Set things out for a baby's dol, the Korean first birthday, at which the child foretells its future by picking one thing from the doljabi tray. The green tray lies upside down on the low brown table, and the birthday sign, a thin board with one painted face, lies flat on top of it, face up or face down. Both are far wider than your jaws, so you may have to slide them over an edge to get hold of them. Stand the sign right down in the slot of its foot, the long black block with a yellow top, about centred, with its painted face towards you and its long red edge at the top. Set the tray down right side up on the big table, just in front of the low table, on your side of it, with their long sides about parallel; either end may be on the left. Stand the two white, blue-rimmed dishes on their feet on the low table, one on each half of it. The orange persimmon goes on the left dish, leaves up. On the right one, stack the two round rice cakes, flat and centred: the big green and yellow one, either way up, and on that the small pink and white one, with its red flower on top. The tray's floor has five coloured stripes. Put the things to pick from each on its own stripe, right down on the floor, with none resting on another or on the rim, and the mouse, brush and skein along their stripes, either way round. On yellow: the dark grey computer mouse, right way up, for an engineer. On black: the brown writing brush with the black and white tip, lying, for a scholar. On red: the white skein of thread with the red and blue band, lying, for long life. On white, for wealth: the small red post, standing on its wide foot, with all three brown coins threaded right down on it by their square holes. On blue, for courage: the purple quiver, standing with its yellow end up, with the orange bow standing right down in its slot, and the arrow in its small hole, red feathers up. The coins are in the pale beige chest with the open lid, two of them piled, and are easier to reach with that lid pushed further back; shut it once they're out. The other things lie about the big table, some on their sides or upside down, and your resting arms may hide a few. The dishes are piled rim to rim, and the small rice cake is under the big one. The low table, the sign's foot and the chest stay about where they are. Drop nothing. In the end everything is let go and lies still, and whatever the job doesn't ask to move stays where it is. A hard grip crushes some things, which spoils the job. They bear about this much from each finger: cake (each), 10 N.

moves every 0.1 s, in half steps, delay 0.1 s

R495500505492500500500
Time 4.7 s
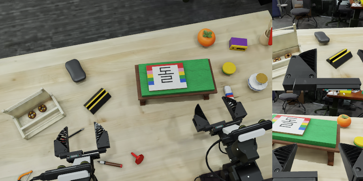C568 R570713326472509596596497528093 L454709303482503598598505517093

R491502512481498502500
R477500530458498503500
R463482545445500508500
R448484560422504509500
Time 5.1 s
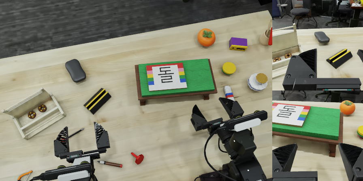C568 R568718328472529591596501529093 L454709303482503598598505517093

R444504568402510507500
R446512566392516499500
R449520554387520493500
R446512550404516491500
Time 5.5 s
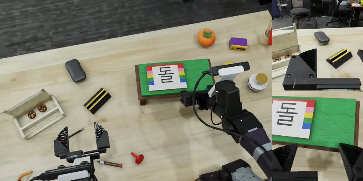C568 R557718346475575562597515520093 L454709303482503598598505517093

R448504552418514490500
R459514538444510492500
R467518528464506496500
R484528498478504497500
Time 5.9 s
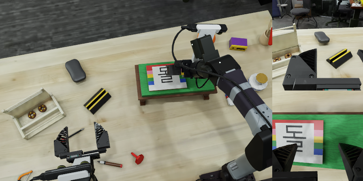C568 R548718360481590539598517510093 L454709303482503598598505517093

R491524494488502499500
R494518490494500499500
R494516489
R494516489
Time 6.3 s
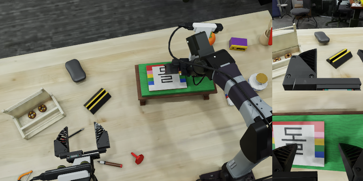C568 R548720360481591536598516509093 L454709303482503598598505517093

R496512489
R495504495
R495502495
R495502495
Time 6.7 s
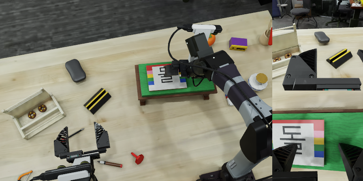C568 R548721359482592535598516509093 L454709303482503598598505517093

R495502495
R495500495
R497500497
hold
hold
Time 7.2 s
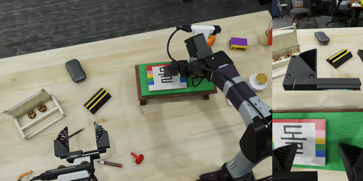C568 R547722359482592534598516509093 L454709303482503598598505517093

hold
R500502498
R498504498
R496506499
R491506502
R485506503500502502500
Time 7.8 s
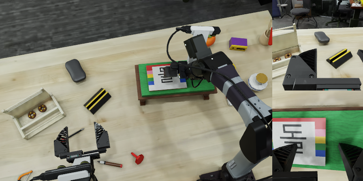C568 R546723358482592534598516509093 L454709303482503598598505517093

R481508502
R477508501
R473508502500504500500
R469508503
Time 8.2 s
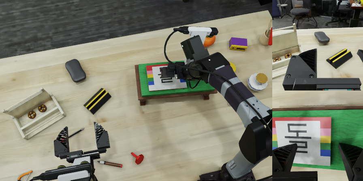C568 R543723357480592534598518509093 L454709303482503598598505517093

R466508505
R459506507500506498500
R450504505
R442502504
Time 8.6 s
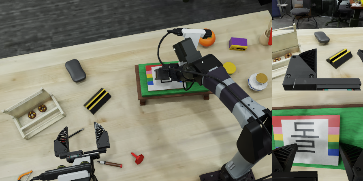C568 R538723356481592534598517508093 L454709303482503598598505517093

R441504499
R441502499
R445504498
R447504499
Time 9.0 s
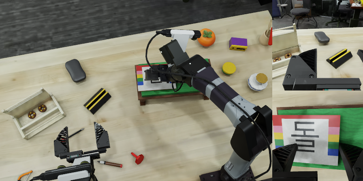C568 R528723355481592535598518508093 L454709303482503598598505517093

R451502497497502497500
R461502500
R471504502498500498500
R487504503
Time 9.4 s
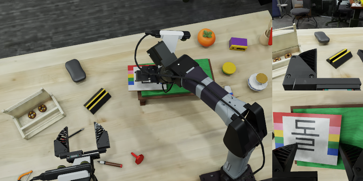C568 R519723354480592534598518509093 L454709303482503598598505517093

R497504505
R499504506
R499502506
R499502506
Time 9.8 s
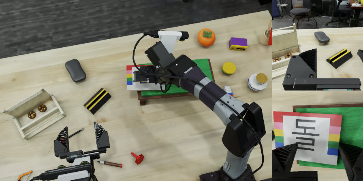C568 R519723354480592534598518509093 L454709303482503598598505517093

R501502504
hold
hold
hold
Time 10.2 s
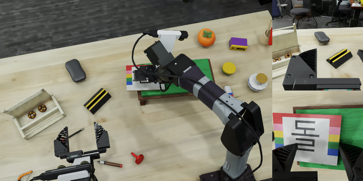C568 R518723355481592534598518508093 L454709303482503598598505517093

R504498501 L489496494490496500500
R508492502 L478492489479492502500
R514482501 L458490468451484499500
R522470501498500498500 L443486453429480499500
R532458495498498498500 L442494428407482486500
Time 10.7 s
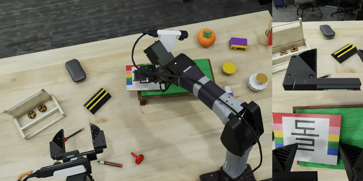C568 R519722354481592533598517508093 L447705300473521594596507526093

R536450485497494495500 L450516409392488472500
R548434457493486492490 L458522403397492455500
R554408432493478492490 L472516404411494441500
R550372413508462493484 L483504427439496450500
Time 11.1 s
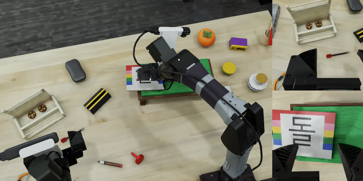C568 R522718353484594530599513511086 L433700290465561571592509538093

R542340403520450494489 L490490451464496461500
R518340420547436484483 L506494473484502478500
R493356441568426472489 L511488486496502491500
R473404463586426453484 L515492495
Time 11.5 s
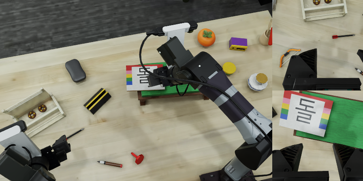C568 R526697341480590538594506534065 L426700284474580554591501542093

R469442485597434442489 L513492499
R461468508607450434483 L512490501
R452466522613460433489 L510488502
R437466535615476433487 L510488502
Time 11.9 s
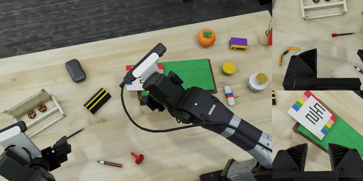C568 R518694333484574565568461562044 L427700283475581554591500542093

R427464541615488433492 L510488502
R420496540605504431494 L508490502
R420540529592518426500 L508494502
R439588515570524436500 L506498499
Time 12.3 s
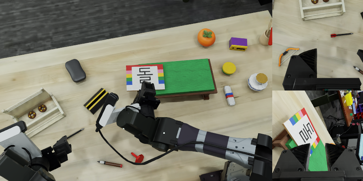C568 R503700335493539592532413539033 L428699283476580555591499541093

R460610504552524448500
R489588502531518470500
R504562501518510485500
R510516502510508500500
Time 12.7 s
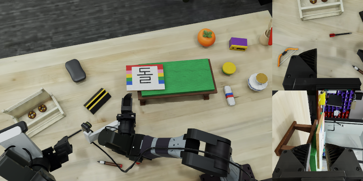C568 R495726335507517598498402517033 L429699283477580555591499541093

R510490502508506508500
R508486500507504508500
R508488500505504505500
R510492500503504503500
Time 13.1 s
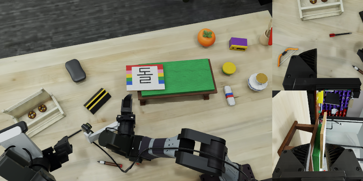C568 R495726335508515599500401515033 L429699283477580555591499541093

R510494500
R508494500
R506496499
R506498499
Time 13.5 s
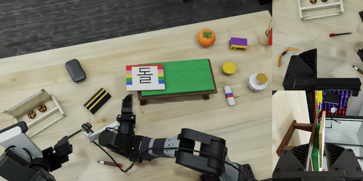C568 R495726335509514599501401514033 L429699283476580555591499541093

R504498499
R502496500
R500494500
R500494500
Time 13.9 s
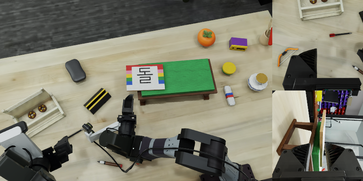C568 R496726335509514599500401514033 L429699283476580555591499541093

R500494500
R500494500
R500494500
R500494500
R500496500
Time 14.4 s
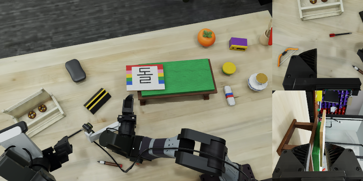C568 R496726335509514599501401514033 L429699283476580555591499541093

R500494520506498499500
R502494537510498500500
R503494544513498499500
R497498549513500499500
R493508541511498496500
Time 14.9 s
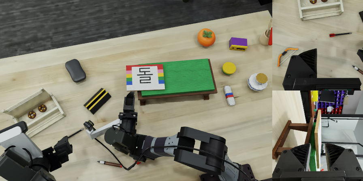C568 R497723339510509599503400509033 L429699283476580555591499541093

R491516533508494493500
R490516528507492495500
R490514526505492495500
R490516526505494495500
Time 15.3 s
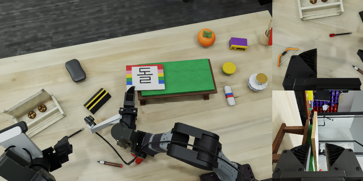C568 R498722343511503599503400503033 L429699283476580555591499541093

R489520522504494493500
R487520522504492493500
R487518522503492495500
R486516517503492497500
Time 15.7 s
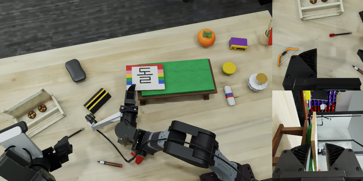C568 R498723345512502599502400501033 L429699283476580555591499541093

R486518515501494496500
R485520511501492496500
R483522511499492494500
R483522511499492494500
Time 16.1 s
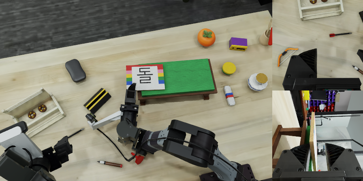C568 R498722346512501599503400500033 L429699283476580555591499541093

R485522511499494494500
R488518510499494494500
R490508506
R493498503
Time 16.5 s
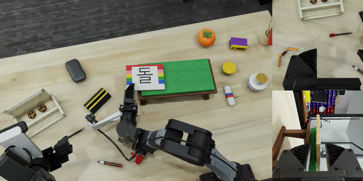C568 R497725347509501600499400501033 L429699283476580555591499541093

R496496501
hold
hold
hold
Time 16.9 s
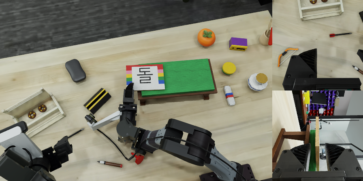C568 R496725347508501600500400501033 L429699283476580555591499541093

hold
R502502498500502500468
R502502498500502500468
R502500500500502500487
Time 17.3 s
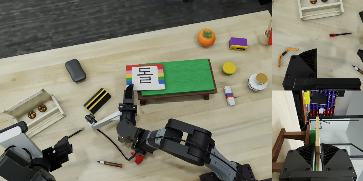C568 R496725347508501600500400501010 L429699283476580555591499541093

R500500500500500500493
R500500500500500500493
R500502500500500500493
R500496500 L508496518504502491493
R500490500 L518490537508504481493
R500478500 L548476587514508454479
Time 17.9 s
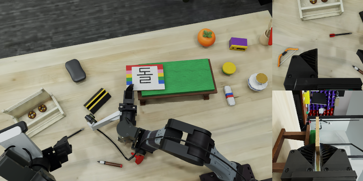C568 R496725347508501600500400501008 L429699284477580555591498541089

R500466500 L576456627523512431482
R494452501500494500493 L604442658524512403470
R487436501500490502493 L624442663516510383479
R466400499500464518493 L640434656501508373475
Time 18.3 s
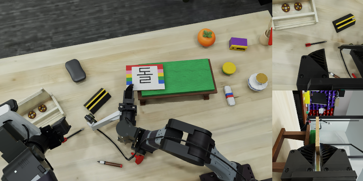C568 R496724347508501600498400501008 L436694303506578562588467533055

R447370497502440535493 L650426648492510371486
R438342482502410556493 L642432634479512383489
R431332468501390570493 L633440622470514393500
R442350446499376571493 L603456590473514420500
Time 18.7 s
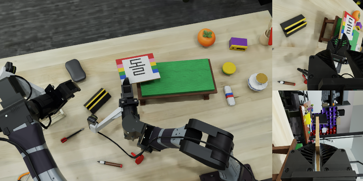C568 R490705348475499597516401504008 L456685333554562557557424530033

R447366427497368569493 L576468562478512442500
R463410416493374558493 L550480523485508464500
R475434410495382550493 L530486505490504479500
R491460430496416536493 L524492495493504486500
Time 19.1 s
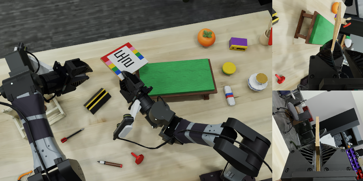C568 R488695344430492571536410524008 L463683342566555551544416533032

R504472454498446526493 L520494494492504488500
R504462464503468521493 L519494496494504489500
R503458470506480518493 L519494496494504489500
R502462474505488513493 L519498496494504489500
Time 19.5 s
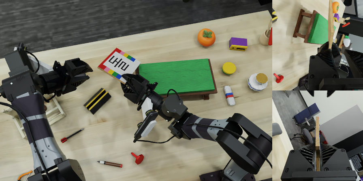C568 R489696342419489558536413534008 L463682342566555551543416533032

R504468480506492511493 L519498496494504489500
R506472483504494509493 L515500497494504490500
R507472485504496509493 L510500500495502493500
R507472487504498509493 L508500500
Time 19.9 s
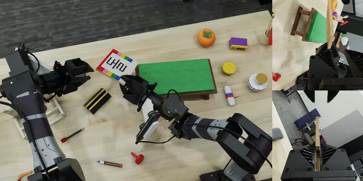C568 R488695340417487554536414536008 L464682341569553549540415534032

R506472491505500507493 L504500499
R507472495505500507493
R506478499503500505493
R504486499
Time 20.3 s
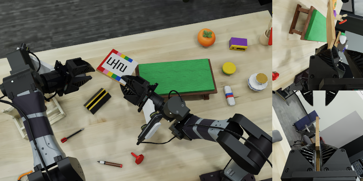C568 R489693339417484554539415535008 L465682341570552549539415535032

hold
hold
R498506502
R500506502
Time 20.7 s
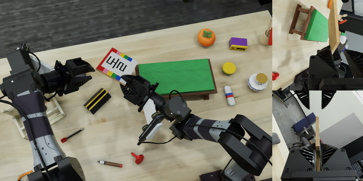C568 R489691339417483553540415534008 L465682341570552549539415535032

R500506502
R500506502
R500504502
R500506502
R498504502
R498506500
R498504502
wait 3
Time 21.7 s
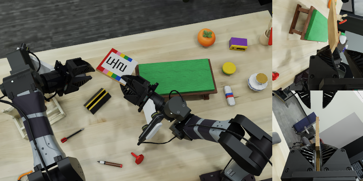C568 R489692339417484553539415535008 L465682341570552549539415535032

hold
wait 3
L516510512
L530520521
L536522524
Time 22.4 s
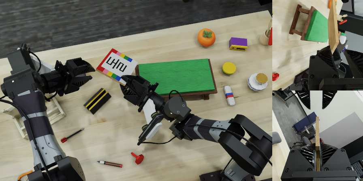C568 R489692339417484553539415535008 L466684342570552548539415536032

L532512523
L520500523507496506500
L514496520507496506500
L510494519507496506500
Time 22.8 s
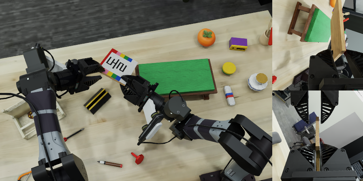C568 R489692339417484553539415535008 L472689345572552546538415537032

L509496516505496503500
L512498513505496503500
L510498510505496503500
L508494510505498505500
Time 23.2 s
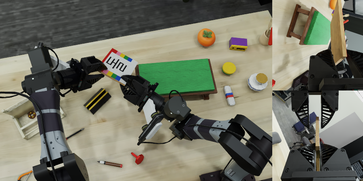C568 R489692339417484553539415535008 L474691347571552547538415537032

L506490510507498506500
L502488509505498505500
L499488506505498505500
L497490503505498505500
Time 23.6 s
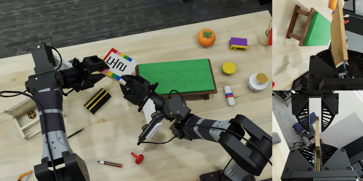C568 R489691339417483553539415535008 L475691348571552547538415536032

L497490503505498503500
L498488502505498503500
L498490500
L500492498
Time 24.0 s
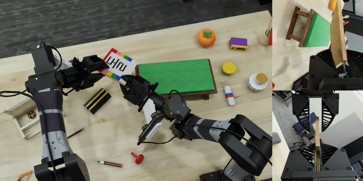C568 R489691339417483553539415535008 L475690349571552548539415535032

L500496498
hold
L500504500
hold
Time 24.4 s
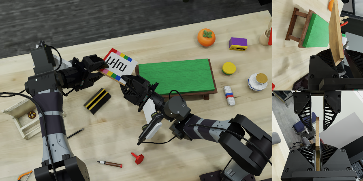C568 R489691339417483553539415535008 L475689348570552549539415534032

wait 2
L500502500498500500467
L500502502498500500467
L500502502498500500487
L500502500498500500493
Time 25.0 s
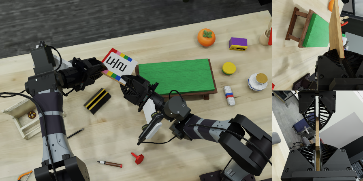C568 R489691339417483553539415535008 L475689348570552549539415534008

L500502500498500500493
L500502500498500500493
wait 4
R500500500500500500525
R500500500500500500525
R500502498500500500519
R502508498 L501496504
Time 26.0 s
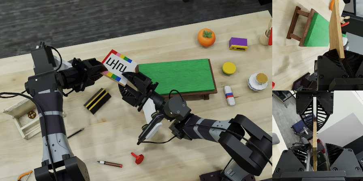C568 R489690339417482553540415534031 L475690348569553548539416536008

R502510498 L501494506
R502512500 L501494506
R505512497 L498492508
R508514493 L494492509
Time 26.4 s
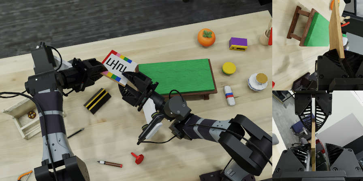C568 R489690339417482553540415534032 L475690348569553548539416537008

R520516486 L487492512
R529516478 L481492512
R540518478495500497500 L477494513507506504493
R546512479493502496500 L468494513513508507493
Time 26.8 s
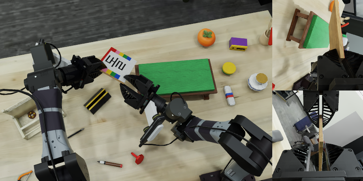C568 R491695337417486553537415536032 L474689351569553548541416535008

R570532497474514490500 L457504507538520523493
R592560512453522479500 L453512500561532538492
R633576527434538475500 L449532482584544557492
R664586534420550474500 L448544468599554571493
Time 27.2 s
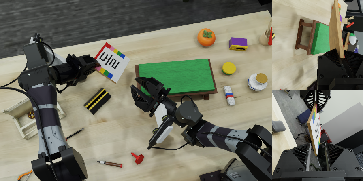C568 R502695337421493560538417540032 L468692352567554551553417518008

R681588524413556479500 L451540454609558581492
R687594509407556484500 L451524452618560588493
R684592492406556489500 L455520451617560591493
R681578479408556498500 L458522450615560593493
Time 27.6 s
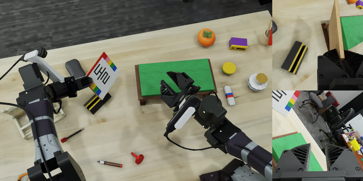C568 R530696342441518579548429552032 L460705344562555556576441473008

R675562459412556507500 L461530453601554588493
R670554443415558516500 L466534451592550582493
R660554423417558523500 L476534462571536561493
R649550410417558531500 L484530470552526542493
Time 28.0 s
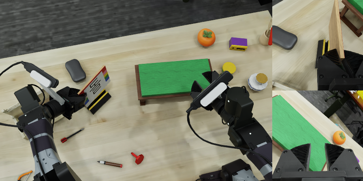C568 R561697342469543585570450551032 L454715335556553563579490439008

R638548395420560538500 L496522483534516522493
R625542386423562544500 L502516490521508509493
R610534383431564550500 L506508493514506501493
R597528386439564552500 L506508491511504496493
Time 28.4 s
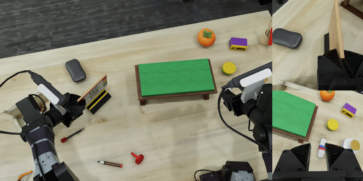C568 R589698332493565576592475529032 L452721332554553566574508433008

R568518413458550544500 L508508490507504495493
R544508438472536535500 L509510488506504493493
R504508462484514525500 L509506488504502493493
R482506478492502519500 L508504490504502493493
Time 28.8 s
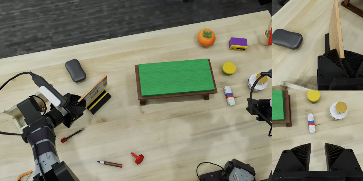C568 R607698320505577563600494499032 L453723332553552567574510433008

R472506486495496515500 L508504490504502493493
R474504488497496514500 L506502489504502493493
R475502490497496512500 L507502487502502492492
R477502491497496512500 L506500489502502492493
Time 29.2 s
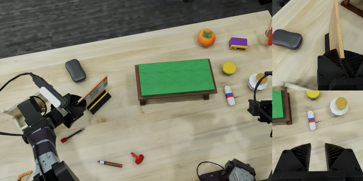C568 R606698319503578562600497499032 L453723332554551567574509433008

R481500492498498510500 L505496495
R487500495499498506500 L505498497
R492500498
hold
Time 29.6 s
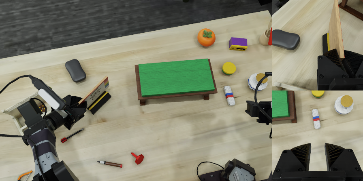C568 R604698319499579561600501500032 L454723331556549567573508432008

hold
hold
hold
L500500500498500500493
L500502500497500497493
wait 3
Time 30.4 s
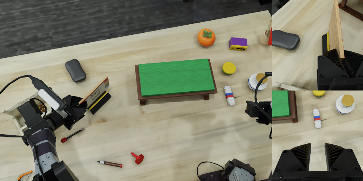C568 R604699318499579561600501500032 L454723331556549567573508432008

hold
hold
L499496504
L497494503
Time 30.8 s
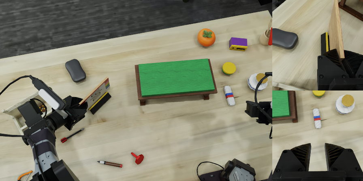C568 R604699318499579561600501500032 L454724331557549566573506432008

L499496504
hold
hold
hold
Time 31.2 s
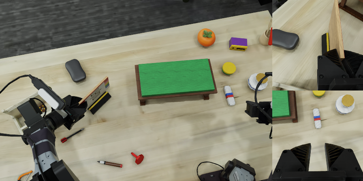C568 R604699318499579561600501500032 L454723331557549566573506432008

L500510500498500498493
L500520500495500495493
L500526500493498494493
L500524500493498496493
L500522498495498497493
L501524496493498496493
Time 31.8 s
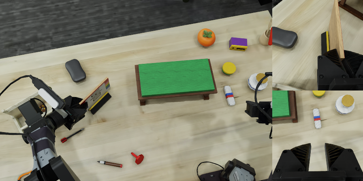C568 R604698319499579561600501500032 L454726331558549565573503432008

L501526496493498496493
L501526496493500496492
L501520496493500496492
L503516497495498497493
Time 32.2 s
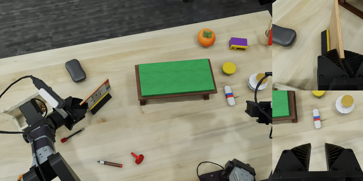C568 R604698319499579561600501500032 L454729331559550564573500432008

L501508496
L501504496
L503504497
L503504497
L503504497
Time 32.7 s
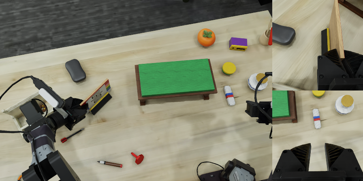C568 R604698319499579561600501500032 L454730331559550563574499432008

L503504495
L503504495
L503502497
L501500496
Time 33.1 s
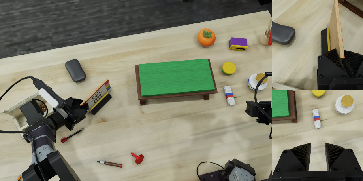C568 R604698319499579561600501500032 L454730331559550563574498433008

L501500496
L501500496
L501500496498500502523
L501500496498500502523
L500500498498500502518
hold
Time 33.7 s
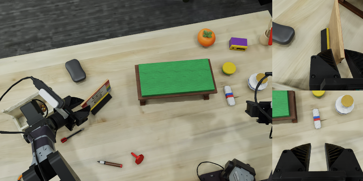C568 R604698319499579561600501500032 L454730331559550563574498433029

hold
hold
R490506516498500502500 L494496499
R479510532493498505500 L491490496
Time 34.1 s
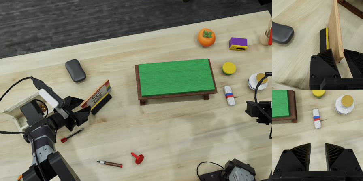C568 R604698319499579561600500500032 L454730330559550563574497433029

R455520572488500510514 L485476484
R444528604481506510514 L476462478502502502500
R427534627479512510519 L470450469498500502500
R422536638480520508512 L470446461494498501500
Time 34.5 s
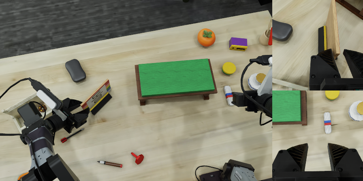C568 R594702330491584553600505509048 L452728328559551562574496433029

R417536635479522503517 L465450437474478498500
R412536630479520502511 L455456416457458501500
R406538619479516495515 L437452388443426506500
R401542605475512492510 L424450371434402510500
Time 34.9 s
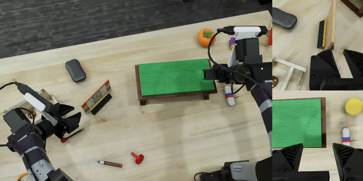C568 R576708353490590542599508507069 L446719319550558564582491443029

R394542591476508489509 L421448356439384509500
R391544578472506486500 L425456348444376504500
R396548565477504485500 L430462353458378503500
R404552556481502485500 L434462364471384504500
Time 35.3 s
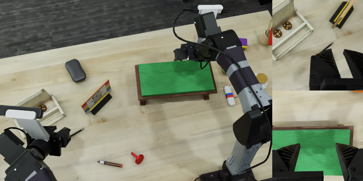C568 R553712373491593536599506509080 L436706299509575565600493494029

R438556529485504486500 L446464400482410506500
R468556515488504489500 L456464431492436508500
R502550492488506489500 L467478466495464505500
R516538491490506490500 L472488486497480505500
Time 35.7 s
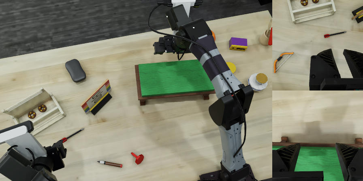C568 R538717382492594534599505511080 L432700285481579558594497534029

R520532492492504490500 L476490497497490505500
R519530490492504492500 L478490499499492506500
R517530489490504492500 L477490501499494506500
R517530489492504492500 L479488502501494506500
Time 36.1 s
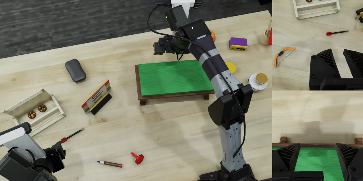C568 R538718382493594534599504510080 L431700283479580556593497538029

R516528491492504492500 L479488502501494506500
R516528491492504492500 L481490502501496506500
R514526491492502492500 L483490502
R512524490491502494500 L487494503
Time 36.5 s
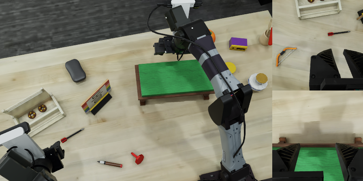C568 R539718382494594534600503509080 L430699283477580555592499539029

R510522492493502496500 L489494502
R508516493495500497500 L493496503
R505506497
hold
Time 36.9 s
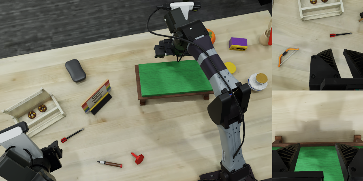C568 R540722380497595530600501509080 L428699283476580555592500540029

R500496502
R500496502
R500496502
R500496502
R498496502
R498496502
R500496502
R500496502
R498496502
R498498502
R500500502500500500500
R502506502496500501500
R502512500494500501500
R501520496488500499500
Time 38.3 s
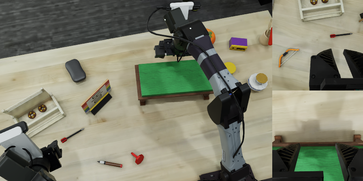C568 R540722380497595530600500509080 L428699284476580556592500540029

R505528489484500498500
R505528489484500500500
R503528486484500500500
R501520488489500504500
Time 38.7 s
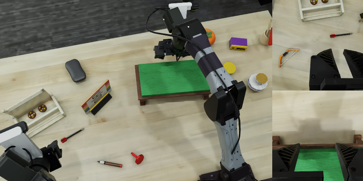C568 R540725381498597525600499509080 L428699284476580556592500540029

R498514491493500505500
R498508483495500505500
R497502479
R497496469
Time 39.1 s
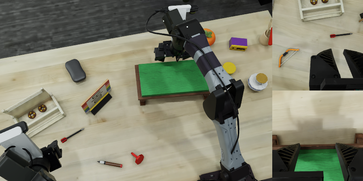C568 R541729379499598521600499509080 L428699284476580556592500540029

R496474464505502507500
R498466452505502507500
R502468443
R500476434495500503500
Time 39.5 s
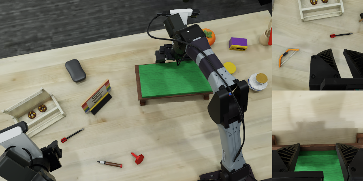C568 R542730377498597524600500508080 L428699284476580556592500540029

R499482432493500503500
R495486439
R496488442
R495488450496500501500
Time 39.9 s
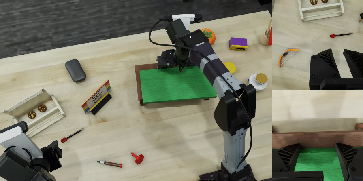C568 R543729370498597523600500508080 L428699284476580556592500540029

R495488456494500501500
R496490464494500501500
R497490467493500503500
R497490469493500503500
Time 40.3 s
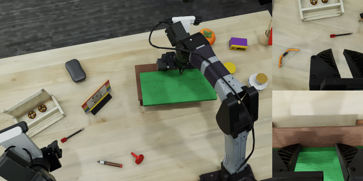C568 R543729368498597523600500508080 L428699284476580556592500540029

R497490469493500503500
R497490469493500503500
R497490469494500501500
R496492471494500501500
R497492479
R497496487
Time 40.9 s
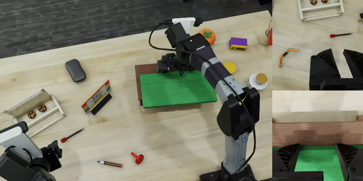C568 R543728365499598520600500508080 L428699284476579556592500540029

R499498496
hold
hold
hold
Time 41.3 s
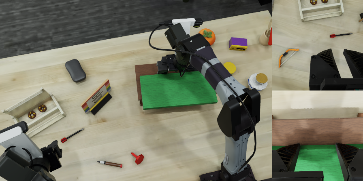C568 R543727364498598520600500508080 L428699284476579556592500540029

R499496504 L521496497498508500500
R499492506 L541492493498518498500
R500480510 L591482485498546500500
R499470512 L635474481498570500500
R499462522 L661472497500590508500
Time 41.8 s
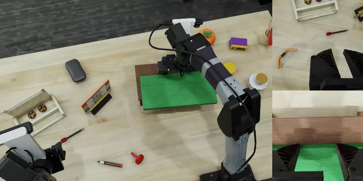C568 R543726363498598519600500508080 L434696283482580557595500530029

R499464531502498500500 L671476513504602517500
R521470535505498503500 L656488553515602534506
R543480538509498506500 L631490582527592547506
R589484524513502507500 L617508602544580561505
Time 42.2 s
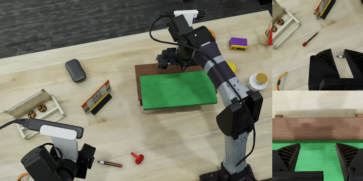C568 R542717365495598521600503509080 L463691286509575566595513472033

R628470516523506509500 L604520615559564566500
R649446502532508511500 L610518614578552566500
R651430501541506511500 L618498614593544562500
R648434496543504508500 L627472612601534551505
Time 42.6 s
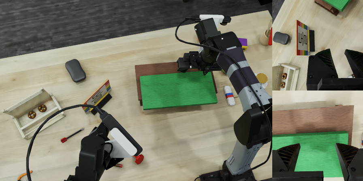C568 R567715359493597525600508500080 L492702298528563573553553434036

R645446491540502503500 L636454608604528539505
R643454484540500496500 L641438603599518526500
R644454481541500493500 L644430597595512517500
R643450474541500489500 L643428587590506508500
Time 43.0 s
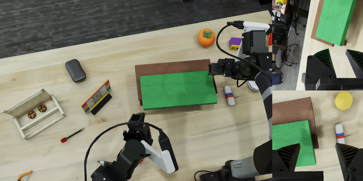C568 R588709351493593537599510494080 L515706308536543583524581447040

R644444470542502485500 L641434576585504503500
R638444467541502480500 L632454562584500498500
R633448466538504478500 L628482551580498497500
R606458476531504478500 L607518534570496499500
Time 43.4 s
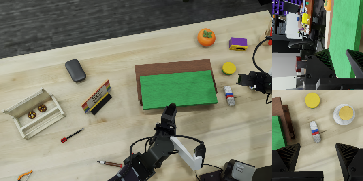C568 R611703339501586551599507486080 L540712318542523588508596472040

R580466489525502481500 L593538523564494498500
R549474509518498485500 L563544512548494498500
R530480521513496488500 L534540505531494499500
R523482528512496490500 L503490503521492488500
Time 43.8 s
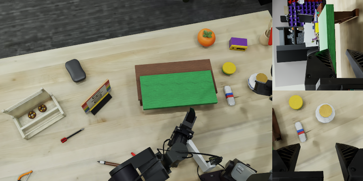C568 R621701333508582556598503481080 L557733321545512589493599491040

R523482528512498492500 L494462507516492483500
R523484526512498492500 L487462505512490484500
R523484526510498492500 L487474503506492489500
R521486523510498492500 L485484503504492493500
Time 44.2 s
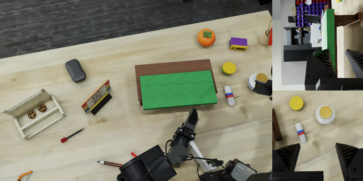C568 R622700334508581558598503483080 L559732321545504589496600498040

R517490518508500493500 L485488503504492493500
R512492513 L487490503503494495500
R507496508 L490496500501496496500
R503502503 L494504499
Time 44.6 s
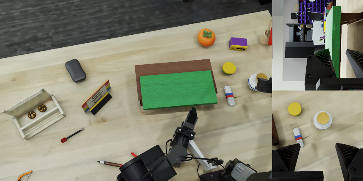C568 R624698336510579561599500483080 L558729322543501590499600499040

L496508499
L497510497
L498510498
L498508498
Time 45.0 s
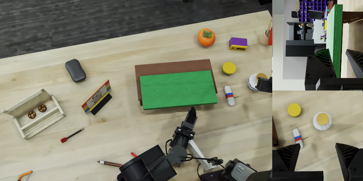C568 R624699336510579561599500483080 L557729322542501591499600499040

L500506500
L500504498
L502504498
L502504498
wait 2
L510502519
L515502532
L522500538
L520498541
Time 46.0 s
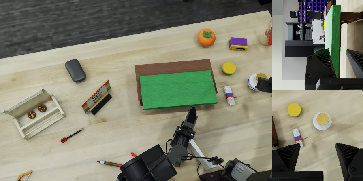C568 R624699336510579561599500483080 L558730323542501591499600499040

L517500536
L515502532
L516502528
L515500526
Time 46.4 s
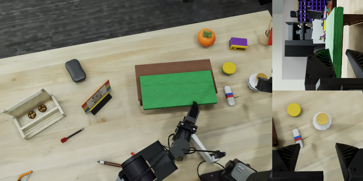C568 R624699336510579561599500483080 L560730328541501591499600499040

L513498525
L510496521
L510498521
L510498521
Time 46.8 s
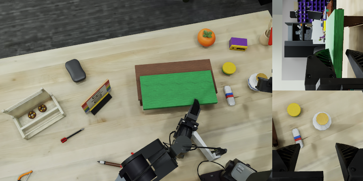C568 R624699336510579561599500483080 L561730330542502591499600498040

L508498518
L505496513
L504496511
L504494511
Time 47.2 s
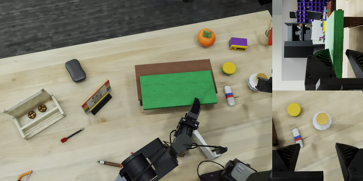C568 R624699336510579561599500483080 L562731331542502591499600498040

L502494509
L501498506
hold
hold
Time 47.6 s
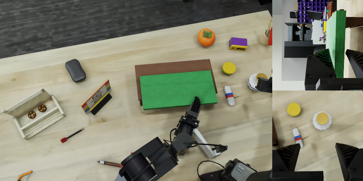C568 R624699336510579561599500483080 L562730332542502591499600499040

hold
hold
hold
L500498500502500500460
L500498500502500500460
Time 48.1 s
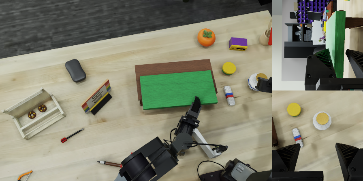C568 R624699336510579561599500483080 L563730332542501591499600499030

L500500500500500500480
L498506500500500502482
L498506500500500502482
L498506500500500502482
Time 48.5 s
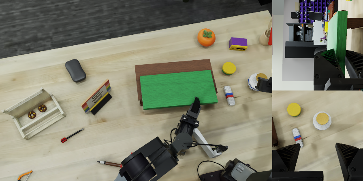C568 R624699336510579561599500483080 L563729333542500591500600500018

L498502500
L498498500
L498490500
L498480500
L497470497497500503490
L495458497
L481446485
L466436476
L449426464502500500490
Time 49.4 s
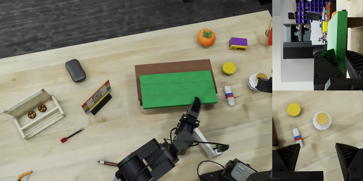C568 R624699336510579561599500483080 L561727331542506590496600496018

L440418458502500498490
L442420458498502498490
L449424464493504496490
R498500500498498500500 L472426488477508493490
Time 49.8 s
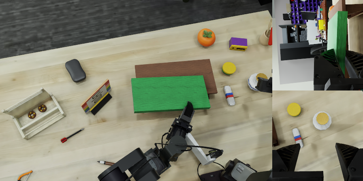C568 R624699336510579561599500483080 L553723325543512590492599491019

L490434508461512489490
R482500496496482491500 L503420531441510481490
R468500497494468482500 L512400546428510474490
R432500493492438470489 L500380539414504463490
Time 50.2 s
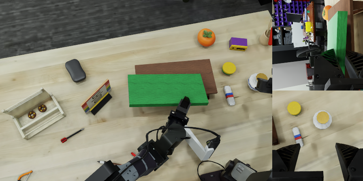C568 R623699336510580560599498487080 L551712331546531583498594466018

R397500492491414459489 L480374524405500456490
R374500484490398451486 L459390507392492450490
R365502480492390445491 L449404497383486445490
R364504476496388444486 L446432492376478440490
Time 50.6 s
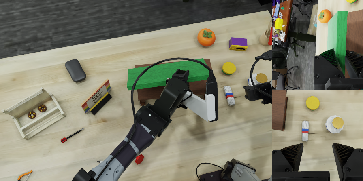C568 R607698335500580560595481526064 L547690341551549571520573435018

R369506471498390444491 L445464488370474440490
R372504468502390443487 L442490473370472439490
R374504466504390444491 L441486462373470435490
R375504462509390443486 L441484454382466431490
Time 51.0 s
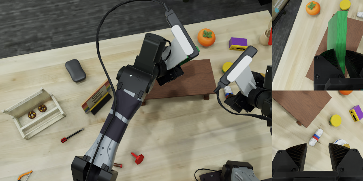C568 R584697332486581557557459572047 L536681349558566548550518415018

R378504461513392443491 L444474455391464429490
R380500457518392447490 L449490454397464428490
R383498456522392447494 L452504459400464425490
R383494454527392451500 L453528455405466428490
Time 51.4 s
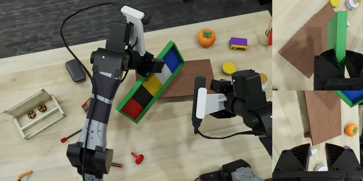C568 R561697325474582551496446584032 L521683350570566529566458437018

R384492452529390453500 L452542450410466433490
R389490455530396457500 L466518451436474447490
R395488456531402464500 L479480456464482459490
R419490466524428475500 L501442466494494470490
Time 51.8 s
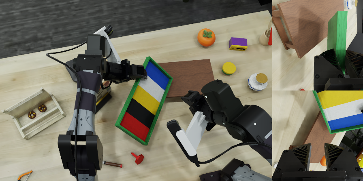C568 R542697315464583542441444559030 L509702346579560515561422486018

R438490474518450483500 L515426470509502479490
R464488494512472492500 L520426474512506482490
R479488503509486496500 L520434476509506486490
R488488510506494499500 L518440475509506486490
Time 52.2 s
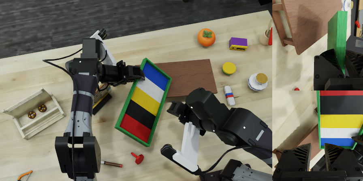C568 R533697310460584538424447537030 L508701345581556516558419490018

R488488510506496499500 L518440475509506486490
R488488508504496501500 L518440475509506488490
R488488508504496501500 L515446477507504487490
R489490506 L512462482504504491490
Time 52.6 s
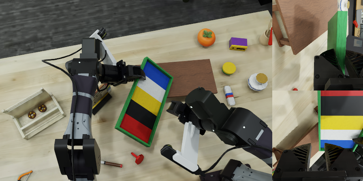C568 R533696311460583538423447536030 L509697344583554517556418487018

R493496503 L509484488499502494490
R496498501 L505504495
L502514498
L500512500
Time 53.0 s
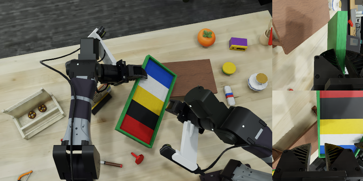C568 R532695311460583539423446534030 L510692342585550518552416484019

L500512502
L500508502
L500508502
L500508502
L500508502
L500508502
L499506504
L499506504
R500498498492508507500 L495504487501498506490
R503496497487514513500 L489502467499494512490
R502488492466534531500 L473502426502482527490
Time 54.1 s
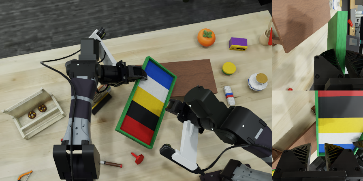C568 R532695311459583539424446535030 L510694341585551516553416487019

R502482484446550548500 L460488395509472541490
R501472476427566564500 L442474385521448554490
R496466462412574573500 L426470398530426560490
R494462454404576575500 L417466439543392544490
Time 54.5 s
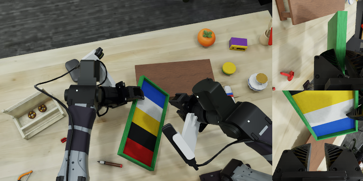C568 R533693312449580531454444569030 L505695318568567529571429498019

R493458449399574576500 L410456480556364527490
R496460454398572572500 L432436522568360490490
R499462459397568567500 L452406551580362460490
R504472464398568561500 L479392587585376433490
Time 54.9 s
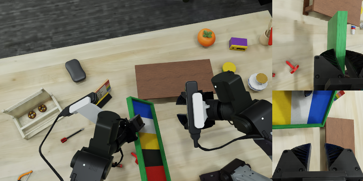C568 R534688310435572523497468595030 L502697305541566563576437516019

R509478469399570558500 L499382604585386412490
R518490467415572551500 L511392615577400411490
R524498464429574544500 L516400614571414411490
R521502462456554531500 L508426594554434434490
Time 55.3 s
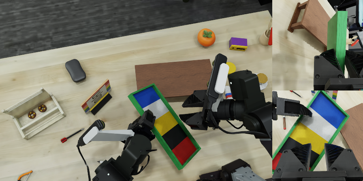C568 R538685308426563522537511592030 L510699314523540589552418523019

R516502467477536521500 L500446566541452456490
R507506485487522512500 L485432540534466467490
R502512498490514506500 L478426526530472474490
R501510504493508503500 L474428517527476479490
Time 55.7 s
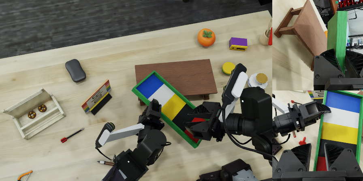C568 R540684302424558529551526582030 L515701323513530595537410523019

R501512506496506501500 L472436514524478483490
R499510504 L475442513522480484490
R499510504 L475446511520482486490
R500506502 L477452509517484487490
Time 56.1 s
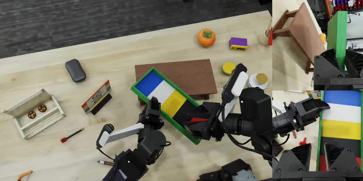C568 R540685302424558529553528580030 L514698324511525596533408520019

L482460506514486491490
L487468505510490492490
L491478502507494495490
L496486501
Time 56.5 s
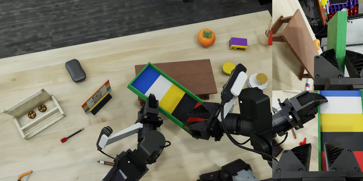C568 R540685303424558530553528580030 L512694324506519598528406517018

L500490500
L500494500
L502496500
L502496500
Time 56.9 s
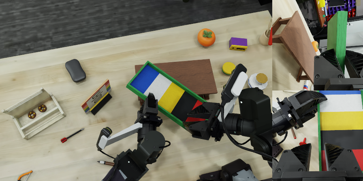C568 R540685303424558530553528580030 L511693325505518598527405516018

L504498499
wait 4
R482516508
R466528515500498502500
R459534520
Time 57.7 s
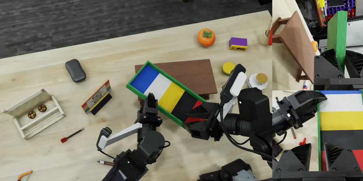C568 R539687302424559529552528580030 L511693325506518598527405516018

R463524529
R468512532505506503500
R473506531505506505500
R478504526503504505500
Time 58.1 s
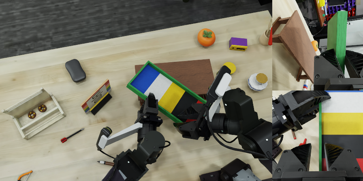C568 R533693304424559527551529581030 L511693325506518598528405516018

R480504524503504503500
R482504518
R480506514
R485504513
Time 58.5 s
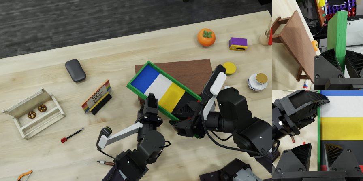C568 R530695306424558528551529581030 L511693325506518598528405516018

R487502513
R489502514
R491502512
R494502509
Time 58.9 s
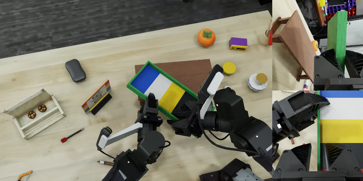C568 R529695307424558528552529581030 L511693325506518598528405516018

R496500507
R497498505
R495498505
R497498505
R497500505
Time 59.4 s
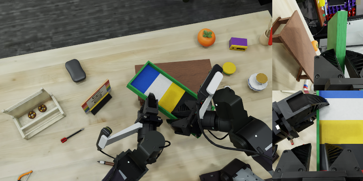C568 R529695307424558529552529581030 L511693325506518598528405516018

R497500503
hold
hold
hold
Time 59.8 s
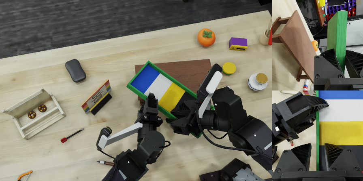C568 R528695308424558529552528580030 L511693325506518598528405516019

R500500500500500502470
R500500500500500502470
R500500498500500500489
R500500498500498500495
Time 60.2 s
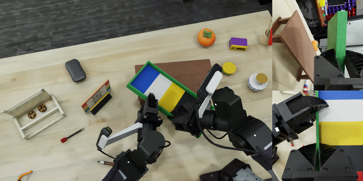C568 R528695308423557529552529580006 L511693325506518598528405516019

R500500498500498500495
R500500498500498500495
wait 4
L500500500500500498525
L500498500500500498525
L500500500500500500521
R498494502 L498514500
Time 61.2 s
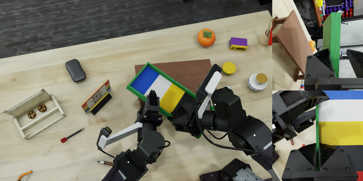C568 R528696308424558528552529580006 L511691325506516598526404514042

R498494502 L498514500
R498494502 L498514500
R499494504 L499512494
R498496508 L500512490
R498496516 L497510479
R501498525 L493510466
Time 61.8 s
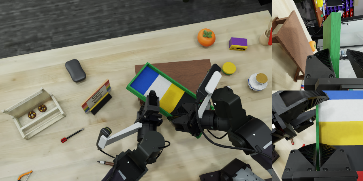C568 R528696308423558527551530581006 L511691324506517598526405515042

R504502529504498499495 L490514455494498509500
R507506532507496495495 L485518449491498514500
R525518510512480482495 L457534456481498541500
R542530487515464470495 L429550460471498567500
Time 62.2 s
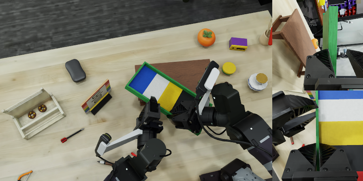C568 R529698310422559524548530582006 L511691318507519598529406516043

R561520454521442468495 L382562468456500597500
R569508429527424469495 L348570473445500619500
R571502419530414476495 L330568464434508621500
R567504412529408482495 L335570451425516615500
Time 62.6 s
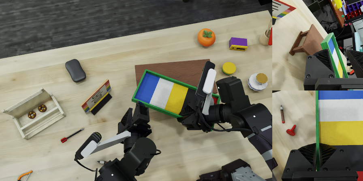C568 R539703308430570513532516593006 L495691315496532595557423528043

R560518421525410491495 L346570435419528599500
R555526428523412497495 L357570425415534586500
R549550447521430505495 L371566414417544570500
R546570461520446511495 L387560409418550556500
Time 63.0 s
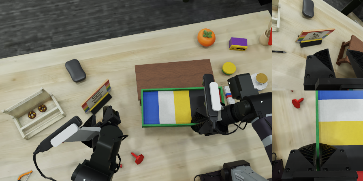C568 R550708302435576496496501600006 L467692310479553582582464545043

R530604484513476513495 L398554406428554539500
R513624505508500512495 L410546406437556527500
R491628514503512513495 L418542408449548515500
R479622520501518513495 L429536415460544505500
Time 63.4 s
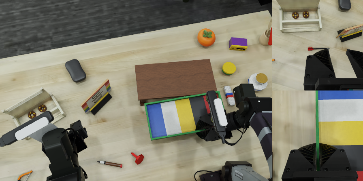C568 R556727300434575494485495599006 L441694296470570565588494547043

R479592503491514512495 L447532435472528498500
R481564485485510511495 L460528450481514492500
R481524484488504510495 L493522476490514492500
R483502484490502510495 L510516490493514492500
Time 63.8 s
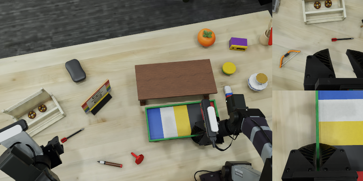C568 R556744300433574496490496599006 L427697285471578555589502545043

R483490484490502510495 L519512498495512493500
R485488482488504510495 L518512500496510491500
R486490479484504509495 L517514498496506491500
R487490477484502509495 L515514497496506491500
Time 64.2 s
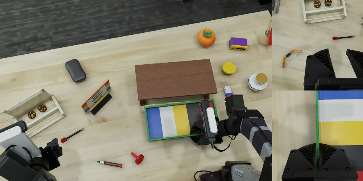C568 R555745301433574498490494599006 L427697284472578556591502542043

R487490477486502509495 L513514497498504491500
R490492479489502506495 L509512498497502493500
R495494487491500504495 L504508499
R498498489 L500506498
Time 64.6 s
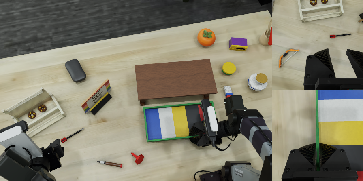C568 R554744299430571494491499600006 L428698284476580556592500540043

R501500496
hold
hold
R502502502
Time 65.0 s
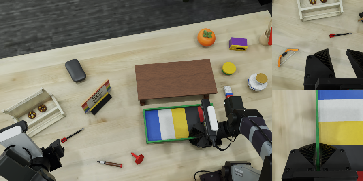C568 R553744298430571492491502600006 L429698284477580555592499540043

R502500502
R501500504
R501500504
R501500504
hold
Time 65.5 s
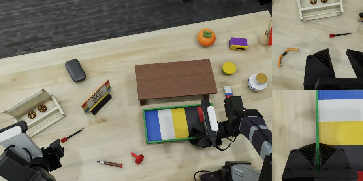C568 R553744298430571492491502600006 L429698284476580555592499540043

R501500504
R501512504
R501520504502502498495
R500526502
R500528498
R500526500
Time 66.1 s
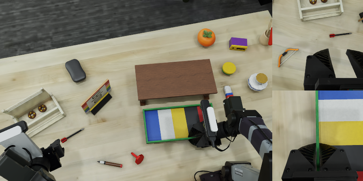C568 R553746298430571493491500600006 L429699284477580555592499540043

R500526500501502496495
R500522500
R500520498
R500520498
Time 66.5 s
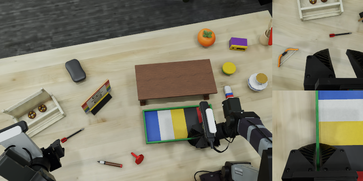C568 R553748299430571494491500600006 L429699284477580555592499540043

R500518498
R501514496
R503510497
R503510497
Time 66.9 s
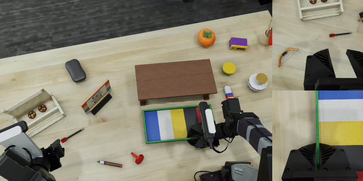C568 R553750299430571494491499600006 L429699284477580555592499540043

R501510494
R501510494
R503508495
R503506497
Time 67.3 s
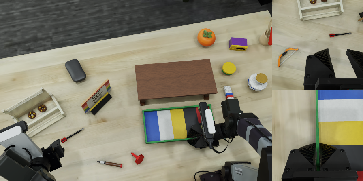C568 R553750298430571494491500600006 L429699284477580555592499540043

R504504499
R504504499
R502502498
hold
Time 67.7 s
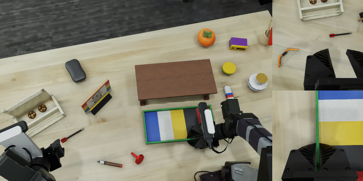C568 R553751298430572494492500600006 L429699284477580555592499540043

hold
hold
hold
R500500500500500500524
R500500500500500500524
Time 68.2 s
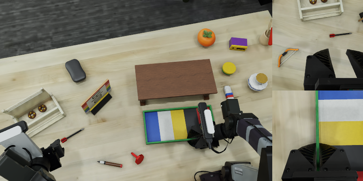C568 R553751298431572494492500600008 L429699284477580555592499540043

R500500500500500500518
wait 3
R502494498
R506488499
R513472497
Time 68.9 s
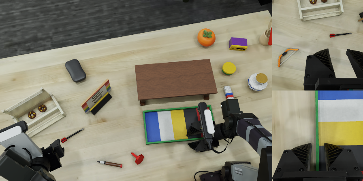C568 R553751298431572494492500600029 L429699284477580555592499540043

R522458495496498499500
R528444492492500498500
R533438483484500497500
R539418480470510489500
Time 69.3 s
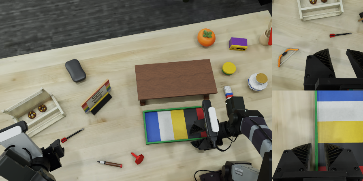C568 R556745299430572495492500600029 L429699284477580555592499540043

R547402482459520483500
R558376505455536472508
R568360517451548463508
R583364541453566455510
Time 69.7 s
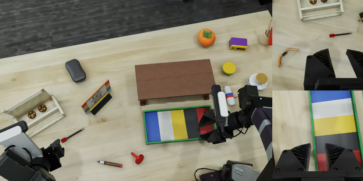C568 R562728304435576495503509600034 L429699284477580555592499540043

R596378558455580451505
R615422583458600450508
R629456604462614449505
R638506619470622452507
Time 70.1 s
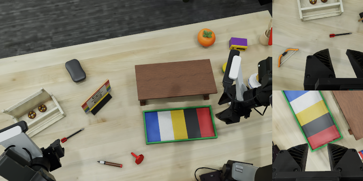C568 R575706319453588508541514590045 L429699284477580555592499540043

R642540628477626454500
R636586624488618461500
R629610629500610463500
R613628609507592469500
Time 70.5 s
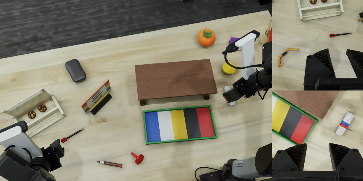C568 R590712335477596514584513553050 L429699284477580555592499540043

R599638589508578473500
R574616555505556479500
R555588531500538484500
R542544524503522486500
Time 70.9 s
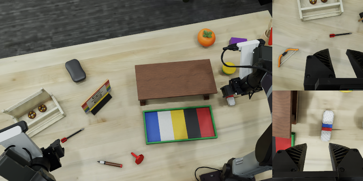C568 R599733342490598514597506523050 L429699284477580555592499540043

R534520522505514489500
R531510519505510489500
R528510514502508490500
R526510510502506490500
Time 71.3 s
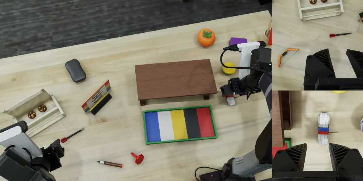C568 R600736343493598516598504518050 L429699284477580555592499540043

R526510510502506492500
R523510507500506492500
R516508503499504496500
R508504502
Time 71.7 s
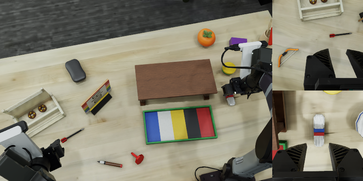C568 R603737344496599517599501515050 L428699284477580555592499540043

hold
hold
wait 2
R499522504
R499542506
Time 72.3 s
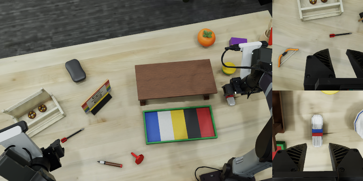C568 R604738345497599517599501515050 L429699284477580555592499540043

R499552506
R499552504
R500538510
R501528513
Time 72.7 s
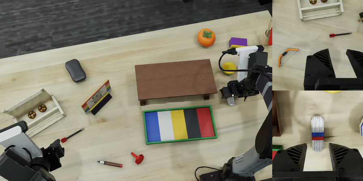C568 R604746344497599515599501515050 L428699284477580555592499540043

R501524513
R500522510
R499522506
R499522504
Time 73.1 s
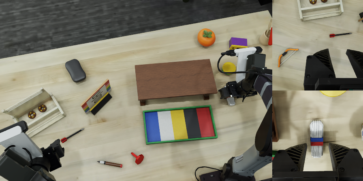C568 R604749345497599516599501515050 L428699284477580555592499540043

R498516502
R498514502502502500500
R497512503
R498510502
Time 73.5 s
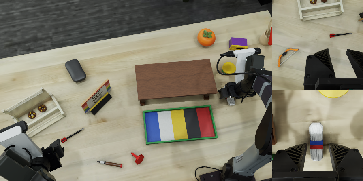C568 R604751346497599517599501514050 L428699284477580555592499540043

R498506502
R498504500
R497504497
R497504497
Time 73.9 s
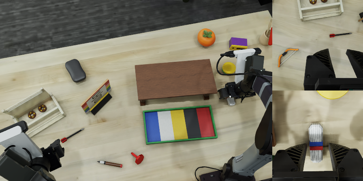C568 R604752346497598518599500514050 L428699284477580555592499540043

R497504497
hold
hold
R500502500498500500495
R500502500498500500495
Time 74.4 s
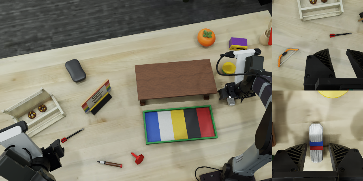C568 R604752346497598517599501513049 L428699284477580555592499540043

R500500500500500500490
R500496502500500500490
R502496502500500498490
R500496502500498498490
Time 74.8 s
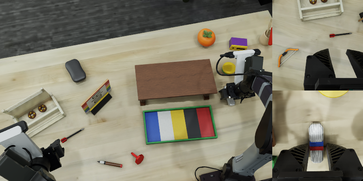C568 R604753346497599516599501513035 L428699284477580555592499540043

R502496502500500500490
R500496502502500500490
R500496502502498500490
R500496502500498500495
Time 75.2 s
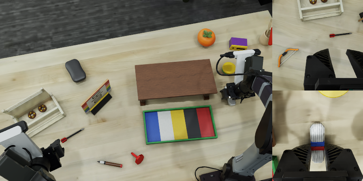C568 R604753346497599516599501513028 L428699284477580555592499540043

R502496502500500500495
R502490502500500500495
R502486502502500498505
R500474500500500500500
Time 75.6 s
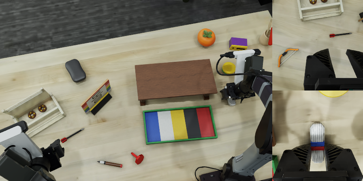C568 R604753346497599516599501513028 L428699284477580555592499540043

R500462498
R498446491498500500500
R495436485496500501500
R485410466492502500500
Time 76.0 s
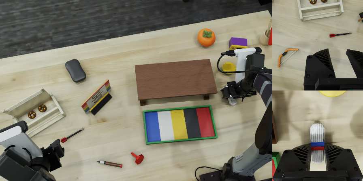C568 R604749345496599514599502513028 L428699284477580555592499540043

R473388453487504501500
R460356442489508502500
R447338433492508500500
R434346426498512500500
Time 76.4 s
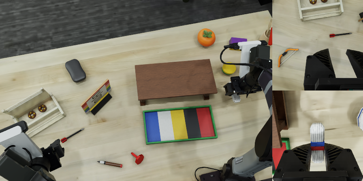C568 R601732342497599512599502512028 L428699284477580555592499540043

R424362420502514498500
R413426421508514502500
R407478430512514503500
R414556444514514503500
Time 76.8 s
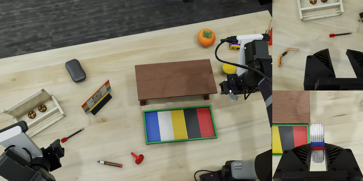C568 R587712334497598519599501510028 L428699284476580555592499540043

R425610461514512503500
R445638471512510503500
R459640481512508503500
R477604485510506502500
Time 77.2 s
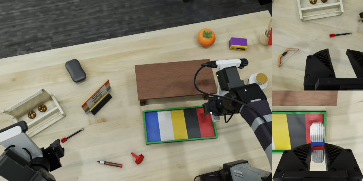C568 R575731320497599515600501510028 L428699284476580555592499540043

R485574482508504500500
R492532500510502500500
R494510511512502501500
R497498516512502501500
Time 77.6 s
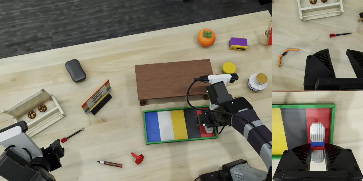C568 R573744315498599513600501509028 L428699284476580555592499540043

R499496512510502500500
R501498506506500499500
hold
hold
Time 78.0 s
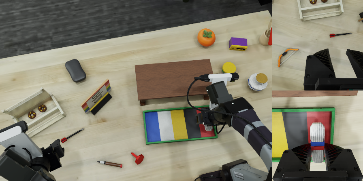C568 R573743316498599516600501508028 L428699284476580555592499540043

hold
hold
hold
hold
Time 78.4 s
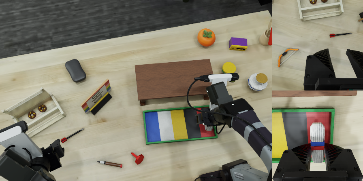C568 R573743316498598517600501508028 L428699284476580555592499540043

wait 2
R500512500
R500522500
R500526500
R500526502
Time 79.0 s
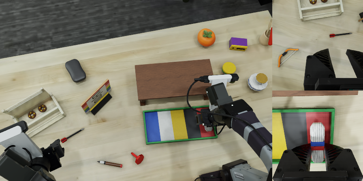C568 R573745316498598517600501508028 L428699284476580555592499540043

R497522505
R497524505
R499522504
R500522502
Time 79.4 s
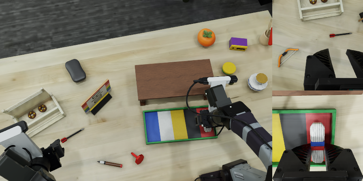C568 R573748316498598518600501508028 L428699284476580555592499540043

R500520502
R500514502
R500510502
R500508500
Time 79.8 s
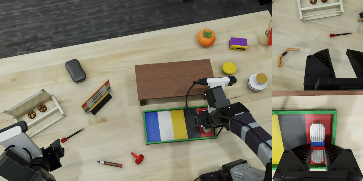C568 R573750316498598518600501508028 L428699284476580555592499540043

R500508500
R500508498
R500506498
R500504498
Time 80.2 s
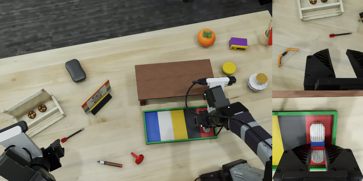C568 R573751316498598518600501508028 L428699284476580555592499540043

hold
hold
hold
R500500500502500500514
R500500500502500500512
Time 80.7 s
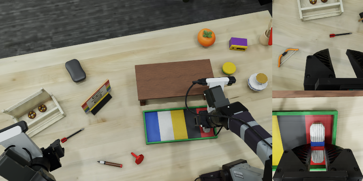C568 R573751316498598517600501508030 L428699284476580555592499540043

R500500500502500500507
hold
hold
hold
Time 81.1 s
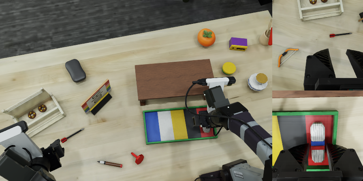C568 R573751316498598518600501508039 L428699284476580555592499540043

R502492498 L482500490500492500500
R503486497 L464500480500484500500
R502470492498500500500 L416498455502464502500
R503456486 L382494439502452502500
R499442487 L350488418503440507500
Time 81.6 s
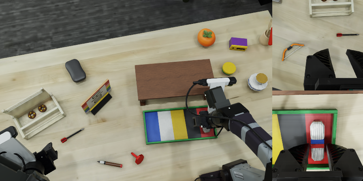C568 R573750315498598518600501508039 L420700278470581550585498553043

R492432490498498500500 L336478408504436511500
R456442488498484500500 L340472401503436513500
R423452485498472500500 L346470398503438513500
R374470476498454500500 L384474421502454511500
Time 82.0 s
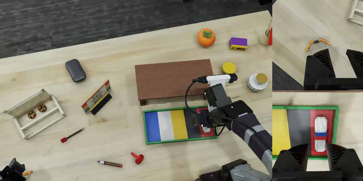C568 R569741315497598518599501514039 L397701262455582536560498580043

R346480472498442500500 L416478443502466509500
R330490462498436500500 L457480474501484506500
R327492458500436500500 L475480490501492506500
R326490453502438502500 L486482499501498506500
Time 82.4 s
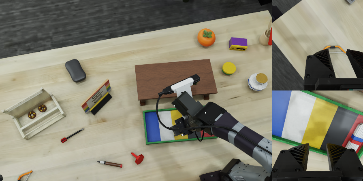C568 R545739308492599514588500548039 L385701253448581527545499589043

R324488451502438502500 L490484500
R326488443500436502500 L490484500
R330490434500434500500 L490484500
R337492421498434500500 L490484500
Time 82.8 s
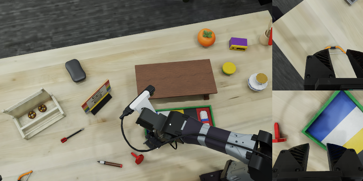C568 R517739298488599511566500575039 L385701253448581527545499589043

R346494409497432497500 L490486500
R360496403497436497500 L492490500
R370498404497440495500 L496496501
R403500421497454497500
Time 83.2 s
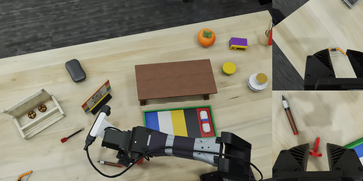C568 R487737283483598507533499595039 L383699253446580527545500589043

R427502441497468497500
R468504468495482497500
R487504487495490495500
R499506494495494495500
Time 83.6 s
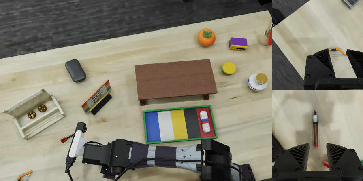C568 R478737276481598505521499598039 L383699253446580527545500590043

R499506496495496495500
R497508495495496497500
R497508495495496497500
R497506497
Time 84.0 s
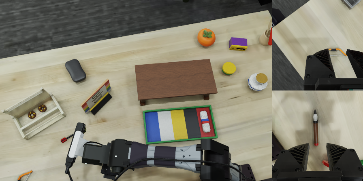C568 R478737276483598505520499598039 L383699253446580527544500590043

R498504498
hold
hold
hold
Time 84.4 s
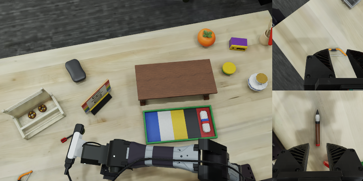C568 R478738275483599503518500598039 L383699253446580527544500590043

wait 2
R495522503
R493542503
R493554503
R497560503
R495554503
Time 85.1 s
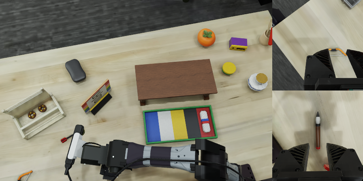C568 R478742275484599502518501598039 L383699253446580527544500590043

R493542505
R493534505
R495532505
R497532503
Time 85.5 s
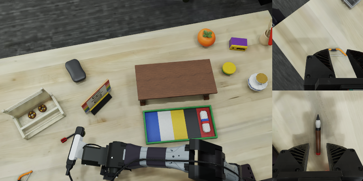C568 R477747275484599502518501598039 L383699253446580527544500590043

R499534504
R503528503
R503526503
R503524505
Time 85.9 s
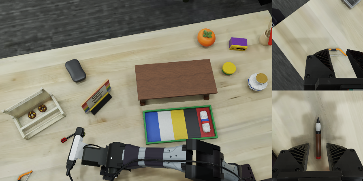C568 R476750275483599502518501598039 L383699253446580527544500590043

R503522505
R505520503
R505518503
R508516502
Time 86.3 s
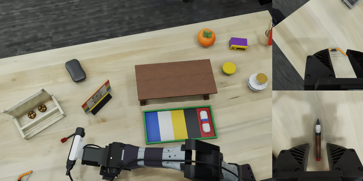C568 R476751275483598503518501598039 L383699253446580527544500590043

R506514501
R503508503
hold
hold
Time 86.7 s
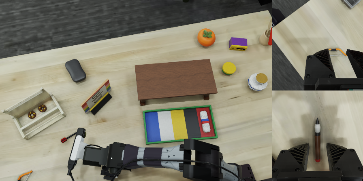C568 R477753276484599502518501598039 L383699253446580527544500590043

hold
R500500500502500500461
R500500500502500500461
R502500500500500500483
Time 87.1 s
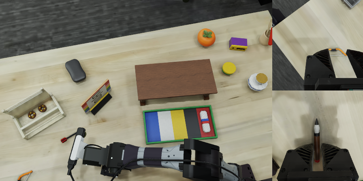C568 R476753276483599503518500598014 L383699253446580527544500590043

R503500497500500500490
R503500497500500500490
R503500497500500500490
R502494498
R502490498
R504476499
R507464497498500498490
R512448501499504496490
R518432502499506496490
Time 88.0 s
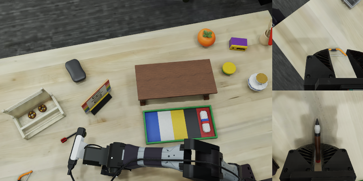C568 R477753276484599503518500598011 L383699253446580527544500590043

R532410521500518500490
R553394540500532502490
R587376568501550504490
R614372587503562507490
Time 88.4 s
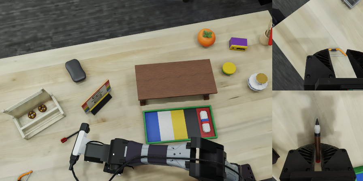C568 R484743280487599503529501596011 L383699253446580527544500590043

R641392593503570505490
R652414593503574503490
R659440588504574501490
R660458584504574501490
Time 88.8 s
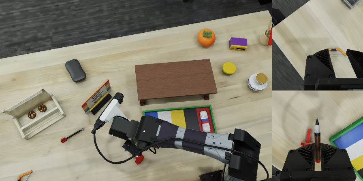C568 R503731293486599507557502582011 L383699253446580527544500590043

R661478579505574503490
R659490576509574504490
R654512573511572506490
R645526577513572507490
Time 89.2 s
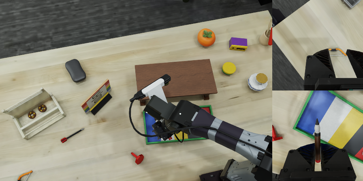C568 R531731305491599510585502553011 L383699253446580527544500590043

R635544567513566507490
R626556559513562505490
R594546537512546501490
R569530523508532500490
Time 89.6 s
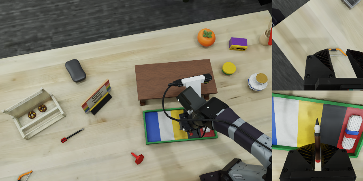C568 R555742311497599512598501519011 L383699253446580527544500590043

R530502523512516501490
R509486523512508503490
R502480521512504503490
R500480518512502501490
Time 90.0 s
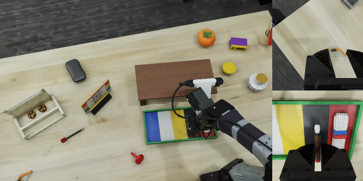C568 R561747312498599512600501510011 L383699253446580527544500590043

R500480516510502500490
R501480515510502500490
R503482513508502500490
R502486511506502499490
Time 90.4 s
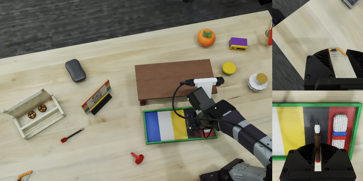C568 R561746313498599514600501509011 L383699253446580527544500590043

R500492508
R499494506
R499494506
R497496503
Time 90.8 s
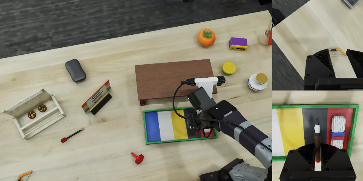C568 R562745314498599517600500509011 L383699253446580527544500590043

hold
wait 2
R502514498
R502522498
R500530498
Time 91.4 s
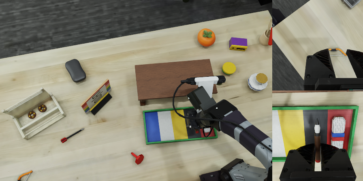C568 R561744314498598517600501508011 L383699253446580527544500590043

R503536497
R503538495
R503538497
R503534497
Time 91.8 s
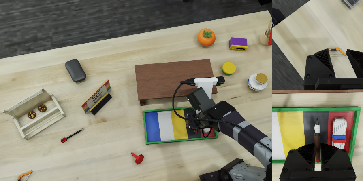C568 R561747315498598518600501508011 L383699253446580527544500590043

R503532497
R503530495496500499490
R505526495
R506524493
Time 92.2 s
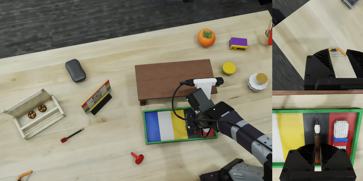C568 R561749315497598518600501508011 L383699253446580527544500590043

R506520493
R504520491
R504520491
R505520489
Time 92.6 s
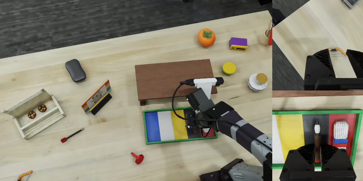C568 R561749315497598518600501508011 L383699253446580527544500590043

R504516491
R501510494
hold
hold
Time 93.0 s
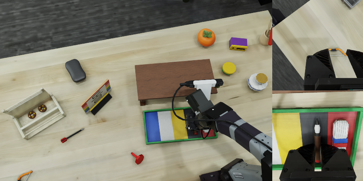C568 R562751314498599517600500508011 L383699253446580527544500590043

hold
hold
hold
R500500498498500500526
R500500498498500500526
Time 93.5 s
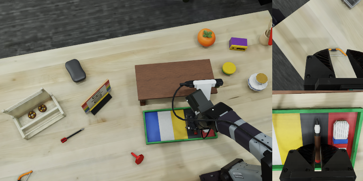C568 R562752314498599517600500508013 L383699253446580527544500590043

R500500498500500500521
hold
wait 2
R500492498 L514506511502504492500
R500486498 L529512525505508487500
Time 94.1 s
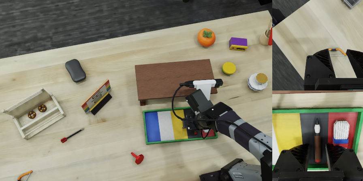C568 R562752314498599516600500508036 L383699253446580527544500590043

R501470494498500500500 L570526552509516467500
R502452490 L607540579515524450500
R505434489498498502500 L645546594517526432500
R506422489500496502500 L671552595516524420500
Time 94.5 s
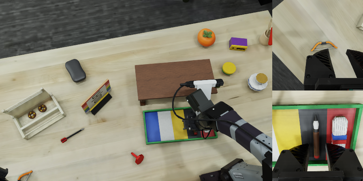C568 R562749313499599514600500508036 L392702260460585534551490585043

R526410492502490509500 L684550586509518414495
R546402496505488513500 L688546574501514414495
R576384509520488519500 L685544563487510419495
R592370518532486521500 L682544555478510423500
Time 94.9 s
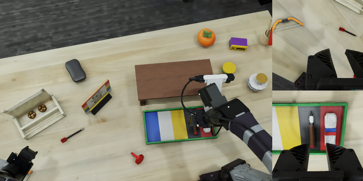C568 R568736314494598518600505508036 L416708275498592539555468577038

R606362519544488514500 L683548543467508427500
R610358520552488505500 L686552531458504429500
R604364513553490493500 L686552519449504435500
R600368510552492485500 L686548512442502440500
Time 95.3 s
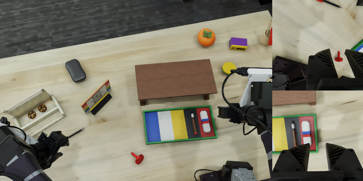C568 R589716318490591541600510502036 L442715286530592525555462575036

R574394506541494482500 L686546502431504450500
R553418503532496485500 L684544494424504456500
R521450505521496490500 L680546484419506468495
R503468505513496497500 L668548480419508478495
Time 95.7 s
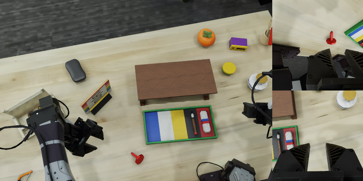C568 R604702317500582557600502498036 L471723292550586493558473577035

R496474507509496498500 L635560481431508489500
R496476507508496500500 L605570486448508495500
R496474509508496500500 L560562478464502498500
R496474509508496500500 L526550473471498500500
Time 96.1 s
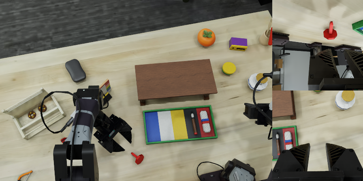C568 R604702317500581558600501499036 L493735291552576461566493575032

R496476509509498498500 L509524469480496500500
R498480510508498500500 L503510466480496500500
R499490506 L503500466482498500500
R499490506 L503498466482498500500
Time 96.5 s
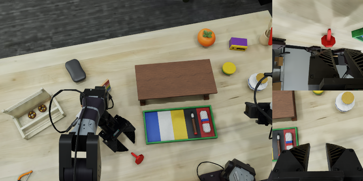C568 R604700318499580560600501500036 L495740292552576460566494575032

R501492504 L502498464480498500500
R501494504 L502498464480498500500
R502496502 L501496466482498500500
L502494472484498498500
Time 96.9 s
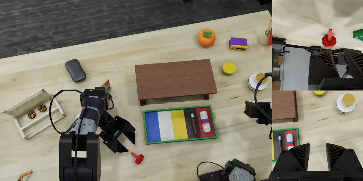C568 R604699318499580561600501500036 L495741290552575458566497575032

L500494482490498500500
L500496490
L501498494
hold
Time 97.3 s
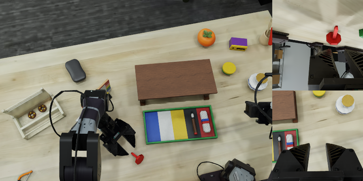C568 R604698318499579561600501501036 L495740287552572455565501576032

hold
hold
L507522495
L512540490
L516548491
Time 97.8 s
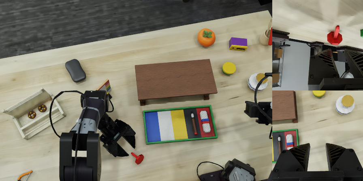C568 R604698318499579561600501501036 L496742285552571453565503576032

L516548502506502499500
L516542512511500498500
L513538513511500498500
L512532513510500500500
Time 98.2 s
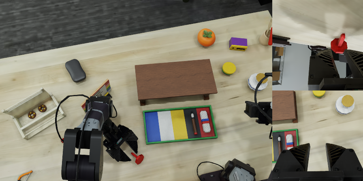C568 R604698318499579561600501501036 L498747283552570452565504576032

L510530512508500500500
L508526510508500500500
L508526510508500500500
L508522510508500500500
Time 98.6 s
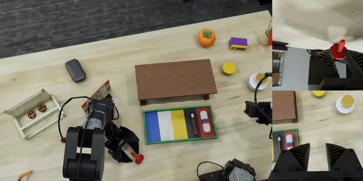C568 R604698318499579561600501501036 L499750282552571452565503576032

L508522512506500499500
L506516511506500499500
L504512511506500499500
L504508511506500499500
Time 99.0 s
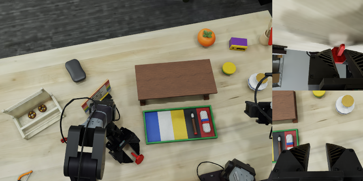C568 R604698318499579561600501501036 L499752282552571452565503576032

L504506511506500499500
L504506511506500499500
L502506511506500499500
L502504509
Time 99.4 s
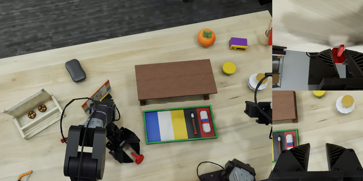C568 R604698318499579561600501501036 L500753282552571453565503576032

L501504506
hold
hold
hold
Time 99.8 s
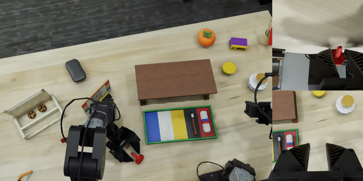C568 R604698318499579561600501501036 L500753283552572454565501576032

hold
L500500500500500500468
L500500500500500500468
L500500500500500500487
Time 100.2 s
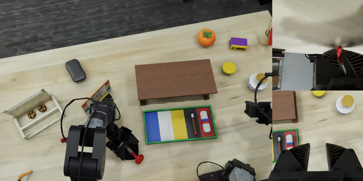C568 R604698318499579561600501501036 L500753283552572455565501576011

L500500500500500500492
L500500500500500500492
L500500500500502500492
L500494500
L500490500
L498476498
L499462496
L495448495500504502492
L491438496503506505492
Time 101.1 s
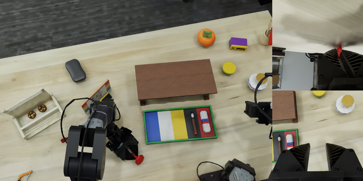C568 R604699318499579561600501501036 L500752283552571454565502576009

L476436499522524513492
L460438497538540525492
L448438511564560537492
L442438530582572545492
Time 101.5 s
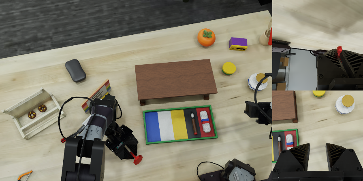C568 R604699318499579561600501501036 L498744283543579457573498569009

L454440568600572549492
L467444601612568551492
L501444642623560548492
L530442670632552542492
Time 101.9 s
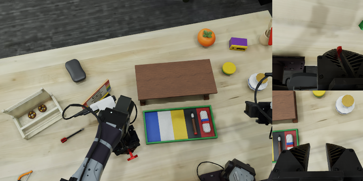C568 R604699318499579561600501501036 L496734290513599495595489529009

L563436680638540533492
L584426685646530524492
L605418675645518512492
L617408665644510499492
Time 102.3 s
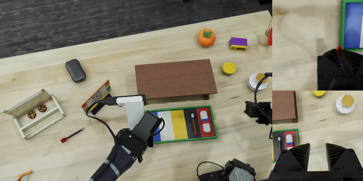C568 R604699318499579561600501500036 L509734305505588547600497496009

L616412644632498486492
L612422623619492479492
L596446593603488478492
L583460570591486477492
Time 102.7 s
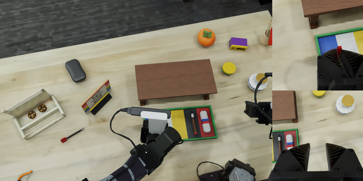C568 R604699318499579561600501500036 L523736316509564576599501487009

L562474544569488483492
L539482529550490487492
L519458527536490485492
L507450524526490485492
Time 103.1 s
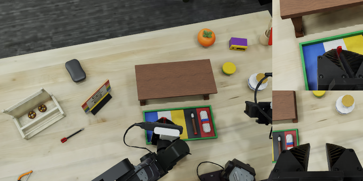C568 R604699318499579561600501500036 L532743318511545589599505486009

L501450523521492486492
L500454520519490488492
L498458520519490490492
L498460520516490491492
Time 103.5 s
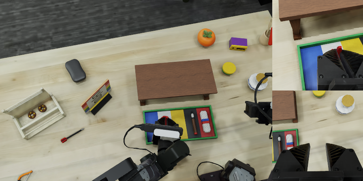C568 R604699318499579561600501500036 L533742319512542590599503486009

L498464516514492493492
L501472513511496494492
L502480511508498493492
L505486507505498495492
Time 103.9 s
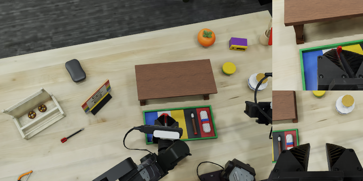C568 R604699318499579561600501500036 L532738321509537593599502489009

L503494505
hold
hold
hold
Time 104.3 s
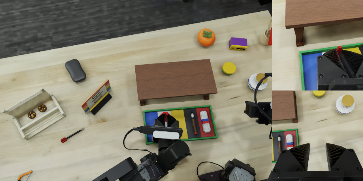C568 R604699318499579561600501500036 L532737321509535593600500490009

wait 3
L498504498
L498504498
L498516498
L498524498
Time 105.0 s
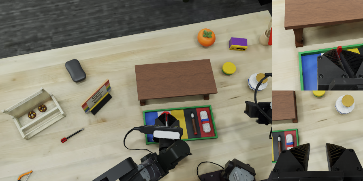C568 R604699318499579561600501500036 L533737321509534593600500490009

L498530498
L500524498
L500516498
L498514498
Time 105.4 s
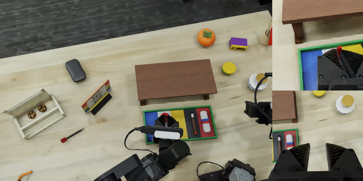C568 R604699318499579561600501500036 L533742321509536593599502490009

L498512498
L497514497
L495514495
L495510495
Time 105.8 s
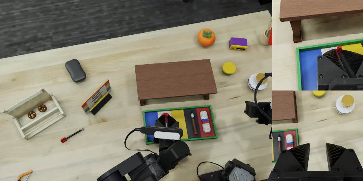C568 R604699318499579561600501500036 L533743322509535593599501490009

L495508495
L493506494
L493506494
L493506494
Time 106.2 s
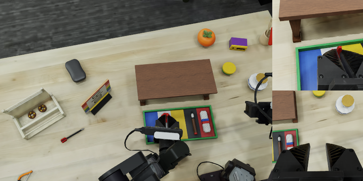C568 R604699318499579561600501500036 L534744322509535593600500490009

L493506494
L493506494
L495506495
L497506497
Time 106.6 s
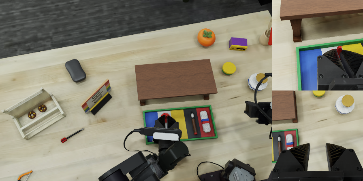C568 R604699318499579561600501500036 L533744322509534594600500490009

L497506497
L498506498
L498506498
L498506498
L498506498
L498506498
L498506498
L498506498
L498506498
L498506498498500502524
L498506498498500502524
L498504498498500502519
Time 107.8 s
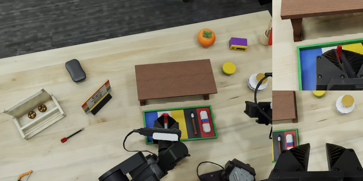C568 R604699318499579561600501500036 L532744321509535593600501490022

L505494503
L509488504503500495500
L509486504504500493500
L508482500504500493500
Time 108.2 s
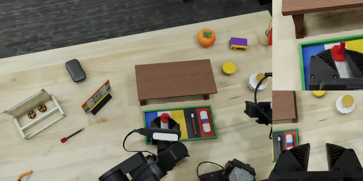C568 R604699318499579561600501500036 L531746321508537593600503490031

L507478495503500495500
L505470485
L502460474
L492454463502498500500
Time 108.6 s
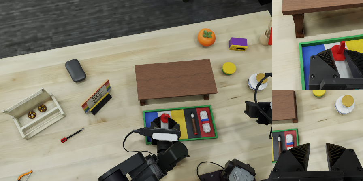C568 R604699318499579561600501500036 L532745320509537593600501490031

L481454457499496506500
L449458470493492515505
L424458483485490521505
L387448504481484522511
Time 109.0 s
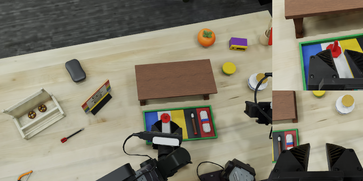C568 R604699318499579561600501500036 L531737315510538592599501489034

L360440520477478521509
L347440526476478517513
L350440522475480513509
L354446519477486509513
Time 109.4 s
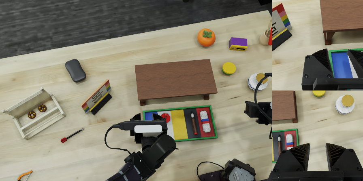C568 R604699318499579561600501500036 L509725320495545589600504504050

L356448519478488505509
L354456519481490502513
L358458520484492500509
L357462516488492499513
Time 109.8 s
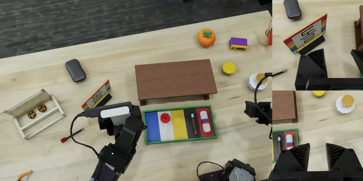C568 R604699318499579561600501500036 L481717325481552583598504519066

L360464514492494498509
L356466511498494498511
L354464511503492497507
L352468510508492500505
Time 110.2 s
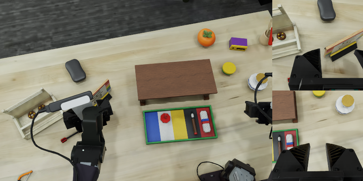C568 R604699318499579561600501500036 L452715325470558576594503534081

L350474512512492501500
L349494508514490503500
L347502505515490505500
L365506507515492507500
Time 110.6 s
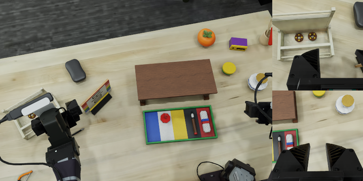C568 R604699318499579561600501500036 L423719322460561569587500549084

L384512507512492509500
L422508520510498508500
L448500530510502508500
L469488536510506510500
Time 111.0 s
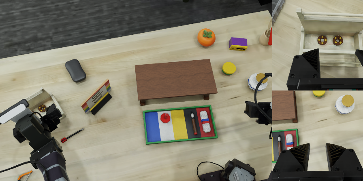C568 R604699318499579561600501500036 L405728319455563564582499558084

L475480538510506510500
L479470532510504510500
L481466531510504510500
L484464525510504510500
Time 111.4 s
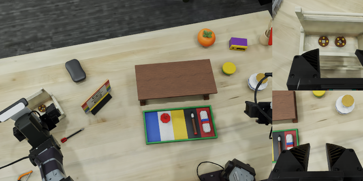C568 R604699318499579561600501500036 L403732321456563564582499557084

L487466522510504510500
L489466520510504510500
L489466520510504510500
L490468518508504508500
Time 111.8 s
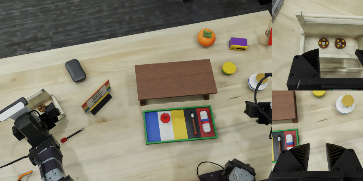C568 R604699318499579561600501500036 L403731322456562564582499557084

L490470518508504508500
L492474517507504508500
L493478513507502506500
L496488507
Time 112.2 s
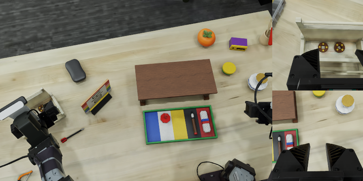C568 R604699318499579561600501500036 L402728324455559567583500556084

L500496502
hold
hold
hold
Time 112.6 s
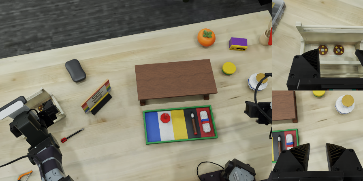C568 R604699318499579561600501500036 L402727324455558568583500556084

L497500503
L494500507
L488498516
L485498523
L479498528
L479500530
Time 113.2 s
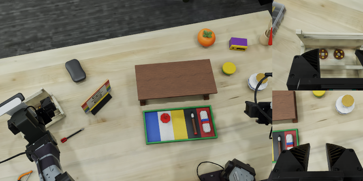C568 R604699318499579561600501500036 L399726327454557568583500556084

L481502531
L481504531
L483502529
L485502530
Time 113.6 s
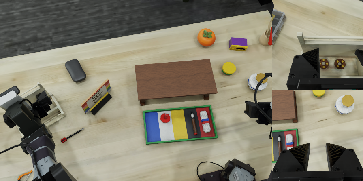C568 R604699318499579561600501500036 L395725333454557568583500556084

L491504523
L497508516495500497500
L503514505495500497500
L506516499493500496500
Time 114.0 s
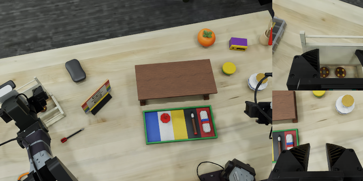C568 R604699318499579561600501500036 L392723337454556569583500556084

L507516495493500496500
L507516497493500496500
L507516497495500497500
L509518498495500497500
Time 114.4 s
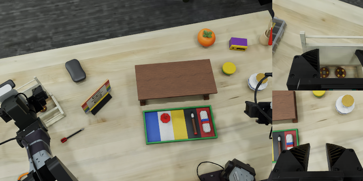C568 R604699318499579561600501500036 L392723337454556569583500556084

L507516495495500497500
L507514497
L505508497
L502504498
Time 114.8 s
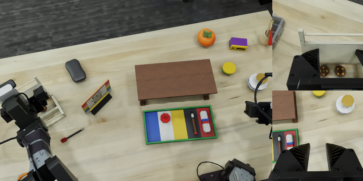C568 R604699318499579561600501500036 L393725337455558568583500556084

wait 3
L500498498
L503496495
L506492489
L510490482
L519496469493498494500
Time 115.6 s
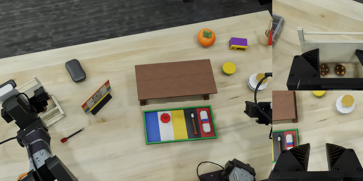C568 R604699318499579561600501500036 L393725337455559567583500556084

L528502459488496489500
L545526444467492472478
L558550431450486458478
L564552441435484451468
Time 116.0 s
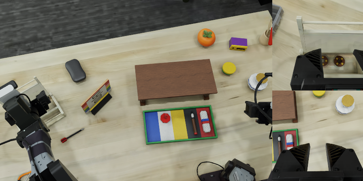C568 R604699318499579561600501500036 L397728332459568561583499556069

L562550450427482449480
L544548475441486460486
L529544488457490472500
L520534476473490482500
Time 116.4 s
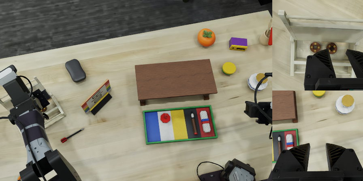C568 R604699318499579561600501500036 L403730334472587541581499559041

L510516475484492490500
L505506477491492494500
L500500484495492497500
L498498489496494499500
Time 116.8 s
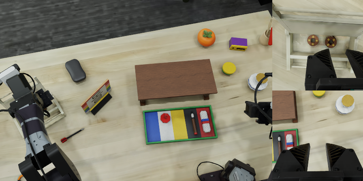C568 R604699318499579561600501500036 L406734332477591533580499560040

L496496491498494500500
L495498493
L497500493
L497498495
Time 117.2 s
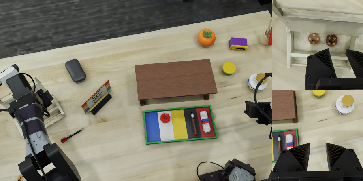C568 R604699318499579561600501500036 L405733331476592532579499561040

L498498498
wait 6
L493522503
L490540506
L490552508
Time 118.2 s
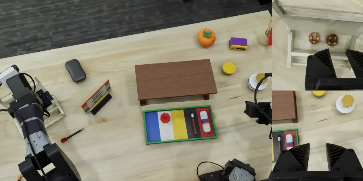C568 R604699318499579561600501500036 L405733331476592532579499562040

L492562507
L493564505
L495558505
L495548505
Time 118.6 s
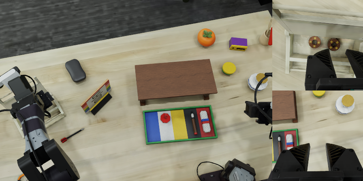C568 R604699318499579561600501500036 L404740333475591532578499562040

L495544503
L498544502
L498544500
L500540498
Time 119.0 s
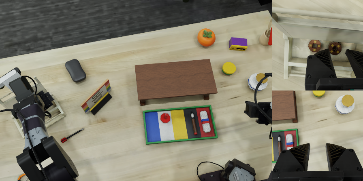C568 R604699318499579561600501500036 L403742334475591533578499562040

L500540498
L501538496
L501536494
L503534495495502497500
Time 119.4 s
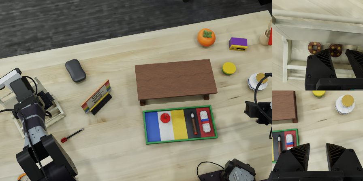C568 R604699318499579561600501500036 L402744334474591533578499562040

L503532495
L503530495
L503524495
L503514495
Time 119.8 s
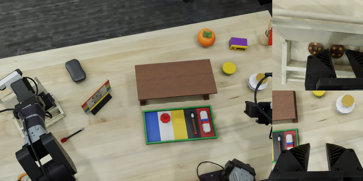C568 R604699318499579561600501500036 L402746334475592532578499563040

L502504498
hold
hold
hold
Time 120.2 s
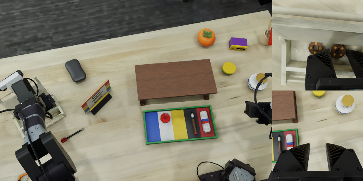C568 R604699318499579561600501500036 L402748333476592531578500562040

hold
L502500500500500500460
L502500500500500500460
L502500500500500500469
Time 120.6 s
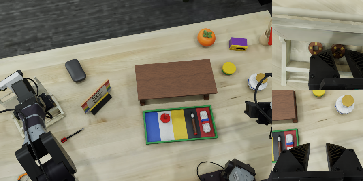C568 R604699318499579561600501500036 L402748333476592531579500562031

L502500500500500500469
L502500500500500500469
L502492498
L502486498
L505468495
L508450492498500498490
L514430485497498497490
L518412482497496495490
L539392488499492496490
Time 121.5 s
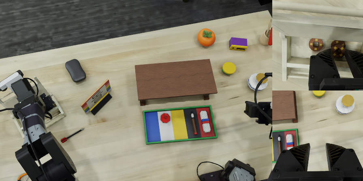C568 R604699318499579561600501500036 L404746331478594527579500562031

L563384493499486494490
L602382500497482493490
L636386504495482493490
L656392500495482493490
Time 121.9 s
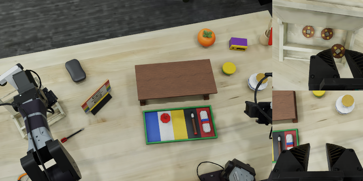C568 R604699318499579561600501500036 L413734332480595525576499565031

L657398492495478495490
L653408485497476497490
L651418482498474500490
L654432479500474502490
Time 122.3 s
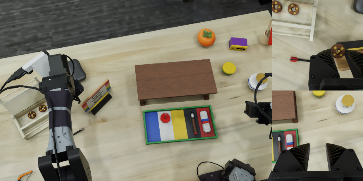C568 R604699318499579561600501500036 L445721336484596522575497566031

L655440477501474504490
L653452474503474505490
L649462474505474507490
L648482471505474507490
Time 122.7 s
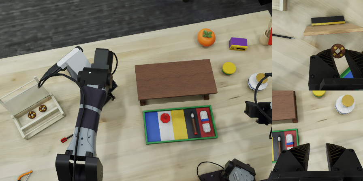C568 R604699318499579561600501500036 L474715335484596524573496569031

L646498471504474509490
L646512469506476510490
L644518470510478510490
L640530469514480509490
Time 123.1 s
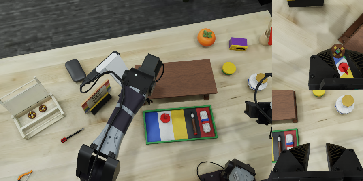C568 R604699318499579561600501500036 L500718332482595524571495570031

L638538469516482510490
L619546469517486508490
L606546476517490506490
L565538486515492505490
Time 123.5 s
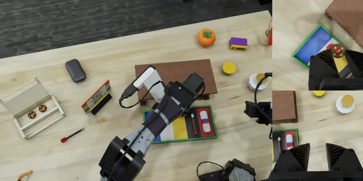C568 R604699318499579561600501500036 L526727325480594528571494571031

L531532497511494506490
L501522504508494508490
L483522502506494511490
L480518498503496513490
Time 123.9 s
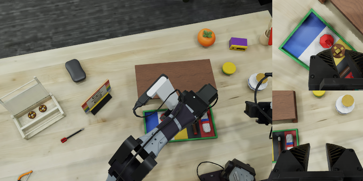C568 R604699318499579561600501500036 L534734323481593531570491571031

L479512495501496513490
L480504496501498513490
L482500496502498511490
L480500496502498511490
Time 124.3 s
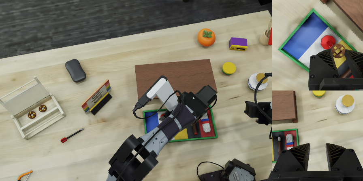C568 R604699318499579561600501500036 L534736323480593530570491571031

L480498496501498513490
L480498496501498513490
L482496496502498511490
L486496497500498508490
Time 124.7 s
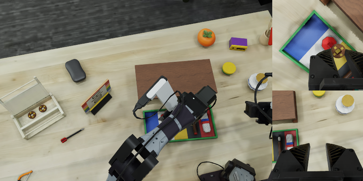C568 R604699318499579561600501500036 L533736323478593531569493572031

L492496498
L496496499
L502496500
L506494501
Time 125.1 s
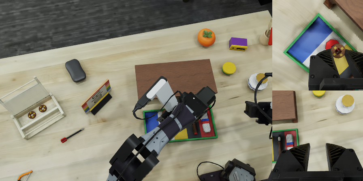C568 R604699318499579561600501500036 L530736323474592530569496572031

L506494501
L506496501
hold
hold
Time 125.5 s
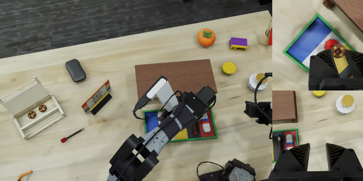C568 R604699318499579561600501500036 L531735323475592531569495572031

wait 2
L502504498500506500490
L503508495498512500490
L503508495498510498490
L501506496498508498490
L500500498498506498490
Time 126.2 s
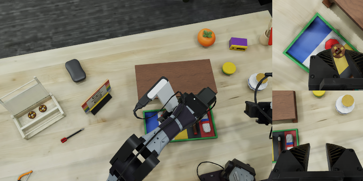C568 R604699318499579561600501500036 L531737322475592531571496571031

L502494498501506496490
L500494498
L500496498
L500492498
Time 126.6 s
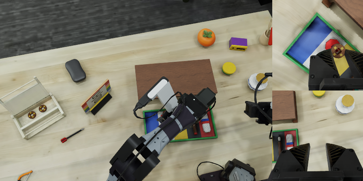C568 R604699318499579561600501500036 L531738322475592531572497570031

L504486499
L504486499
L502492498
hold
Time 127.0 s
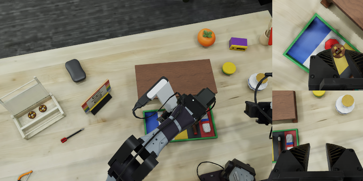C568 R604699318499579561600501500036 L531736323477592532573494569031

L501506496
L501506496
L500504498
L498504500
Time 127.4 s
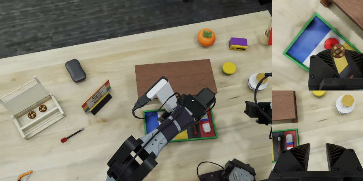C568 R604699318499579561600501500036 L532736322477592532573494568031

L498512500497498503490
L496518499495498505490
L497522497495498505490
L497528497494500507490
L497534495492500508490
L497540497492500508490
L495538497492498508490
L497530497494500507490
L498522498495500505490
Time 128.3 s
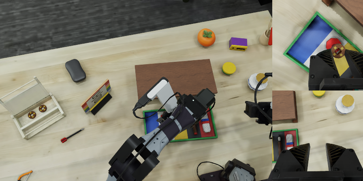C568 R604699318499579561600501500036 L531738322476592530573496569031

L498520498497500505490
L496520499497500505490
L496520499497500505490
L496520499497498505490
L498514500
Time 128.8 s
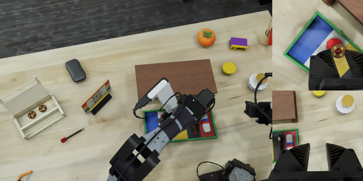C568 R604699318499579561600501500036 L531740322475592529573498569031

L498506500
L500496502
L500492502
L500492502
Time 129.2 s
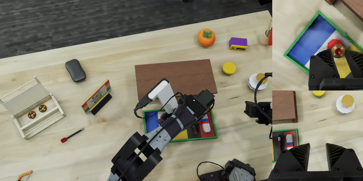C568 R604699318499579561600501500036 L531742321474592528573500569031

L500492502
L500494502
L500494502
L500496502
L500496502
L500496502
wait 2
L502508502
L502518502
L502524502
L502530502
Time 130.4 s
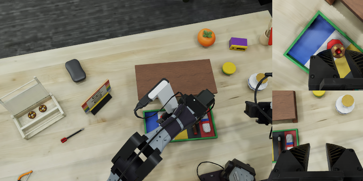C568 R604699318499579561600501500036 L531742322474592528572499569031

L500536502
L500538502
L500536500
L498538500
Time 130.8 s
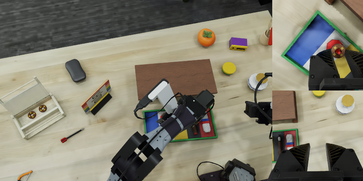C568 R604699318499579561600501500036 L532743322474592529572498569031

L498538500
L498534500498500502516
L498530500497500503516
L498526498497502503515
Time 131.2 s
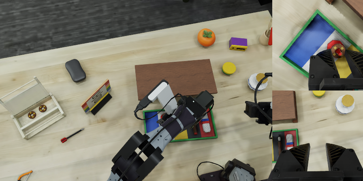C568 R604699318499579561600501500036 L532745322475592529572498569039

L498524498
L497522497
L497522497
L497520497
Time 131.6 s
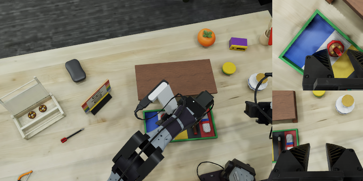C568 R604699318499579561600501500036 L532746322474592529572498569046

L497516497
L498508498
hold
hold
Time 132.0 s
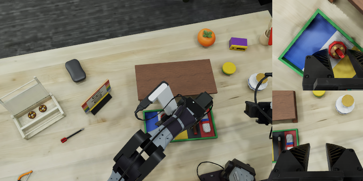C568 R604699318499579561600501500036 L531748322473592528572500569046

hold
L500492500
L500484498
L499464496
L497444495
L495422493498500502500
L495406493498502502500
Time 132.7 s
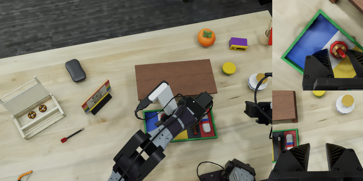C568 R604699318499579561600501500036 L531746321472592527572502569046

L476398499494506499500
L454400502490512498500
L415398514487516495500
L386390532486516489500
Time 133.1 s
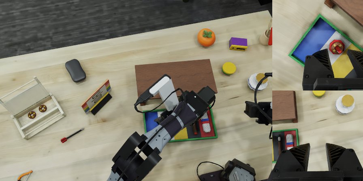C568 R604699318499579561600501500036 L527736323471593525576506565046

L362392539489516483500
L353404533490518481500
L353428525491522484500
L357444524494526482500
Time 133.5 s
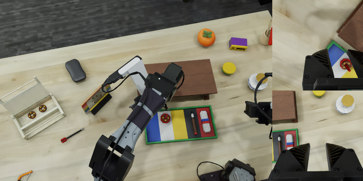C568 R604699318499579561600501500036 L504723331476595522577505564046

L357460524498528483496
L359466528504528482500
L356470530512528484500
L358472532518530485500
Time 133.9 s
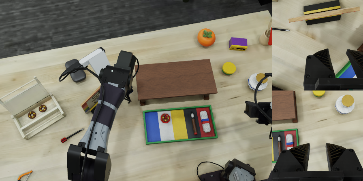C568 R604699318499579561600501500036 L472720333481597517580505559043

L355478534523530491500
L353480535526530493500
L353488537529530498500
L350494539533530501500
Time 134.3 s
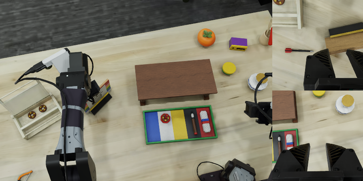C568 R604699318499579561600501500036 L444723334485597519584502555043

L351504535536530506500
L349514534537528510500
L359524524532526513500
L366528522530522515500
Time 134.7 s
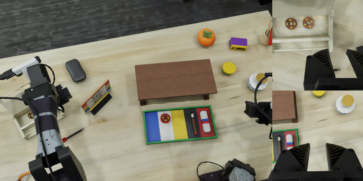C568 R604699318499579561600501500036 L418730331484595527587501550043

L402528515523516509500
L432528510516510503500
L467506519516508500500
L486490528516508500500
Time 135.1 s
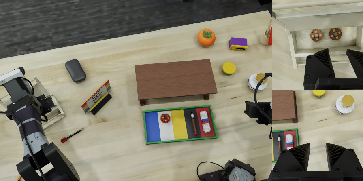C568 R604699318499579561600501500036 L406737327481594528588504548043

L495482532518506500500
L497482530516504500500
L498484528515504497500
L498482526515504497500
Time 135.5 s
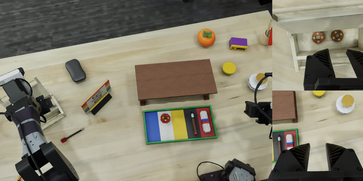C568 R604699318499579561600501500036 L405738328481594529589503546043

L497484524513502499500
L496486518510502500500
L495488511508500502500
L494490507
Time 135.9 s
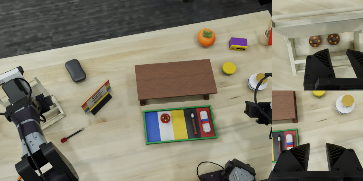C568 R604699318499579561600501500036 L405737330483592534589500545043

L496492501
L498494500
L500494498
L500494498
L500496498
L500494498
L500496498
L500496498
L500496498
L500496498
L500496498
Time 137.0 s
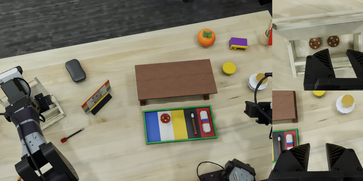C568 R604699318499579561600501500036 L405736331482592536589500545043

hold
hold
hold
hold
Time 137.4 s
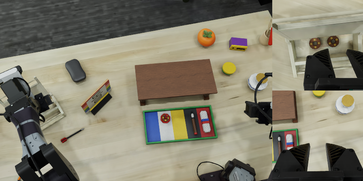C568 R604699318499579561600501500036 L405736331482591536589500545043

hold
L499526504
L496544507
L495554511
L493558515
L492560517
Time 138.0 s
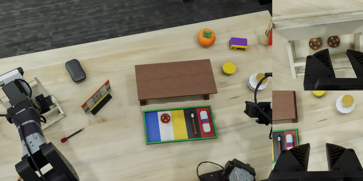C568 R604699318499579561600501500036 L404738331482591537589500545043

L495560513
L495554511
L495548511
L495546511
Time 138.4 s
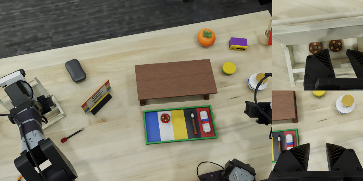C568 R604699318499579561600501500036 L404743332481591537589500545043

L498548508
L501544504495500495500
L501544504495500495500
L501542504495500497500
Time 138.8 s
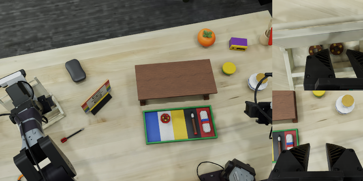C568 R604699318499579561600501500036 L403745333481591537589500545043

L499538504
L501534504
L503532503
L503532503495500497500
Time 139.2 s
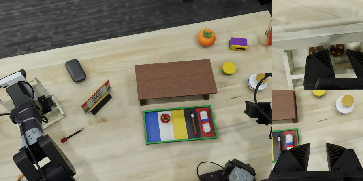C568 R604699318499579561600501500036 L403746334481591537589500545043

L504534501495500495500
L504532501495500495500
L504528501
L502514502
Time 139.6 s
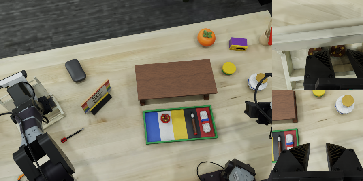C568 R604699318499579561600501500036 L403750333483592535589499545043

hold
hold
hold
L500500502500500500460
L500500502500500500460
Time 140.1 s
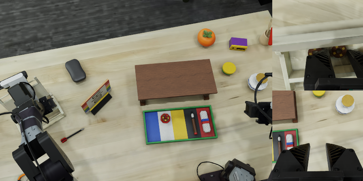C568 R604699318499579561600501500036 L403750333483592535589499545037

L500500502500500500469
L500500502500500500469
L500498502500500500469
L500492500
L500484498
L504466493
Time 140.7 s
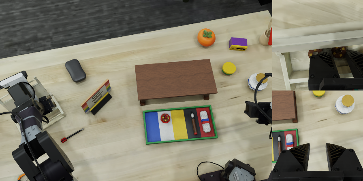C568 R604699318499579561600501500036 L403750334483592535589500546032

L506448491
L513428487498500500490
L518408485498502500490
L541386489500504500490
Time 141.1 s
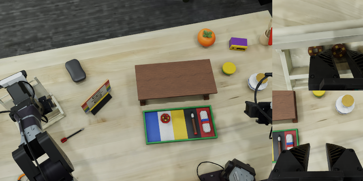C568 R604699318499579561600501500036 L404748332485594531589499546032

L565372492502508500490
L607364497502516502490
L633362501502520502490
L650370498503524503490
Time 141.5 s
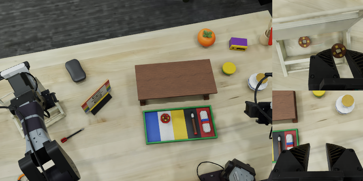C568 R604699318499579561600501500036 L414733334487593533592498540032

L655378493505524503490
L659394486505524503490
L659406484507524504490
L664422483509526504490
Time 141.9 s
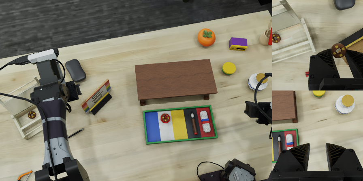C568 R604699318499579561600501500036 L441718337493593537597498523032

L666434483510528502490
L666446479512532503490
L664456479512534501490
L665468475514538501490
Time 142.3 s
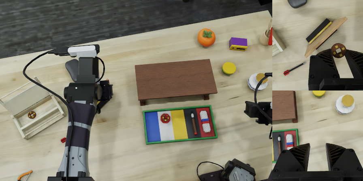C568 R604699318499579561600501500036 L476711336503591540600498499032

L665480475515540499490
L663500475515542499490
L661516476515542497490
L655540477515542497490
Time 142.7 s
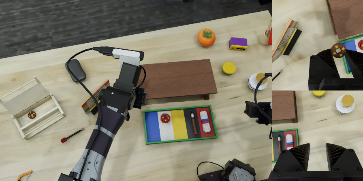C568 R604699318499579561600501500036 L502712332513590541597497475032

L653560476513540497490
L632578476509536498490
L614584476508532500490
L571568483506522499490
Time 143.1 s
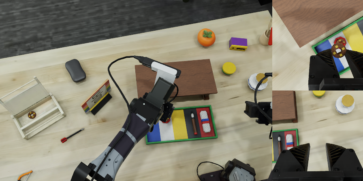C568 R604699318499579561600501500036 L530726323524590536587497451032

L543554491507512497490
L516534502507506497490
L503524503506504499490
L500516502
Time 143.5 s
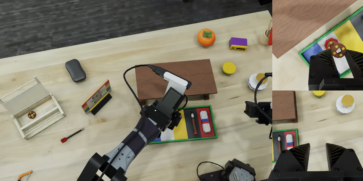C568 R604699318499579561600501500036 L534735321525590535585497447032

L496512499
L496506499
L496502499
L498498502
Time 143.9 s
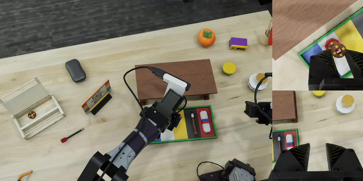C568 R604699318499579561600501500036 L534737321525590535585497447032

L496498499
L496498499
L494496499
L498492502
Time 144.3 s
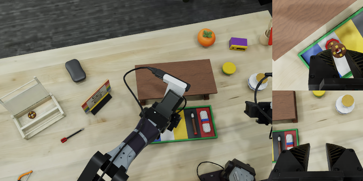C568 R604699318499579561600501500036 L534738321525590535584498446032

L498490502
L500488502
L500488502
L500488502
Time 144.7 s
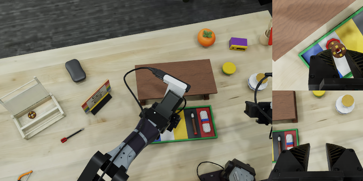C568 R604699318499579561600501500036 L533738321525590535584498446032

L500488502
L500492500
hold
hold
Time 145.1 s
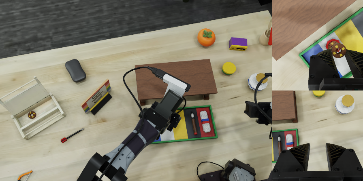C568 R604699318499579561600501500036 L533736321525590537584498446032

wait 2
L500512498495500503490
L498518498495502505490
L499524496493504505490
L499530496492504507490
L499536494490504506490
L500542492488506508490
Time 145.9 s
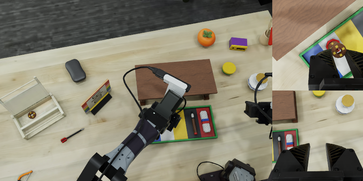C568 R604699318499579561600501500036 L533737321525590537583499445032

L499544494488506508490
L502538492489504506490
L502530492491504504490
L504524493491502502490
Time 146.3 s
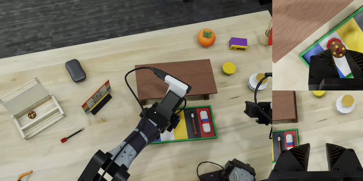C568 R604699318499579561600501500036 L533739321524591535583500444032

L503522495491502502490
L503522495491502502490
L503522495491502502490
L503518495493502503490
L503508497
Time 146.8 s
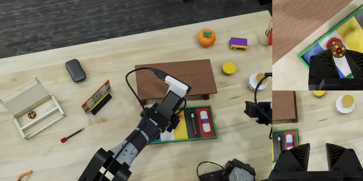C568 R604699318499579561600501500036 L533742320523592532582500443032

hold
hold
hold
hold
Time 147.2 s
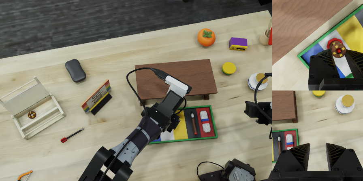C568 R604699318499579561600501500036 L533742320522592532582500443032

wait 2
L500508500
L502516502
L502522502
L502524502
L502524502
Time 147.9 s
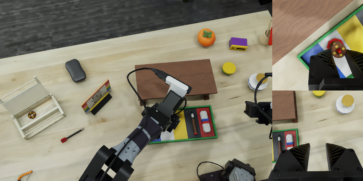C568 R604699318499579561600501500036 L533744320522593531582500443032

L502520502
L500522500
L500522500
L498520500500500498516
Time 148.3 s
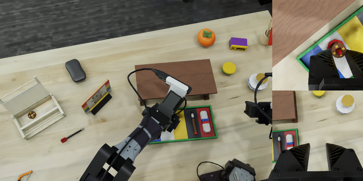C568 R604699318499579561600501500036 L534745321522593531582500443032

L498516500500500498516
L498512500500500498514
L497514497
L495514497
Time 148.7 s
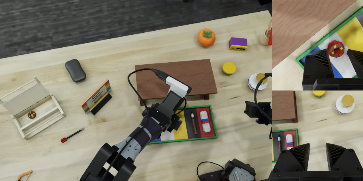C568 R604699318499579561600501500036 L534746321523592531582499443046

L495512497
L496506499
hold
hold
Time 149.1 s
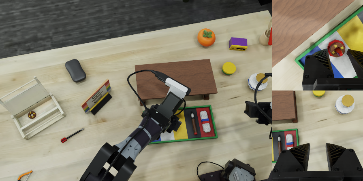C568 R604699318499579561600501500036 L534747321523592531582499443046

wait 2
L498494500
L496486499
L495468497
L493450494500500502500
L490428492500498502500
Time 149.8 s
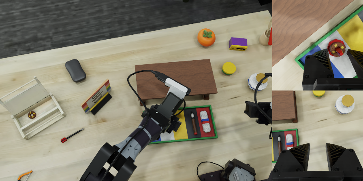C568 R604699318499579561600501500036 L533748320522593530582499442046

L489406495502498500500
L463400490505492497500
L434404481505488497500
L387428463505478497500
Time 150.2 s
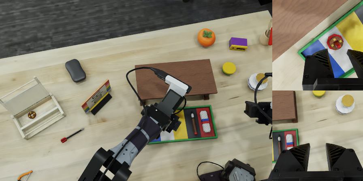C568 R604699318499579561600501500036 L531739319521593530582499443046

L350458444500472500500
L331486424498468502500
L331496420498466502500
L337500421500464502500
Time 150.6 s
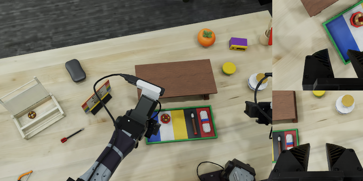C568 R604699318499579561600501500036 L507734311517593534591499458046

L340502426500462500500
L337498448502454500500
L334496463502450500500
L330494491504446501495
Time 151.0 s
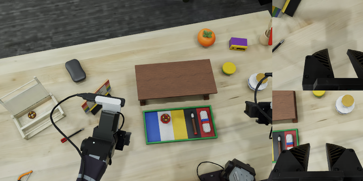C568 R604699318499579561600501500036 L479735302507592538599500484046

L330494509506446501495
L332494526506448501495
L336492546506452501500
L337476570508458502500
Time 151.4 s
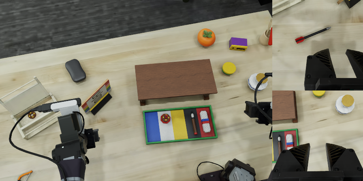C568 R604699318499579561600501500036 L446738301492594534597500524040

L335460590511462505500
L334456594513466507500
L333462588511468506500
L340476573509472504500
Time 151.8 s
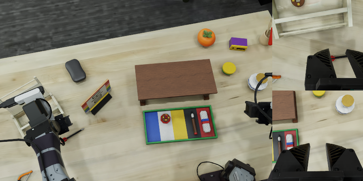C568 R604699318499579561600501500036 L422737312485593532591500542040

L346484564507474504500
L383488548505480503500
L414486538505486503500
L456482523505492503500
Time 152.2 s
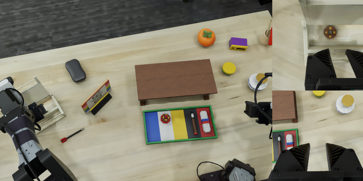C568 R604699318499579561600501500036 L397738322480593531584500555040

L479480514505496503500
L490480506
L492480507
L492480507
L492480507
L492480507
L494482507
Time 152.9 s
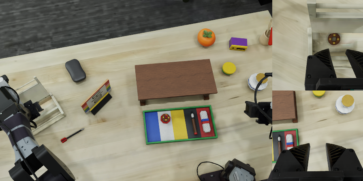C568 R604699318499579561600501500036 L395738323479592532583500556040

L497488503
L500492500
L502494498
L500494498
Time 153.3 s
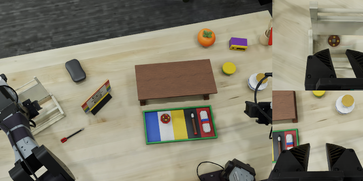C568 R604699318499579561600501500036 L394736324478592533583500556040

L502496498
L500494500
L500494500
L500494500
L500496500
hold
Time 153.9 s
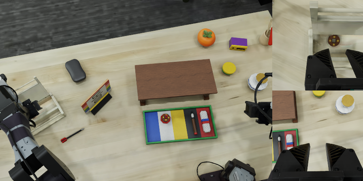C568 R604699318499579561600501500036 L394736324478592533583500556040

hold
hold
hold
hold
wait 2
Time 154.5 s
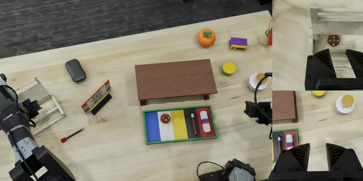C568 R604699318499579561600501500036 L394736324478592533583500556040

hold
L497524505
L496542509
L494554511
L496568509
L498576508495500495500
L501578506493500494500
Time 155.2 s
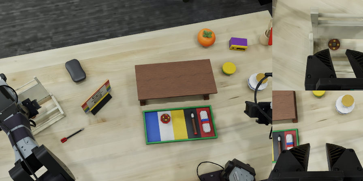C568 R604699318499579561600501500036 L393738326476590535583500556040

L503574503493500494500
L504566501495500495500
L506562501495500497500
L506564501495500497500
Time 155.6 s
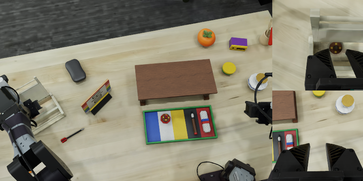C568 R604699318499579561600501500036 L392741327476590535582500557040

L506560499493500494500
L508560500493500494500
L508558500493500494500
L508552500493502494500
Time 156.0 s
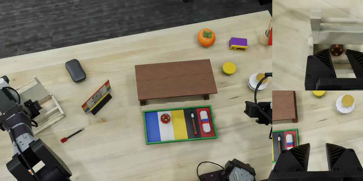C568 R604699318499579561600501500036 L391744327476590535582500557040

L509550498493502494500
L511548496493502494500
L511546496493502496500
L511546496493502496500
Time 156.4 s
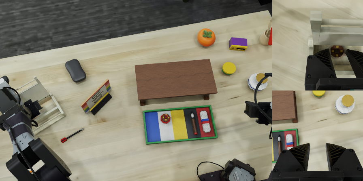C568 R604699318499579561600501500036 L391744327476590535582500557040

L511546496493502494500
L511542494493502494500
L510528494495500497500
L504510499
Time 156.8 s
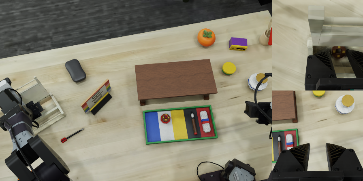C568 R604699318499579561600501500036 L392750326478592532582499557040

hold
hold
hold
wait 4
L500498500500500500460
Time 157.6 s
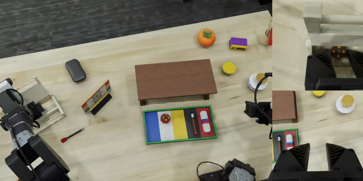C568 R604699318499579561600501500036 L392750327478592533582500557040

L500498500500500500460
L500498500500500500469
L500498500500500500469
L500498500500500500469
L500492498
L500484498
L503466495
L506450491498500498490
L511430486
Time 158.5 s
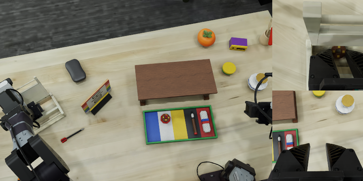C568 R604699318499579561600501500036 L393750326479592532582499557031

L513412487498500498490
L534394495
L553388503502502500490
L595388515502508500490
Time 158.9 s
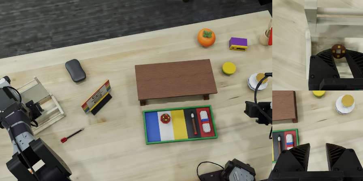C568 R604699318499579561600501500036 L396743325481594530582499557031

L622392521500512500490
L641398519500514502490
L648402514502514502490
L648412508503512503490
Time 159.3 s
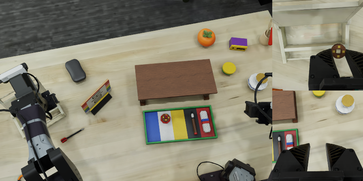C568 R604699318499579561600501500036 L420728331486594531589498546031

L647420504503512503490
L647434502505510503490
L649442500505510503490
L652450499507510504490
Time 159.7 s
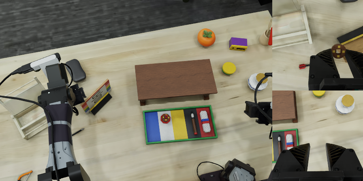C568 R604699318499579561600501500036 L444721333489594534593498536031

L651458494507510504490
L649464492510510502490
L648468490510510502490
L648472490512510501490
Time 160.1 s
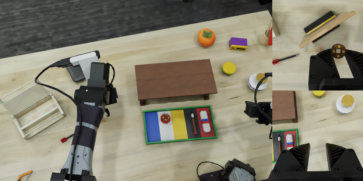C568 R604699318499579561600501500036 L474719333494593535597498523031

L650478490515510499490
L649490492515512497490
L652504497517512498490
L652524497515512497490
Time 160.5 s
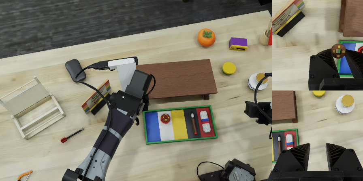C568 R604699318499579561600501500036 L502719328500592539600496509031

L653536495515512497490
L631540492513512495490
L610542494513510497490
L566540500511504498490
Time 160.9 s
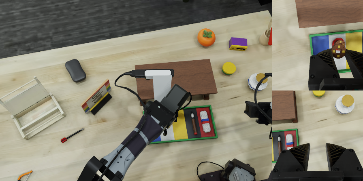C568 R604699318499579561600501500036 L531728322508591540600494494031

L530542505508500502490
L500538508505496503490
L492530510505496505490
L490518510505496505490
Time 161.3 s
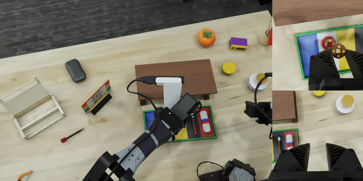C568 R604699318499579561600501500036 L535734320509591540599494492031

L490514510505496505490
L488508510505496505490
L488506510505496505490
L488504510505496505490
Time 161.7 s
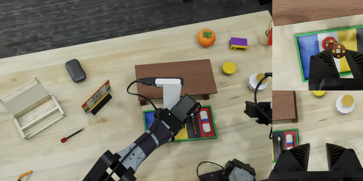C568 R604699318499579561600501500036 L535736321509591541600494493031

L488504510505496505490
L488504508505496505490
L488502508503496505490
L490502508
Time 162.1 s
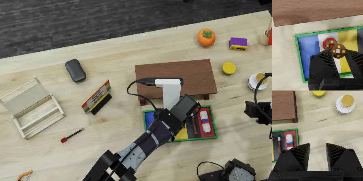C568 R604699318499579561600501500036 L534736321508591542600494493031

L493500505
hold
hold
hold
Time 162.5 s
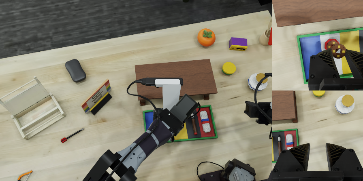C568 R604699318499579561600501500036 L533736322506590543600496494031

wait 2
L500508500498502502490
L498516498495504503490
L498522498495504505490
L498522498493506505490
L498520498493506505490
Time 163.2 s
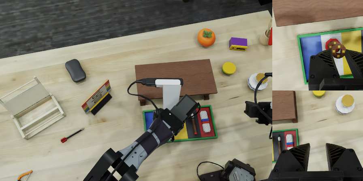C568 R604699318499579561600501500036 L533739321504591541600498494031

L498518498493506503490
L498518498493506503490
L498512500494506501490
L498508498494506501490
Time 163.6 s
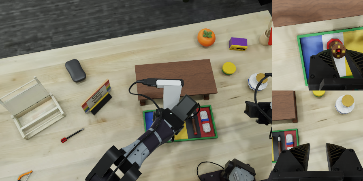C568 R604699318499579561600501500036 L533741321503592540600500493031

L498506498496504501490
L498504498496504499490
L498504498496504499490
L498504498496504499490
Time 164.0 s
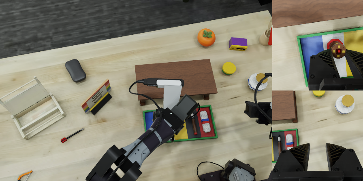C568 R604699318499579561600501500036 L533742321503592540600500492031

L498504498
L498504498
L498502498
hold
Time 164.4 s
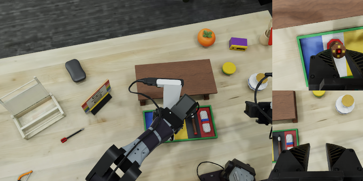C568 R604699318499579561600501500036 L533742321504592538600499491031

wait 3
L500508498
L500514500
L502520500
L502522500
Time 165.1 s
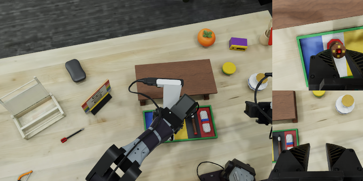C568 R604699318499579561600501500036 L533743321504592538600499491031

L503520503
L503512503500500500516
L503506503500500500516
L503502503500500498515
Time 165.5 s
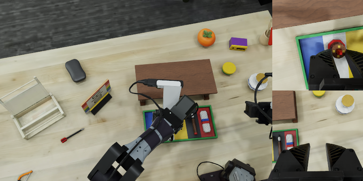C568 R604699318499579561600501500036 L533745321503593537600500491039

L503500503
L503500503
L503500503
L503500503
L503500503
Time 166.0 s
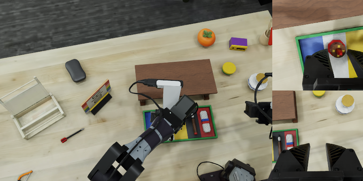C568 R604699318499579561600501500036 L533745321504593537600500491046

hold
hold
hold
hold
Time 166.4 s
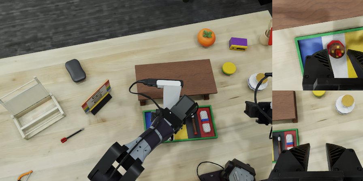C568 R604699318499579561600501500036 L533745321504593537600499491046

L500494500
L498486500
L497468495
L495450493500500502500
L492428492499500504500
L491408494500500502500
L468392505500498500500
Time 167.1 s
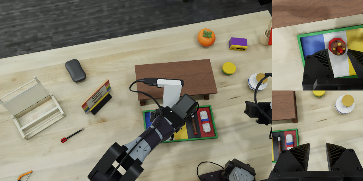C568 R604699318499579561600501500036 L532743320502594535600501490046

L442386514500496502500
L403378532500490500500
L379376545500486498500
L361380547503486497500
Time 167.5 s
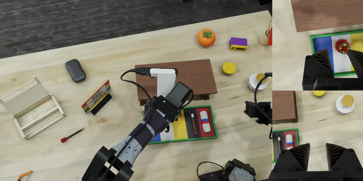C568 R604699318499579561600501500036 L523730326500594534600502495046

L355384544503486497500
L352394539505486497500
L354400539507488497500
L351412537507488497500
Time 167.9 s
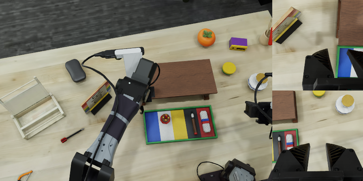C568 R604699318499579561600501500036 L495716338496594535599500511046

L349420536509488498500
L347430536509488498500
L347442534508488500500
L346458531506488501500
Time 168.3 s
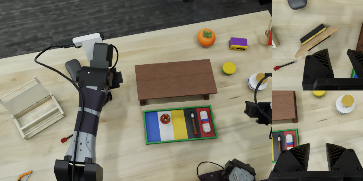C568 R604699318499579561600501500036 L466705345492592539597498524046

L344472529504488501500
L343480525504488501500
L341480524506486501500
L340484520507486504500
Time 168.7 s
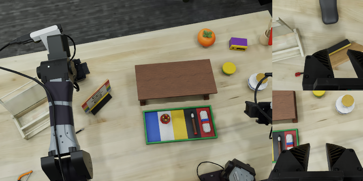C568 R604699318499579561600501500036 L441704350487591539594498535046

L338490519509486504500
L337502513509486504500
L336510511509484506500
L345516507509486506500
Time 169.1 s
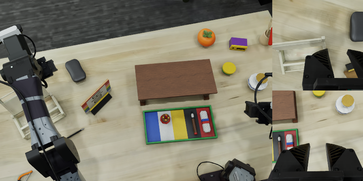C568 R604699318499579561600501500036 L407707351480590538587499548046

L353516506510486508500
L390508504509490506500
L421498507509492506500
L462486512509498504500
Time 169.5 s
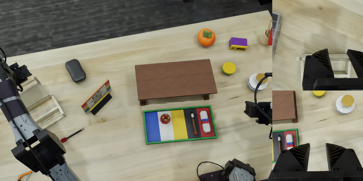C568 R604699318499579561600501500036 L387713348475590536583501556046

L491478514509502504500
L502476517509504504500
L502476517507504504500
L503478515507504504500
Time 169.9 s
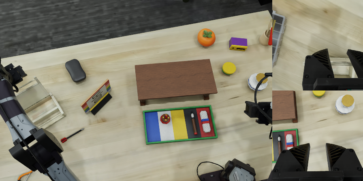C568 R604699318499579561600501500036 L384713349474590536582501557046

L503478513508504502500
L504482511506502501500
L504482511505502503500
L500484508
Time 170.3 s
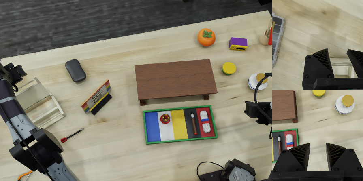C568 R604699318499579561600501500036 L384712349474589538582500557046

L501490504
L500492500
L502492500
L500492500
L500494498
L500492498
L500494498
L500494498
L500494498
L500494498
L500494498
L500494498
L502494498
L502496498
L502496498
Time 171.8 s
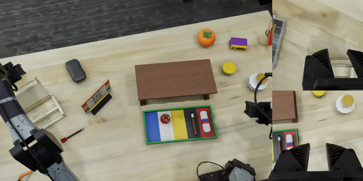C568 R604699318499579561600501500036 L383711350473588539582500557046

hold
L500506500
L500510500
L500510500
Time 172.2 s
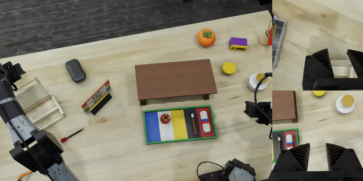C568 R604699318499579561600501500036 L384710350473588540582500557046

L502518498497500495500
L503526497493500494500
L506546491486500491500
L509564486481500485500
L513574480481500485500
L516584475481500485500
L525578460484500488500
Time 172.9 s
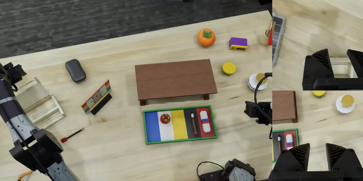C568 R604699318499579561600501500036 L385716348477591534582500557046

L528548455493500496500
L534510446
L534490446505500505500
L529486451507500506500
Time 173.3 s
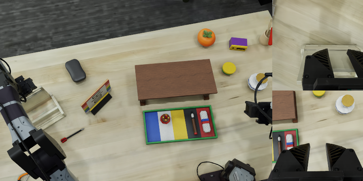C568 R604699318499579561600501500036 L393725337481594528583500556046

L529498451505500503500
L529514451
L531526452
L526534457503500503500
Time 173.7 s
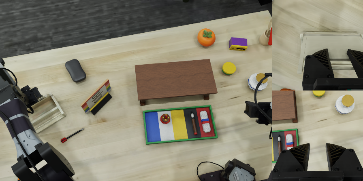C568 R604699318499579561600501500036 L399725330480593530583500556046

L521540460
L516544467
L510546475502498500500
L501544486
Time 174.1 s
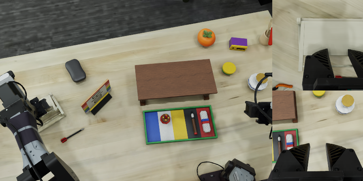C568 R604699318499579561600501500036 L404732322480593530583500556046

L498540489
L498536489
L498530491502498500500
L496522491500498500500
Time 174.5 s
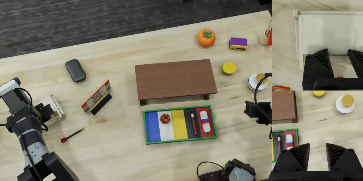C568 R604699318499579561600501500036 L406739319481594529583500556046

L495516493
L495512493
L496510491
L496508491
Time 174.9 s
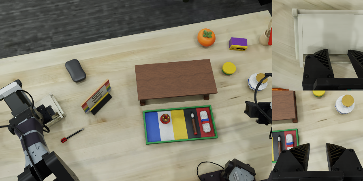C568 R604699318499579561600501500036 L406740319480593530583500556046

L498508491
L498508491
L498508491
L498508491
L498508491
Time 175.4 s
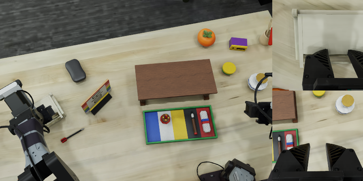C568 R604699318499579561600501500036 L406740319480593530583500556046

L499506494
L499506494
L501506494
L501506494
L501506494
L501506494
L501506494
L501506494
L501506494
L501506494
L501506496
L501506496
L501506496
L503500497
L503494497
L503482495497500497500
L504468493
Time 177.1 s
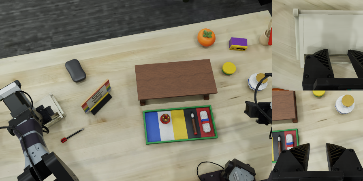C568 R604699318499579561600501500036 L406740319480593530583499556046

L506454499497498497505
L505442513500496500505
L513436560508492508512
L525440598513488513510
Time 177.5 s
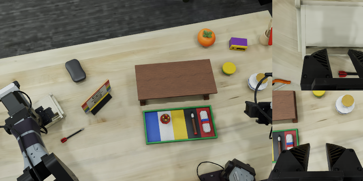C568 R604699318499579561600501500036 L407738316483595525582500558053

L557458642517490516520
L579476669519492515515
L592486678522490513520
L595484683526490512513
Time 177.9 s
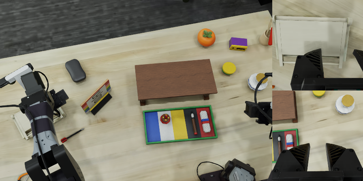C568 R604699318499579561600501500036 L421736336478594527582503557080

L592476676528490512511
L594472668530492511500
L577470634529496508500
L561472604525498506500
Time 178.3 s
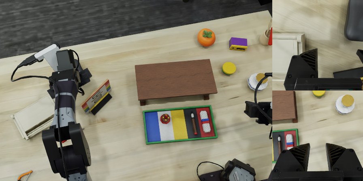C568 R604699318499579561600501500036 L435738356475591532583503556090

L534472569520498504500
L507470551518494504500
L501470541515496505500
L502472535515496505500
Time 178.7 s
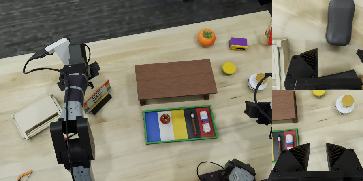C568 R604699318499579561600501500036 L441738363475590535583502555090

L504472536514498503500
L506474536514498503500
L505476534514498503500
L503484521510500502500
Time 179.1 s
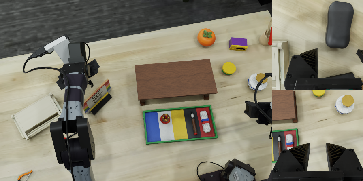C568 R604699318499579561600501500036 L440736365473589538582501557090

L506494511
L505498505
hold
hold
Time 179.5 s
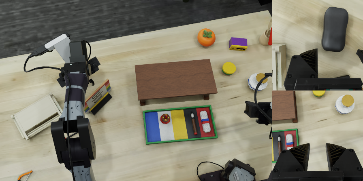C568 R604699318499579561600501500036 L441734367473587541582499557090

hold
hold
L495524505498504500500
L492542510500506500500
L491554512498508500500
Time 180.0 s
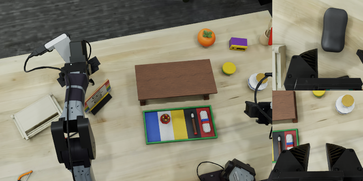C568 R604699318499579561600501500036 L441735368472587542582499557090

L494558507496510499500
L493554505496510499500
L491544502498510498500
L491538502498508498500
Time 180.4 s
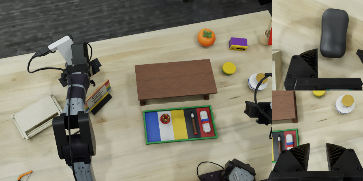C568 R604699318499579561600501500036 L441742370473586542584500554090

L492534500498508498500
L492534500497508497500
L495536497497508497500
L495532495495506495500
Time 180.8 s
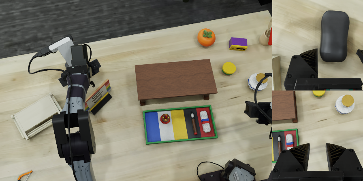C568 R604699318499579561600501500036 L440744372473586544585500552090

L495530493495506495500
L495528493497506495500
L495524493497506497500
L496522491497504497500
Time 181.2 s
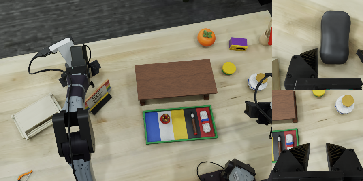C568 R604699318499579561600501500036 L439746372474586544586500551090

L496520491497504497500
L496520489495504495500
L496520489495504495500
L497520487495504495500
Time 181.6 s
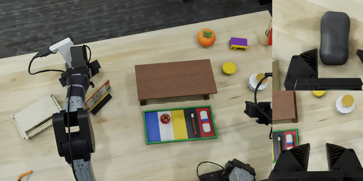C568 R604699318499579561600501500036 L439746373474586544586500551090

L496518489495502497500
L500514492
L502504498
hold
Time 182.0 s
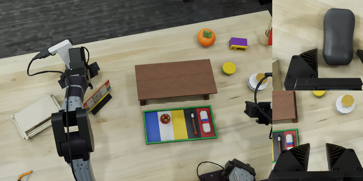C568 R604699318499579561600501500036 L439749371476587543587499550090

hold
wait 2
L500498498500500500494
L500498498500500500494
L500498498500500500488
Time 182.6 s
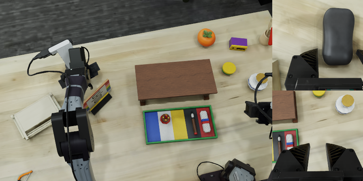C568 R604699318499579561600501500036 L439749371476587543587499550085

L500498498500500500488
L500498498500500500488
L500498498500500500488
L500498498500500500488
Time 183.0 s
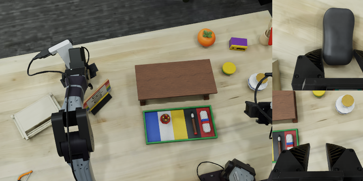C568 R604699318499579561600501500036 L439749371476587543587499550070

L500498500500500500488
L500498500500500500488
L500498500500500500494
L500498500500500500494
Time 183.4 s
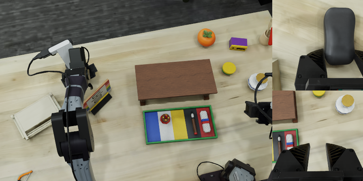C568 R604699318499579561600501500036 L439749371476587543587500550064

R481506502502490500505 L500492500500500500494
R462512504505478503505 L502488500500500500504
R412522507516448510515 L500474498
R368526512526420514513 L501462496
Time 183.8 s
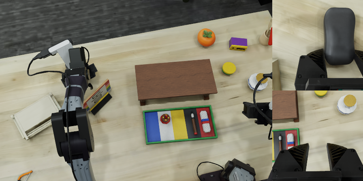C568 R602700318496579562600502505044 L439749371476587543587500550064

R328522509537398518521 L506448489497500497500
R310512507546386523515 L512436482493498492500
R304506496554384526522 L536408469491496477500
R308500488555386529515 L556380459491492465500
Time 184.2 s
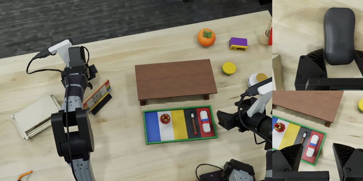C568 R575708318454567559582508556074 L441748367480591535587500549064

R314500471554390532516 L581340448494486452500
R320498460553392536508 L598312436496482442500
R336508445545400539505 L613302423496480436500
R351514434537406537500 L622308410493478431500
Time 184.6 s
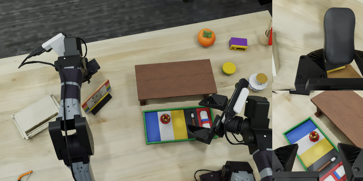C568 R550713313421549537545504589090 L450730362497595531583485554064

R390514441524430530500 L635328397486476425500
R423512450513450523500 L644346388479474420500
R459498471509472516500 L654362387472472412500
R480496481504484509500 L664368389469472407500
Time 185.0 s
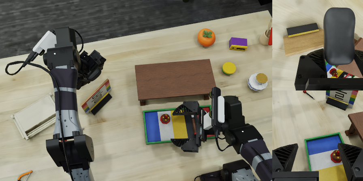C568 R533719304407537508509500600090 L467704349528592527563461567064

R491496486501492506500 L666384387464472404500
R495498487499494504500 L664394387458472403500
R495500487497494503500 L660428386450474403500
R495500485497494503500 L655458391444474404500
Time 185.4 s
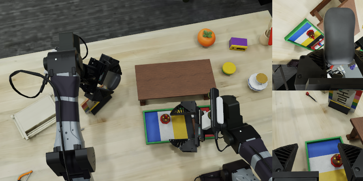C568 R532719304407536508508499600090 L486694336557580518538455581064

R495500485497494503500 L647502401441478407500
R495500485497494503500 L637528416442480411500
R495500487497494503500 L618546422447484425500
R498500491 L600554426451488434500
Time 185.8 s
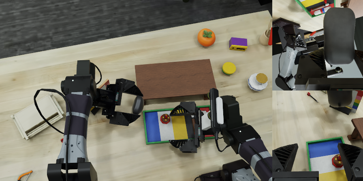C568 R532719303407535506507500600090 L508706314584553501511482598064

R499500496 L570536436462492451500
L549518443471496463500
L530484474487498475500
L521466490497498479500
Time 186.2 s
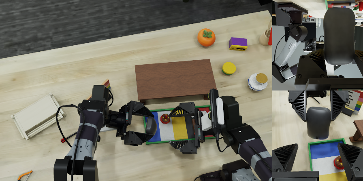C568 R531718302406534505505500600090 L515719303591542494506501600064

L516456500502500482500
L515458495500500484500
L514460493497500485500
L514462493497500485500
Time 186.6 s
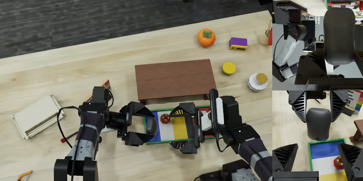C568 R531719302406534505505500600090 L516718304592540495505499600064

L512466492497500487500
L510474494496500489500
L505486497497500493500
L501494496
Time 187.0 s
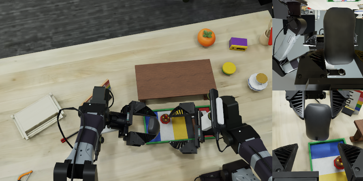C568 R531719302406534505505500600090 L518714303594535495505499600064

L500498498
hold
hold
hold
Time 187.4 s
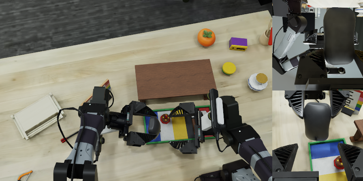C568 R531719302406534505505500600090 L518714303594533495505500600064

R477508501498506498500
R459514501498510498500
R451514508499514496500
R458502525505522497500
R464490541508526500500
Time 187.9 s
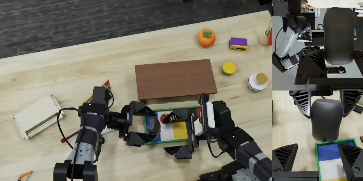C568 R526723298407537501503505600090 L518714303594533495505500600064

R471490541508524500500
R475490538508522502500
R478490534508518502500
R479492528506516501500
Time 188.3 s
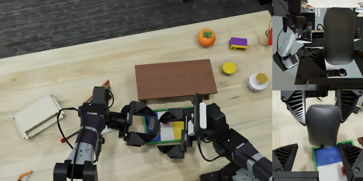C568 R521724300408539507510504599090 L518714303594533495505500600064

R480492526506516501500
R480490524508514502500
R482490525508514502500
R489488524508512502500
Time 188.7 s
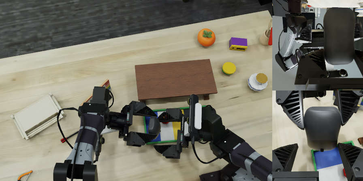C568 R519725300409540510513504599090 L518714303594533495505500600064

R493486523507512504500
R495484521507510504500
R494484519507508504500
R494482517507506504500
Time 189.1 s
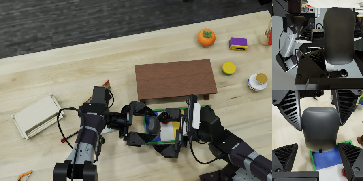C568 R518726301410541512515504599090 L518714303594533495505500600064

R494482517507506504500
R495484515507504504500
R495486511505504503500
R496488507
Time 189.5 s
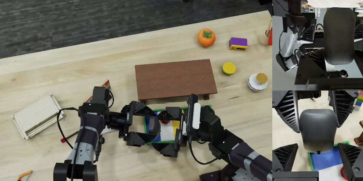C568 R518725302410540515517502598090 L518714303594533495505500600064

R497492503
R500494502
R500494502
R498494500
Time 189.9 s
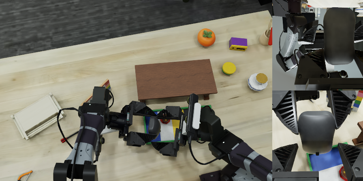C568 R518725303410540516518502598090 L518714303594534495505500600064

R498494500
R500494500
R500494502
R500496502
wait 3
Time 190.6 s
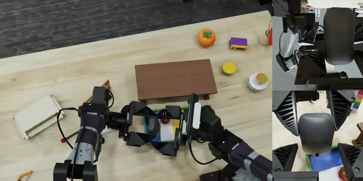C568 R518724303409539516518501598090 L518714303594534495505500600064

R500502498500500500494
R500500498500500500494
R500502498500500500488
R500502498500500500488
R500502498500500500488
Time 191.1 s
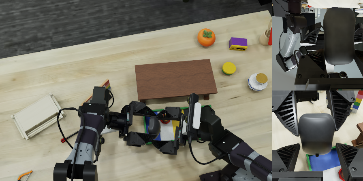C568 R518724303409539516518501598078 L518714303594534495505500600064

R500502498500500500488
R500502498500500500488
R500504500500500500488
R502504500500500500488
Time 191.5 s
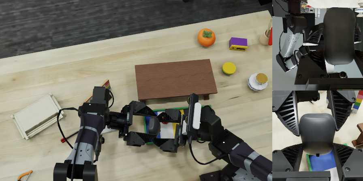C568 R517724303409539516518501598064 L518714303594534495505500600064

R502502500500500500494
R502504500500500500494
R502504500500500500494
R500502500500500500504
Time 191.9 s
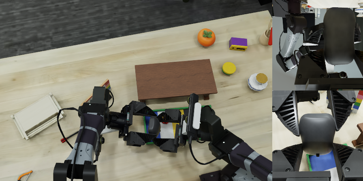C568 R517724303409539516518501598064 L518714303594534495505500600064

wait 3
L500500500498500500527
L500500500498500500527
L500500500500500500517
hold
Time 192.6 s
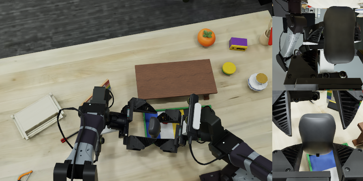C568 R518724303409539516518501598064 L518714303594534495505500600090

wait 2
R504500501 L496500501
R506500501 L490498500
R515504497 L478492499
R524510493500496500500 L468490495498502500500
R534518487493496496500 L457490492
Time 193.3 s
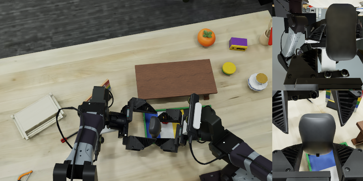C568 R519725304410539517520501598064 L516711303594534495506497600090

R537526480485496493500 L450494487490502500500
R545528473459508481500 L429496476489494502500
R552528470435520469500 L410494472491488502500
R558498478417538457500 L375500472504478509500
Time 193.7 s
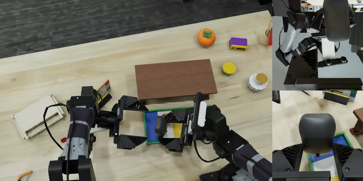C568 R525728303412545517523509597064 L508709303594533498503497600090

R563468491407554447500 L354502474517472516500
R570468499405566440500 L338508474542476534500
R577490496402572433500 L336510474557484547500
R584530490404576425500 L346508466567498566500
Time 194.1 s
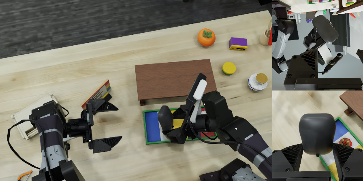C568 R531717309430570516554537576064 L479707304587541527482477596090

R587548486411578421500 L352504463573508580500
R587568488422576417500 L369496453569522595500
R585580496433576415500 L385490444563530604500
R581602495445568416500 L401494437551538612500
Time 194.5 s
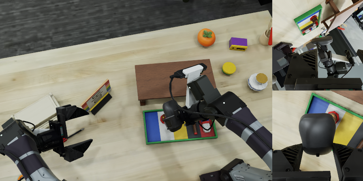C568 R537724311459591504584536541064 L459704300569557545496442581090

R575614494453558418500 L408502437542542618500
R563594485463540435500 L406510442528544623500
R549566482474526451500 L398514453521544628500
R534524483486512470500 L390510461512542630500
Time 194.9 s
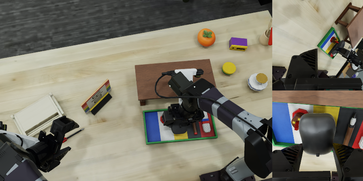C568 R545744312494599486599508509064 L446700291534578553551437559090

R521500486491504484500 L383506466508536633500
R518492485494500489500 L386502469501530623500
R518492483492498488500 L391492474499522616500
R518492482492500488500 L412492483497514585500
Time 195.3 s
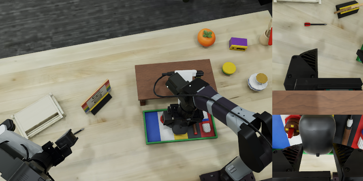C568 R545744313495599486600506507064 L438699286500583556584470544090

R521492480492500488500 L435496490497506561500
R519494480492498488500 L449500497496502536500
R519496480492498490500 L459506501497500522500
R514498485493500492500 L462504504498498516500
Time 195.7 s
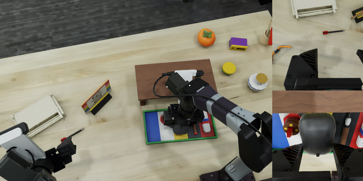C568 R546744312498599485600503507064 L433698283482581556592493539090

R508498490495500495500 L468506505499498514500
R505500495 L468506505499496512500
L468504505500496510500
L474500505500496510500
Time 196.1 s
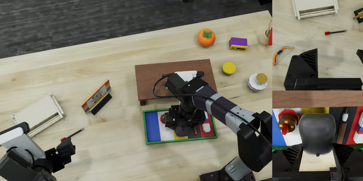C568 R548743310501598482600500508064 L432698283480580556592496539090

L478498505500498508500
L487500503
L493502503
hold
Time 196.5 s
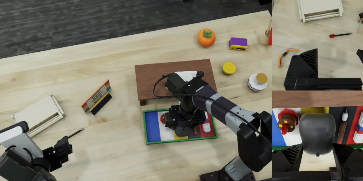C568 R548743310501598482600500508064 L429698284476579556592500540090

hold
hold
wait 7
R498512500
R498522500498500502500
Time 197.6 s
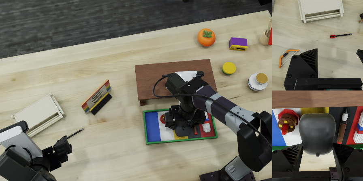C568 R547744311501598483600500508064 L428698284475579556592500540090

R498528498
R502532492
R504530491
R502526490496500501500
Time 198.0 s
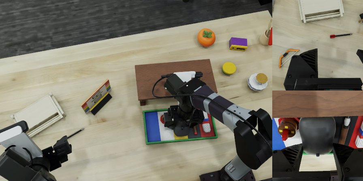C568 R547747311501598483600500508064 L428698284475579556592500540090

R502524492
R502522492
R502520490494498501500
R502516490
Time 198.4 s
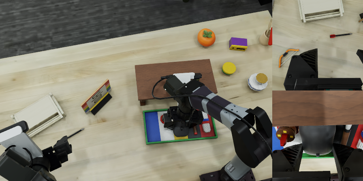C568 R547749311501598482600500508064 L428698284476580556592500540090

R503512488
R503508488
R503508488
R503508488
R503508488
R504508491
R504508491
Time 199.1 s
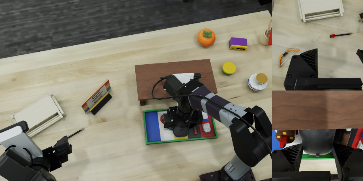C568 R547750311501598482600500508064 L428698284476580555592500540090

R504508491
R502508490
R504508491
R504508491
R504508491
R504508491496502499519
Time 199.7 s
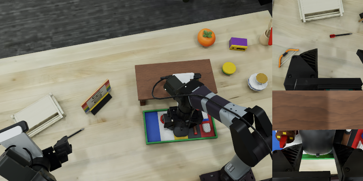C568 R547750311501598482600501509064 L428698284476580556592500540090

R504508491496502499519
R504504493498502500513
R499496504
R499496504
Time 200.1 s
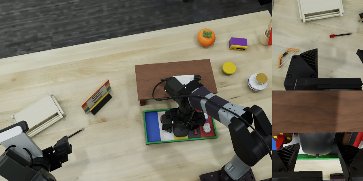C568 R547752310501598479600501508082 L429698284476580556592500540090

R499496504
R501488506
R501480506
R501460506500500498500
R501440504
R507418508500494498500
R514404509500490498500
R540388521503468497500
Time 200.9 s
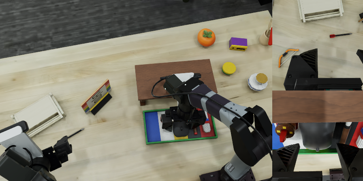C568 R547746310502597477600500510082 L429698284476580556592500540090

R564376535507448497500
R597366560513424495496
R620362576518408494500
R640370588519398488495
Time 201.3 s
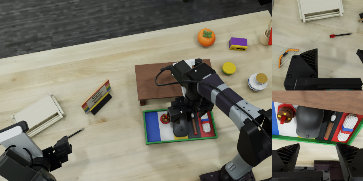C568 R554731318505598481595501531080 L429698284476580556592500540090

R650380592518392482500
R659400595514388474495
R665414598509388467500
R673438600501390459500
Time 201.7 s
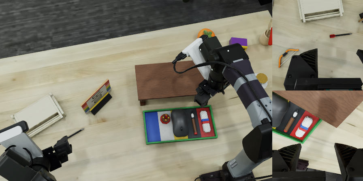C568 R579714337516599499568490573074 L429698284476580556592500540090

R676458600492392453500
R679482599483398449500
R678496601481402449500
R667512586478416452500
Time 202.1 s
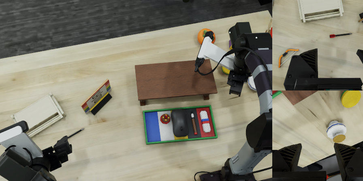C568 R603713348531595502531487594073 L429698284476580556592500540090

R657522576475426454500
R618522551479450465500
R584522527483470476500
R548508515491484486500
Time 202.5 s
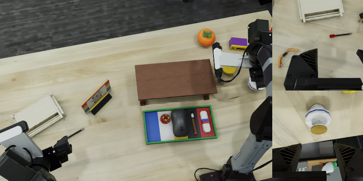C568 R625720357545589503500497600073 L429698284476580556592500540090

R525494510496490489500
R515486507500494492500
R511486506500498492500
R511486505502498492500
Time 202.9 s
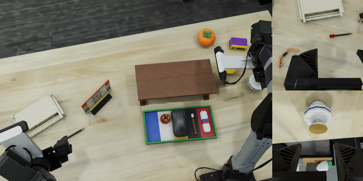C568 R628722358547588502494501600073 L429698284476580556592500540090

R512486503502500492500
R509486504501500494500
R505488503
R503490503
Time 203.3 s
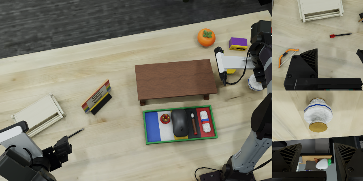C568 R629721358549587502494501600073 L429698284476580556592500540090

R501492504
R499496504
R499496504
hold
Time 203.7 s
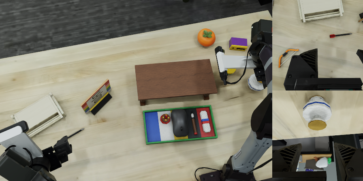C568 R629720358550586503494500600073 L429698284476580556592500540090

hold
R498504498
R498504498
R498504498
R498504498
R498504498
R498504498
R505526497500508502500
R511544496500516502500
R513554497500520502500
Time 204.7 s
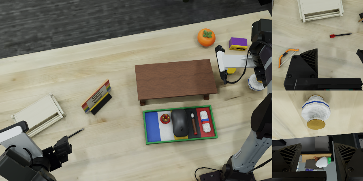C568 R630721359550586503495500600073 L429698284476580556592500540090

R513556497500520500500
R515544497502520498500
R517534498504518499500
R517526498504516499500
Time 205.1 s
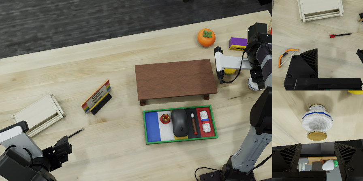C568 R630729359549587497502502600073 L429698284476580556592500540090

R515524497502514498500
R513524497502512498500
R511524496500512498500
R511518496502510498500
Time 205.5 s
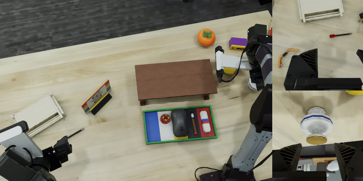C568 R631732359549587496507501600073 L429698284476580556592500540090

R511514494502508498500
R511514494502508498500
R511510494500508498500
R509508496500506498500
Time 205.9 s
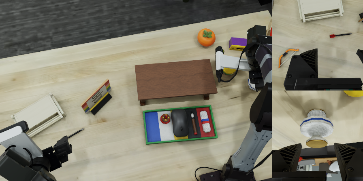C568 R632734359549587495510501600073 L429698284476580556592500540090

R509506496
R509502498
R509502498
R509502498
R507502497
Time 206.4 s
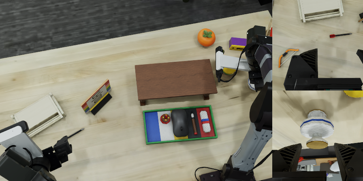C568 R632735359549587494511501599073 L429698284476580556592500540090

R504502499
hold
hold
hold
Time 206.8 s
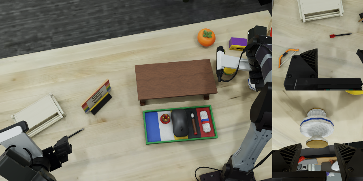C568 R633734359550587494512500599073 L429698284476580556592500540090

R498502498500500500495
R498502498500500500495
R498500498500500500490
R500498500500500500490
R500498500500500500490
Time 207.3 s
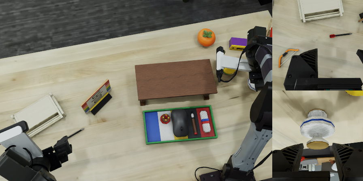C568 R633735358550587493512500599061 L429698284476580556592500540090

R500496500500500500490
R500498500500500500490
R500496500500500500490
R500498500500500500490
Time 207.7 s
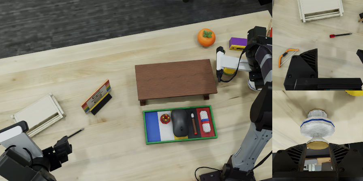C568 R633735358550587493512500599048 L429698284476580556592500540090

R500498500500500500490
R500498500500500500495
R500498500500500500495
R500492500500500500495 L512500513502502492500
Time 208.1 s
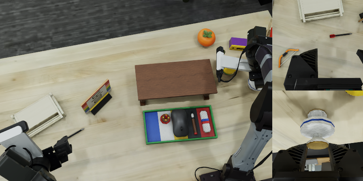C568 R633735358550587493512500599046 L429698284476580556592500540090

R500488500500500500505 L525500528505504487500
R500476500 L554498563509508469500
R500464500 L580494593514508456500
R495454503503502503500 L601484617517508442500
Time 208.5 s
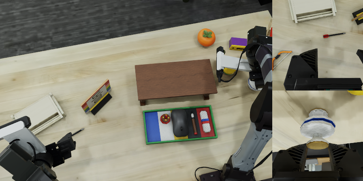C568 R633734358550587493512501599046 L434700289486581557593492535090

R491450502505502505500 L609474627517502434500
R463448520527512516500 L615464630513500433500
R434448539549518529500 L619464629507500432500
R388430561577526548500 L625466622498504434500
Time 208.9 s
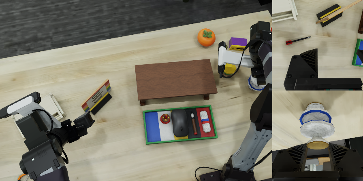C568 R632729359547588495516497599046 L453701307517580557589462527090

R353404580603532564500 L628470614491506437500
R319386587612528578500 L632472605483508439500
R304382592615524589500 L638474596478510442500
R297390584607514599500 L640474588469510444500
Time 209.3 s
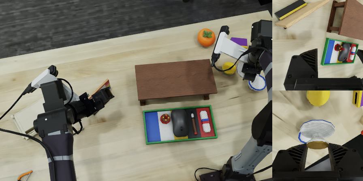C568 R614719364525593525535467588046 L474701325545576548576440525090

R292394577601506606500 L644476581465512447500
R289392564592494612500 L638478571463512455500
R286380551589484616500 L632484560460512460500
R285372528582470619500 L604488541468510470500
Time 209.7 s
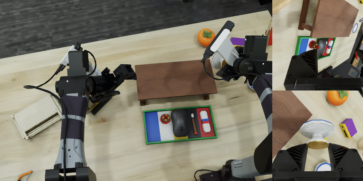C568 R587715367488581558560459569046 L496700340565569532563428529090

R286364506576460617500 L576492529476508478500
R291364482569446614500 L539494509484502488500
R298364461564436608500 L514490503491500494500
R311376440556426598500 L504492499493498496500
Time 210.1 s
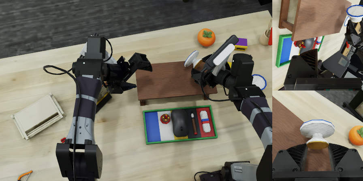C568 R556714364443546568569482570046 L508700345572565522558425532090

R319390419551420591500 L504494499495498497500
R335428402538418576500 L504496499495498497500
R349464385528416566500 L502498498495500497500
R382482396520430549500 L502498498
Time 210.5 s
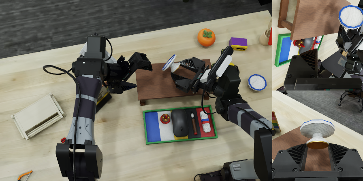C568 R534714357416517551552500585046 L508699345573565522558425533090

R414490415515446534500
R450468440520466523500
R475444464525480516500
R487436475528486512500
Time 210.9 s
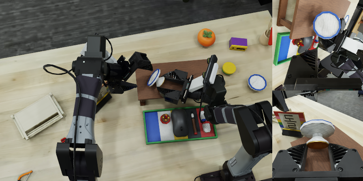C568 R525720349407509536537510592046 L508699345573565520557425534090

R488446479525488510500
R490454479523490507500
R490458481521490507500
R492462482519492506500
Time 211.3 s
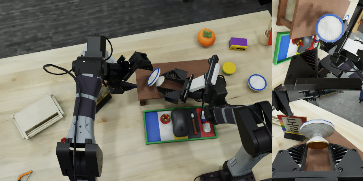C568 R524717348406505534535507594046 L508699345573565520557425534090

R493470486515494505500
R498476491512496503500
R498484498508498502500
R502490500
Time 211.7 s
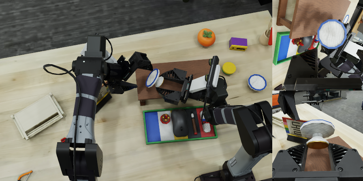C568 R523714346405501531531502595046 L508699345573565520557425534090

R502494502
R501498504
R501500504
R501502504
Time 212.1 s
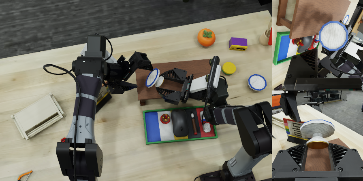C568 R523713346405500530530500595046 L508699345573565520557425534090

R501502504
R501502504
hold
L517516506
L530530511
L538538513
L541544511
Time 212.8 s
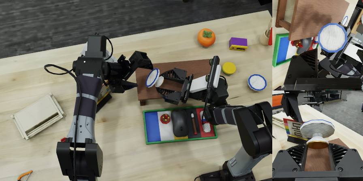C568 R523713346405500530530500595046 L509700346574564521556424534090

L536542512
L528538512
L520534511
L516532510500496502500
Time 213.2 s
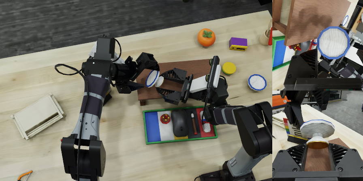C568 R523713346405500530530501595046 L515704347575563520555424534090

L515532507
L515532507
L513526505
L513524505
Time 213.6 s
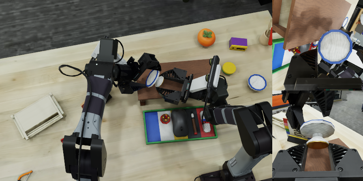C568 R523713346405500530530501595046 L517706348575563521554423535090

L512526503
L510526502
L508524500
L506522499
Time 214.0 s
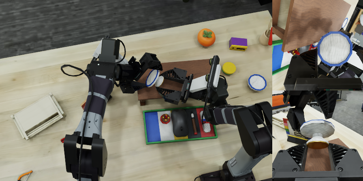C568 R523713346405500530530501595046 L518707349575562521554423535090

L504520499
L505520497
L505520497
L505518497
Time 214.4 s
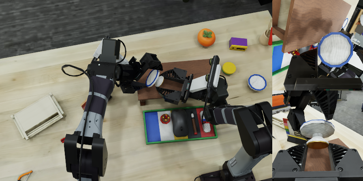C568 R523713346405500530530501595046 L518708349575563521555424535090

L502510500
hold
hold
hold
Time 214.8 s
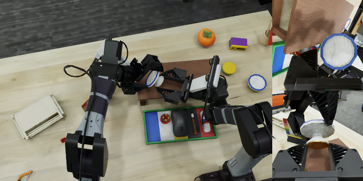C568 R523713346405500530530501595046 L519709349574564521556424535090

hold
L498500498500500500495
L498500498498500500495
L498500498500500500490
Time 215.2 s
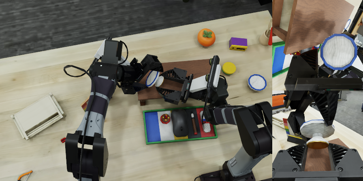C568 R523713346405500530530501595046 L518710349574564521556425535087

L500498498500500500490
L500498498500502500490
L500498500500500500490
L500498500500500500490
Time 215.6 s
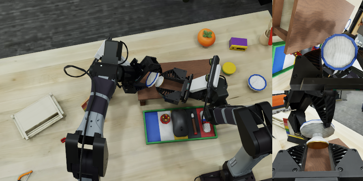C568 R523713346405500530530501595046 L519710349574564521556425535076

L500498498500502500495
L500498500500500500495
L500498500500500500495
L500498498500500500505
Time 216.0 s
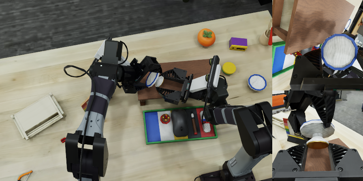C568 R523713346405500530530501595046 L519710349574564521556425535076

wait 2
R500500500500500500525
R500500500500500500525
R500500500500500500515
L500496502
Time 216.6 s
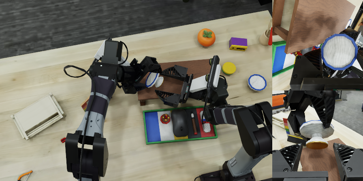C568 R523713346405500530530501595070 L518710349573565521556425536076

L502496502
L502496502
R505500497 L497496503
R511500496 L493496505
R523500491 L484496507
R532500485 L476498507
R545508481494502499500 L462506512500500510500
R552512479491504496500 L454512514500498518500
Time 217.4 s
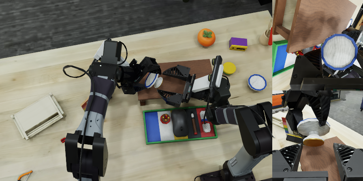C568 R527714346405501532532501595070 L516711349573566520557426536076

R576522490474524490500 L453524520502496554500
R598538499456542484500 L451538518505494587500
R630544496442562477500 L471528530522492615500
R649552492433576471500 L496520528532496632500
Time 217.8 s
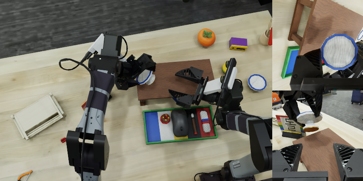C568 R542711346412508547548507587070 L512712354548584526576445534076

R657556473427580468500 L517514524542496626500
R658564453423578467500 L520512529548496617500
R659562429418574465500 L503518523538494588500
R662548409418574463500 L495514523529494562500
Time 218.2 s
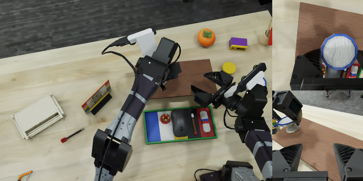C568 R563708345437529572577513562070 L526714353510591539596482519076

R657532381416570463500 L476502523518492537500
R650526359412566464500 L475492521514492520500
R633518351415560469500 L478486518512494511500
R613512351420552474500 L482488515508494508500
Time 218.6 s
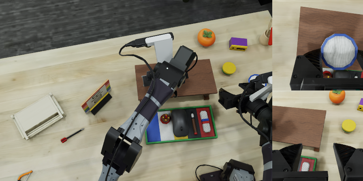C568 R590702334476558578597508524070 L527717353495589545598497518076

R578506386440538483500 L485488513508496508500
R552500421461526489500 L485488513508496508500
R523510450474512496500 L485488513508496508500
R507514467484506500500 L485488513508496508500
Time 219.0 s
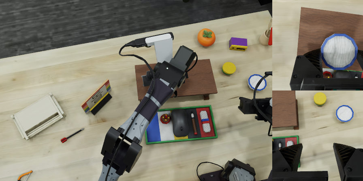C568 R604697322499575566600500501070 L527717353494589545598497518076

R499514477487502501500 L487490512507496506500
R495512485491500502500 L492492510505498503500
R495508487493500503500 L496494507
R496506489 L499494506
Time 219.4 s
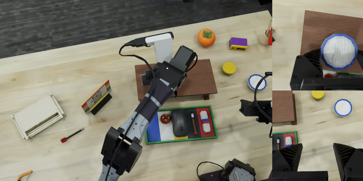C568 R604698320500578563600500500070 L525717354491588547598500520076

R496504491 L499496504
R499502496
hold
hold
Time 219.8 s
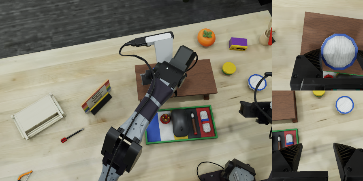C568 R604699318499579561600501500070 L525716355491587548598500520076

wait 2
L500508500
L500518500
L500526498
L497530495
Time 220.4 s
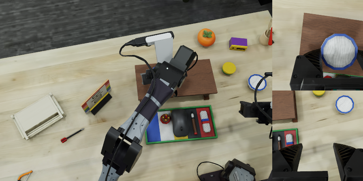C568 R604699318499579561600501500070 L525717355491587549598499520076

L497522495
L498514498
L499510496
L497506495
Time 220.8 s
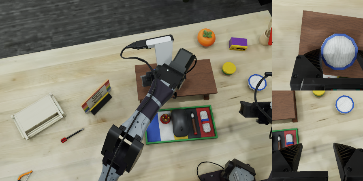C568 R604699318499579561600501500070 L525723355490587548598500520076

L497504495
L495502493
L496502491
L496502491
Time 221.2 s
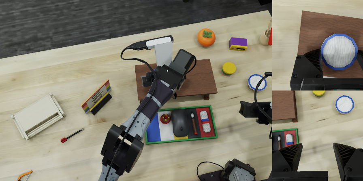C568 R604699318499579561600501500070 L526723356491587549598499520076

L496500491
L494502490
L494502490
L494500490
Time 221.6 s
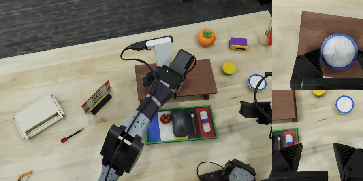C568 R604699318499579561600501500070 L526723356491587549598499520076

L494500490
L494502490
L496502491
L497502493
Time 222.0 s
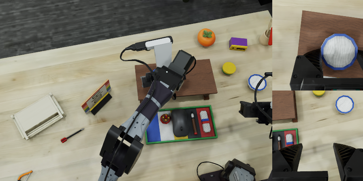C568 R604699318499579561600501500070 L525723356491587549598499520076

L497500495
L497500495
L499500496
hold
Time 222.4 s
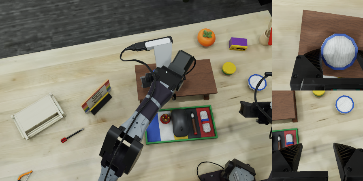C568 R604699318499579561600501500070 L525723355491587549598499520076

hold
hold
L500500498498500500517
L500500498498500500517
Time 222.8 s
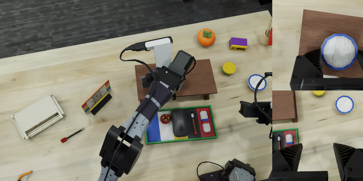C568 R604699318499579561600501500070 L525723355491587548598500520078

L502498500500500498512
L508496508
L510494510505500495500
L510494510505500497500
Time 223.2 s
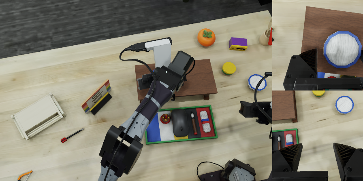C568 R604699318499579561600501500070 L524724353489588546598502520092

R508510510498502500500 L508488508
R518518522494504501500 L507484506
R540542550485506501509 L505474495
R562562573479510502509 L503468486
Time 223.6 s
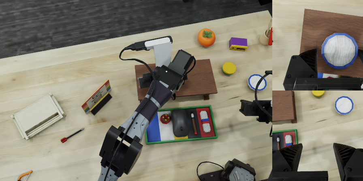C568 R605700320499580559600501500072 L525722355491587548598500520092

R580576593476514499513 L501460476496500501500
R590580604474516496508 L499452469
R590576604473516494510 L481452467
R586576603473514494506 L459460462494502501500
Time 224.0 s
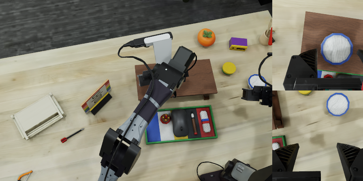C568 R617714334499589545600504494087 L524715354491587549598498520092

R575576595471512494500 L418468453492502498500
R565578584470510495500 L381476447492500498500
R546562561474508496500 L350488438492498498500
R530548541480506500500 L350492438495498497500
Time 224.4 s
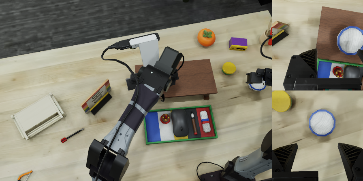C568 R631728353502595531599501489091 L507708345491589545597497524092

R510526512486504499500 L362498429
R497514497489502502500 L371502424496506499500
R488512487489502502500 L377502416498508500500
R488512487491502502500 L378500412500508500500
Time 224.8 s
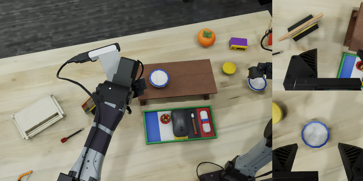C568 R634730357504596529599500487091 L484706334491589544596496528092

R489512485491500502500 L384498405502508500500
R487514485489500502500 L389496402504510501500
R487514485489500502500 L398498397503514503500
R487514485489500502500 L403502392505516505500
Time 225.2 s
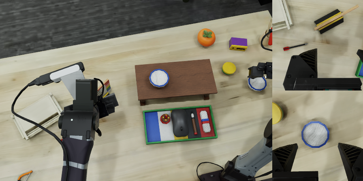C568 R634730357504596529599500487091 L461702318490587548594494532092

R488512487491500502500 L410506390505518507500
R492510488493502503500 L416508387504518509500
R496510491495502503500 L421506394506514511500
R497508493 L426506400508512512500
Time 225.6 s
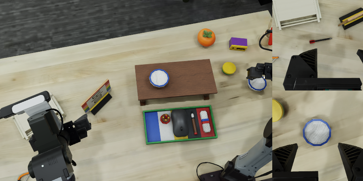C568 R633730356503596527599500487091 L441698298482583553593496537092

R498506498 L444510422504506509500
R498504498 L459512444503500505500
L490516481500508500500
L506520501499512496500
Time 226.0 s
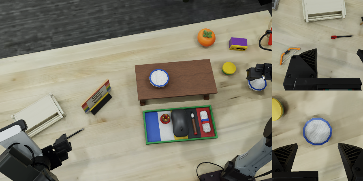C568 R632731355503597525599501487091 L428696283471579554589501545092

L512522509499514494500
L512522509499512494500
L510522508497508493500
L508520508499508494500
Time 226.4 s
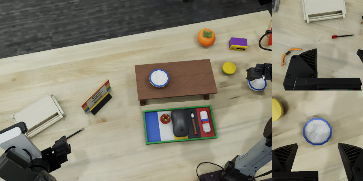C568 R632731355503597525599501487091 L428696283472579555590502543092

L507516508499506494500
L505510507499504496500
L501504504
hold
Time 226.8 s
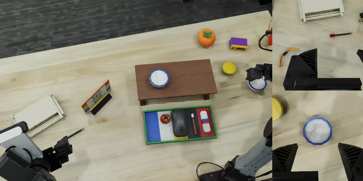C568 R632732355503597525599501487091 L429698283476580555591500541092

hold
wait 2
R503522507
R504540509
R504550511
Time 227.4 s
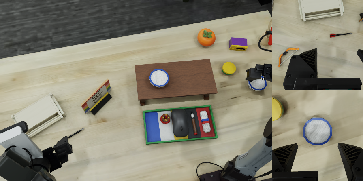C568 R632733355503597525599501487091 L429698283476580555591500541092

R505548515
R506542518
R506534518
R505528515
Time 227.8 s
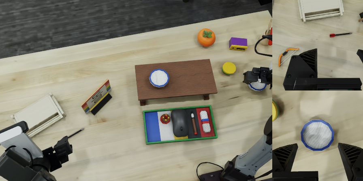C568 R633740355502597524599501487091 L429698283476580555591500540092

R503524513
R501524513
R500524510
R500520508
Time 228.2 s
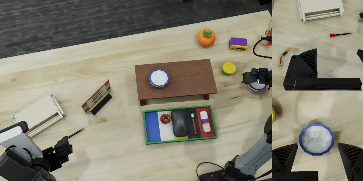C568 R633743357503597525599501487091 L429698283476580555591500540092

R498518508
R500516508
R498514508
R497514505
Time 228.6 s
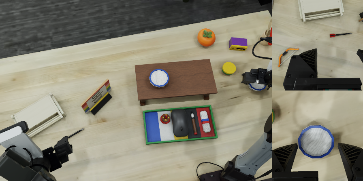C568 R633745357503597526599500487091 L429698283476580555591500540092

R497512503
R497510503
R497508503
R497508503
R497508503
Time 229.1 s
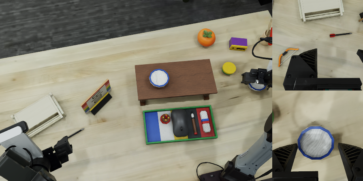C568 R633746357503597525599501487091 L429698283476580555591500541092

R497504503
hold
hold
hold
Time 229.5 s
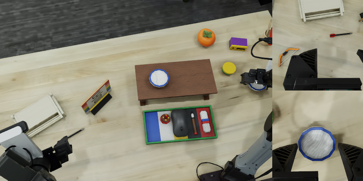C568 R633746358503597525599501487091 L428698283476580555591500541092

hold
R500498500500500500495
R500498500500500500495
R500498500500500500490
R500498500500500500490
R500498500500500500490
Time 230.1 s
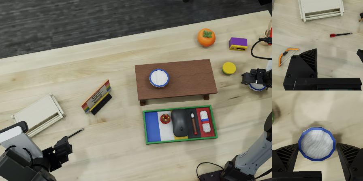C568 R633746358503597525599501487082 L428698283476580555591500541092

R500498500500500500490
R500498500500500500490
R500498500500500500495
R500498500500500500495
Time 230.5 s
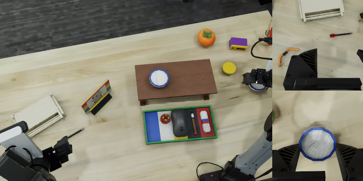C568 R633746358503597525599501487076 L428698283476580555591500541092

R500492500500500500495
R500488500500500500505
R500476498
R499464496
R497452495498500500500
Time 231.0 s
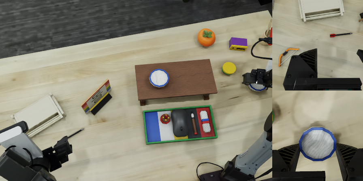C568 R633746357502597524599501487076 L428698283476580555591500541092

R495442493498502500500
R475426492496504501500
R455416490496506501500
R418400490496506499500
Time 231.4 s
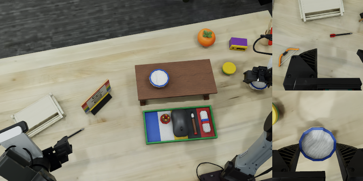C568 R631741357501598521599503486076 L428698283476580555591500541092

R393384493497506497500
R374380495501506496500
R367382497503506495500
R363402490505508495500
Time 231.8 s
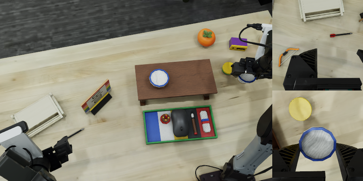C568 R612728360499598520599503488076 L428698283476580555591500541092

R363416488505510495500
R361434488507510495500
R359444489509510496500
R366460487511508496500
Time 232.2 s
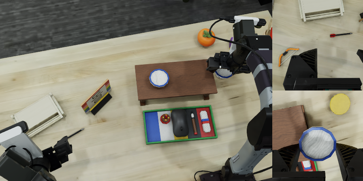C568 R585719360499598520600503492076 L428698283476580555591500541092

R372470486513506497500
R409478486511502496500
R441482489511500496500
R482484500511504496500
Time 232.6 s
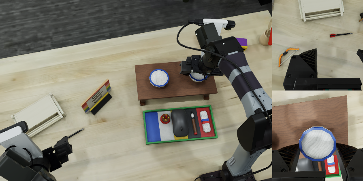C568 R561718356498598521600503497076 L428698283476580555591500541092

R507484506510506494500
R517484508510506494500
R519484506510506494500
R519484506509504496500
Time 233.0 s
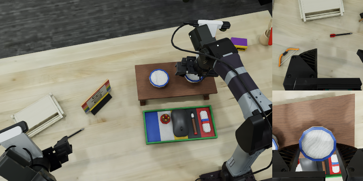C568 R558718356498598522600502496076 L428698283476580555591500541092

R517484506509504496500
R515482505507504495500
R509482504507502497500
R505486503
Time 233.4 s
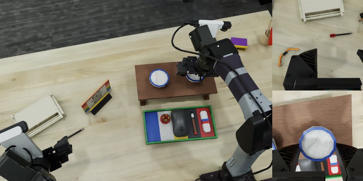C568 R559718356501597523600501495076 L428698283476580555591500541092

R503490503
R500496502
hold
hold
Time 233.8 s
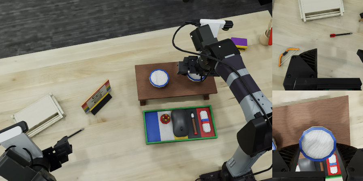C568 R560716356501597525600500495076 L428698283476580555591500541092

hold
R500510502
R498520502
R498528502
R500530498
R500526498
R498524500
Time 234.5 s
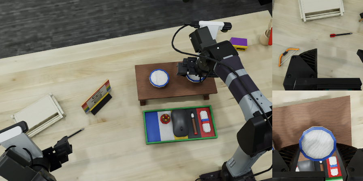C568 R560719356501597525600500495076 L428698283476580555591500541092

R498520500
R498518498
R498516498
R498512498
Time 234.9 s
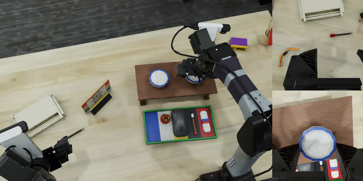C568 R560722357501597525600500495076 L428698283476580555591500541092

R499508496
R499506496
R501506496
R501506494
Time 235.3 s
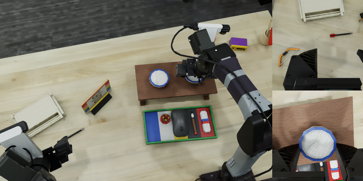C568 R560723357501597526600500495076 L428698283476580555591500541092

R499504494
R499502496
hold
hold
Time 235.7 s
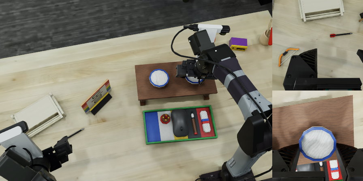C568 R560723356501597525600500495076 L428698283476580555591500541092

R500502500500500500518
R500502500500500500518
R500502498498500500512
hold
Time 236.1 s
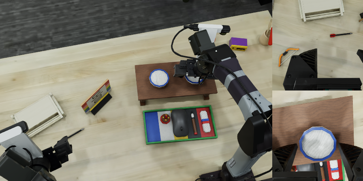C568 R560723357501597526600501495093 L428698283476580555591500541092

R500504498
R500504498
R501498496
R501490496
R500474492
R500458490
R505446487496498499500
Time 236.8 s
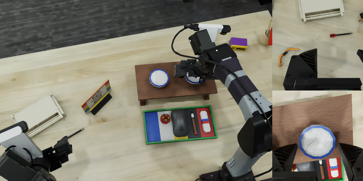C568 R560721356501597525600500495093 L428698283476580555591500541092

R510442484494496499500
R536442502496488499500
R559452521496482499500
R603482552498480500495
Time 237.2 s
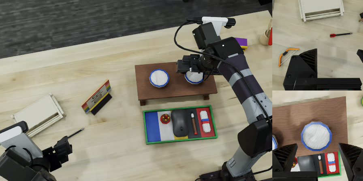C568 R562711357500596526600501496093 L428698283476580555591500541092

R628510578500480500495
R637560586498480498490
R634590589500480498493
R616610577502480500495
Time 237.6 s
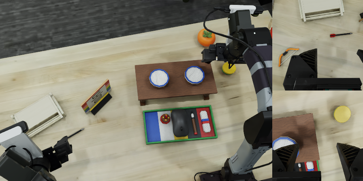C568 R586711367502596528600499496083 L428698283476580555591500541092

R604620566502482500500
R571608540497486503500
R546592523495490505500
R515558514497492505500
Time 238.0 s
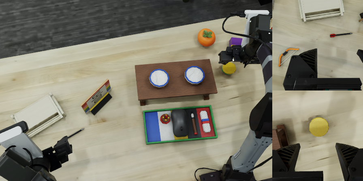C568 R607727373502597525600498497080 L428698283476580555591500541092

R497536512499492504500
R489526514501492504500
R490526510499492506500
R488526508497494505500
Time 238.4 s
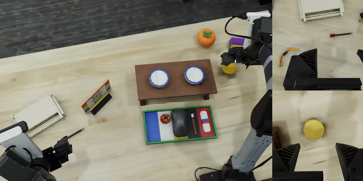C568 R608729374502596527600498499080 L428698283476580555591500541092

R489524506497494505500
R491522504497496503500
R493516503
R496510501
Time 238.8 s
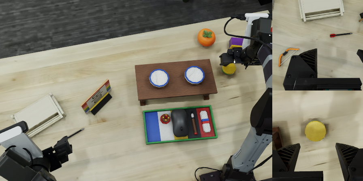C568 R607731374500597526600500500080 L428698283476580555591500541092

R496504501
hold
hold
hold
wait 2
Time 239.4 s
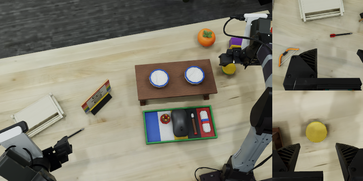C568 R606732374500597526600500501080 L428698283476580555591500541092

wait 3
R502524502500498500500
R501544506
R500552508
R499546512
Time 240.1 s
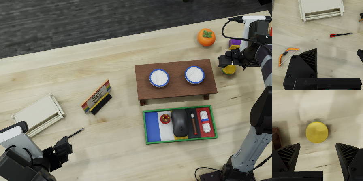C568 R606736374499597524600500501080 L428698283476580555591500541092

R500532518504496499500
R500520520506496499500
R500516518506496499500
R499516512
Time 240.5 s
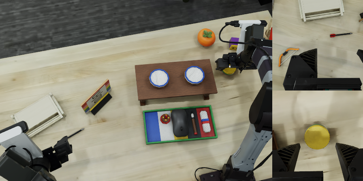C568 R606743375499597524600500502080 L428698283476580555591500541092

R500518510
R500516510
R500510510
R498508508
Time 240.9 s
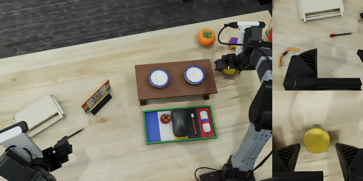C568 R606746376499597524600500503080 L428698283476580555591500541092

R498508508
R499506506
R499504506
R499500504
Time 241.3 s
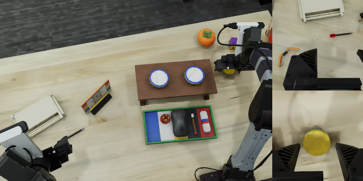C568 R606747376499597525600500503080 L428698283476580555591500541092

R499498504
R497498503
R497498503
R499498504
hold
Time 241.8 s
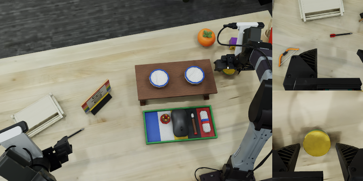C568 R606747376499597525600500503080 L428698283476580555591500541092

hold
hold
R500500500500498500495
R500500500500498500495
R500498500500500500495
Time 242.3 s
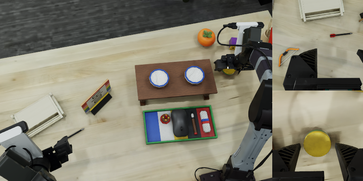C568 R606747377499597525600500504077 L428698283476580555591500541092

R500498500500500500495
R500500500500500500495
R500500500500500500495
R500500500500500500495
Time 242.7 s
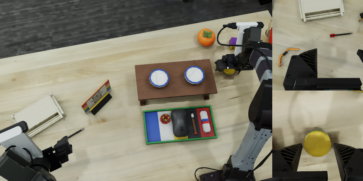C568 R606747377499597525600500504070 L428698283476580555591500541092

R502500500500500500495
R500500500500500500495
R500498500500500500495
R502500500500500500495
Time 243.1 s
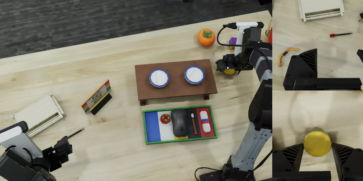C568 R606747377499597525600500504062 L428698283476580555591500541092

R502500500500500500495
R500500500500500500495
hold
hold
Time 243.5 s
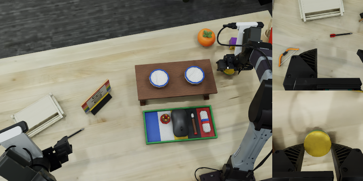C568 R606747377499597525600500504058 L428698283476580555591500541092

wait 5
R502494500
R500490500
R500478498
R501466496
R500452492496502501500
R498440491
R483422482496502501500
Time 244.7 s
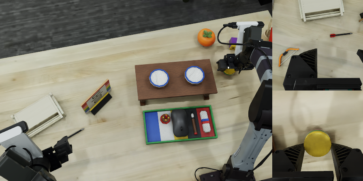C568 R606745376498597523600501504058 L428698283476580555591500541092

R467414466492500500500
R437388453494498501500
R413360450498498500500
R395342446504496499500
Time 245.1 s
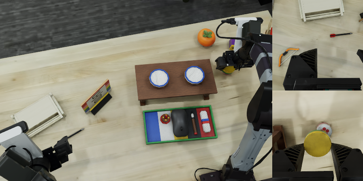C568 R600737373496598518600503506058 L428698283476580555591500541092

R389338447509496498500
R382362439511496496500
R379388434509496496500
R386428434509496498500
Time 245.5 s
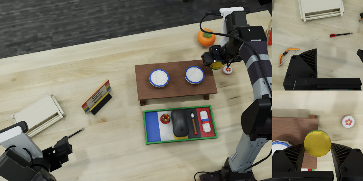C568 R576716366494597522599502516058 L428698283476580555591500541092

R394452442510496500500
R432478454510500500500
R464496469511502498500
R492502488511504498500
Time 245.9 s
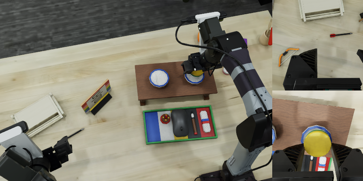C568 R559714358492597521597503523058 L428698283476580555591500541092

R506500499511506498500
R513488505511506498500
R513480505511506498500
R514476501511506498500
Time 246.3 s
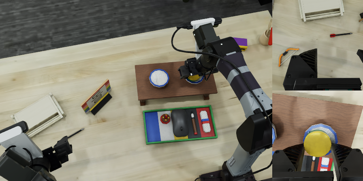C568 R558718356492598520597503523058 L428698283476580555591500541092

R513476499511506498500
R515476499511506498500
R514476501509506498500
R512476501509506498500
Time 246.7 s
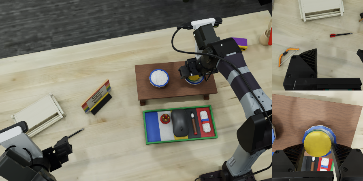C568 R558718356493598521597502523058 L428698283476580555591500541092

R512476501509506498500
R510476500508504500500
R508480500506502499500
R504490501
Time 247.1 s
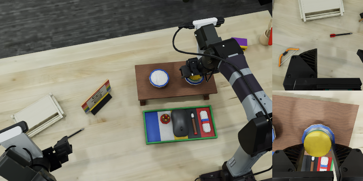C568 R559716356493597523598501521058 L428698283476580555591500541092

hold
R500504502
R500504502
R500504502
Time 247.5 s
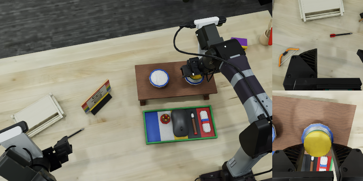C568 R560715356494597525598501521058 L428698283476580555591500541092

R500504502
R500504502
R498504502
R498504502
R498504502
hold
R500510502500500500500
R500516502502500500500
R500522500504500501500
R500524498
R500508500506502501500
R499496504508502502500
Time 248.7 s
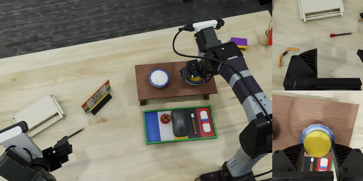C568 R560719356494597524598501521058 L428698283476580555591500541092

R499496504506502501500
R501496504
R501496504
R502496500
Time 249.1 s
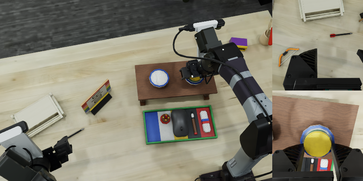C568 R560719356494597525598501521058 L428698283476580555591500541092

hold
hold
hold
hold
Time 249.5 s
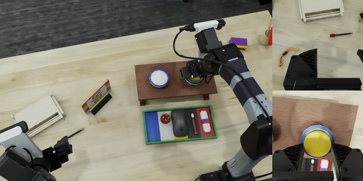C568 R560719356494596526598501520058 L428698283476580555591500541092

hold
R500498500502500498523
R500498498500500498523
R500496498500500500513
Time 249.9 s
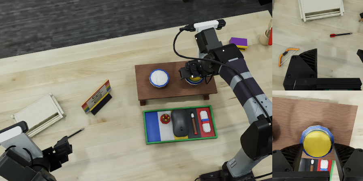C568 R560719356494596527598500520073 L428698283476580555591500541092

R498496498
R497496497
R498496498
R499490496
R499484496
R500470490
R501456488498498500500
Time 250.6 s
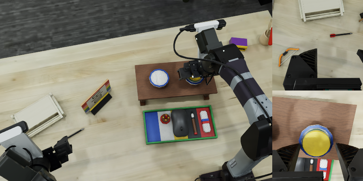C568 R560718356495596527598500520080 L428698283476580555591500541092

R504444482496496499500
R508440475494496499500
R528440486490492498500
R549442499488486497500
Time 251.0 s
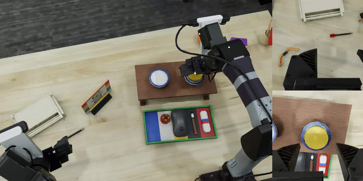C568 R561709355494596528598500520080 L428698283476580555591500541092

R586462537492486498495
R614498568494486499495
R627560581492488498495
R624596587494488499495
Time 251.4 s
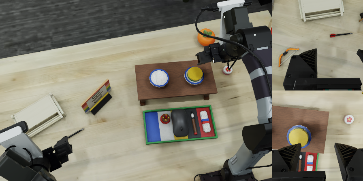C568 R576698363495594533598498520075 L428698283476580555591500541092

R609626581498486500495
R597644579502486500495
R582658563500488502495
R572660553499490504495
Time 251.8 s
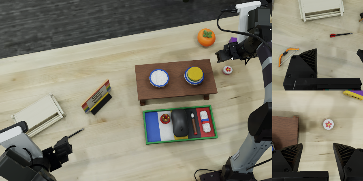C568 R597715372497596529598497520068 L428698283476580555591500541092

R548636531495492505500
R530610513492494507500
R510568508495494505500
R500544508497494505500
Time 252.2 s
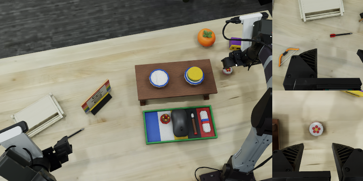C568 R607733374497597526598498519064 L428698283476580555591500541092

R492534508497494505500
R491534504496496507500
R491534502494496507500
R492536500494496507500
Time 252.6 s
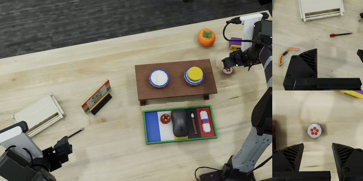C568 R608733375497596527598498520064 L428698283476580555591500541092

R492534498493496505500
R493524496495498503500
R497510497
hold
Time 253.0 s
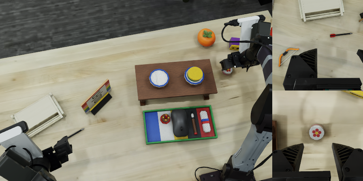C568 R607738374494597524598500521064 L428698283476580555591500541092

R502496502
R500496502
hold
hold
R502496500
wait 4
R501520504
R499540506
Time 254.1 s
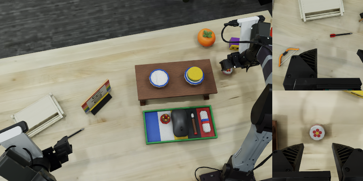C568 R606738375494597525598500521064 L428698283476580555591500541092

R498550508
R498554508
R500550510
R498546510
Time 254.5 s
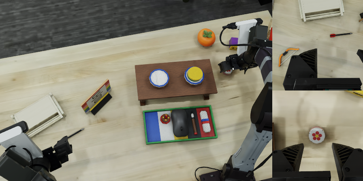C568 R607743375494597525598500521064 L428698283476580555591500541092

R496540507
R496536507
R497534505
R495534503498498502500
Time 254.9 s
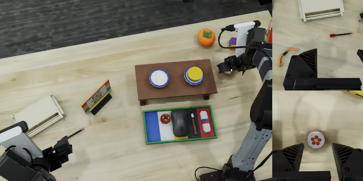C568 R607747376494596526598500521064 L428698283476580555591500541092

R494530501
R494528501
R494528499
R494526499
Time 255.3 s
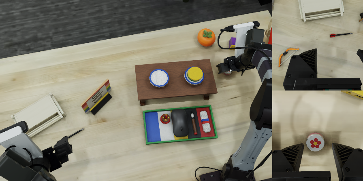C568 R607749377494596526598500521064 L428698283476580555591500541092

R493524496
R493520496
R493518496
R493518496
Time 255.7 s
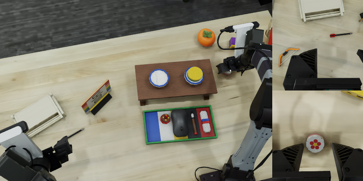C568 R607750377494596526598500521064 L428698283476580555591500541092

R493518496
R493516496
R495512497
R494504499
hold
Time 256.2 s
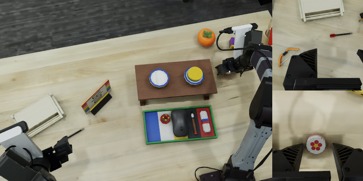C568 R606752377494597524598501522064 L428698283476580555591500541092

hold
hold
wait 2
R502498498500500498495
R502498498500500498495
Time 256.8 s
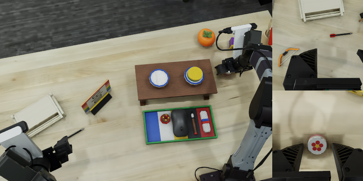C568 R606752377493597524598501522063 L428698283476580555591500541092

R502498500500500498495
R502496502500500498495
R502496502500500498495
R502496502500500498495
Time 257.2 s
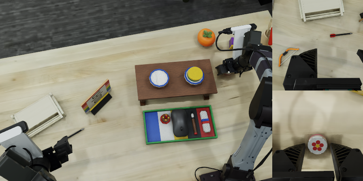C568 R606753376493597524598501522055 L428698283476580555591500541092

R503496503500500498495
R503496503500502498495
R504496501500502498495
R503496503500502498495
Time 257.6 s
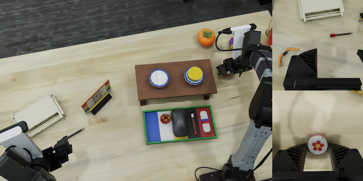C568 R606753376494597524598501522047 L428698283476580555591500541092

R502496502500500500495
R502496502502500500495
R502496502502500500495
R500496500500500500495
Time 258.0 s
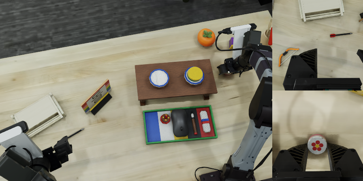C568 R606753376494597524598500522041 L428698283476580555591500541092

hold
hold
hold
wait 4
R500494500
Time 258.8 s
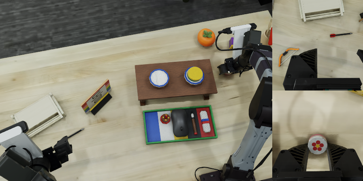C568 R606752376494597524598500522040 L428698283476580555591500541092

R500488502
R500476500
R500468498
R498458489498502502500
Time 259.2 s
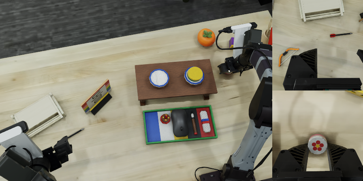C568 R606751377494597524598501522040 L428698283476580555591500541092

R496448483496502501500
R479424473493504503500
R463404463491506502500
R434376455494508501500
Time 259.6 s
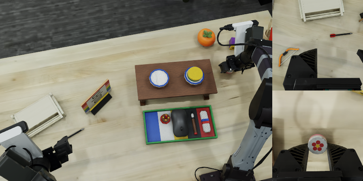C568 R604744375493598520598502521040 L428698283476580555591500541092

R415358448494508499500
R398354441496510499500
R393360437496512499500
R388382430498514500500
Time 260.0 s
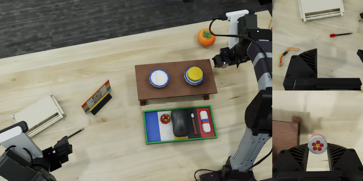C568 R590725371494598521598502521040 L428698283476580555591500541092

R385398427500514498500
R387428428502512500500
R391446437506510501500
R424478455506508501500
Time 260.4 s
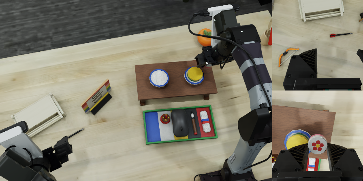C568 R568709363493597523598502522040 L428698283476580555591500541092

R452504467506506499500
R486526480502506498500
R503528495502506498500
R509516504504506499500
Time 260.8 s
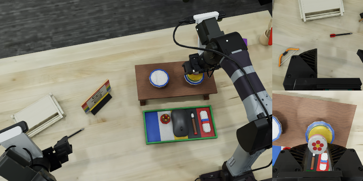C568 R559711355493597521597502523040 L428698283476580555591500541092

R511506505506504499500
R509498504506504499500
R510496502506504499500
R509494504506504499500
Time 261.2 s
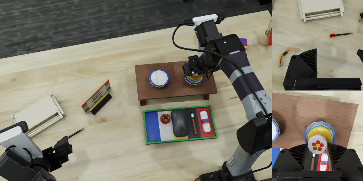C568 R559713355493598521597502522040 L428698283476580555591500541092

R511494505506504499500
R512494503506504499500
R510494502504504499500
R508494502
R505496503
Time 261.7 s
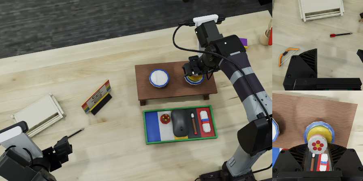C568 R559712355494597522598501522040 L428698283476580555591500541092

R503498503
hold
hold
hold
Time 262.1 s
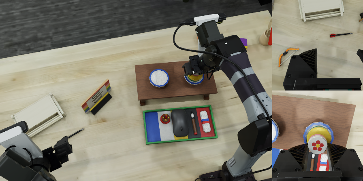C568 R559712356494597524598501521040 L428698283476580555591500541092

R502508500502500500500
R502512500504500501500
R502516500506500501500
R501514506510500500500
R500510510510500500500
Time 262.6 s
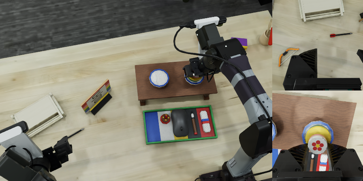C568 R560714355494597524598501521040 L428698283476580555591500541092

R497504512508500502500
R495498513506500501500
R496496509
R497498505
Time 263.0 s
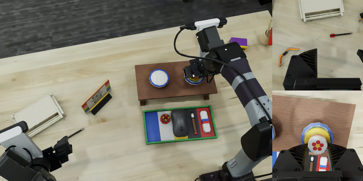C568 R560715355494596527598500521040 L428698283476580555591500541092

R497498503
R497498503
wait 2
R500500502502500500523
R500500502502500500523
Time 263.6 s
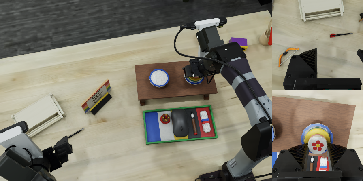C568 R560715356494596528598500521044 L428698283476580555591500541092

R500500502500500500514
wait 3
R501496496
R501490494
R502474490
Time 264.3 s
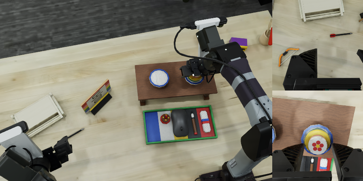C568 R560715356494596528598500521062 L428698283476580555591500541092

R503460486
R503446486
R505442487
R514436521513502507500
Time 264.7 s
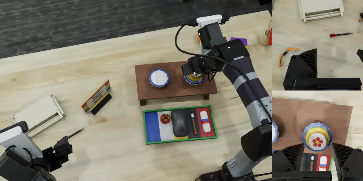C568 R560709356493595529598500521062 L428698283476580555591500541092

R522434556526504512500
R550436605545508518510
R570426647565510522510
R590430665580510520512
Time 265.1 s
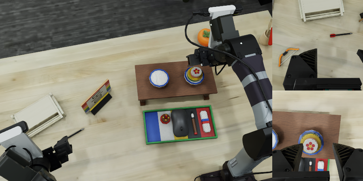C568 R568700367491589545599504513071 L428698283476580555591500541092

R599442665586510517507
R605470646588508509510
R611482637591508504507
R613496617593506498510
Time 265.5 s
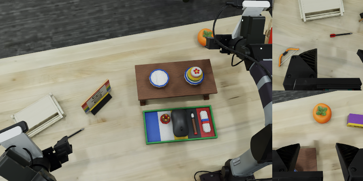C568 R587701383493572569600506503083 L428698283476580555591500541092

R614494607594506492506
R607508591591506487505
R600528584584506482500
R589574561567506482500
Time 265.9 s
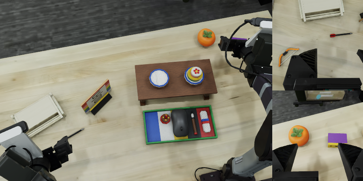C568 R607712394502546589600505495092 L428698283476580555591500541092

R582602537553506483500
R557596513535504489500
R534576501520500492500
R511522505518496492500
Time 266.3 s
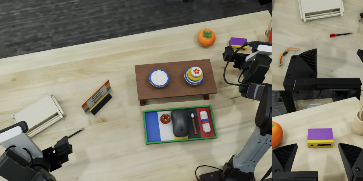C568 R620738396511535593599503488092 L428698283476580555591500541092

R500490510518494492500
R492486508514494493500
R491498504509494496500
R491508502505494497500
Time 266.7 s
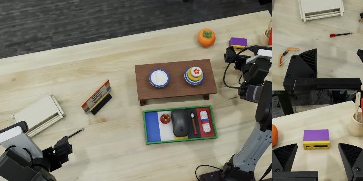C568 R622737397512528595599501487092 L428698283476580555591500541092

R492512500503494497500
R490514500500494498500
R492514498
R496506499
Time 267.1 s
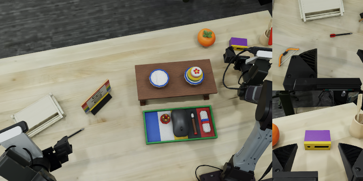C568 R621738397510527596599500489092 L428698283476580555591500541092

hold
hold
hold
hold
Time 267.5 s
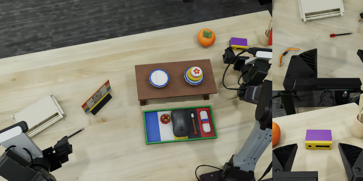C568 R621738398509526596600500491092 L428698283476580555591500541092

hold
R505520515
R506532528500504500500
R508538537
R510524537
R511504535506504499500
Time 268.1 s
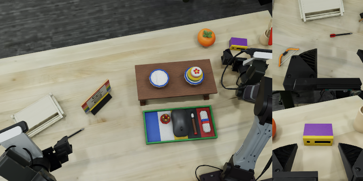C568 R621746400509530595600501490092 L428698283476580555591500541092

R509492535509506498500
R508492530508506500500
R507496526506506499500
R505498526504504499500
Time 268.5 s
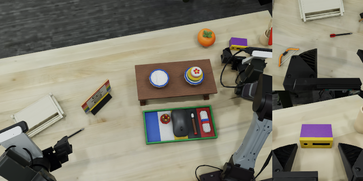C568 R623749403510529595599500489092 L428698283476580555591500541092

R505498526504504501500
R503496523506504501500
R502496521504504501500
R500494516
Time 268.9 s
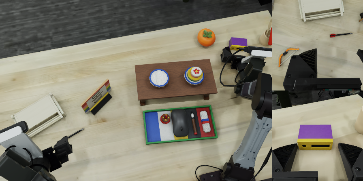C568 R623750405511528595599500489092 L428698283476580555591500541092

R501490515
R499486514
R499488512
R499488512
R499488512
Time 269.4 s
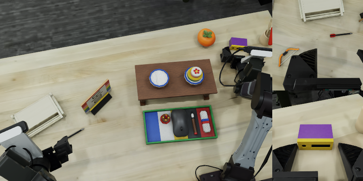C568 R623751406511528595599500489092 L428698283476580555591500541092

R500490510
R501496504
hold
R502504498
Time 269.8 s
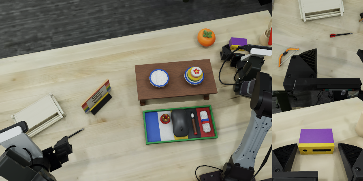C568 R623749407512526596599500488092 L428698283476580555591500541092

hold
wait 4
R500502500500500500494
R500502500500500500494
R500502500500500500488
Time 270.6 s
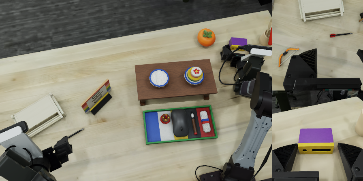C568 R623749407512527596599500487089 L428698283476580555591500541092

R500498500500500500488
R500498500500500500488
R500498500500500500488
R500496500500500500488
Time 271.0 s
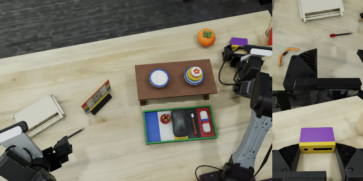C568 R623750407512527596599501487073 L428698283476580555591500541092

R500498500500500500488
R500498500500500500494
R500498500500500500494
R500492500500500500494
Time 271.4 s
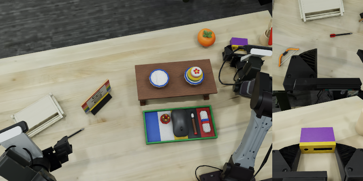C568 R623750407512527596599501487072 L428698283476580555591500541092

R500488500500500500504
R500476500
R500464500
R497450497498498500500
R495438495
R478414481498492502500
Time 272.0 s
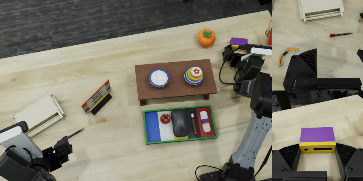C568 R623749407512529595599501487072 L428698283476580555591500541092

R460390469500488500500
R432362444502482500500
R411342431506476499500
R395346411506470499500
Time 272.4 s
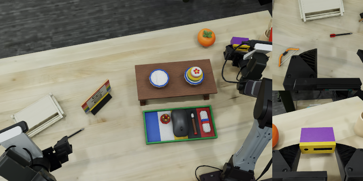C568 R619738400509534594599502490072 L428698283476580555591500541092

R389360400504466501500
R389388381498464500500
R388412369494464499500
R383436355490460498500
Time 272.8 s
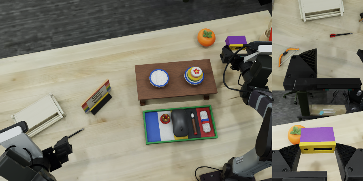C568 R603715385496531595600503504072 L428698283476580555591500541092

R380452348486458497500
R381466343479454495500
R382474337475452492500
R386486331466450486500
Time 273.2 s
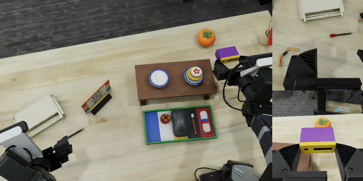C568 R587703363479535591598502522072 L428698283476580555591500541092

R389496326459450481500
R397502328450448466500
R407504328448448456500
R420520341444444436500
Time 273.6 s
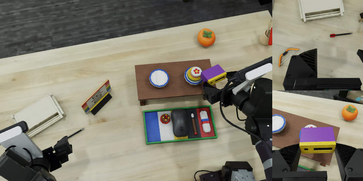C568 R569697340462552577589497546072 L428698283476580555591500541092

R436540353441442423500
R440562384444438412500
R442572411447436406500
R434590438451436405500
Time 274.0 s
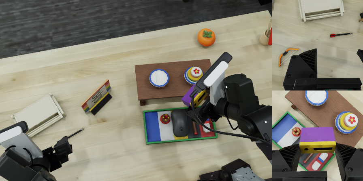C568 R551698322463581545563486577072 L428698283476580555591500541092

R428592457458436411500
R421604466463438416500
R421612468466440423500
R430614464470446430500
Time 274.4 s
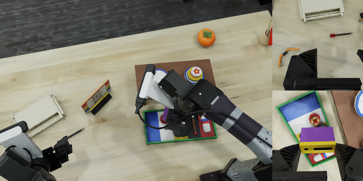C568 R532715317493599514524488596072 L428698283476580555591500541092

R442612458473450437500
R465582462480464453500
R485556466483474464500
R511518478489486477500
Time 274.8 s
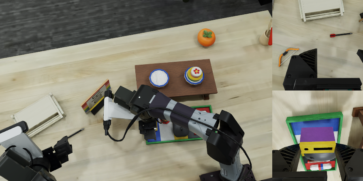C568 R515737312519598503496497600072 L428698283476580555591500541092

R524494485493492484500
R532486487495494487500
R532486487493496486500
R532486485493496486500
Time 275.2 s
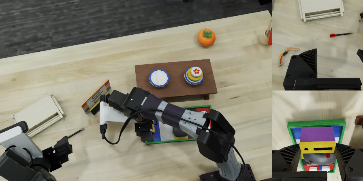C568 R514738312521598504494498600072 L428698283476580555591500541092

R532486485493496486500
R530490484494496489500
R523492487494498490500
R516494491497498493500
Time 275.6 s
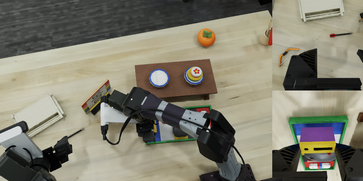C568 R516737311524597502493500600072 L428698283476580555591500541092

R510496494
R504496499
hold
hold
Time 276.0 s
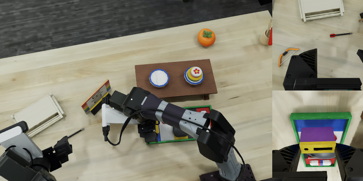C568 R518737310527596501492501600072 L428698283476580555591500541092

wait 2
R498510500
R500518500
R500524500502502502500
R500526500
R497524503
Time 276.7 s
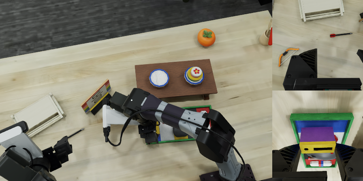C568 R519739310528596501492502600072 L428698283476580555591500541092

R495522503503502507500
R495516505503502507500
R495514503503502505500
R493510505503502507500
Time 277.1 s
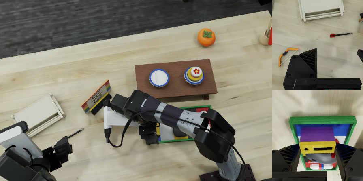C568 R519742310528596501492501600072 L428698283476580555591500541092

R495508505503502505500
R497506503
R497502503
R497502503
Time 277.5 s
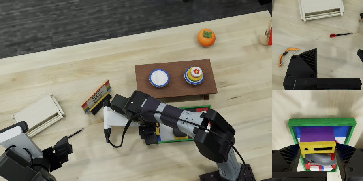C568 R519743310527596501492501600072 L428698283476580555591500541092

R497502503
R497502503
R497502503
R497502503
R497502503
R497502503
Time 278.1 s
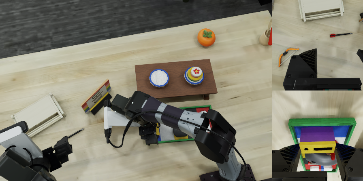C568 R519743310526596502492500600072 L428698283476580555591500541092

R497502503
R497502503
R498502502
R498502502500500502522
R498502502500500502522
R500500500500500500514
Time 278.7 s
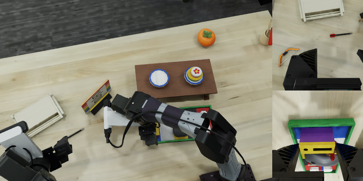C568 R518743311524597503493499600093 L428698283476580555591500541092

R505498495
R507498495
R507498495
R507492495 L487512495491504502500
R505486495 L474526490481506504500
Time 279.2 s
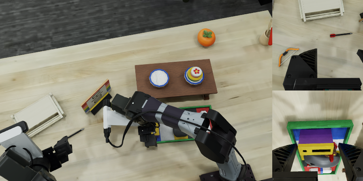C568 R518743311524597503493499600093 L428698283476580555591500540092

R503470495 L441558471452518512495
R499454496498500498500 L410580451426528520495
R497438497498502500500 L385600427401544523490
R497432495498504502500 L374604411386558524490
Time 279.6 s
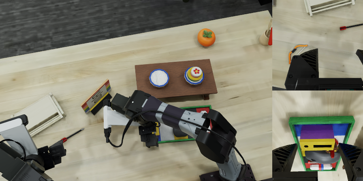C568 R518739311525597502493500600093 L418711280479592532595512527085

R518426502498518508500 L375598399384570517490
R537420508498532516500 L377588397385576509490
R571404522502554529500 L389580408396574497490
R597396536504570540500 L404576417405568487490
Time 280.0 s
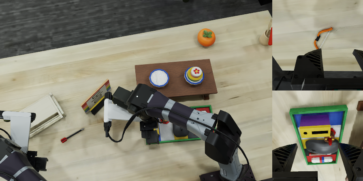C568 R521730312521598502501498600093 L404727270481598491598518490071

R624402534507580544500 L432556436430550484490
R630414531510582545500 L454538451450534487490
R630428525514580546500 L475514466471518492490
R625434526520580547500 L489500477485508495493
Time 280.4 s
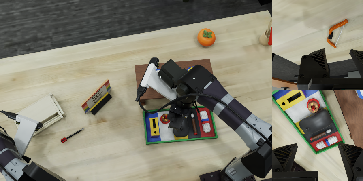C568 R545713318501600504543496590093 L394739264483592465593503463057

R625440526528578547500 L498496481489502495500
R626440530537578547500 L502496480491500496500
R630446531546578543500 L502498480491500496500
R636448534554578541500 L504498480491500494500
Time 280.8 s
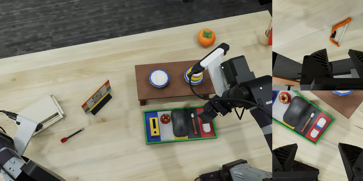C568 R572703319487597523581497559093 L392739264482591464592503461052

R635462528557576531500 L504498480491500494500
R636470524559572521500 L504498480491500494500
R602482519546552512500 L506500481491500494500
R576490517536536506500 L507502485493500494500
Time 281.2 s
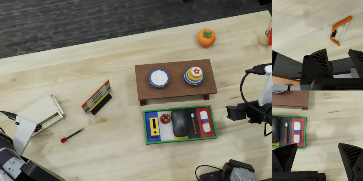C568 R597700316495587550599499511093 L392738263482591463592502461052

R537488527524514503500 L506502489495500495500
R513486532518500502500 L505500495
R502480535516494500500
R501482533515494499500
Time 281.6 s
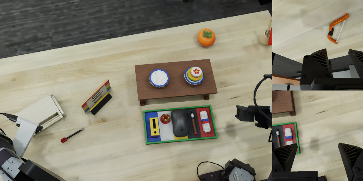C568 R604701314501583556600501497093 L393739261484590460592499461052

R501484531515494499500
R502484529513494499500
R503486525511496498500
R502490519508496500500
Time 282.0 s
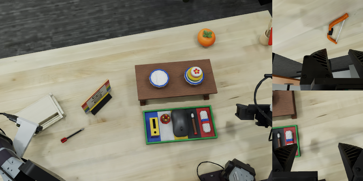C568 R604700317500580559600501499093 L393739261484590460592499461052

R503494513
R501496506
hold
hold
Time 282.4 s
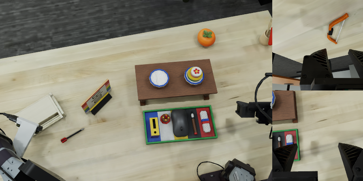C568 R604699318499579561600501500093 L393739261484590460592499461052

hold
L497524495
L494542490
L495554487
L500558484
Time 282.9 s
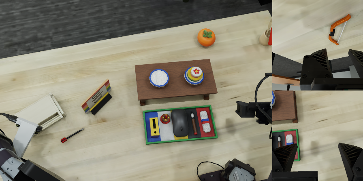C568 R604699319499579561600501500093 L392742260484590461592499461052

L497550487
L495542493
L495536493
L497532493
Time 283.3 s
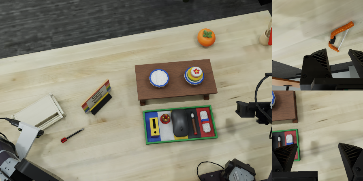C568 R604699319499579561600501500093 L392747259484591461592499461052

L500530492
L502530490
L504526491
L504524491
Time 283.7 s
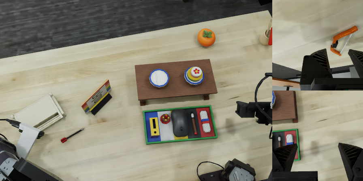C568 R604699318499579561600501500093 L391750258483591461592500461052

L504522491
L506520491
L508518490
L508514492
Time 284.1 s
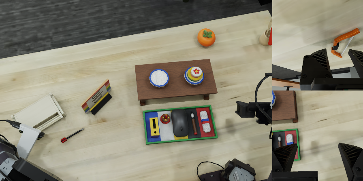C568 R604699318499579561600501500093 L390751258483591461592501461052

L508514492
L508514492
L508512492
L508510492
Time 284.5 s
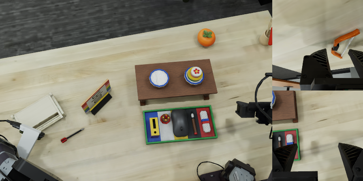C568 R604699318499579561600501500093 L391752258483591461592500461052

L505506495
hold
hold
hold
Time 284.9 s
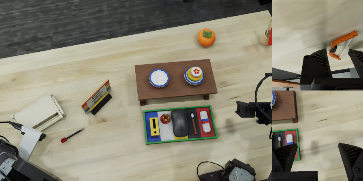C568 R604699318499579561600501500093 L391753257484591461592499461052

hold
L500500500500500502495
L500500500500500502495
L500498500500500502490
L500498502500500500490
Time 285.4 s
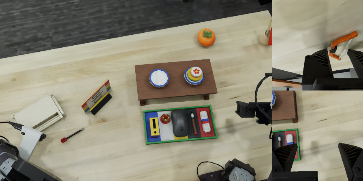C568 R604699318499579561600501500093 L391753257484590460592499461046

L500498502500500500490
L500498502500500500490
L500498502500500500490
L500498502500500500490
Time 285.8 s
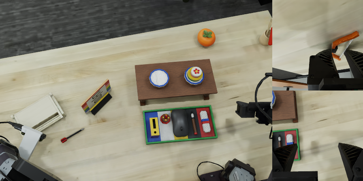C568 R604699318499579561600501500093 L391753257484590460592499461032

L500498502500500500490
L500498502500500500495
L500498502500500500495
R483508502500488500500 L500492502500500500495
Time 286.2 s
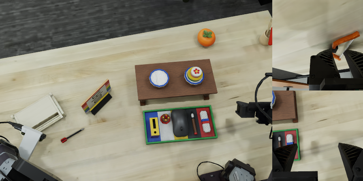C568 R604699318499579561600501500093 L391753257484590460592499461030

R466514505502476500500 L500488502500500500505
R418530510508446502500 L500474500
R374546513514418503500 L500462502
R344554513519398506500 L503452505502500500500
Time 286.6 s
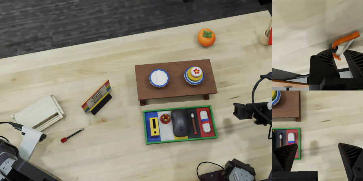C568 R599701319492579561599501513093 L392753257485590460592497461030

R338546511527392508500 L508444508504500499500
R371534510525412508500 L529442535519504496500
R401524505521434509500 L552444561532508493500
R442510504513462507500 L591448596550518487500
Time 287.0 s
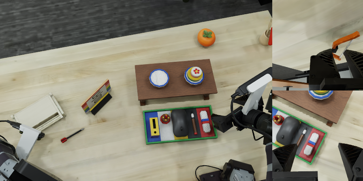C568 R577710320459574554580501560093 L394746259486592463591497460030

R467508501507480506500 L621452621562524481500
R480508500503490505500 L648460627565528473500
R482508496501492506500 L661464624565530467500
R480510496501492506500 L664466618562532462500
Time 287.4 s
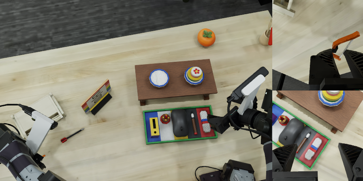C568 R575710320457572554577499564093 L409739274488598488585504448030

R481508494499492506500 L667464615560532460500
R483510494499492506500 L670460611559532458500
R483508494499494506500 L675458608557532453500
R485508495499494506500 L678454603554534450500
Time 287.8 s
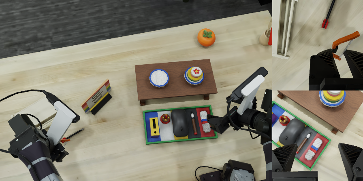C568 R574710320455572553576499565093 L433734289504599514574506433030

R488504497 L679450597553534446500
R494500499 L683446592551536444500
L686440586552538442500
L689434579548542439500
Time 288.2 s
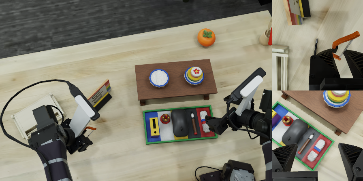C568 R573711320453571552575501567093 L462729302533590530558505419030

L691428573547546435500
L691422563544550432500
L693424553538554429500
L690430538531556427500
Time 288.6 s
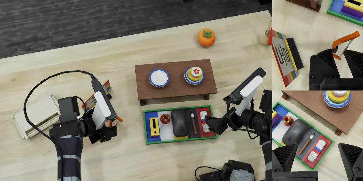C568 R573711320452571552575501567093 L486723310559575532541507409030

L687430527526560428500
L656444516522552437500
L628456512520544447500
L581468512517528461500
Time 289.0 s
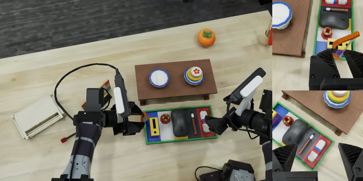C568 R573711320452571552574501567093 L512721312583555515516503401030

L549484511514516472500
L525492506511510480500
L518498500508508483500
L513496495503506484500
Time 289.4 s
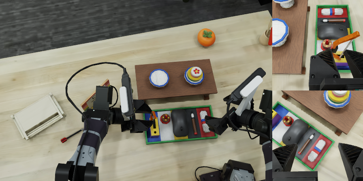C568 R573711320452571552574501567093 L518723313587548511509506401030

L514492493503506484500
L514486493503506484500
L513482495503506484500
L513480495503506484500
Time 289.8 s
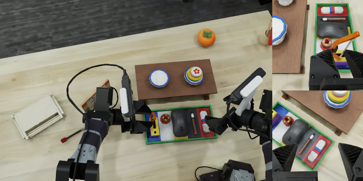C568 R573711320452571552574501567093 L518725313587548511510505401030

L513480495503506486500
L513480495503506486500
L513482495503506486500
L511484494503506486500
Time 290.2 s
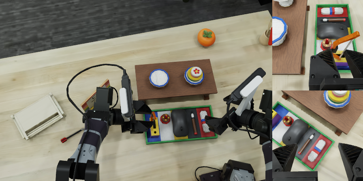C568 R573711320452571552574501567093 L518724313588546511509506401030

L510488494502504490500
L507490495501504494500
L504494499
L502496500
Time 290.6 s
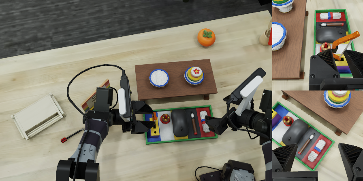C568 R573711320452571552574501567093 L519723313590542509508506400030

hold
hold
hold
L500508502496500501500
L502514502493500503500
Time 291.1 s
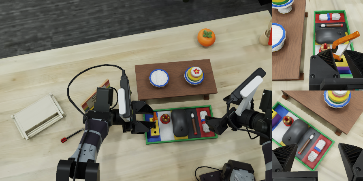C568 R573711320452571552574501567093 L520723312591541509507506400030

L502518500491500502500
L502516500491502502500
L500514502493500503500
L500516502493500503500
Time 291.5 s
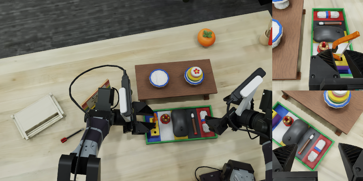C568 R573711320452571552574501567093 L520726312590542506507501400030

L500514500493502503500
L500508500
hold
hold
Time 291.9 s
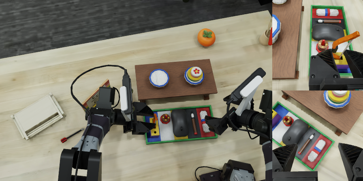C568 R573711320452571552574501567093 L520728312590543504506497400030

hold
hold
L500512502
L500524500
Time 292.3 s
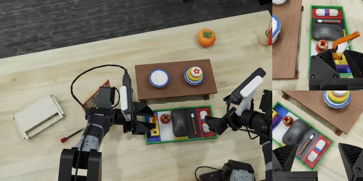C568 R573711320452571552574501567093 L520728312590543504506497400030

L500532498
L499536496
L499536494
L499534494
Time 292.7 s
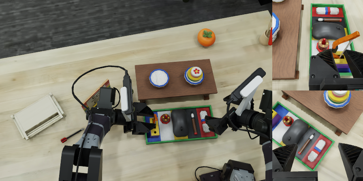C568 R573711320452571552574501567093 L520730312590543504505497400030

L499532496
L499526494
L497526495
L497524493
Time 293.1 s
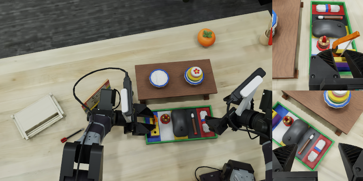C568 R573711320452571552574501567093 L520733312590543504505498400030

L497522493
L498520491
L497516493
L497514493
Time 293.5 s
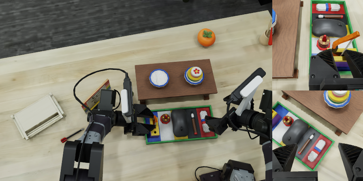C568 R573711320452571552574501567093 L520734312590543504505498400030

L497514493
L497514493
L497512495
L498508498
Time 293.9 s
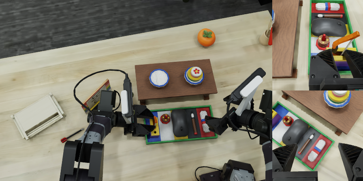C568 R573711320452571552574501567093 L520736311590543504505497400030

L498504500
hold
hold
hold
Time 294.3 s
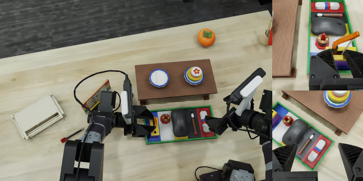C568 R573711320453571552574501567093 L520736311590543504505497400030

hold
L500502500500498502514
L500502500500498502510
L500502502500498502506
hold
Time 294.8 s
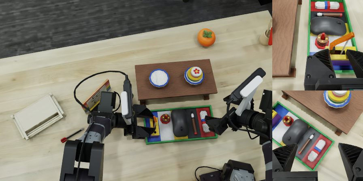C568 R573711320453571552574501567093 L520736311590543504506497400041

hold
hold
hold
L496490501
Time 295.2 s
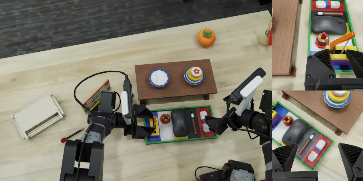C568 R573711320453571552574501567093 L520737311590544504506497400041

L492484500
L479472495
L469458491500502500500
L457442492500502500500
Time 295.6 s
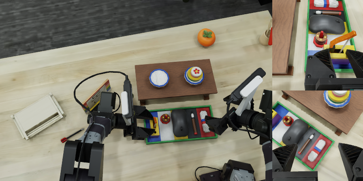C568 R573711320453571552574501567093 L519736310589545503506494400041

L449436489496500499500
L438448474475488503500
L427460461454474504500
L411478450429454507500
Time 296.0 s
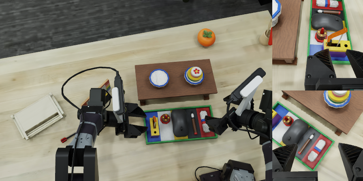C568 R573711320453571552574501567093 L509729310588547505512487402041

L397492447412438511500
L396502440400426509500
L401514431392420507500
L409518431391414502495
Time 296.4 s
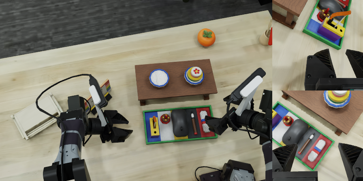C568 R573711320453571552574501567093 L495728306583554514541458419041

L413516438392412499495
L417516449397408496495
L419516458399404494500
L424518463401402493500
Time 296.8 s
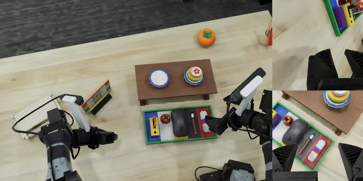C568 R573711320453571552574501567093 L478731300573564523568430481034

L426516465402400491500
L425516469406396488500
L424516473409394486500
L422512483413392487500
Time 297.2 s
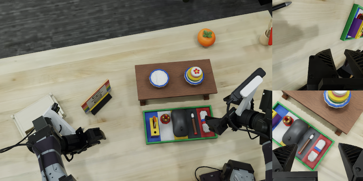C568 R573711320453571552574501567093 L467734297564572527562431538034

L419508488415390485500
L413506497419388486495
L410510499418386482495
L405514502420384480500
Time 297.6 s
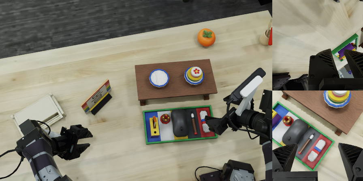C568 R573711320453571552574501567093 L455735297553580530525452584031

L402514507422384481500
L402512509430390482500
L404512509436398484500
L425510504454426488500
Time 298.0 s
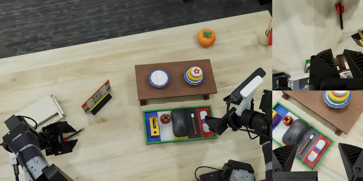C568 R573711320453571552574501567093 L439737300543586529472482594030

L447508500467450491500
L473506492479472493500
L487502487485484495500
L493502484487490495500
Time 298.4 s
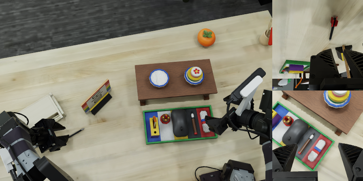C568 R573711320453571552574501567093 L431738303539588528450495586030

L495502485488494497500
L495502485490496498500
L495502485490496498500
L497502487493498496500
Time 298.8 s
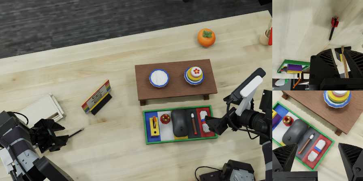C568 R573711320453571552574501567093 L431738302539588527448497585030

L498502489495498497500
L501500494
L503500497
hold
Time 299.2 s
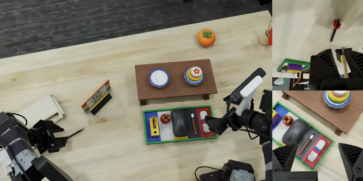C568 R573711320453571552574501567093 L431739301539588525447500585030

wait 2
L505522505
L508542508
L510552508
L515556507
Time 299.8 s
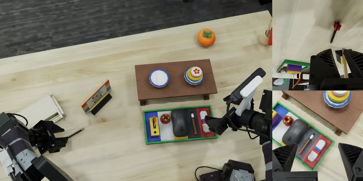C568 R573711320453571552574501567093 L431741301539588525446500584030

L510548510
L510540512
L508536512
L508532510
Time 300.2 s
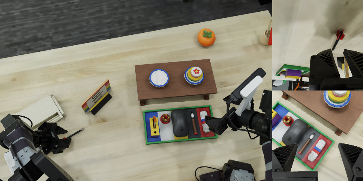C568 R573711320453571552574501567093 L432747301540589524446501584030

L508530508
L511530506
L511524505
L512522503
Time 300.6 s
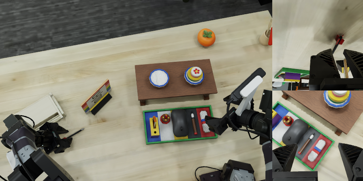C568 R573711320453571552574501567093 L432750302539589525446500584030

L511520505
L512518503
L512516501
L510512500
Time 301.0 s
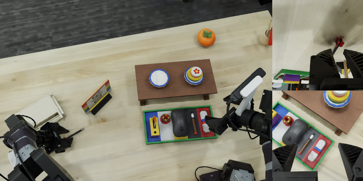C568 R573711320453571552574501567093 L432752303538589525446500584030

L510512500
L510512500
L510512500
L510508500
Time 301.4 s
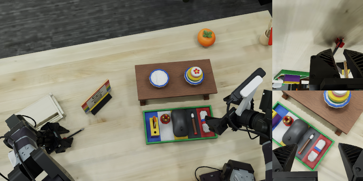C568 R573711320453571552574501567093 L432752303539589525446500584030

L506504499
hold
hold
hold
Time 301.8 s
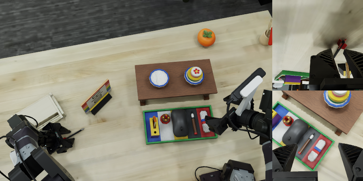C568 R573711320453571552574501567093 L433753303539589525446500584030

hold
L502500500500498500470
L502500500500498500470
L500498500500498500488
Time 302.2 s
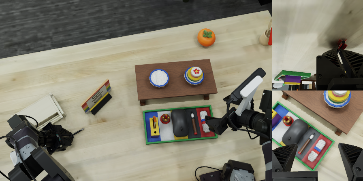C568 R573711320453571552574501567093 L433753303539589525446500584008

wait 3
L498494500
L500488500
L500474498
L502462498
L503448497502504502496
L502436498503508507496
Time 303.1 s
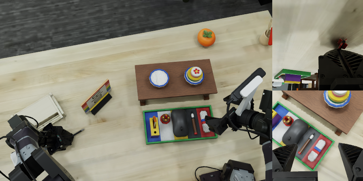C568 R573711320453571552574501567093 L434752302540589524445502584005

L518434494510530521496
L536436485517552534496
L567442474526580551496
L586450462527596561496
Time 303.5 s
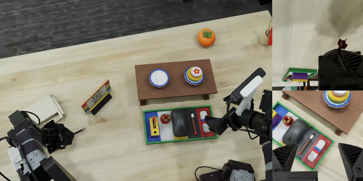C568 R573711320453571552574501567093 L438743301533591524458492591005

L592460463532604567496
L581462475538604570496
L570462491544602571496
L565458504548600572496
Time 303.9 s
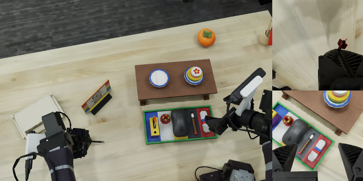C568 R573711320453571552574501567093 L459736294517595527523470593005

L565448522556598572496
L568440534560596571496
L577428548571592567496
L587418558580590563496
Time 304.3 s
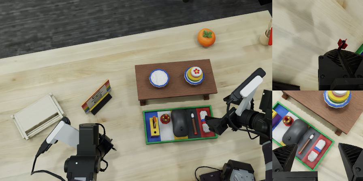C568 R573711320453571552574501567093 L474730293509590542571464560005

L610406569590586555496
L630392580598584546496
L652386581602578537496
L665378579605574525496
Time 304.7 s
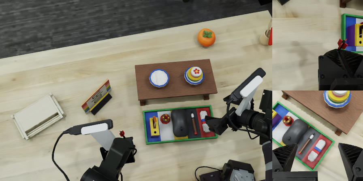C568 R573711320453571552574501567093 L495723296520573566596474500005

L647400565591560516496
L630420553576548509496
L584448539555528502496
L551468528538514496496
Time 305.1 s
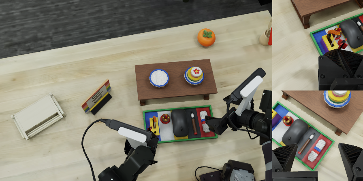C568 R573711320453571552574501567093 L516721301537555575592493460005

L527472524526504492496
L516478522521500490495
L512476519518500492495
L509476516516500493495
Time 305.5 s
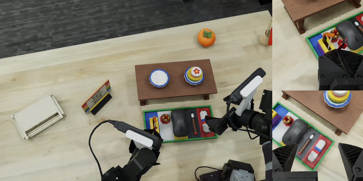C568 R573711320453571552574501567093 L519724302539551576590496456005

L507476514513500495495
L507476514511500496495
L508476512511500496495
L508476512511500496495
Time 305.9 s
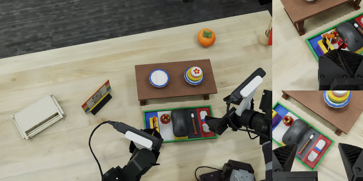C568 R573711320453571552574501567093 L520724302540549577590496456005

L506476511511500496495
L506476511511500496495
L506476511509500496495
L506478510509500496495
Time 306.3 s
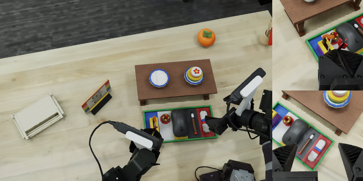C568 R573711320453571552574501567093 L520723302540549578590497456005

L505482507507500495495
L503486505
L502492502
hold
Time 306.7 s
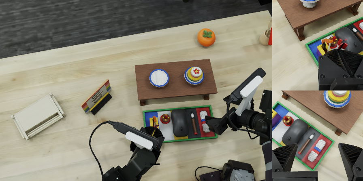C568 R573711320453571552574501567093 L521721303541545579589497455005

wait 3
L500510498495500503495
L500518498495500505495
L500524498492498507495
L498526500492498507495
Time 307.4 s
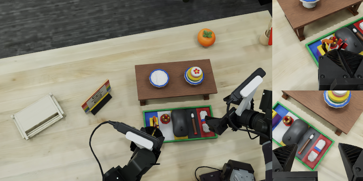C568 R573711320453571552574501567093 L521722303541546579590498455005

L498524500492498507495
L500524498493498505495
L500524498493498505495
L500518498495498505495
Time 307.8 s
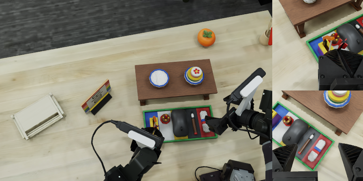C568 R573711320453571552574501567093 L521725303539549578590500456005

L500510498
L498506500
L498506502
L498506502
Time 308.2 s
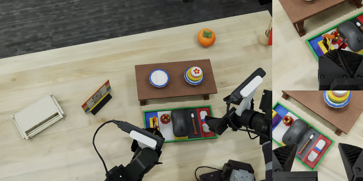C568 R573711320453571552574501567093 L521726303538550578590501456005

L498506500
L498504500
hold
hold
L500514500
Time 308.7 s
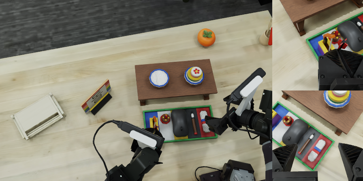C568 R573711320453571552574501567093 L521727303538550578590500456005

L502526500
L502530500
L502528500
L504520501
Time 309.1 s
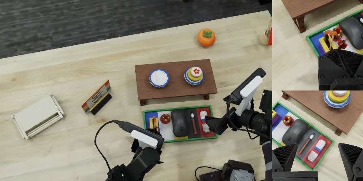C568 R573711320453571552574501567093 L520731303536553577590502457005

L506514501503502495495
L506512501503502495495
L506506501503502495495
L506506501503502495495
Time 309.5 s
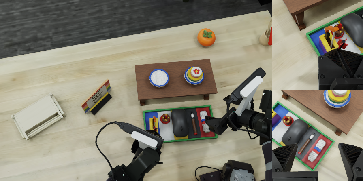C568 R573711320453571552574501567093 L520734303536553577590502457005

L506506501503502495495
L506504501503502495495
L506500501503502495495
L504500499
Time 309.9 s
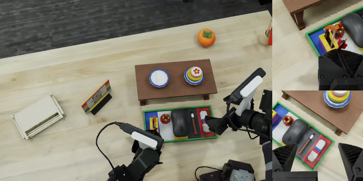C568 R573711320453571552574501567093 L521735304536552577590501457005

L503500497
L503500497
hold
hold
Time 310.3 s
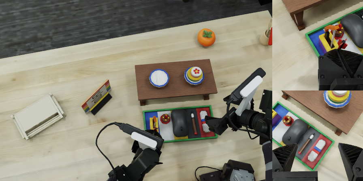C568 R573711320453571552574501567093 L521735304537551578590501457005

hold
hold
hold
hold
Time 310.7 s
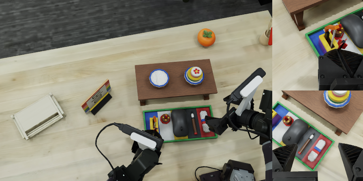C568 R573711320453571552574501567093 L521735304537551578590500457005

L502500498498502500514
L502500498498502500512
L502500498500502500510
hold
hold
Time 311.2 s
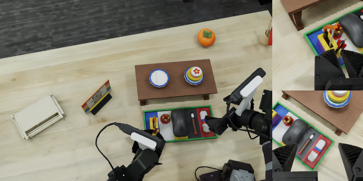C568 R573711320453571552574501567093 L521735303538551577590500456017

hold
R504492517500502500500 L497496495
R509482535498504498500 L494490490
R519464580497512497500 L483486476498498502500
R527444621499518496500 L473486463497496505500
R534444659501526494500 L455496451491494512500
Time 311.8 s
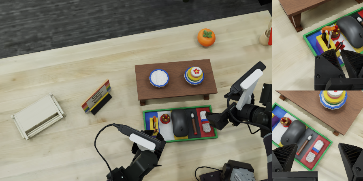C568 R574710325454574550576504565093 L521732302540549577589498455017

R540452679504532493500 L440510446487492520500
R542472688504534493500 L412518454481484531500
R544486690506536493500 L392520462477480540500
R540504689507534495500 L367500479472472541500
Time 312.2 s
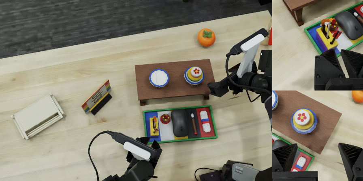C568 R579705351462576552583503555093 L516729294538553576589500455017

R535516686507532495500 L350476493471466539500
R529528683509530496500 L336462499468462532500
R527536682509530496500 L342464490465466527500
R523552673511528498500 L351468477463474520500
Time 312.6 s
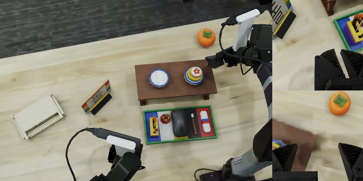C568 R584712378471578556590503543093 L494721296516563576597506475017

R522564669511528498500 L361466469464478515500
R518578651511524498500 L367462464466480505500
R512584640509522498500 L376456460472482498500
R507568606509516498500 L378452457477478491500
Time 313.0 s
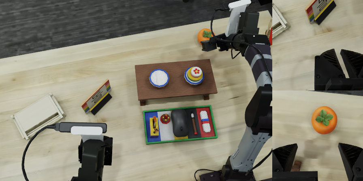C568 R587726401479579558595502532093 L466712295494572569600508500017

R503548580509512498500 L383448456482476488500
R501518549509508498500 L389446455487474485500
R498496536511504498500 L391446455493472484500
R497488530511502498500 L416456463497476487500
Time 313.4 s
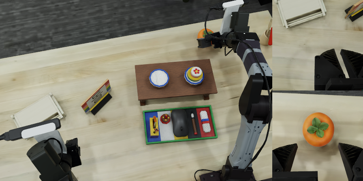C568 R587736409482579558596502527093 L440703288478578559596505529017

R496490526509502498500 L439466470500480490500
R497492524508502500500 L478480487501494494500
R497494524508502500500 L501486494
R497494524506502499500 L508488500503506497500
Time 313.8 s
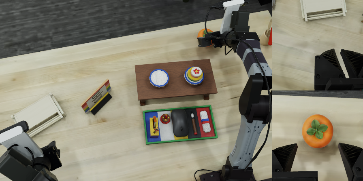C568 R587735410482579559596502527093 L428700284474580554591501542017

R498496520506500499500 L508488500502506498500
R497502514 L506488499
R499506504 L508488502
R500508500 L506490501
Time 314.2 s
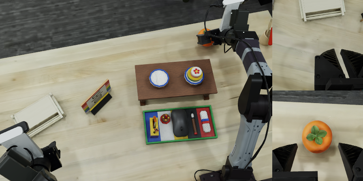C568 R587733413482576562596501527093 L428699284475580555591500541017

R500508498 L504494501
R500506498
hold
hold
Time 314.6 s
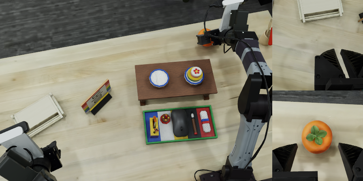C568 R587734413482577562596501527093 L429698284476579556592500540017

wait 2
R498524508
R495540515500496500500
R494550519
R492548519498494500500
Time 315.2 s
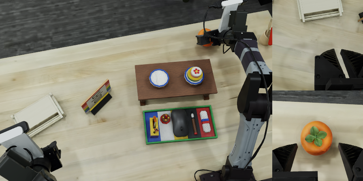C568 R587738414482577561596501527093 L429698284476579556592500540017

R492530519502494498500
R491510523506492499500
R491498523508492500500
R491496521506492499500
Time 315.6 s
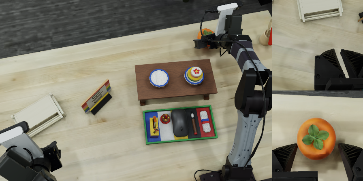C568 R586746415482579559596501528093 L429698284476579556592500540017

R490500516506494499500
R489504514504492501500
R490502510504494501500
R490504508502494500500
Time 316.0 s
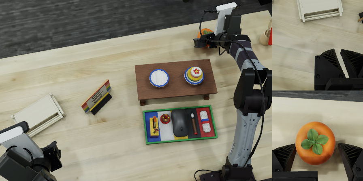C568 R586748417482578560596500529093 L429698284476579556592500540017

R492502508502494500500
R490498508504494501500
R492494508504494501500
R491492504504494501500
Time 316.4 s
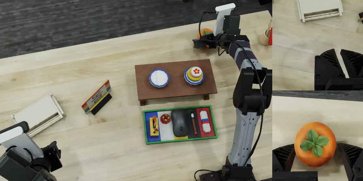C568 R586749418482578560596500529093 L429698284476579556592500540017

R491492504502494500500
R491492504502494500500
R491492502502494502500
R492494500
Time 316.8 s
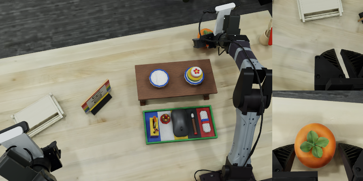C568 R586749418481577561596500530093 L429698284476579556592500540017

R494498499
hold
hold
hold
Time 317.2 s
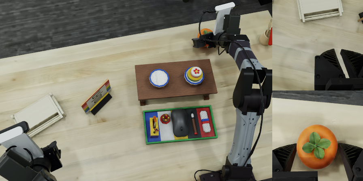C568 R585748419479577561595500532093 L429698284476579556592500540017

hold
R502502498
R502502498
hold
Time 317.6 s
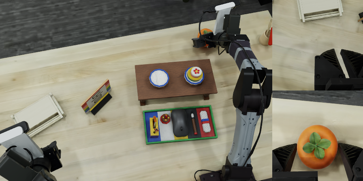C568 R585748419479577561595501532093 L429698284476579556592500540017

R502504498
R502504498
R502502498500500500495
R502502498500500500495
R502502498500500500490
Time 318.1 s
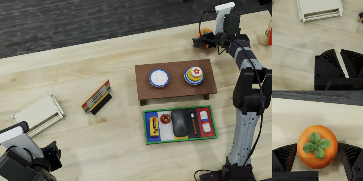C568 R585748419479577560595501532088 L429698284476579556592500540017

R502502498500500500490
R502502498500500500490
R502502498500500500490
R500502498500500500495
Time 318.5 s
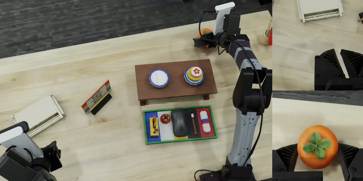C568 R585748419479577560595501532081 L429698284476579556592500540017

R500502498500500500495
R500498498500500500495
R500492498500500500505
R498480498
R499468496
R499454494498502500500
R498442489496504499500
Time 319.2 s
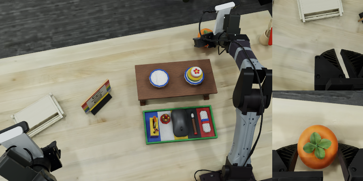C568 R585748418479577560595501532081 L429698284476579556592500540017

R482422478496508499500
R466404468498510498500
R431378444500514498500
R402360425502514498500
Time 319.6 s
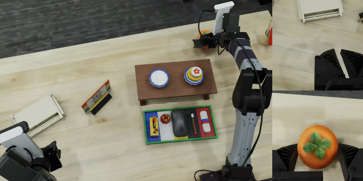C568 R582746414480581555595503530081 L429698284476579556592500540017

R387356407502516498500
R389362402505518497500
R399382392505520497500
R411400384503524497500
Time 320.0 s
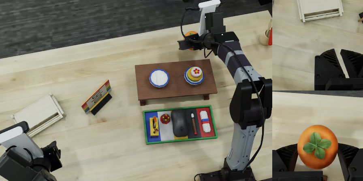C568 R558727398481581555596502529081 L429698284476579556592500540017

R418408379505526497500
R422408378507526497500
R425410375511526498500
R427410375514526501500
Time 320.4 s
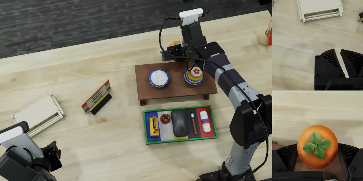C568 R540717378484582555597501526081 L429698284476579556592500540017

R434424381516522503500
R440434391518520504500
R464458420516516503500
R483476449516514503500
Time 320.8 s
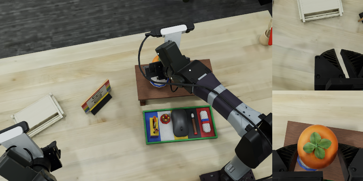C568 R525711360484580558597501525081 L429698284476579556592500540017

R505488479512514503500
R515490499512512503500
R516476510514512503500
R516474510514510503500
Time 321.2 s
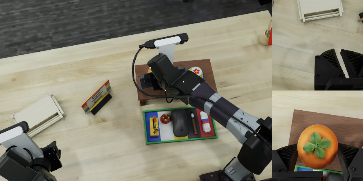C568 R523715354485580557597501525081 L429698284476579556592500540017

R519474508512510503500
R519472506512510501500
R520472504510510500500
R520474504510508500500
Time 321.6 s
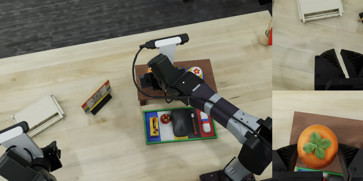C568 R523715355485580558597501524081 L429698284476579556592500540017

R520472504510508500500
R520472504510508500500
R515472505508508500500
R509476504508506502500
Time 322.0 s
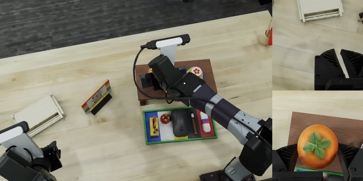C568 R524714355486579560597500523081 L429698284476579556592500540017

R505484503
R502490502
hold
hold
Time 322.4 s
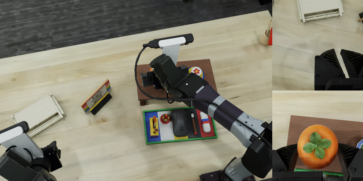C568 R525712355487577563598500520081 L429698284476579556592500540017

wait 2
R498506500
R496514499
R496520499
R496522501
R496516501
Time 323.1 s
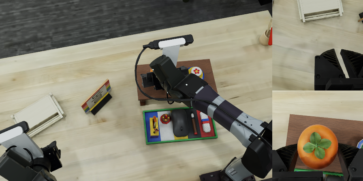C568 R525714355488577562598500520081 L429698284476579556592500540017

R493510503
R493506503
R495504503
R496504501
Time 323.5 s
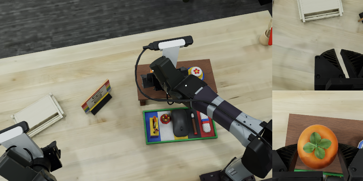C568 R525715355487577563598500520081 L429698284476579556592500540017

R496506501
R496504501
R498504500
R498504500
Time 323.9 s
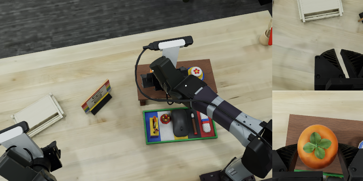C568 R525715355487577563598500520081 L429698284476579556592500540017

R498504500
R498504500
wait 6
R498502500498498500514
R498502500498500500513
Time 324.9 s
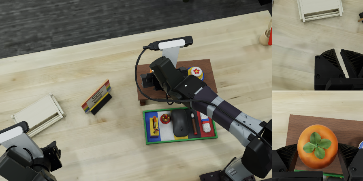C568 R525715355487577563598500520083 L429698284476579556592500540017

R498502500498500500509
hold
hold
hold
R499492496
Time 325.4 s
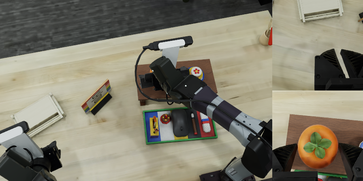C568 R525715355487577563598500520093 L429698284476579556592500540017

R502482492
R506462481
R509446467498500500500
R516430456497500497500
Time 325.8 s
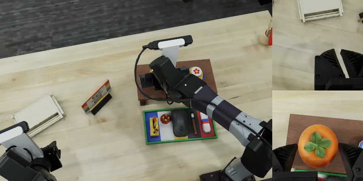C568 R525714354487578562598500520093 L429698284476579556592500540017

R526414448497500497500
R554416449497500497500
R581430448495500495500
R624458448489502494500
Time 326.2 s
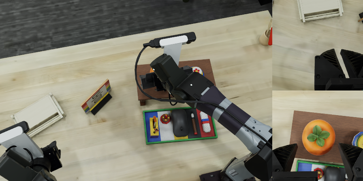C568 R527704349487579560598500522093 L429698284476579556592500540017

R654478452487502493500
R674496444485502493500
R675508432485500493500
R659510420487494495500
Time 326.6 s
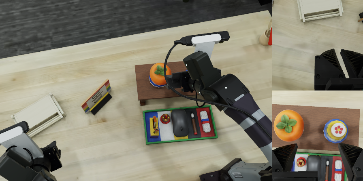C568 R550698344491581558599500515093 L429698284476579556592500540017

R650510414490490498500
R641510408496488499500
R634510405500486502500
R623508406504490501500
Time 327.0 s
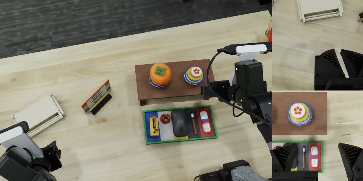C568 R579698333494582557600501509093 L429698284476579556592500540017

R614506412508494500500
R585510431506498499500
R563512446504504501500
R519512469
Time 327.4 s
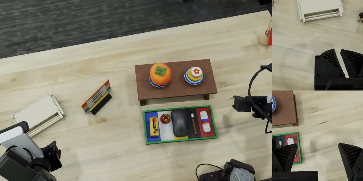C568 R604697321503580561600500496093 L429698284476579556592500540017

R494510482500490502500
R482508490500488502500
R479508491500490502500
R483508492502492502500
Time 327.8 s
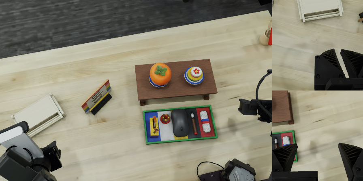C568 R606698319503579561600499497093 L429698284476579556592500540017

R483508492502494502500
R485506493
R493502496
R496502499
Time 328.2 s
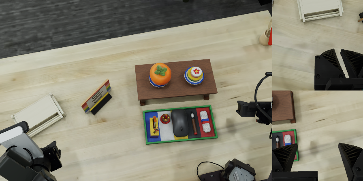C568 R605699318501579561600500499093 L429698284476579556592500540017

hold
hold
hold
hold
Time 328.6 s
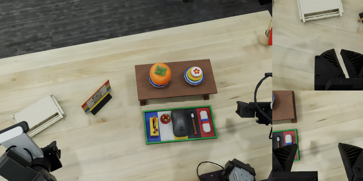C568 R604699318500579561600500499093 L429698284476579556592500540017

hold
hold
hold
hold
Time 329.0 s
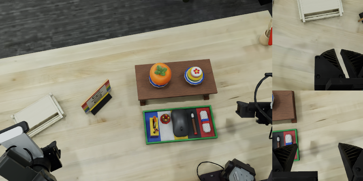C568 R604699318500579561600500499093 L429698284476579556592500540017

hold
hold
hold
hold
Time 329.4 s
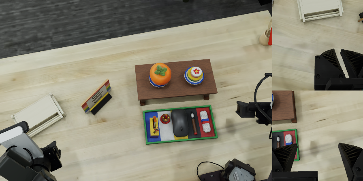C568 R604699318500579561600500499093 L429698284476579556592500540017

hold
hold
hold
hold
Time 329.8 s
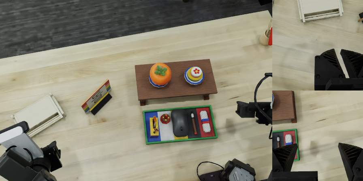C568 R604699318500579561600500499093 L429698284476579556592500540017

done
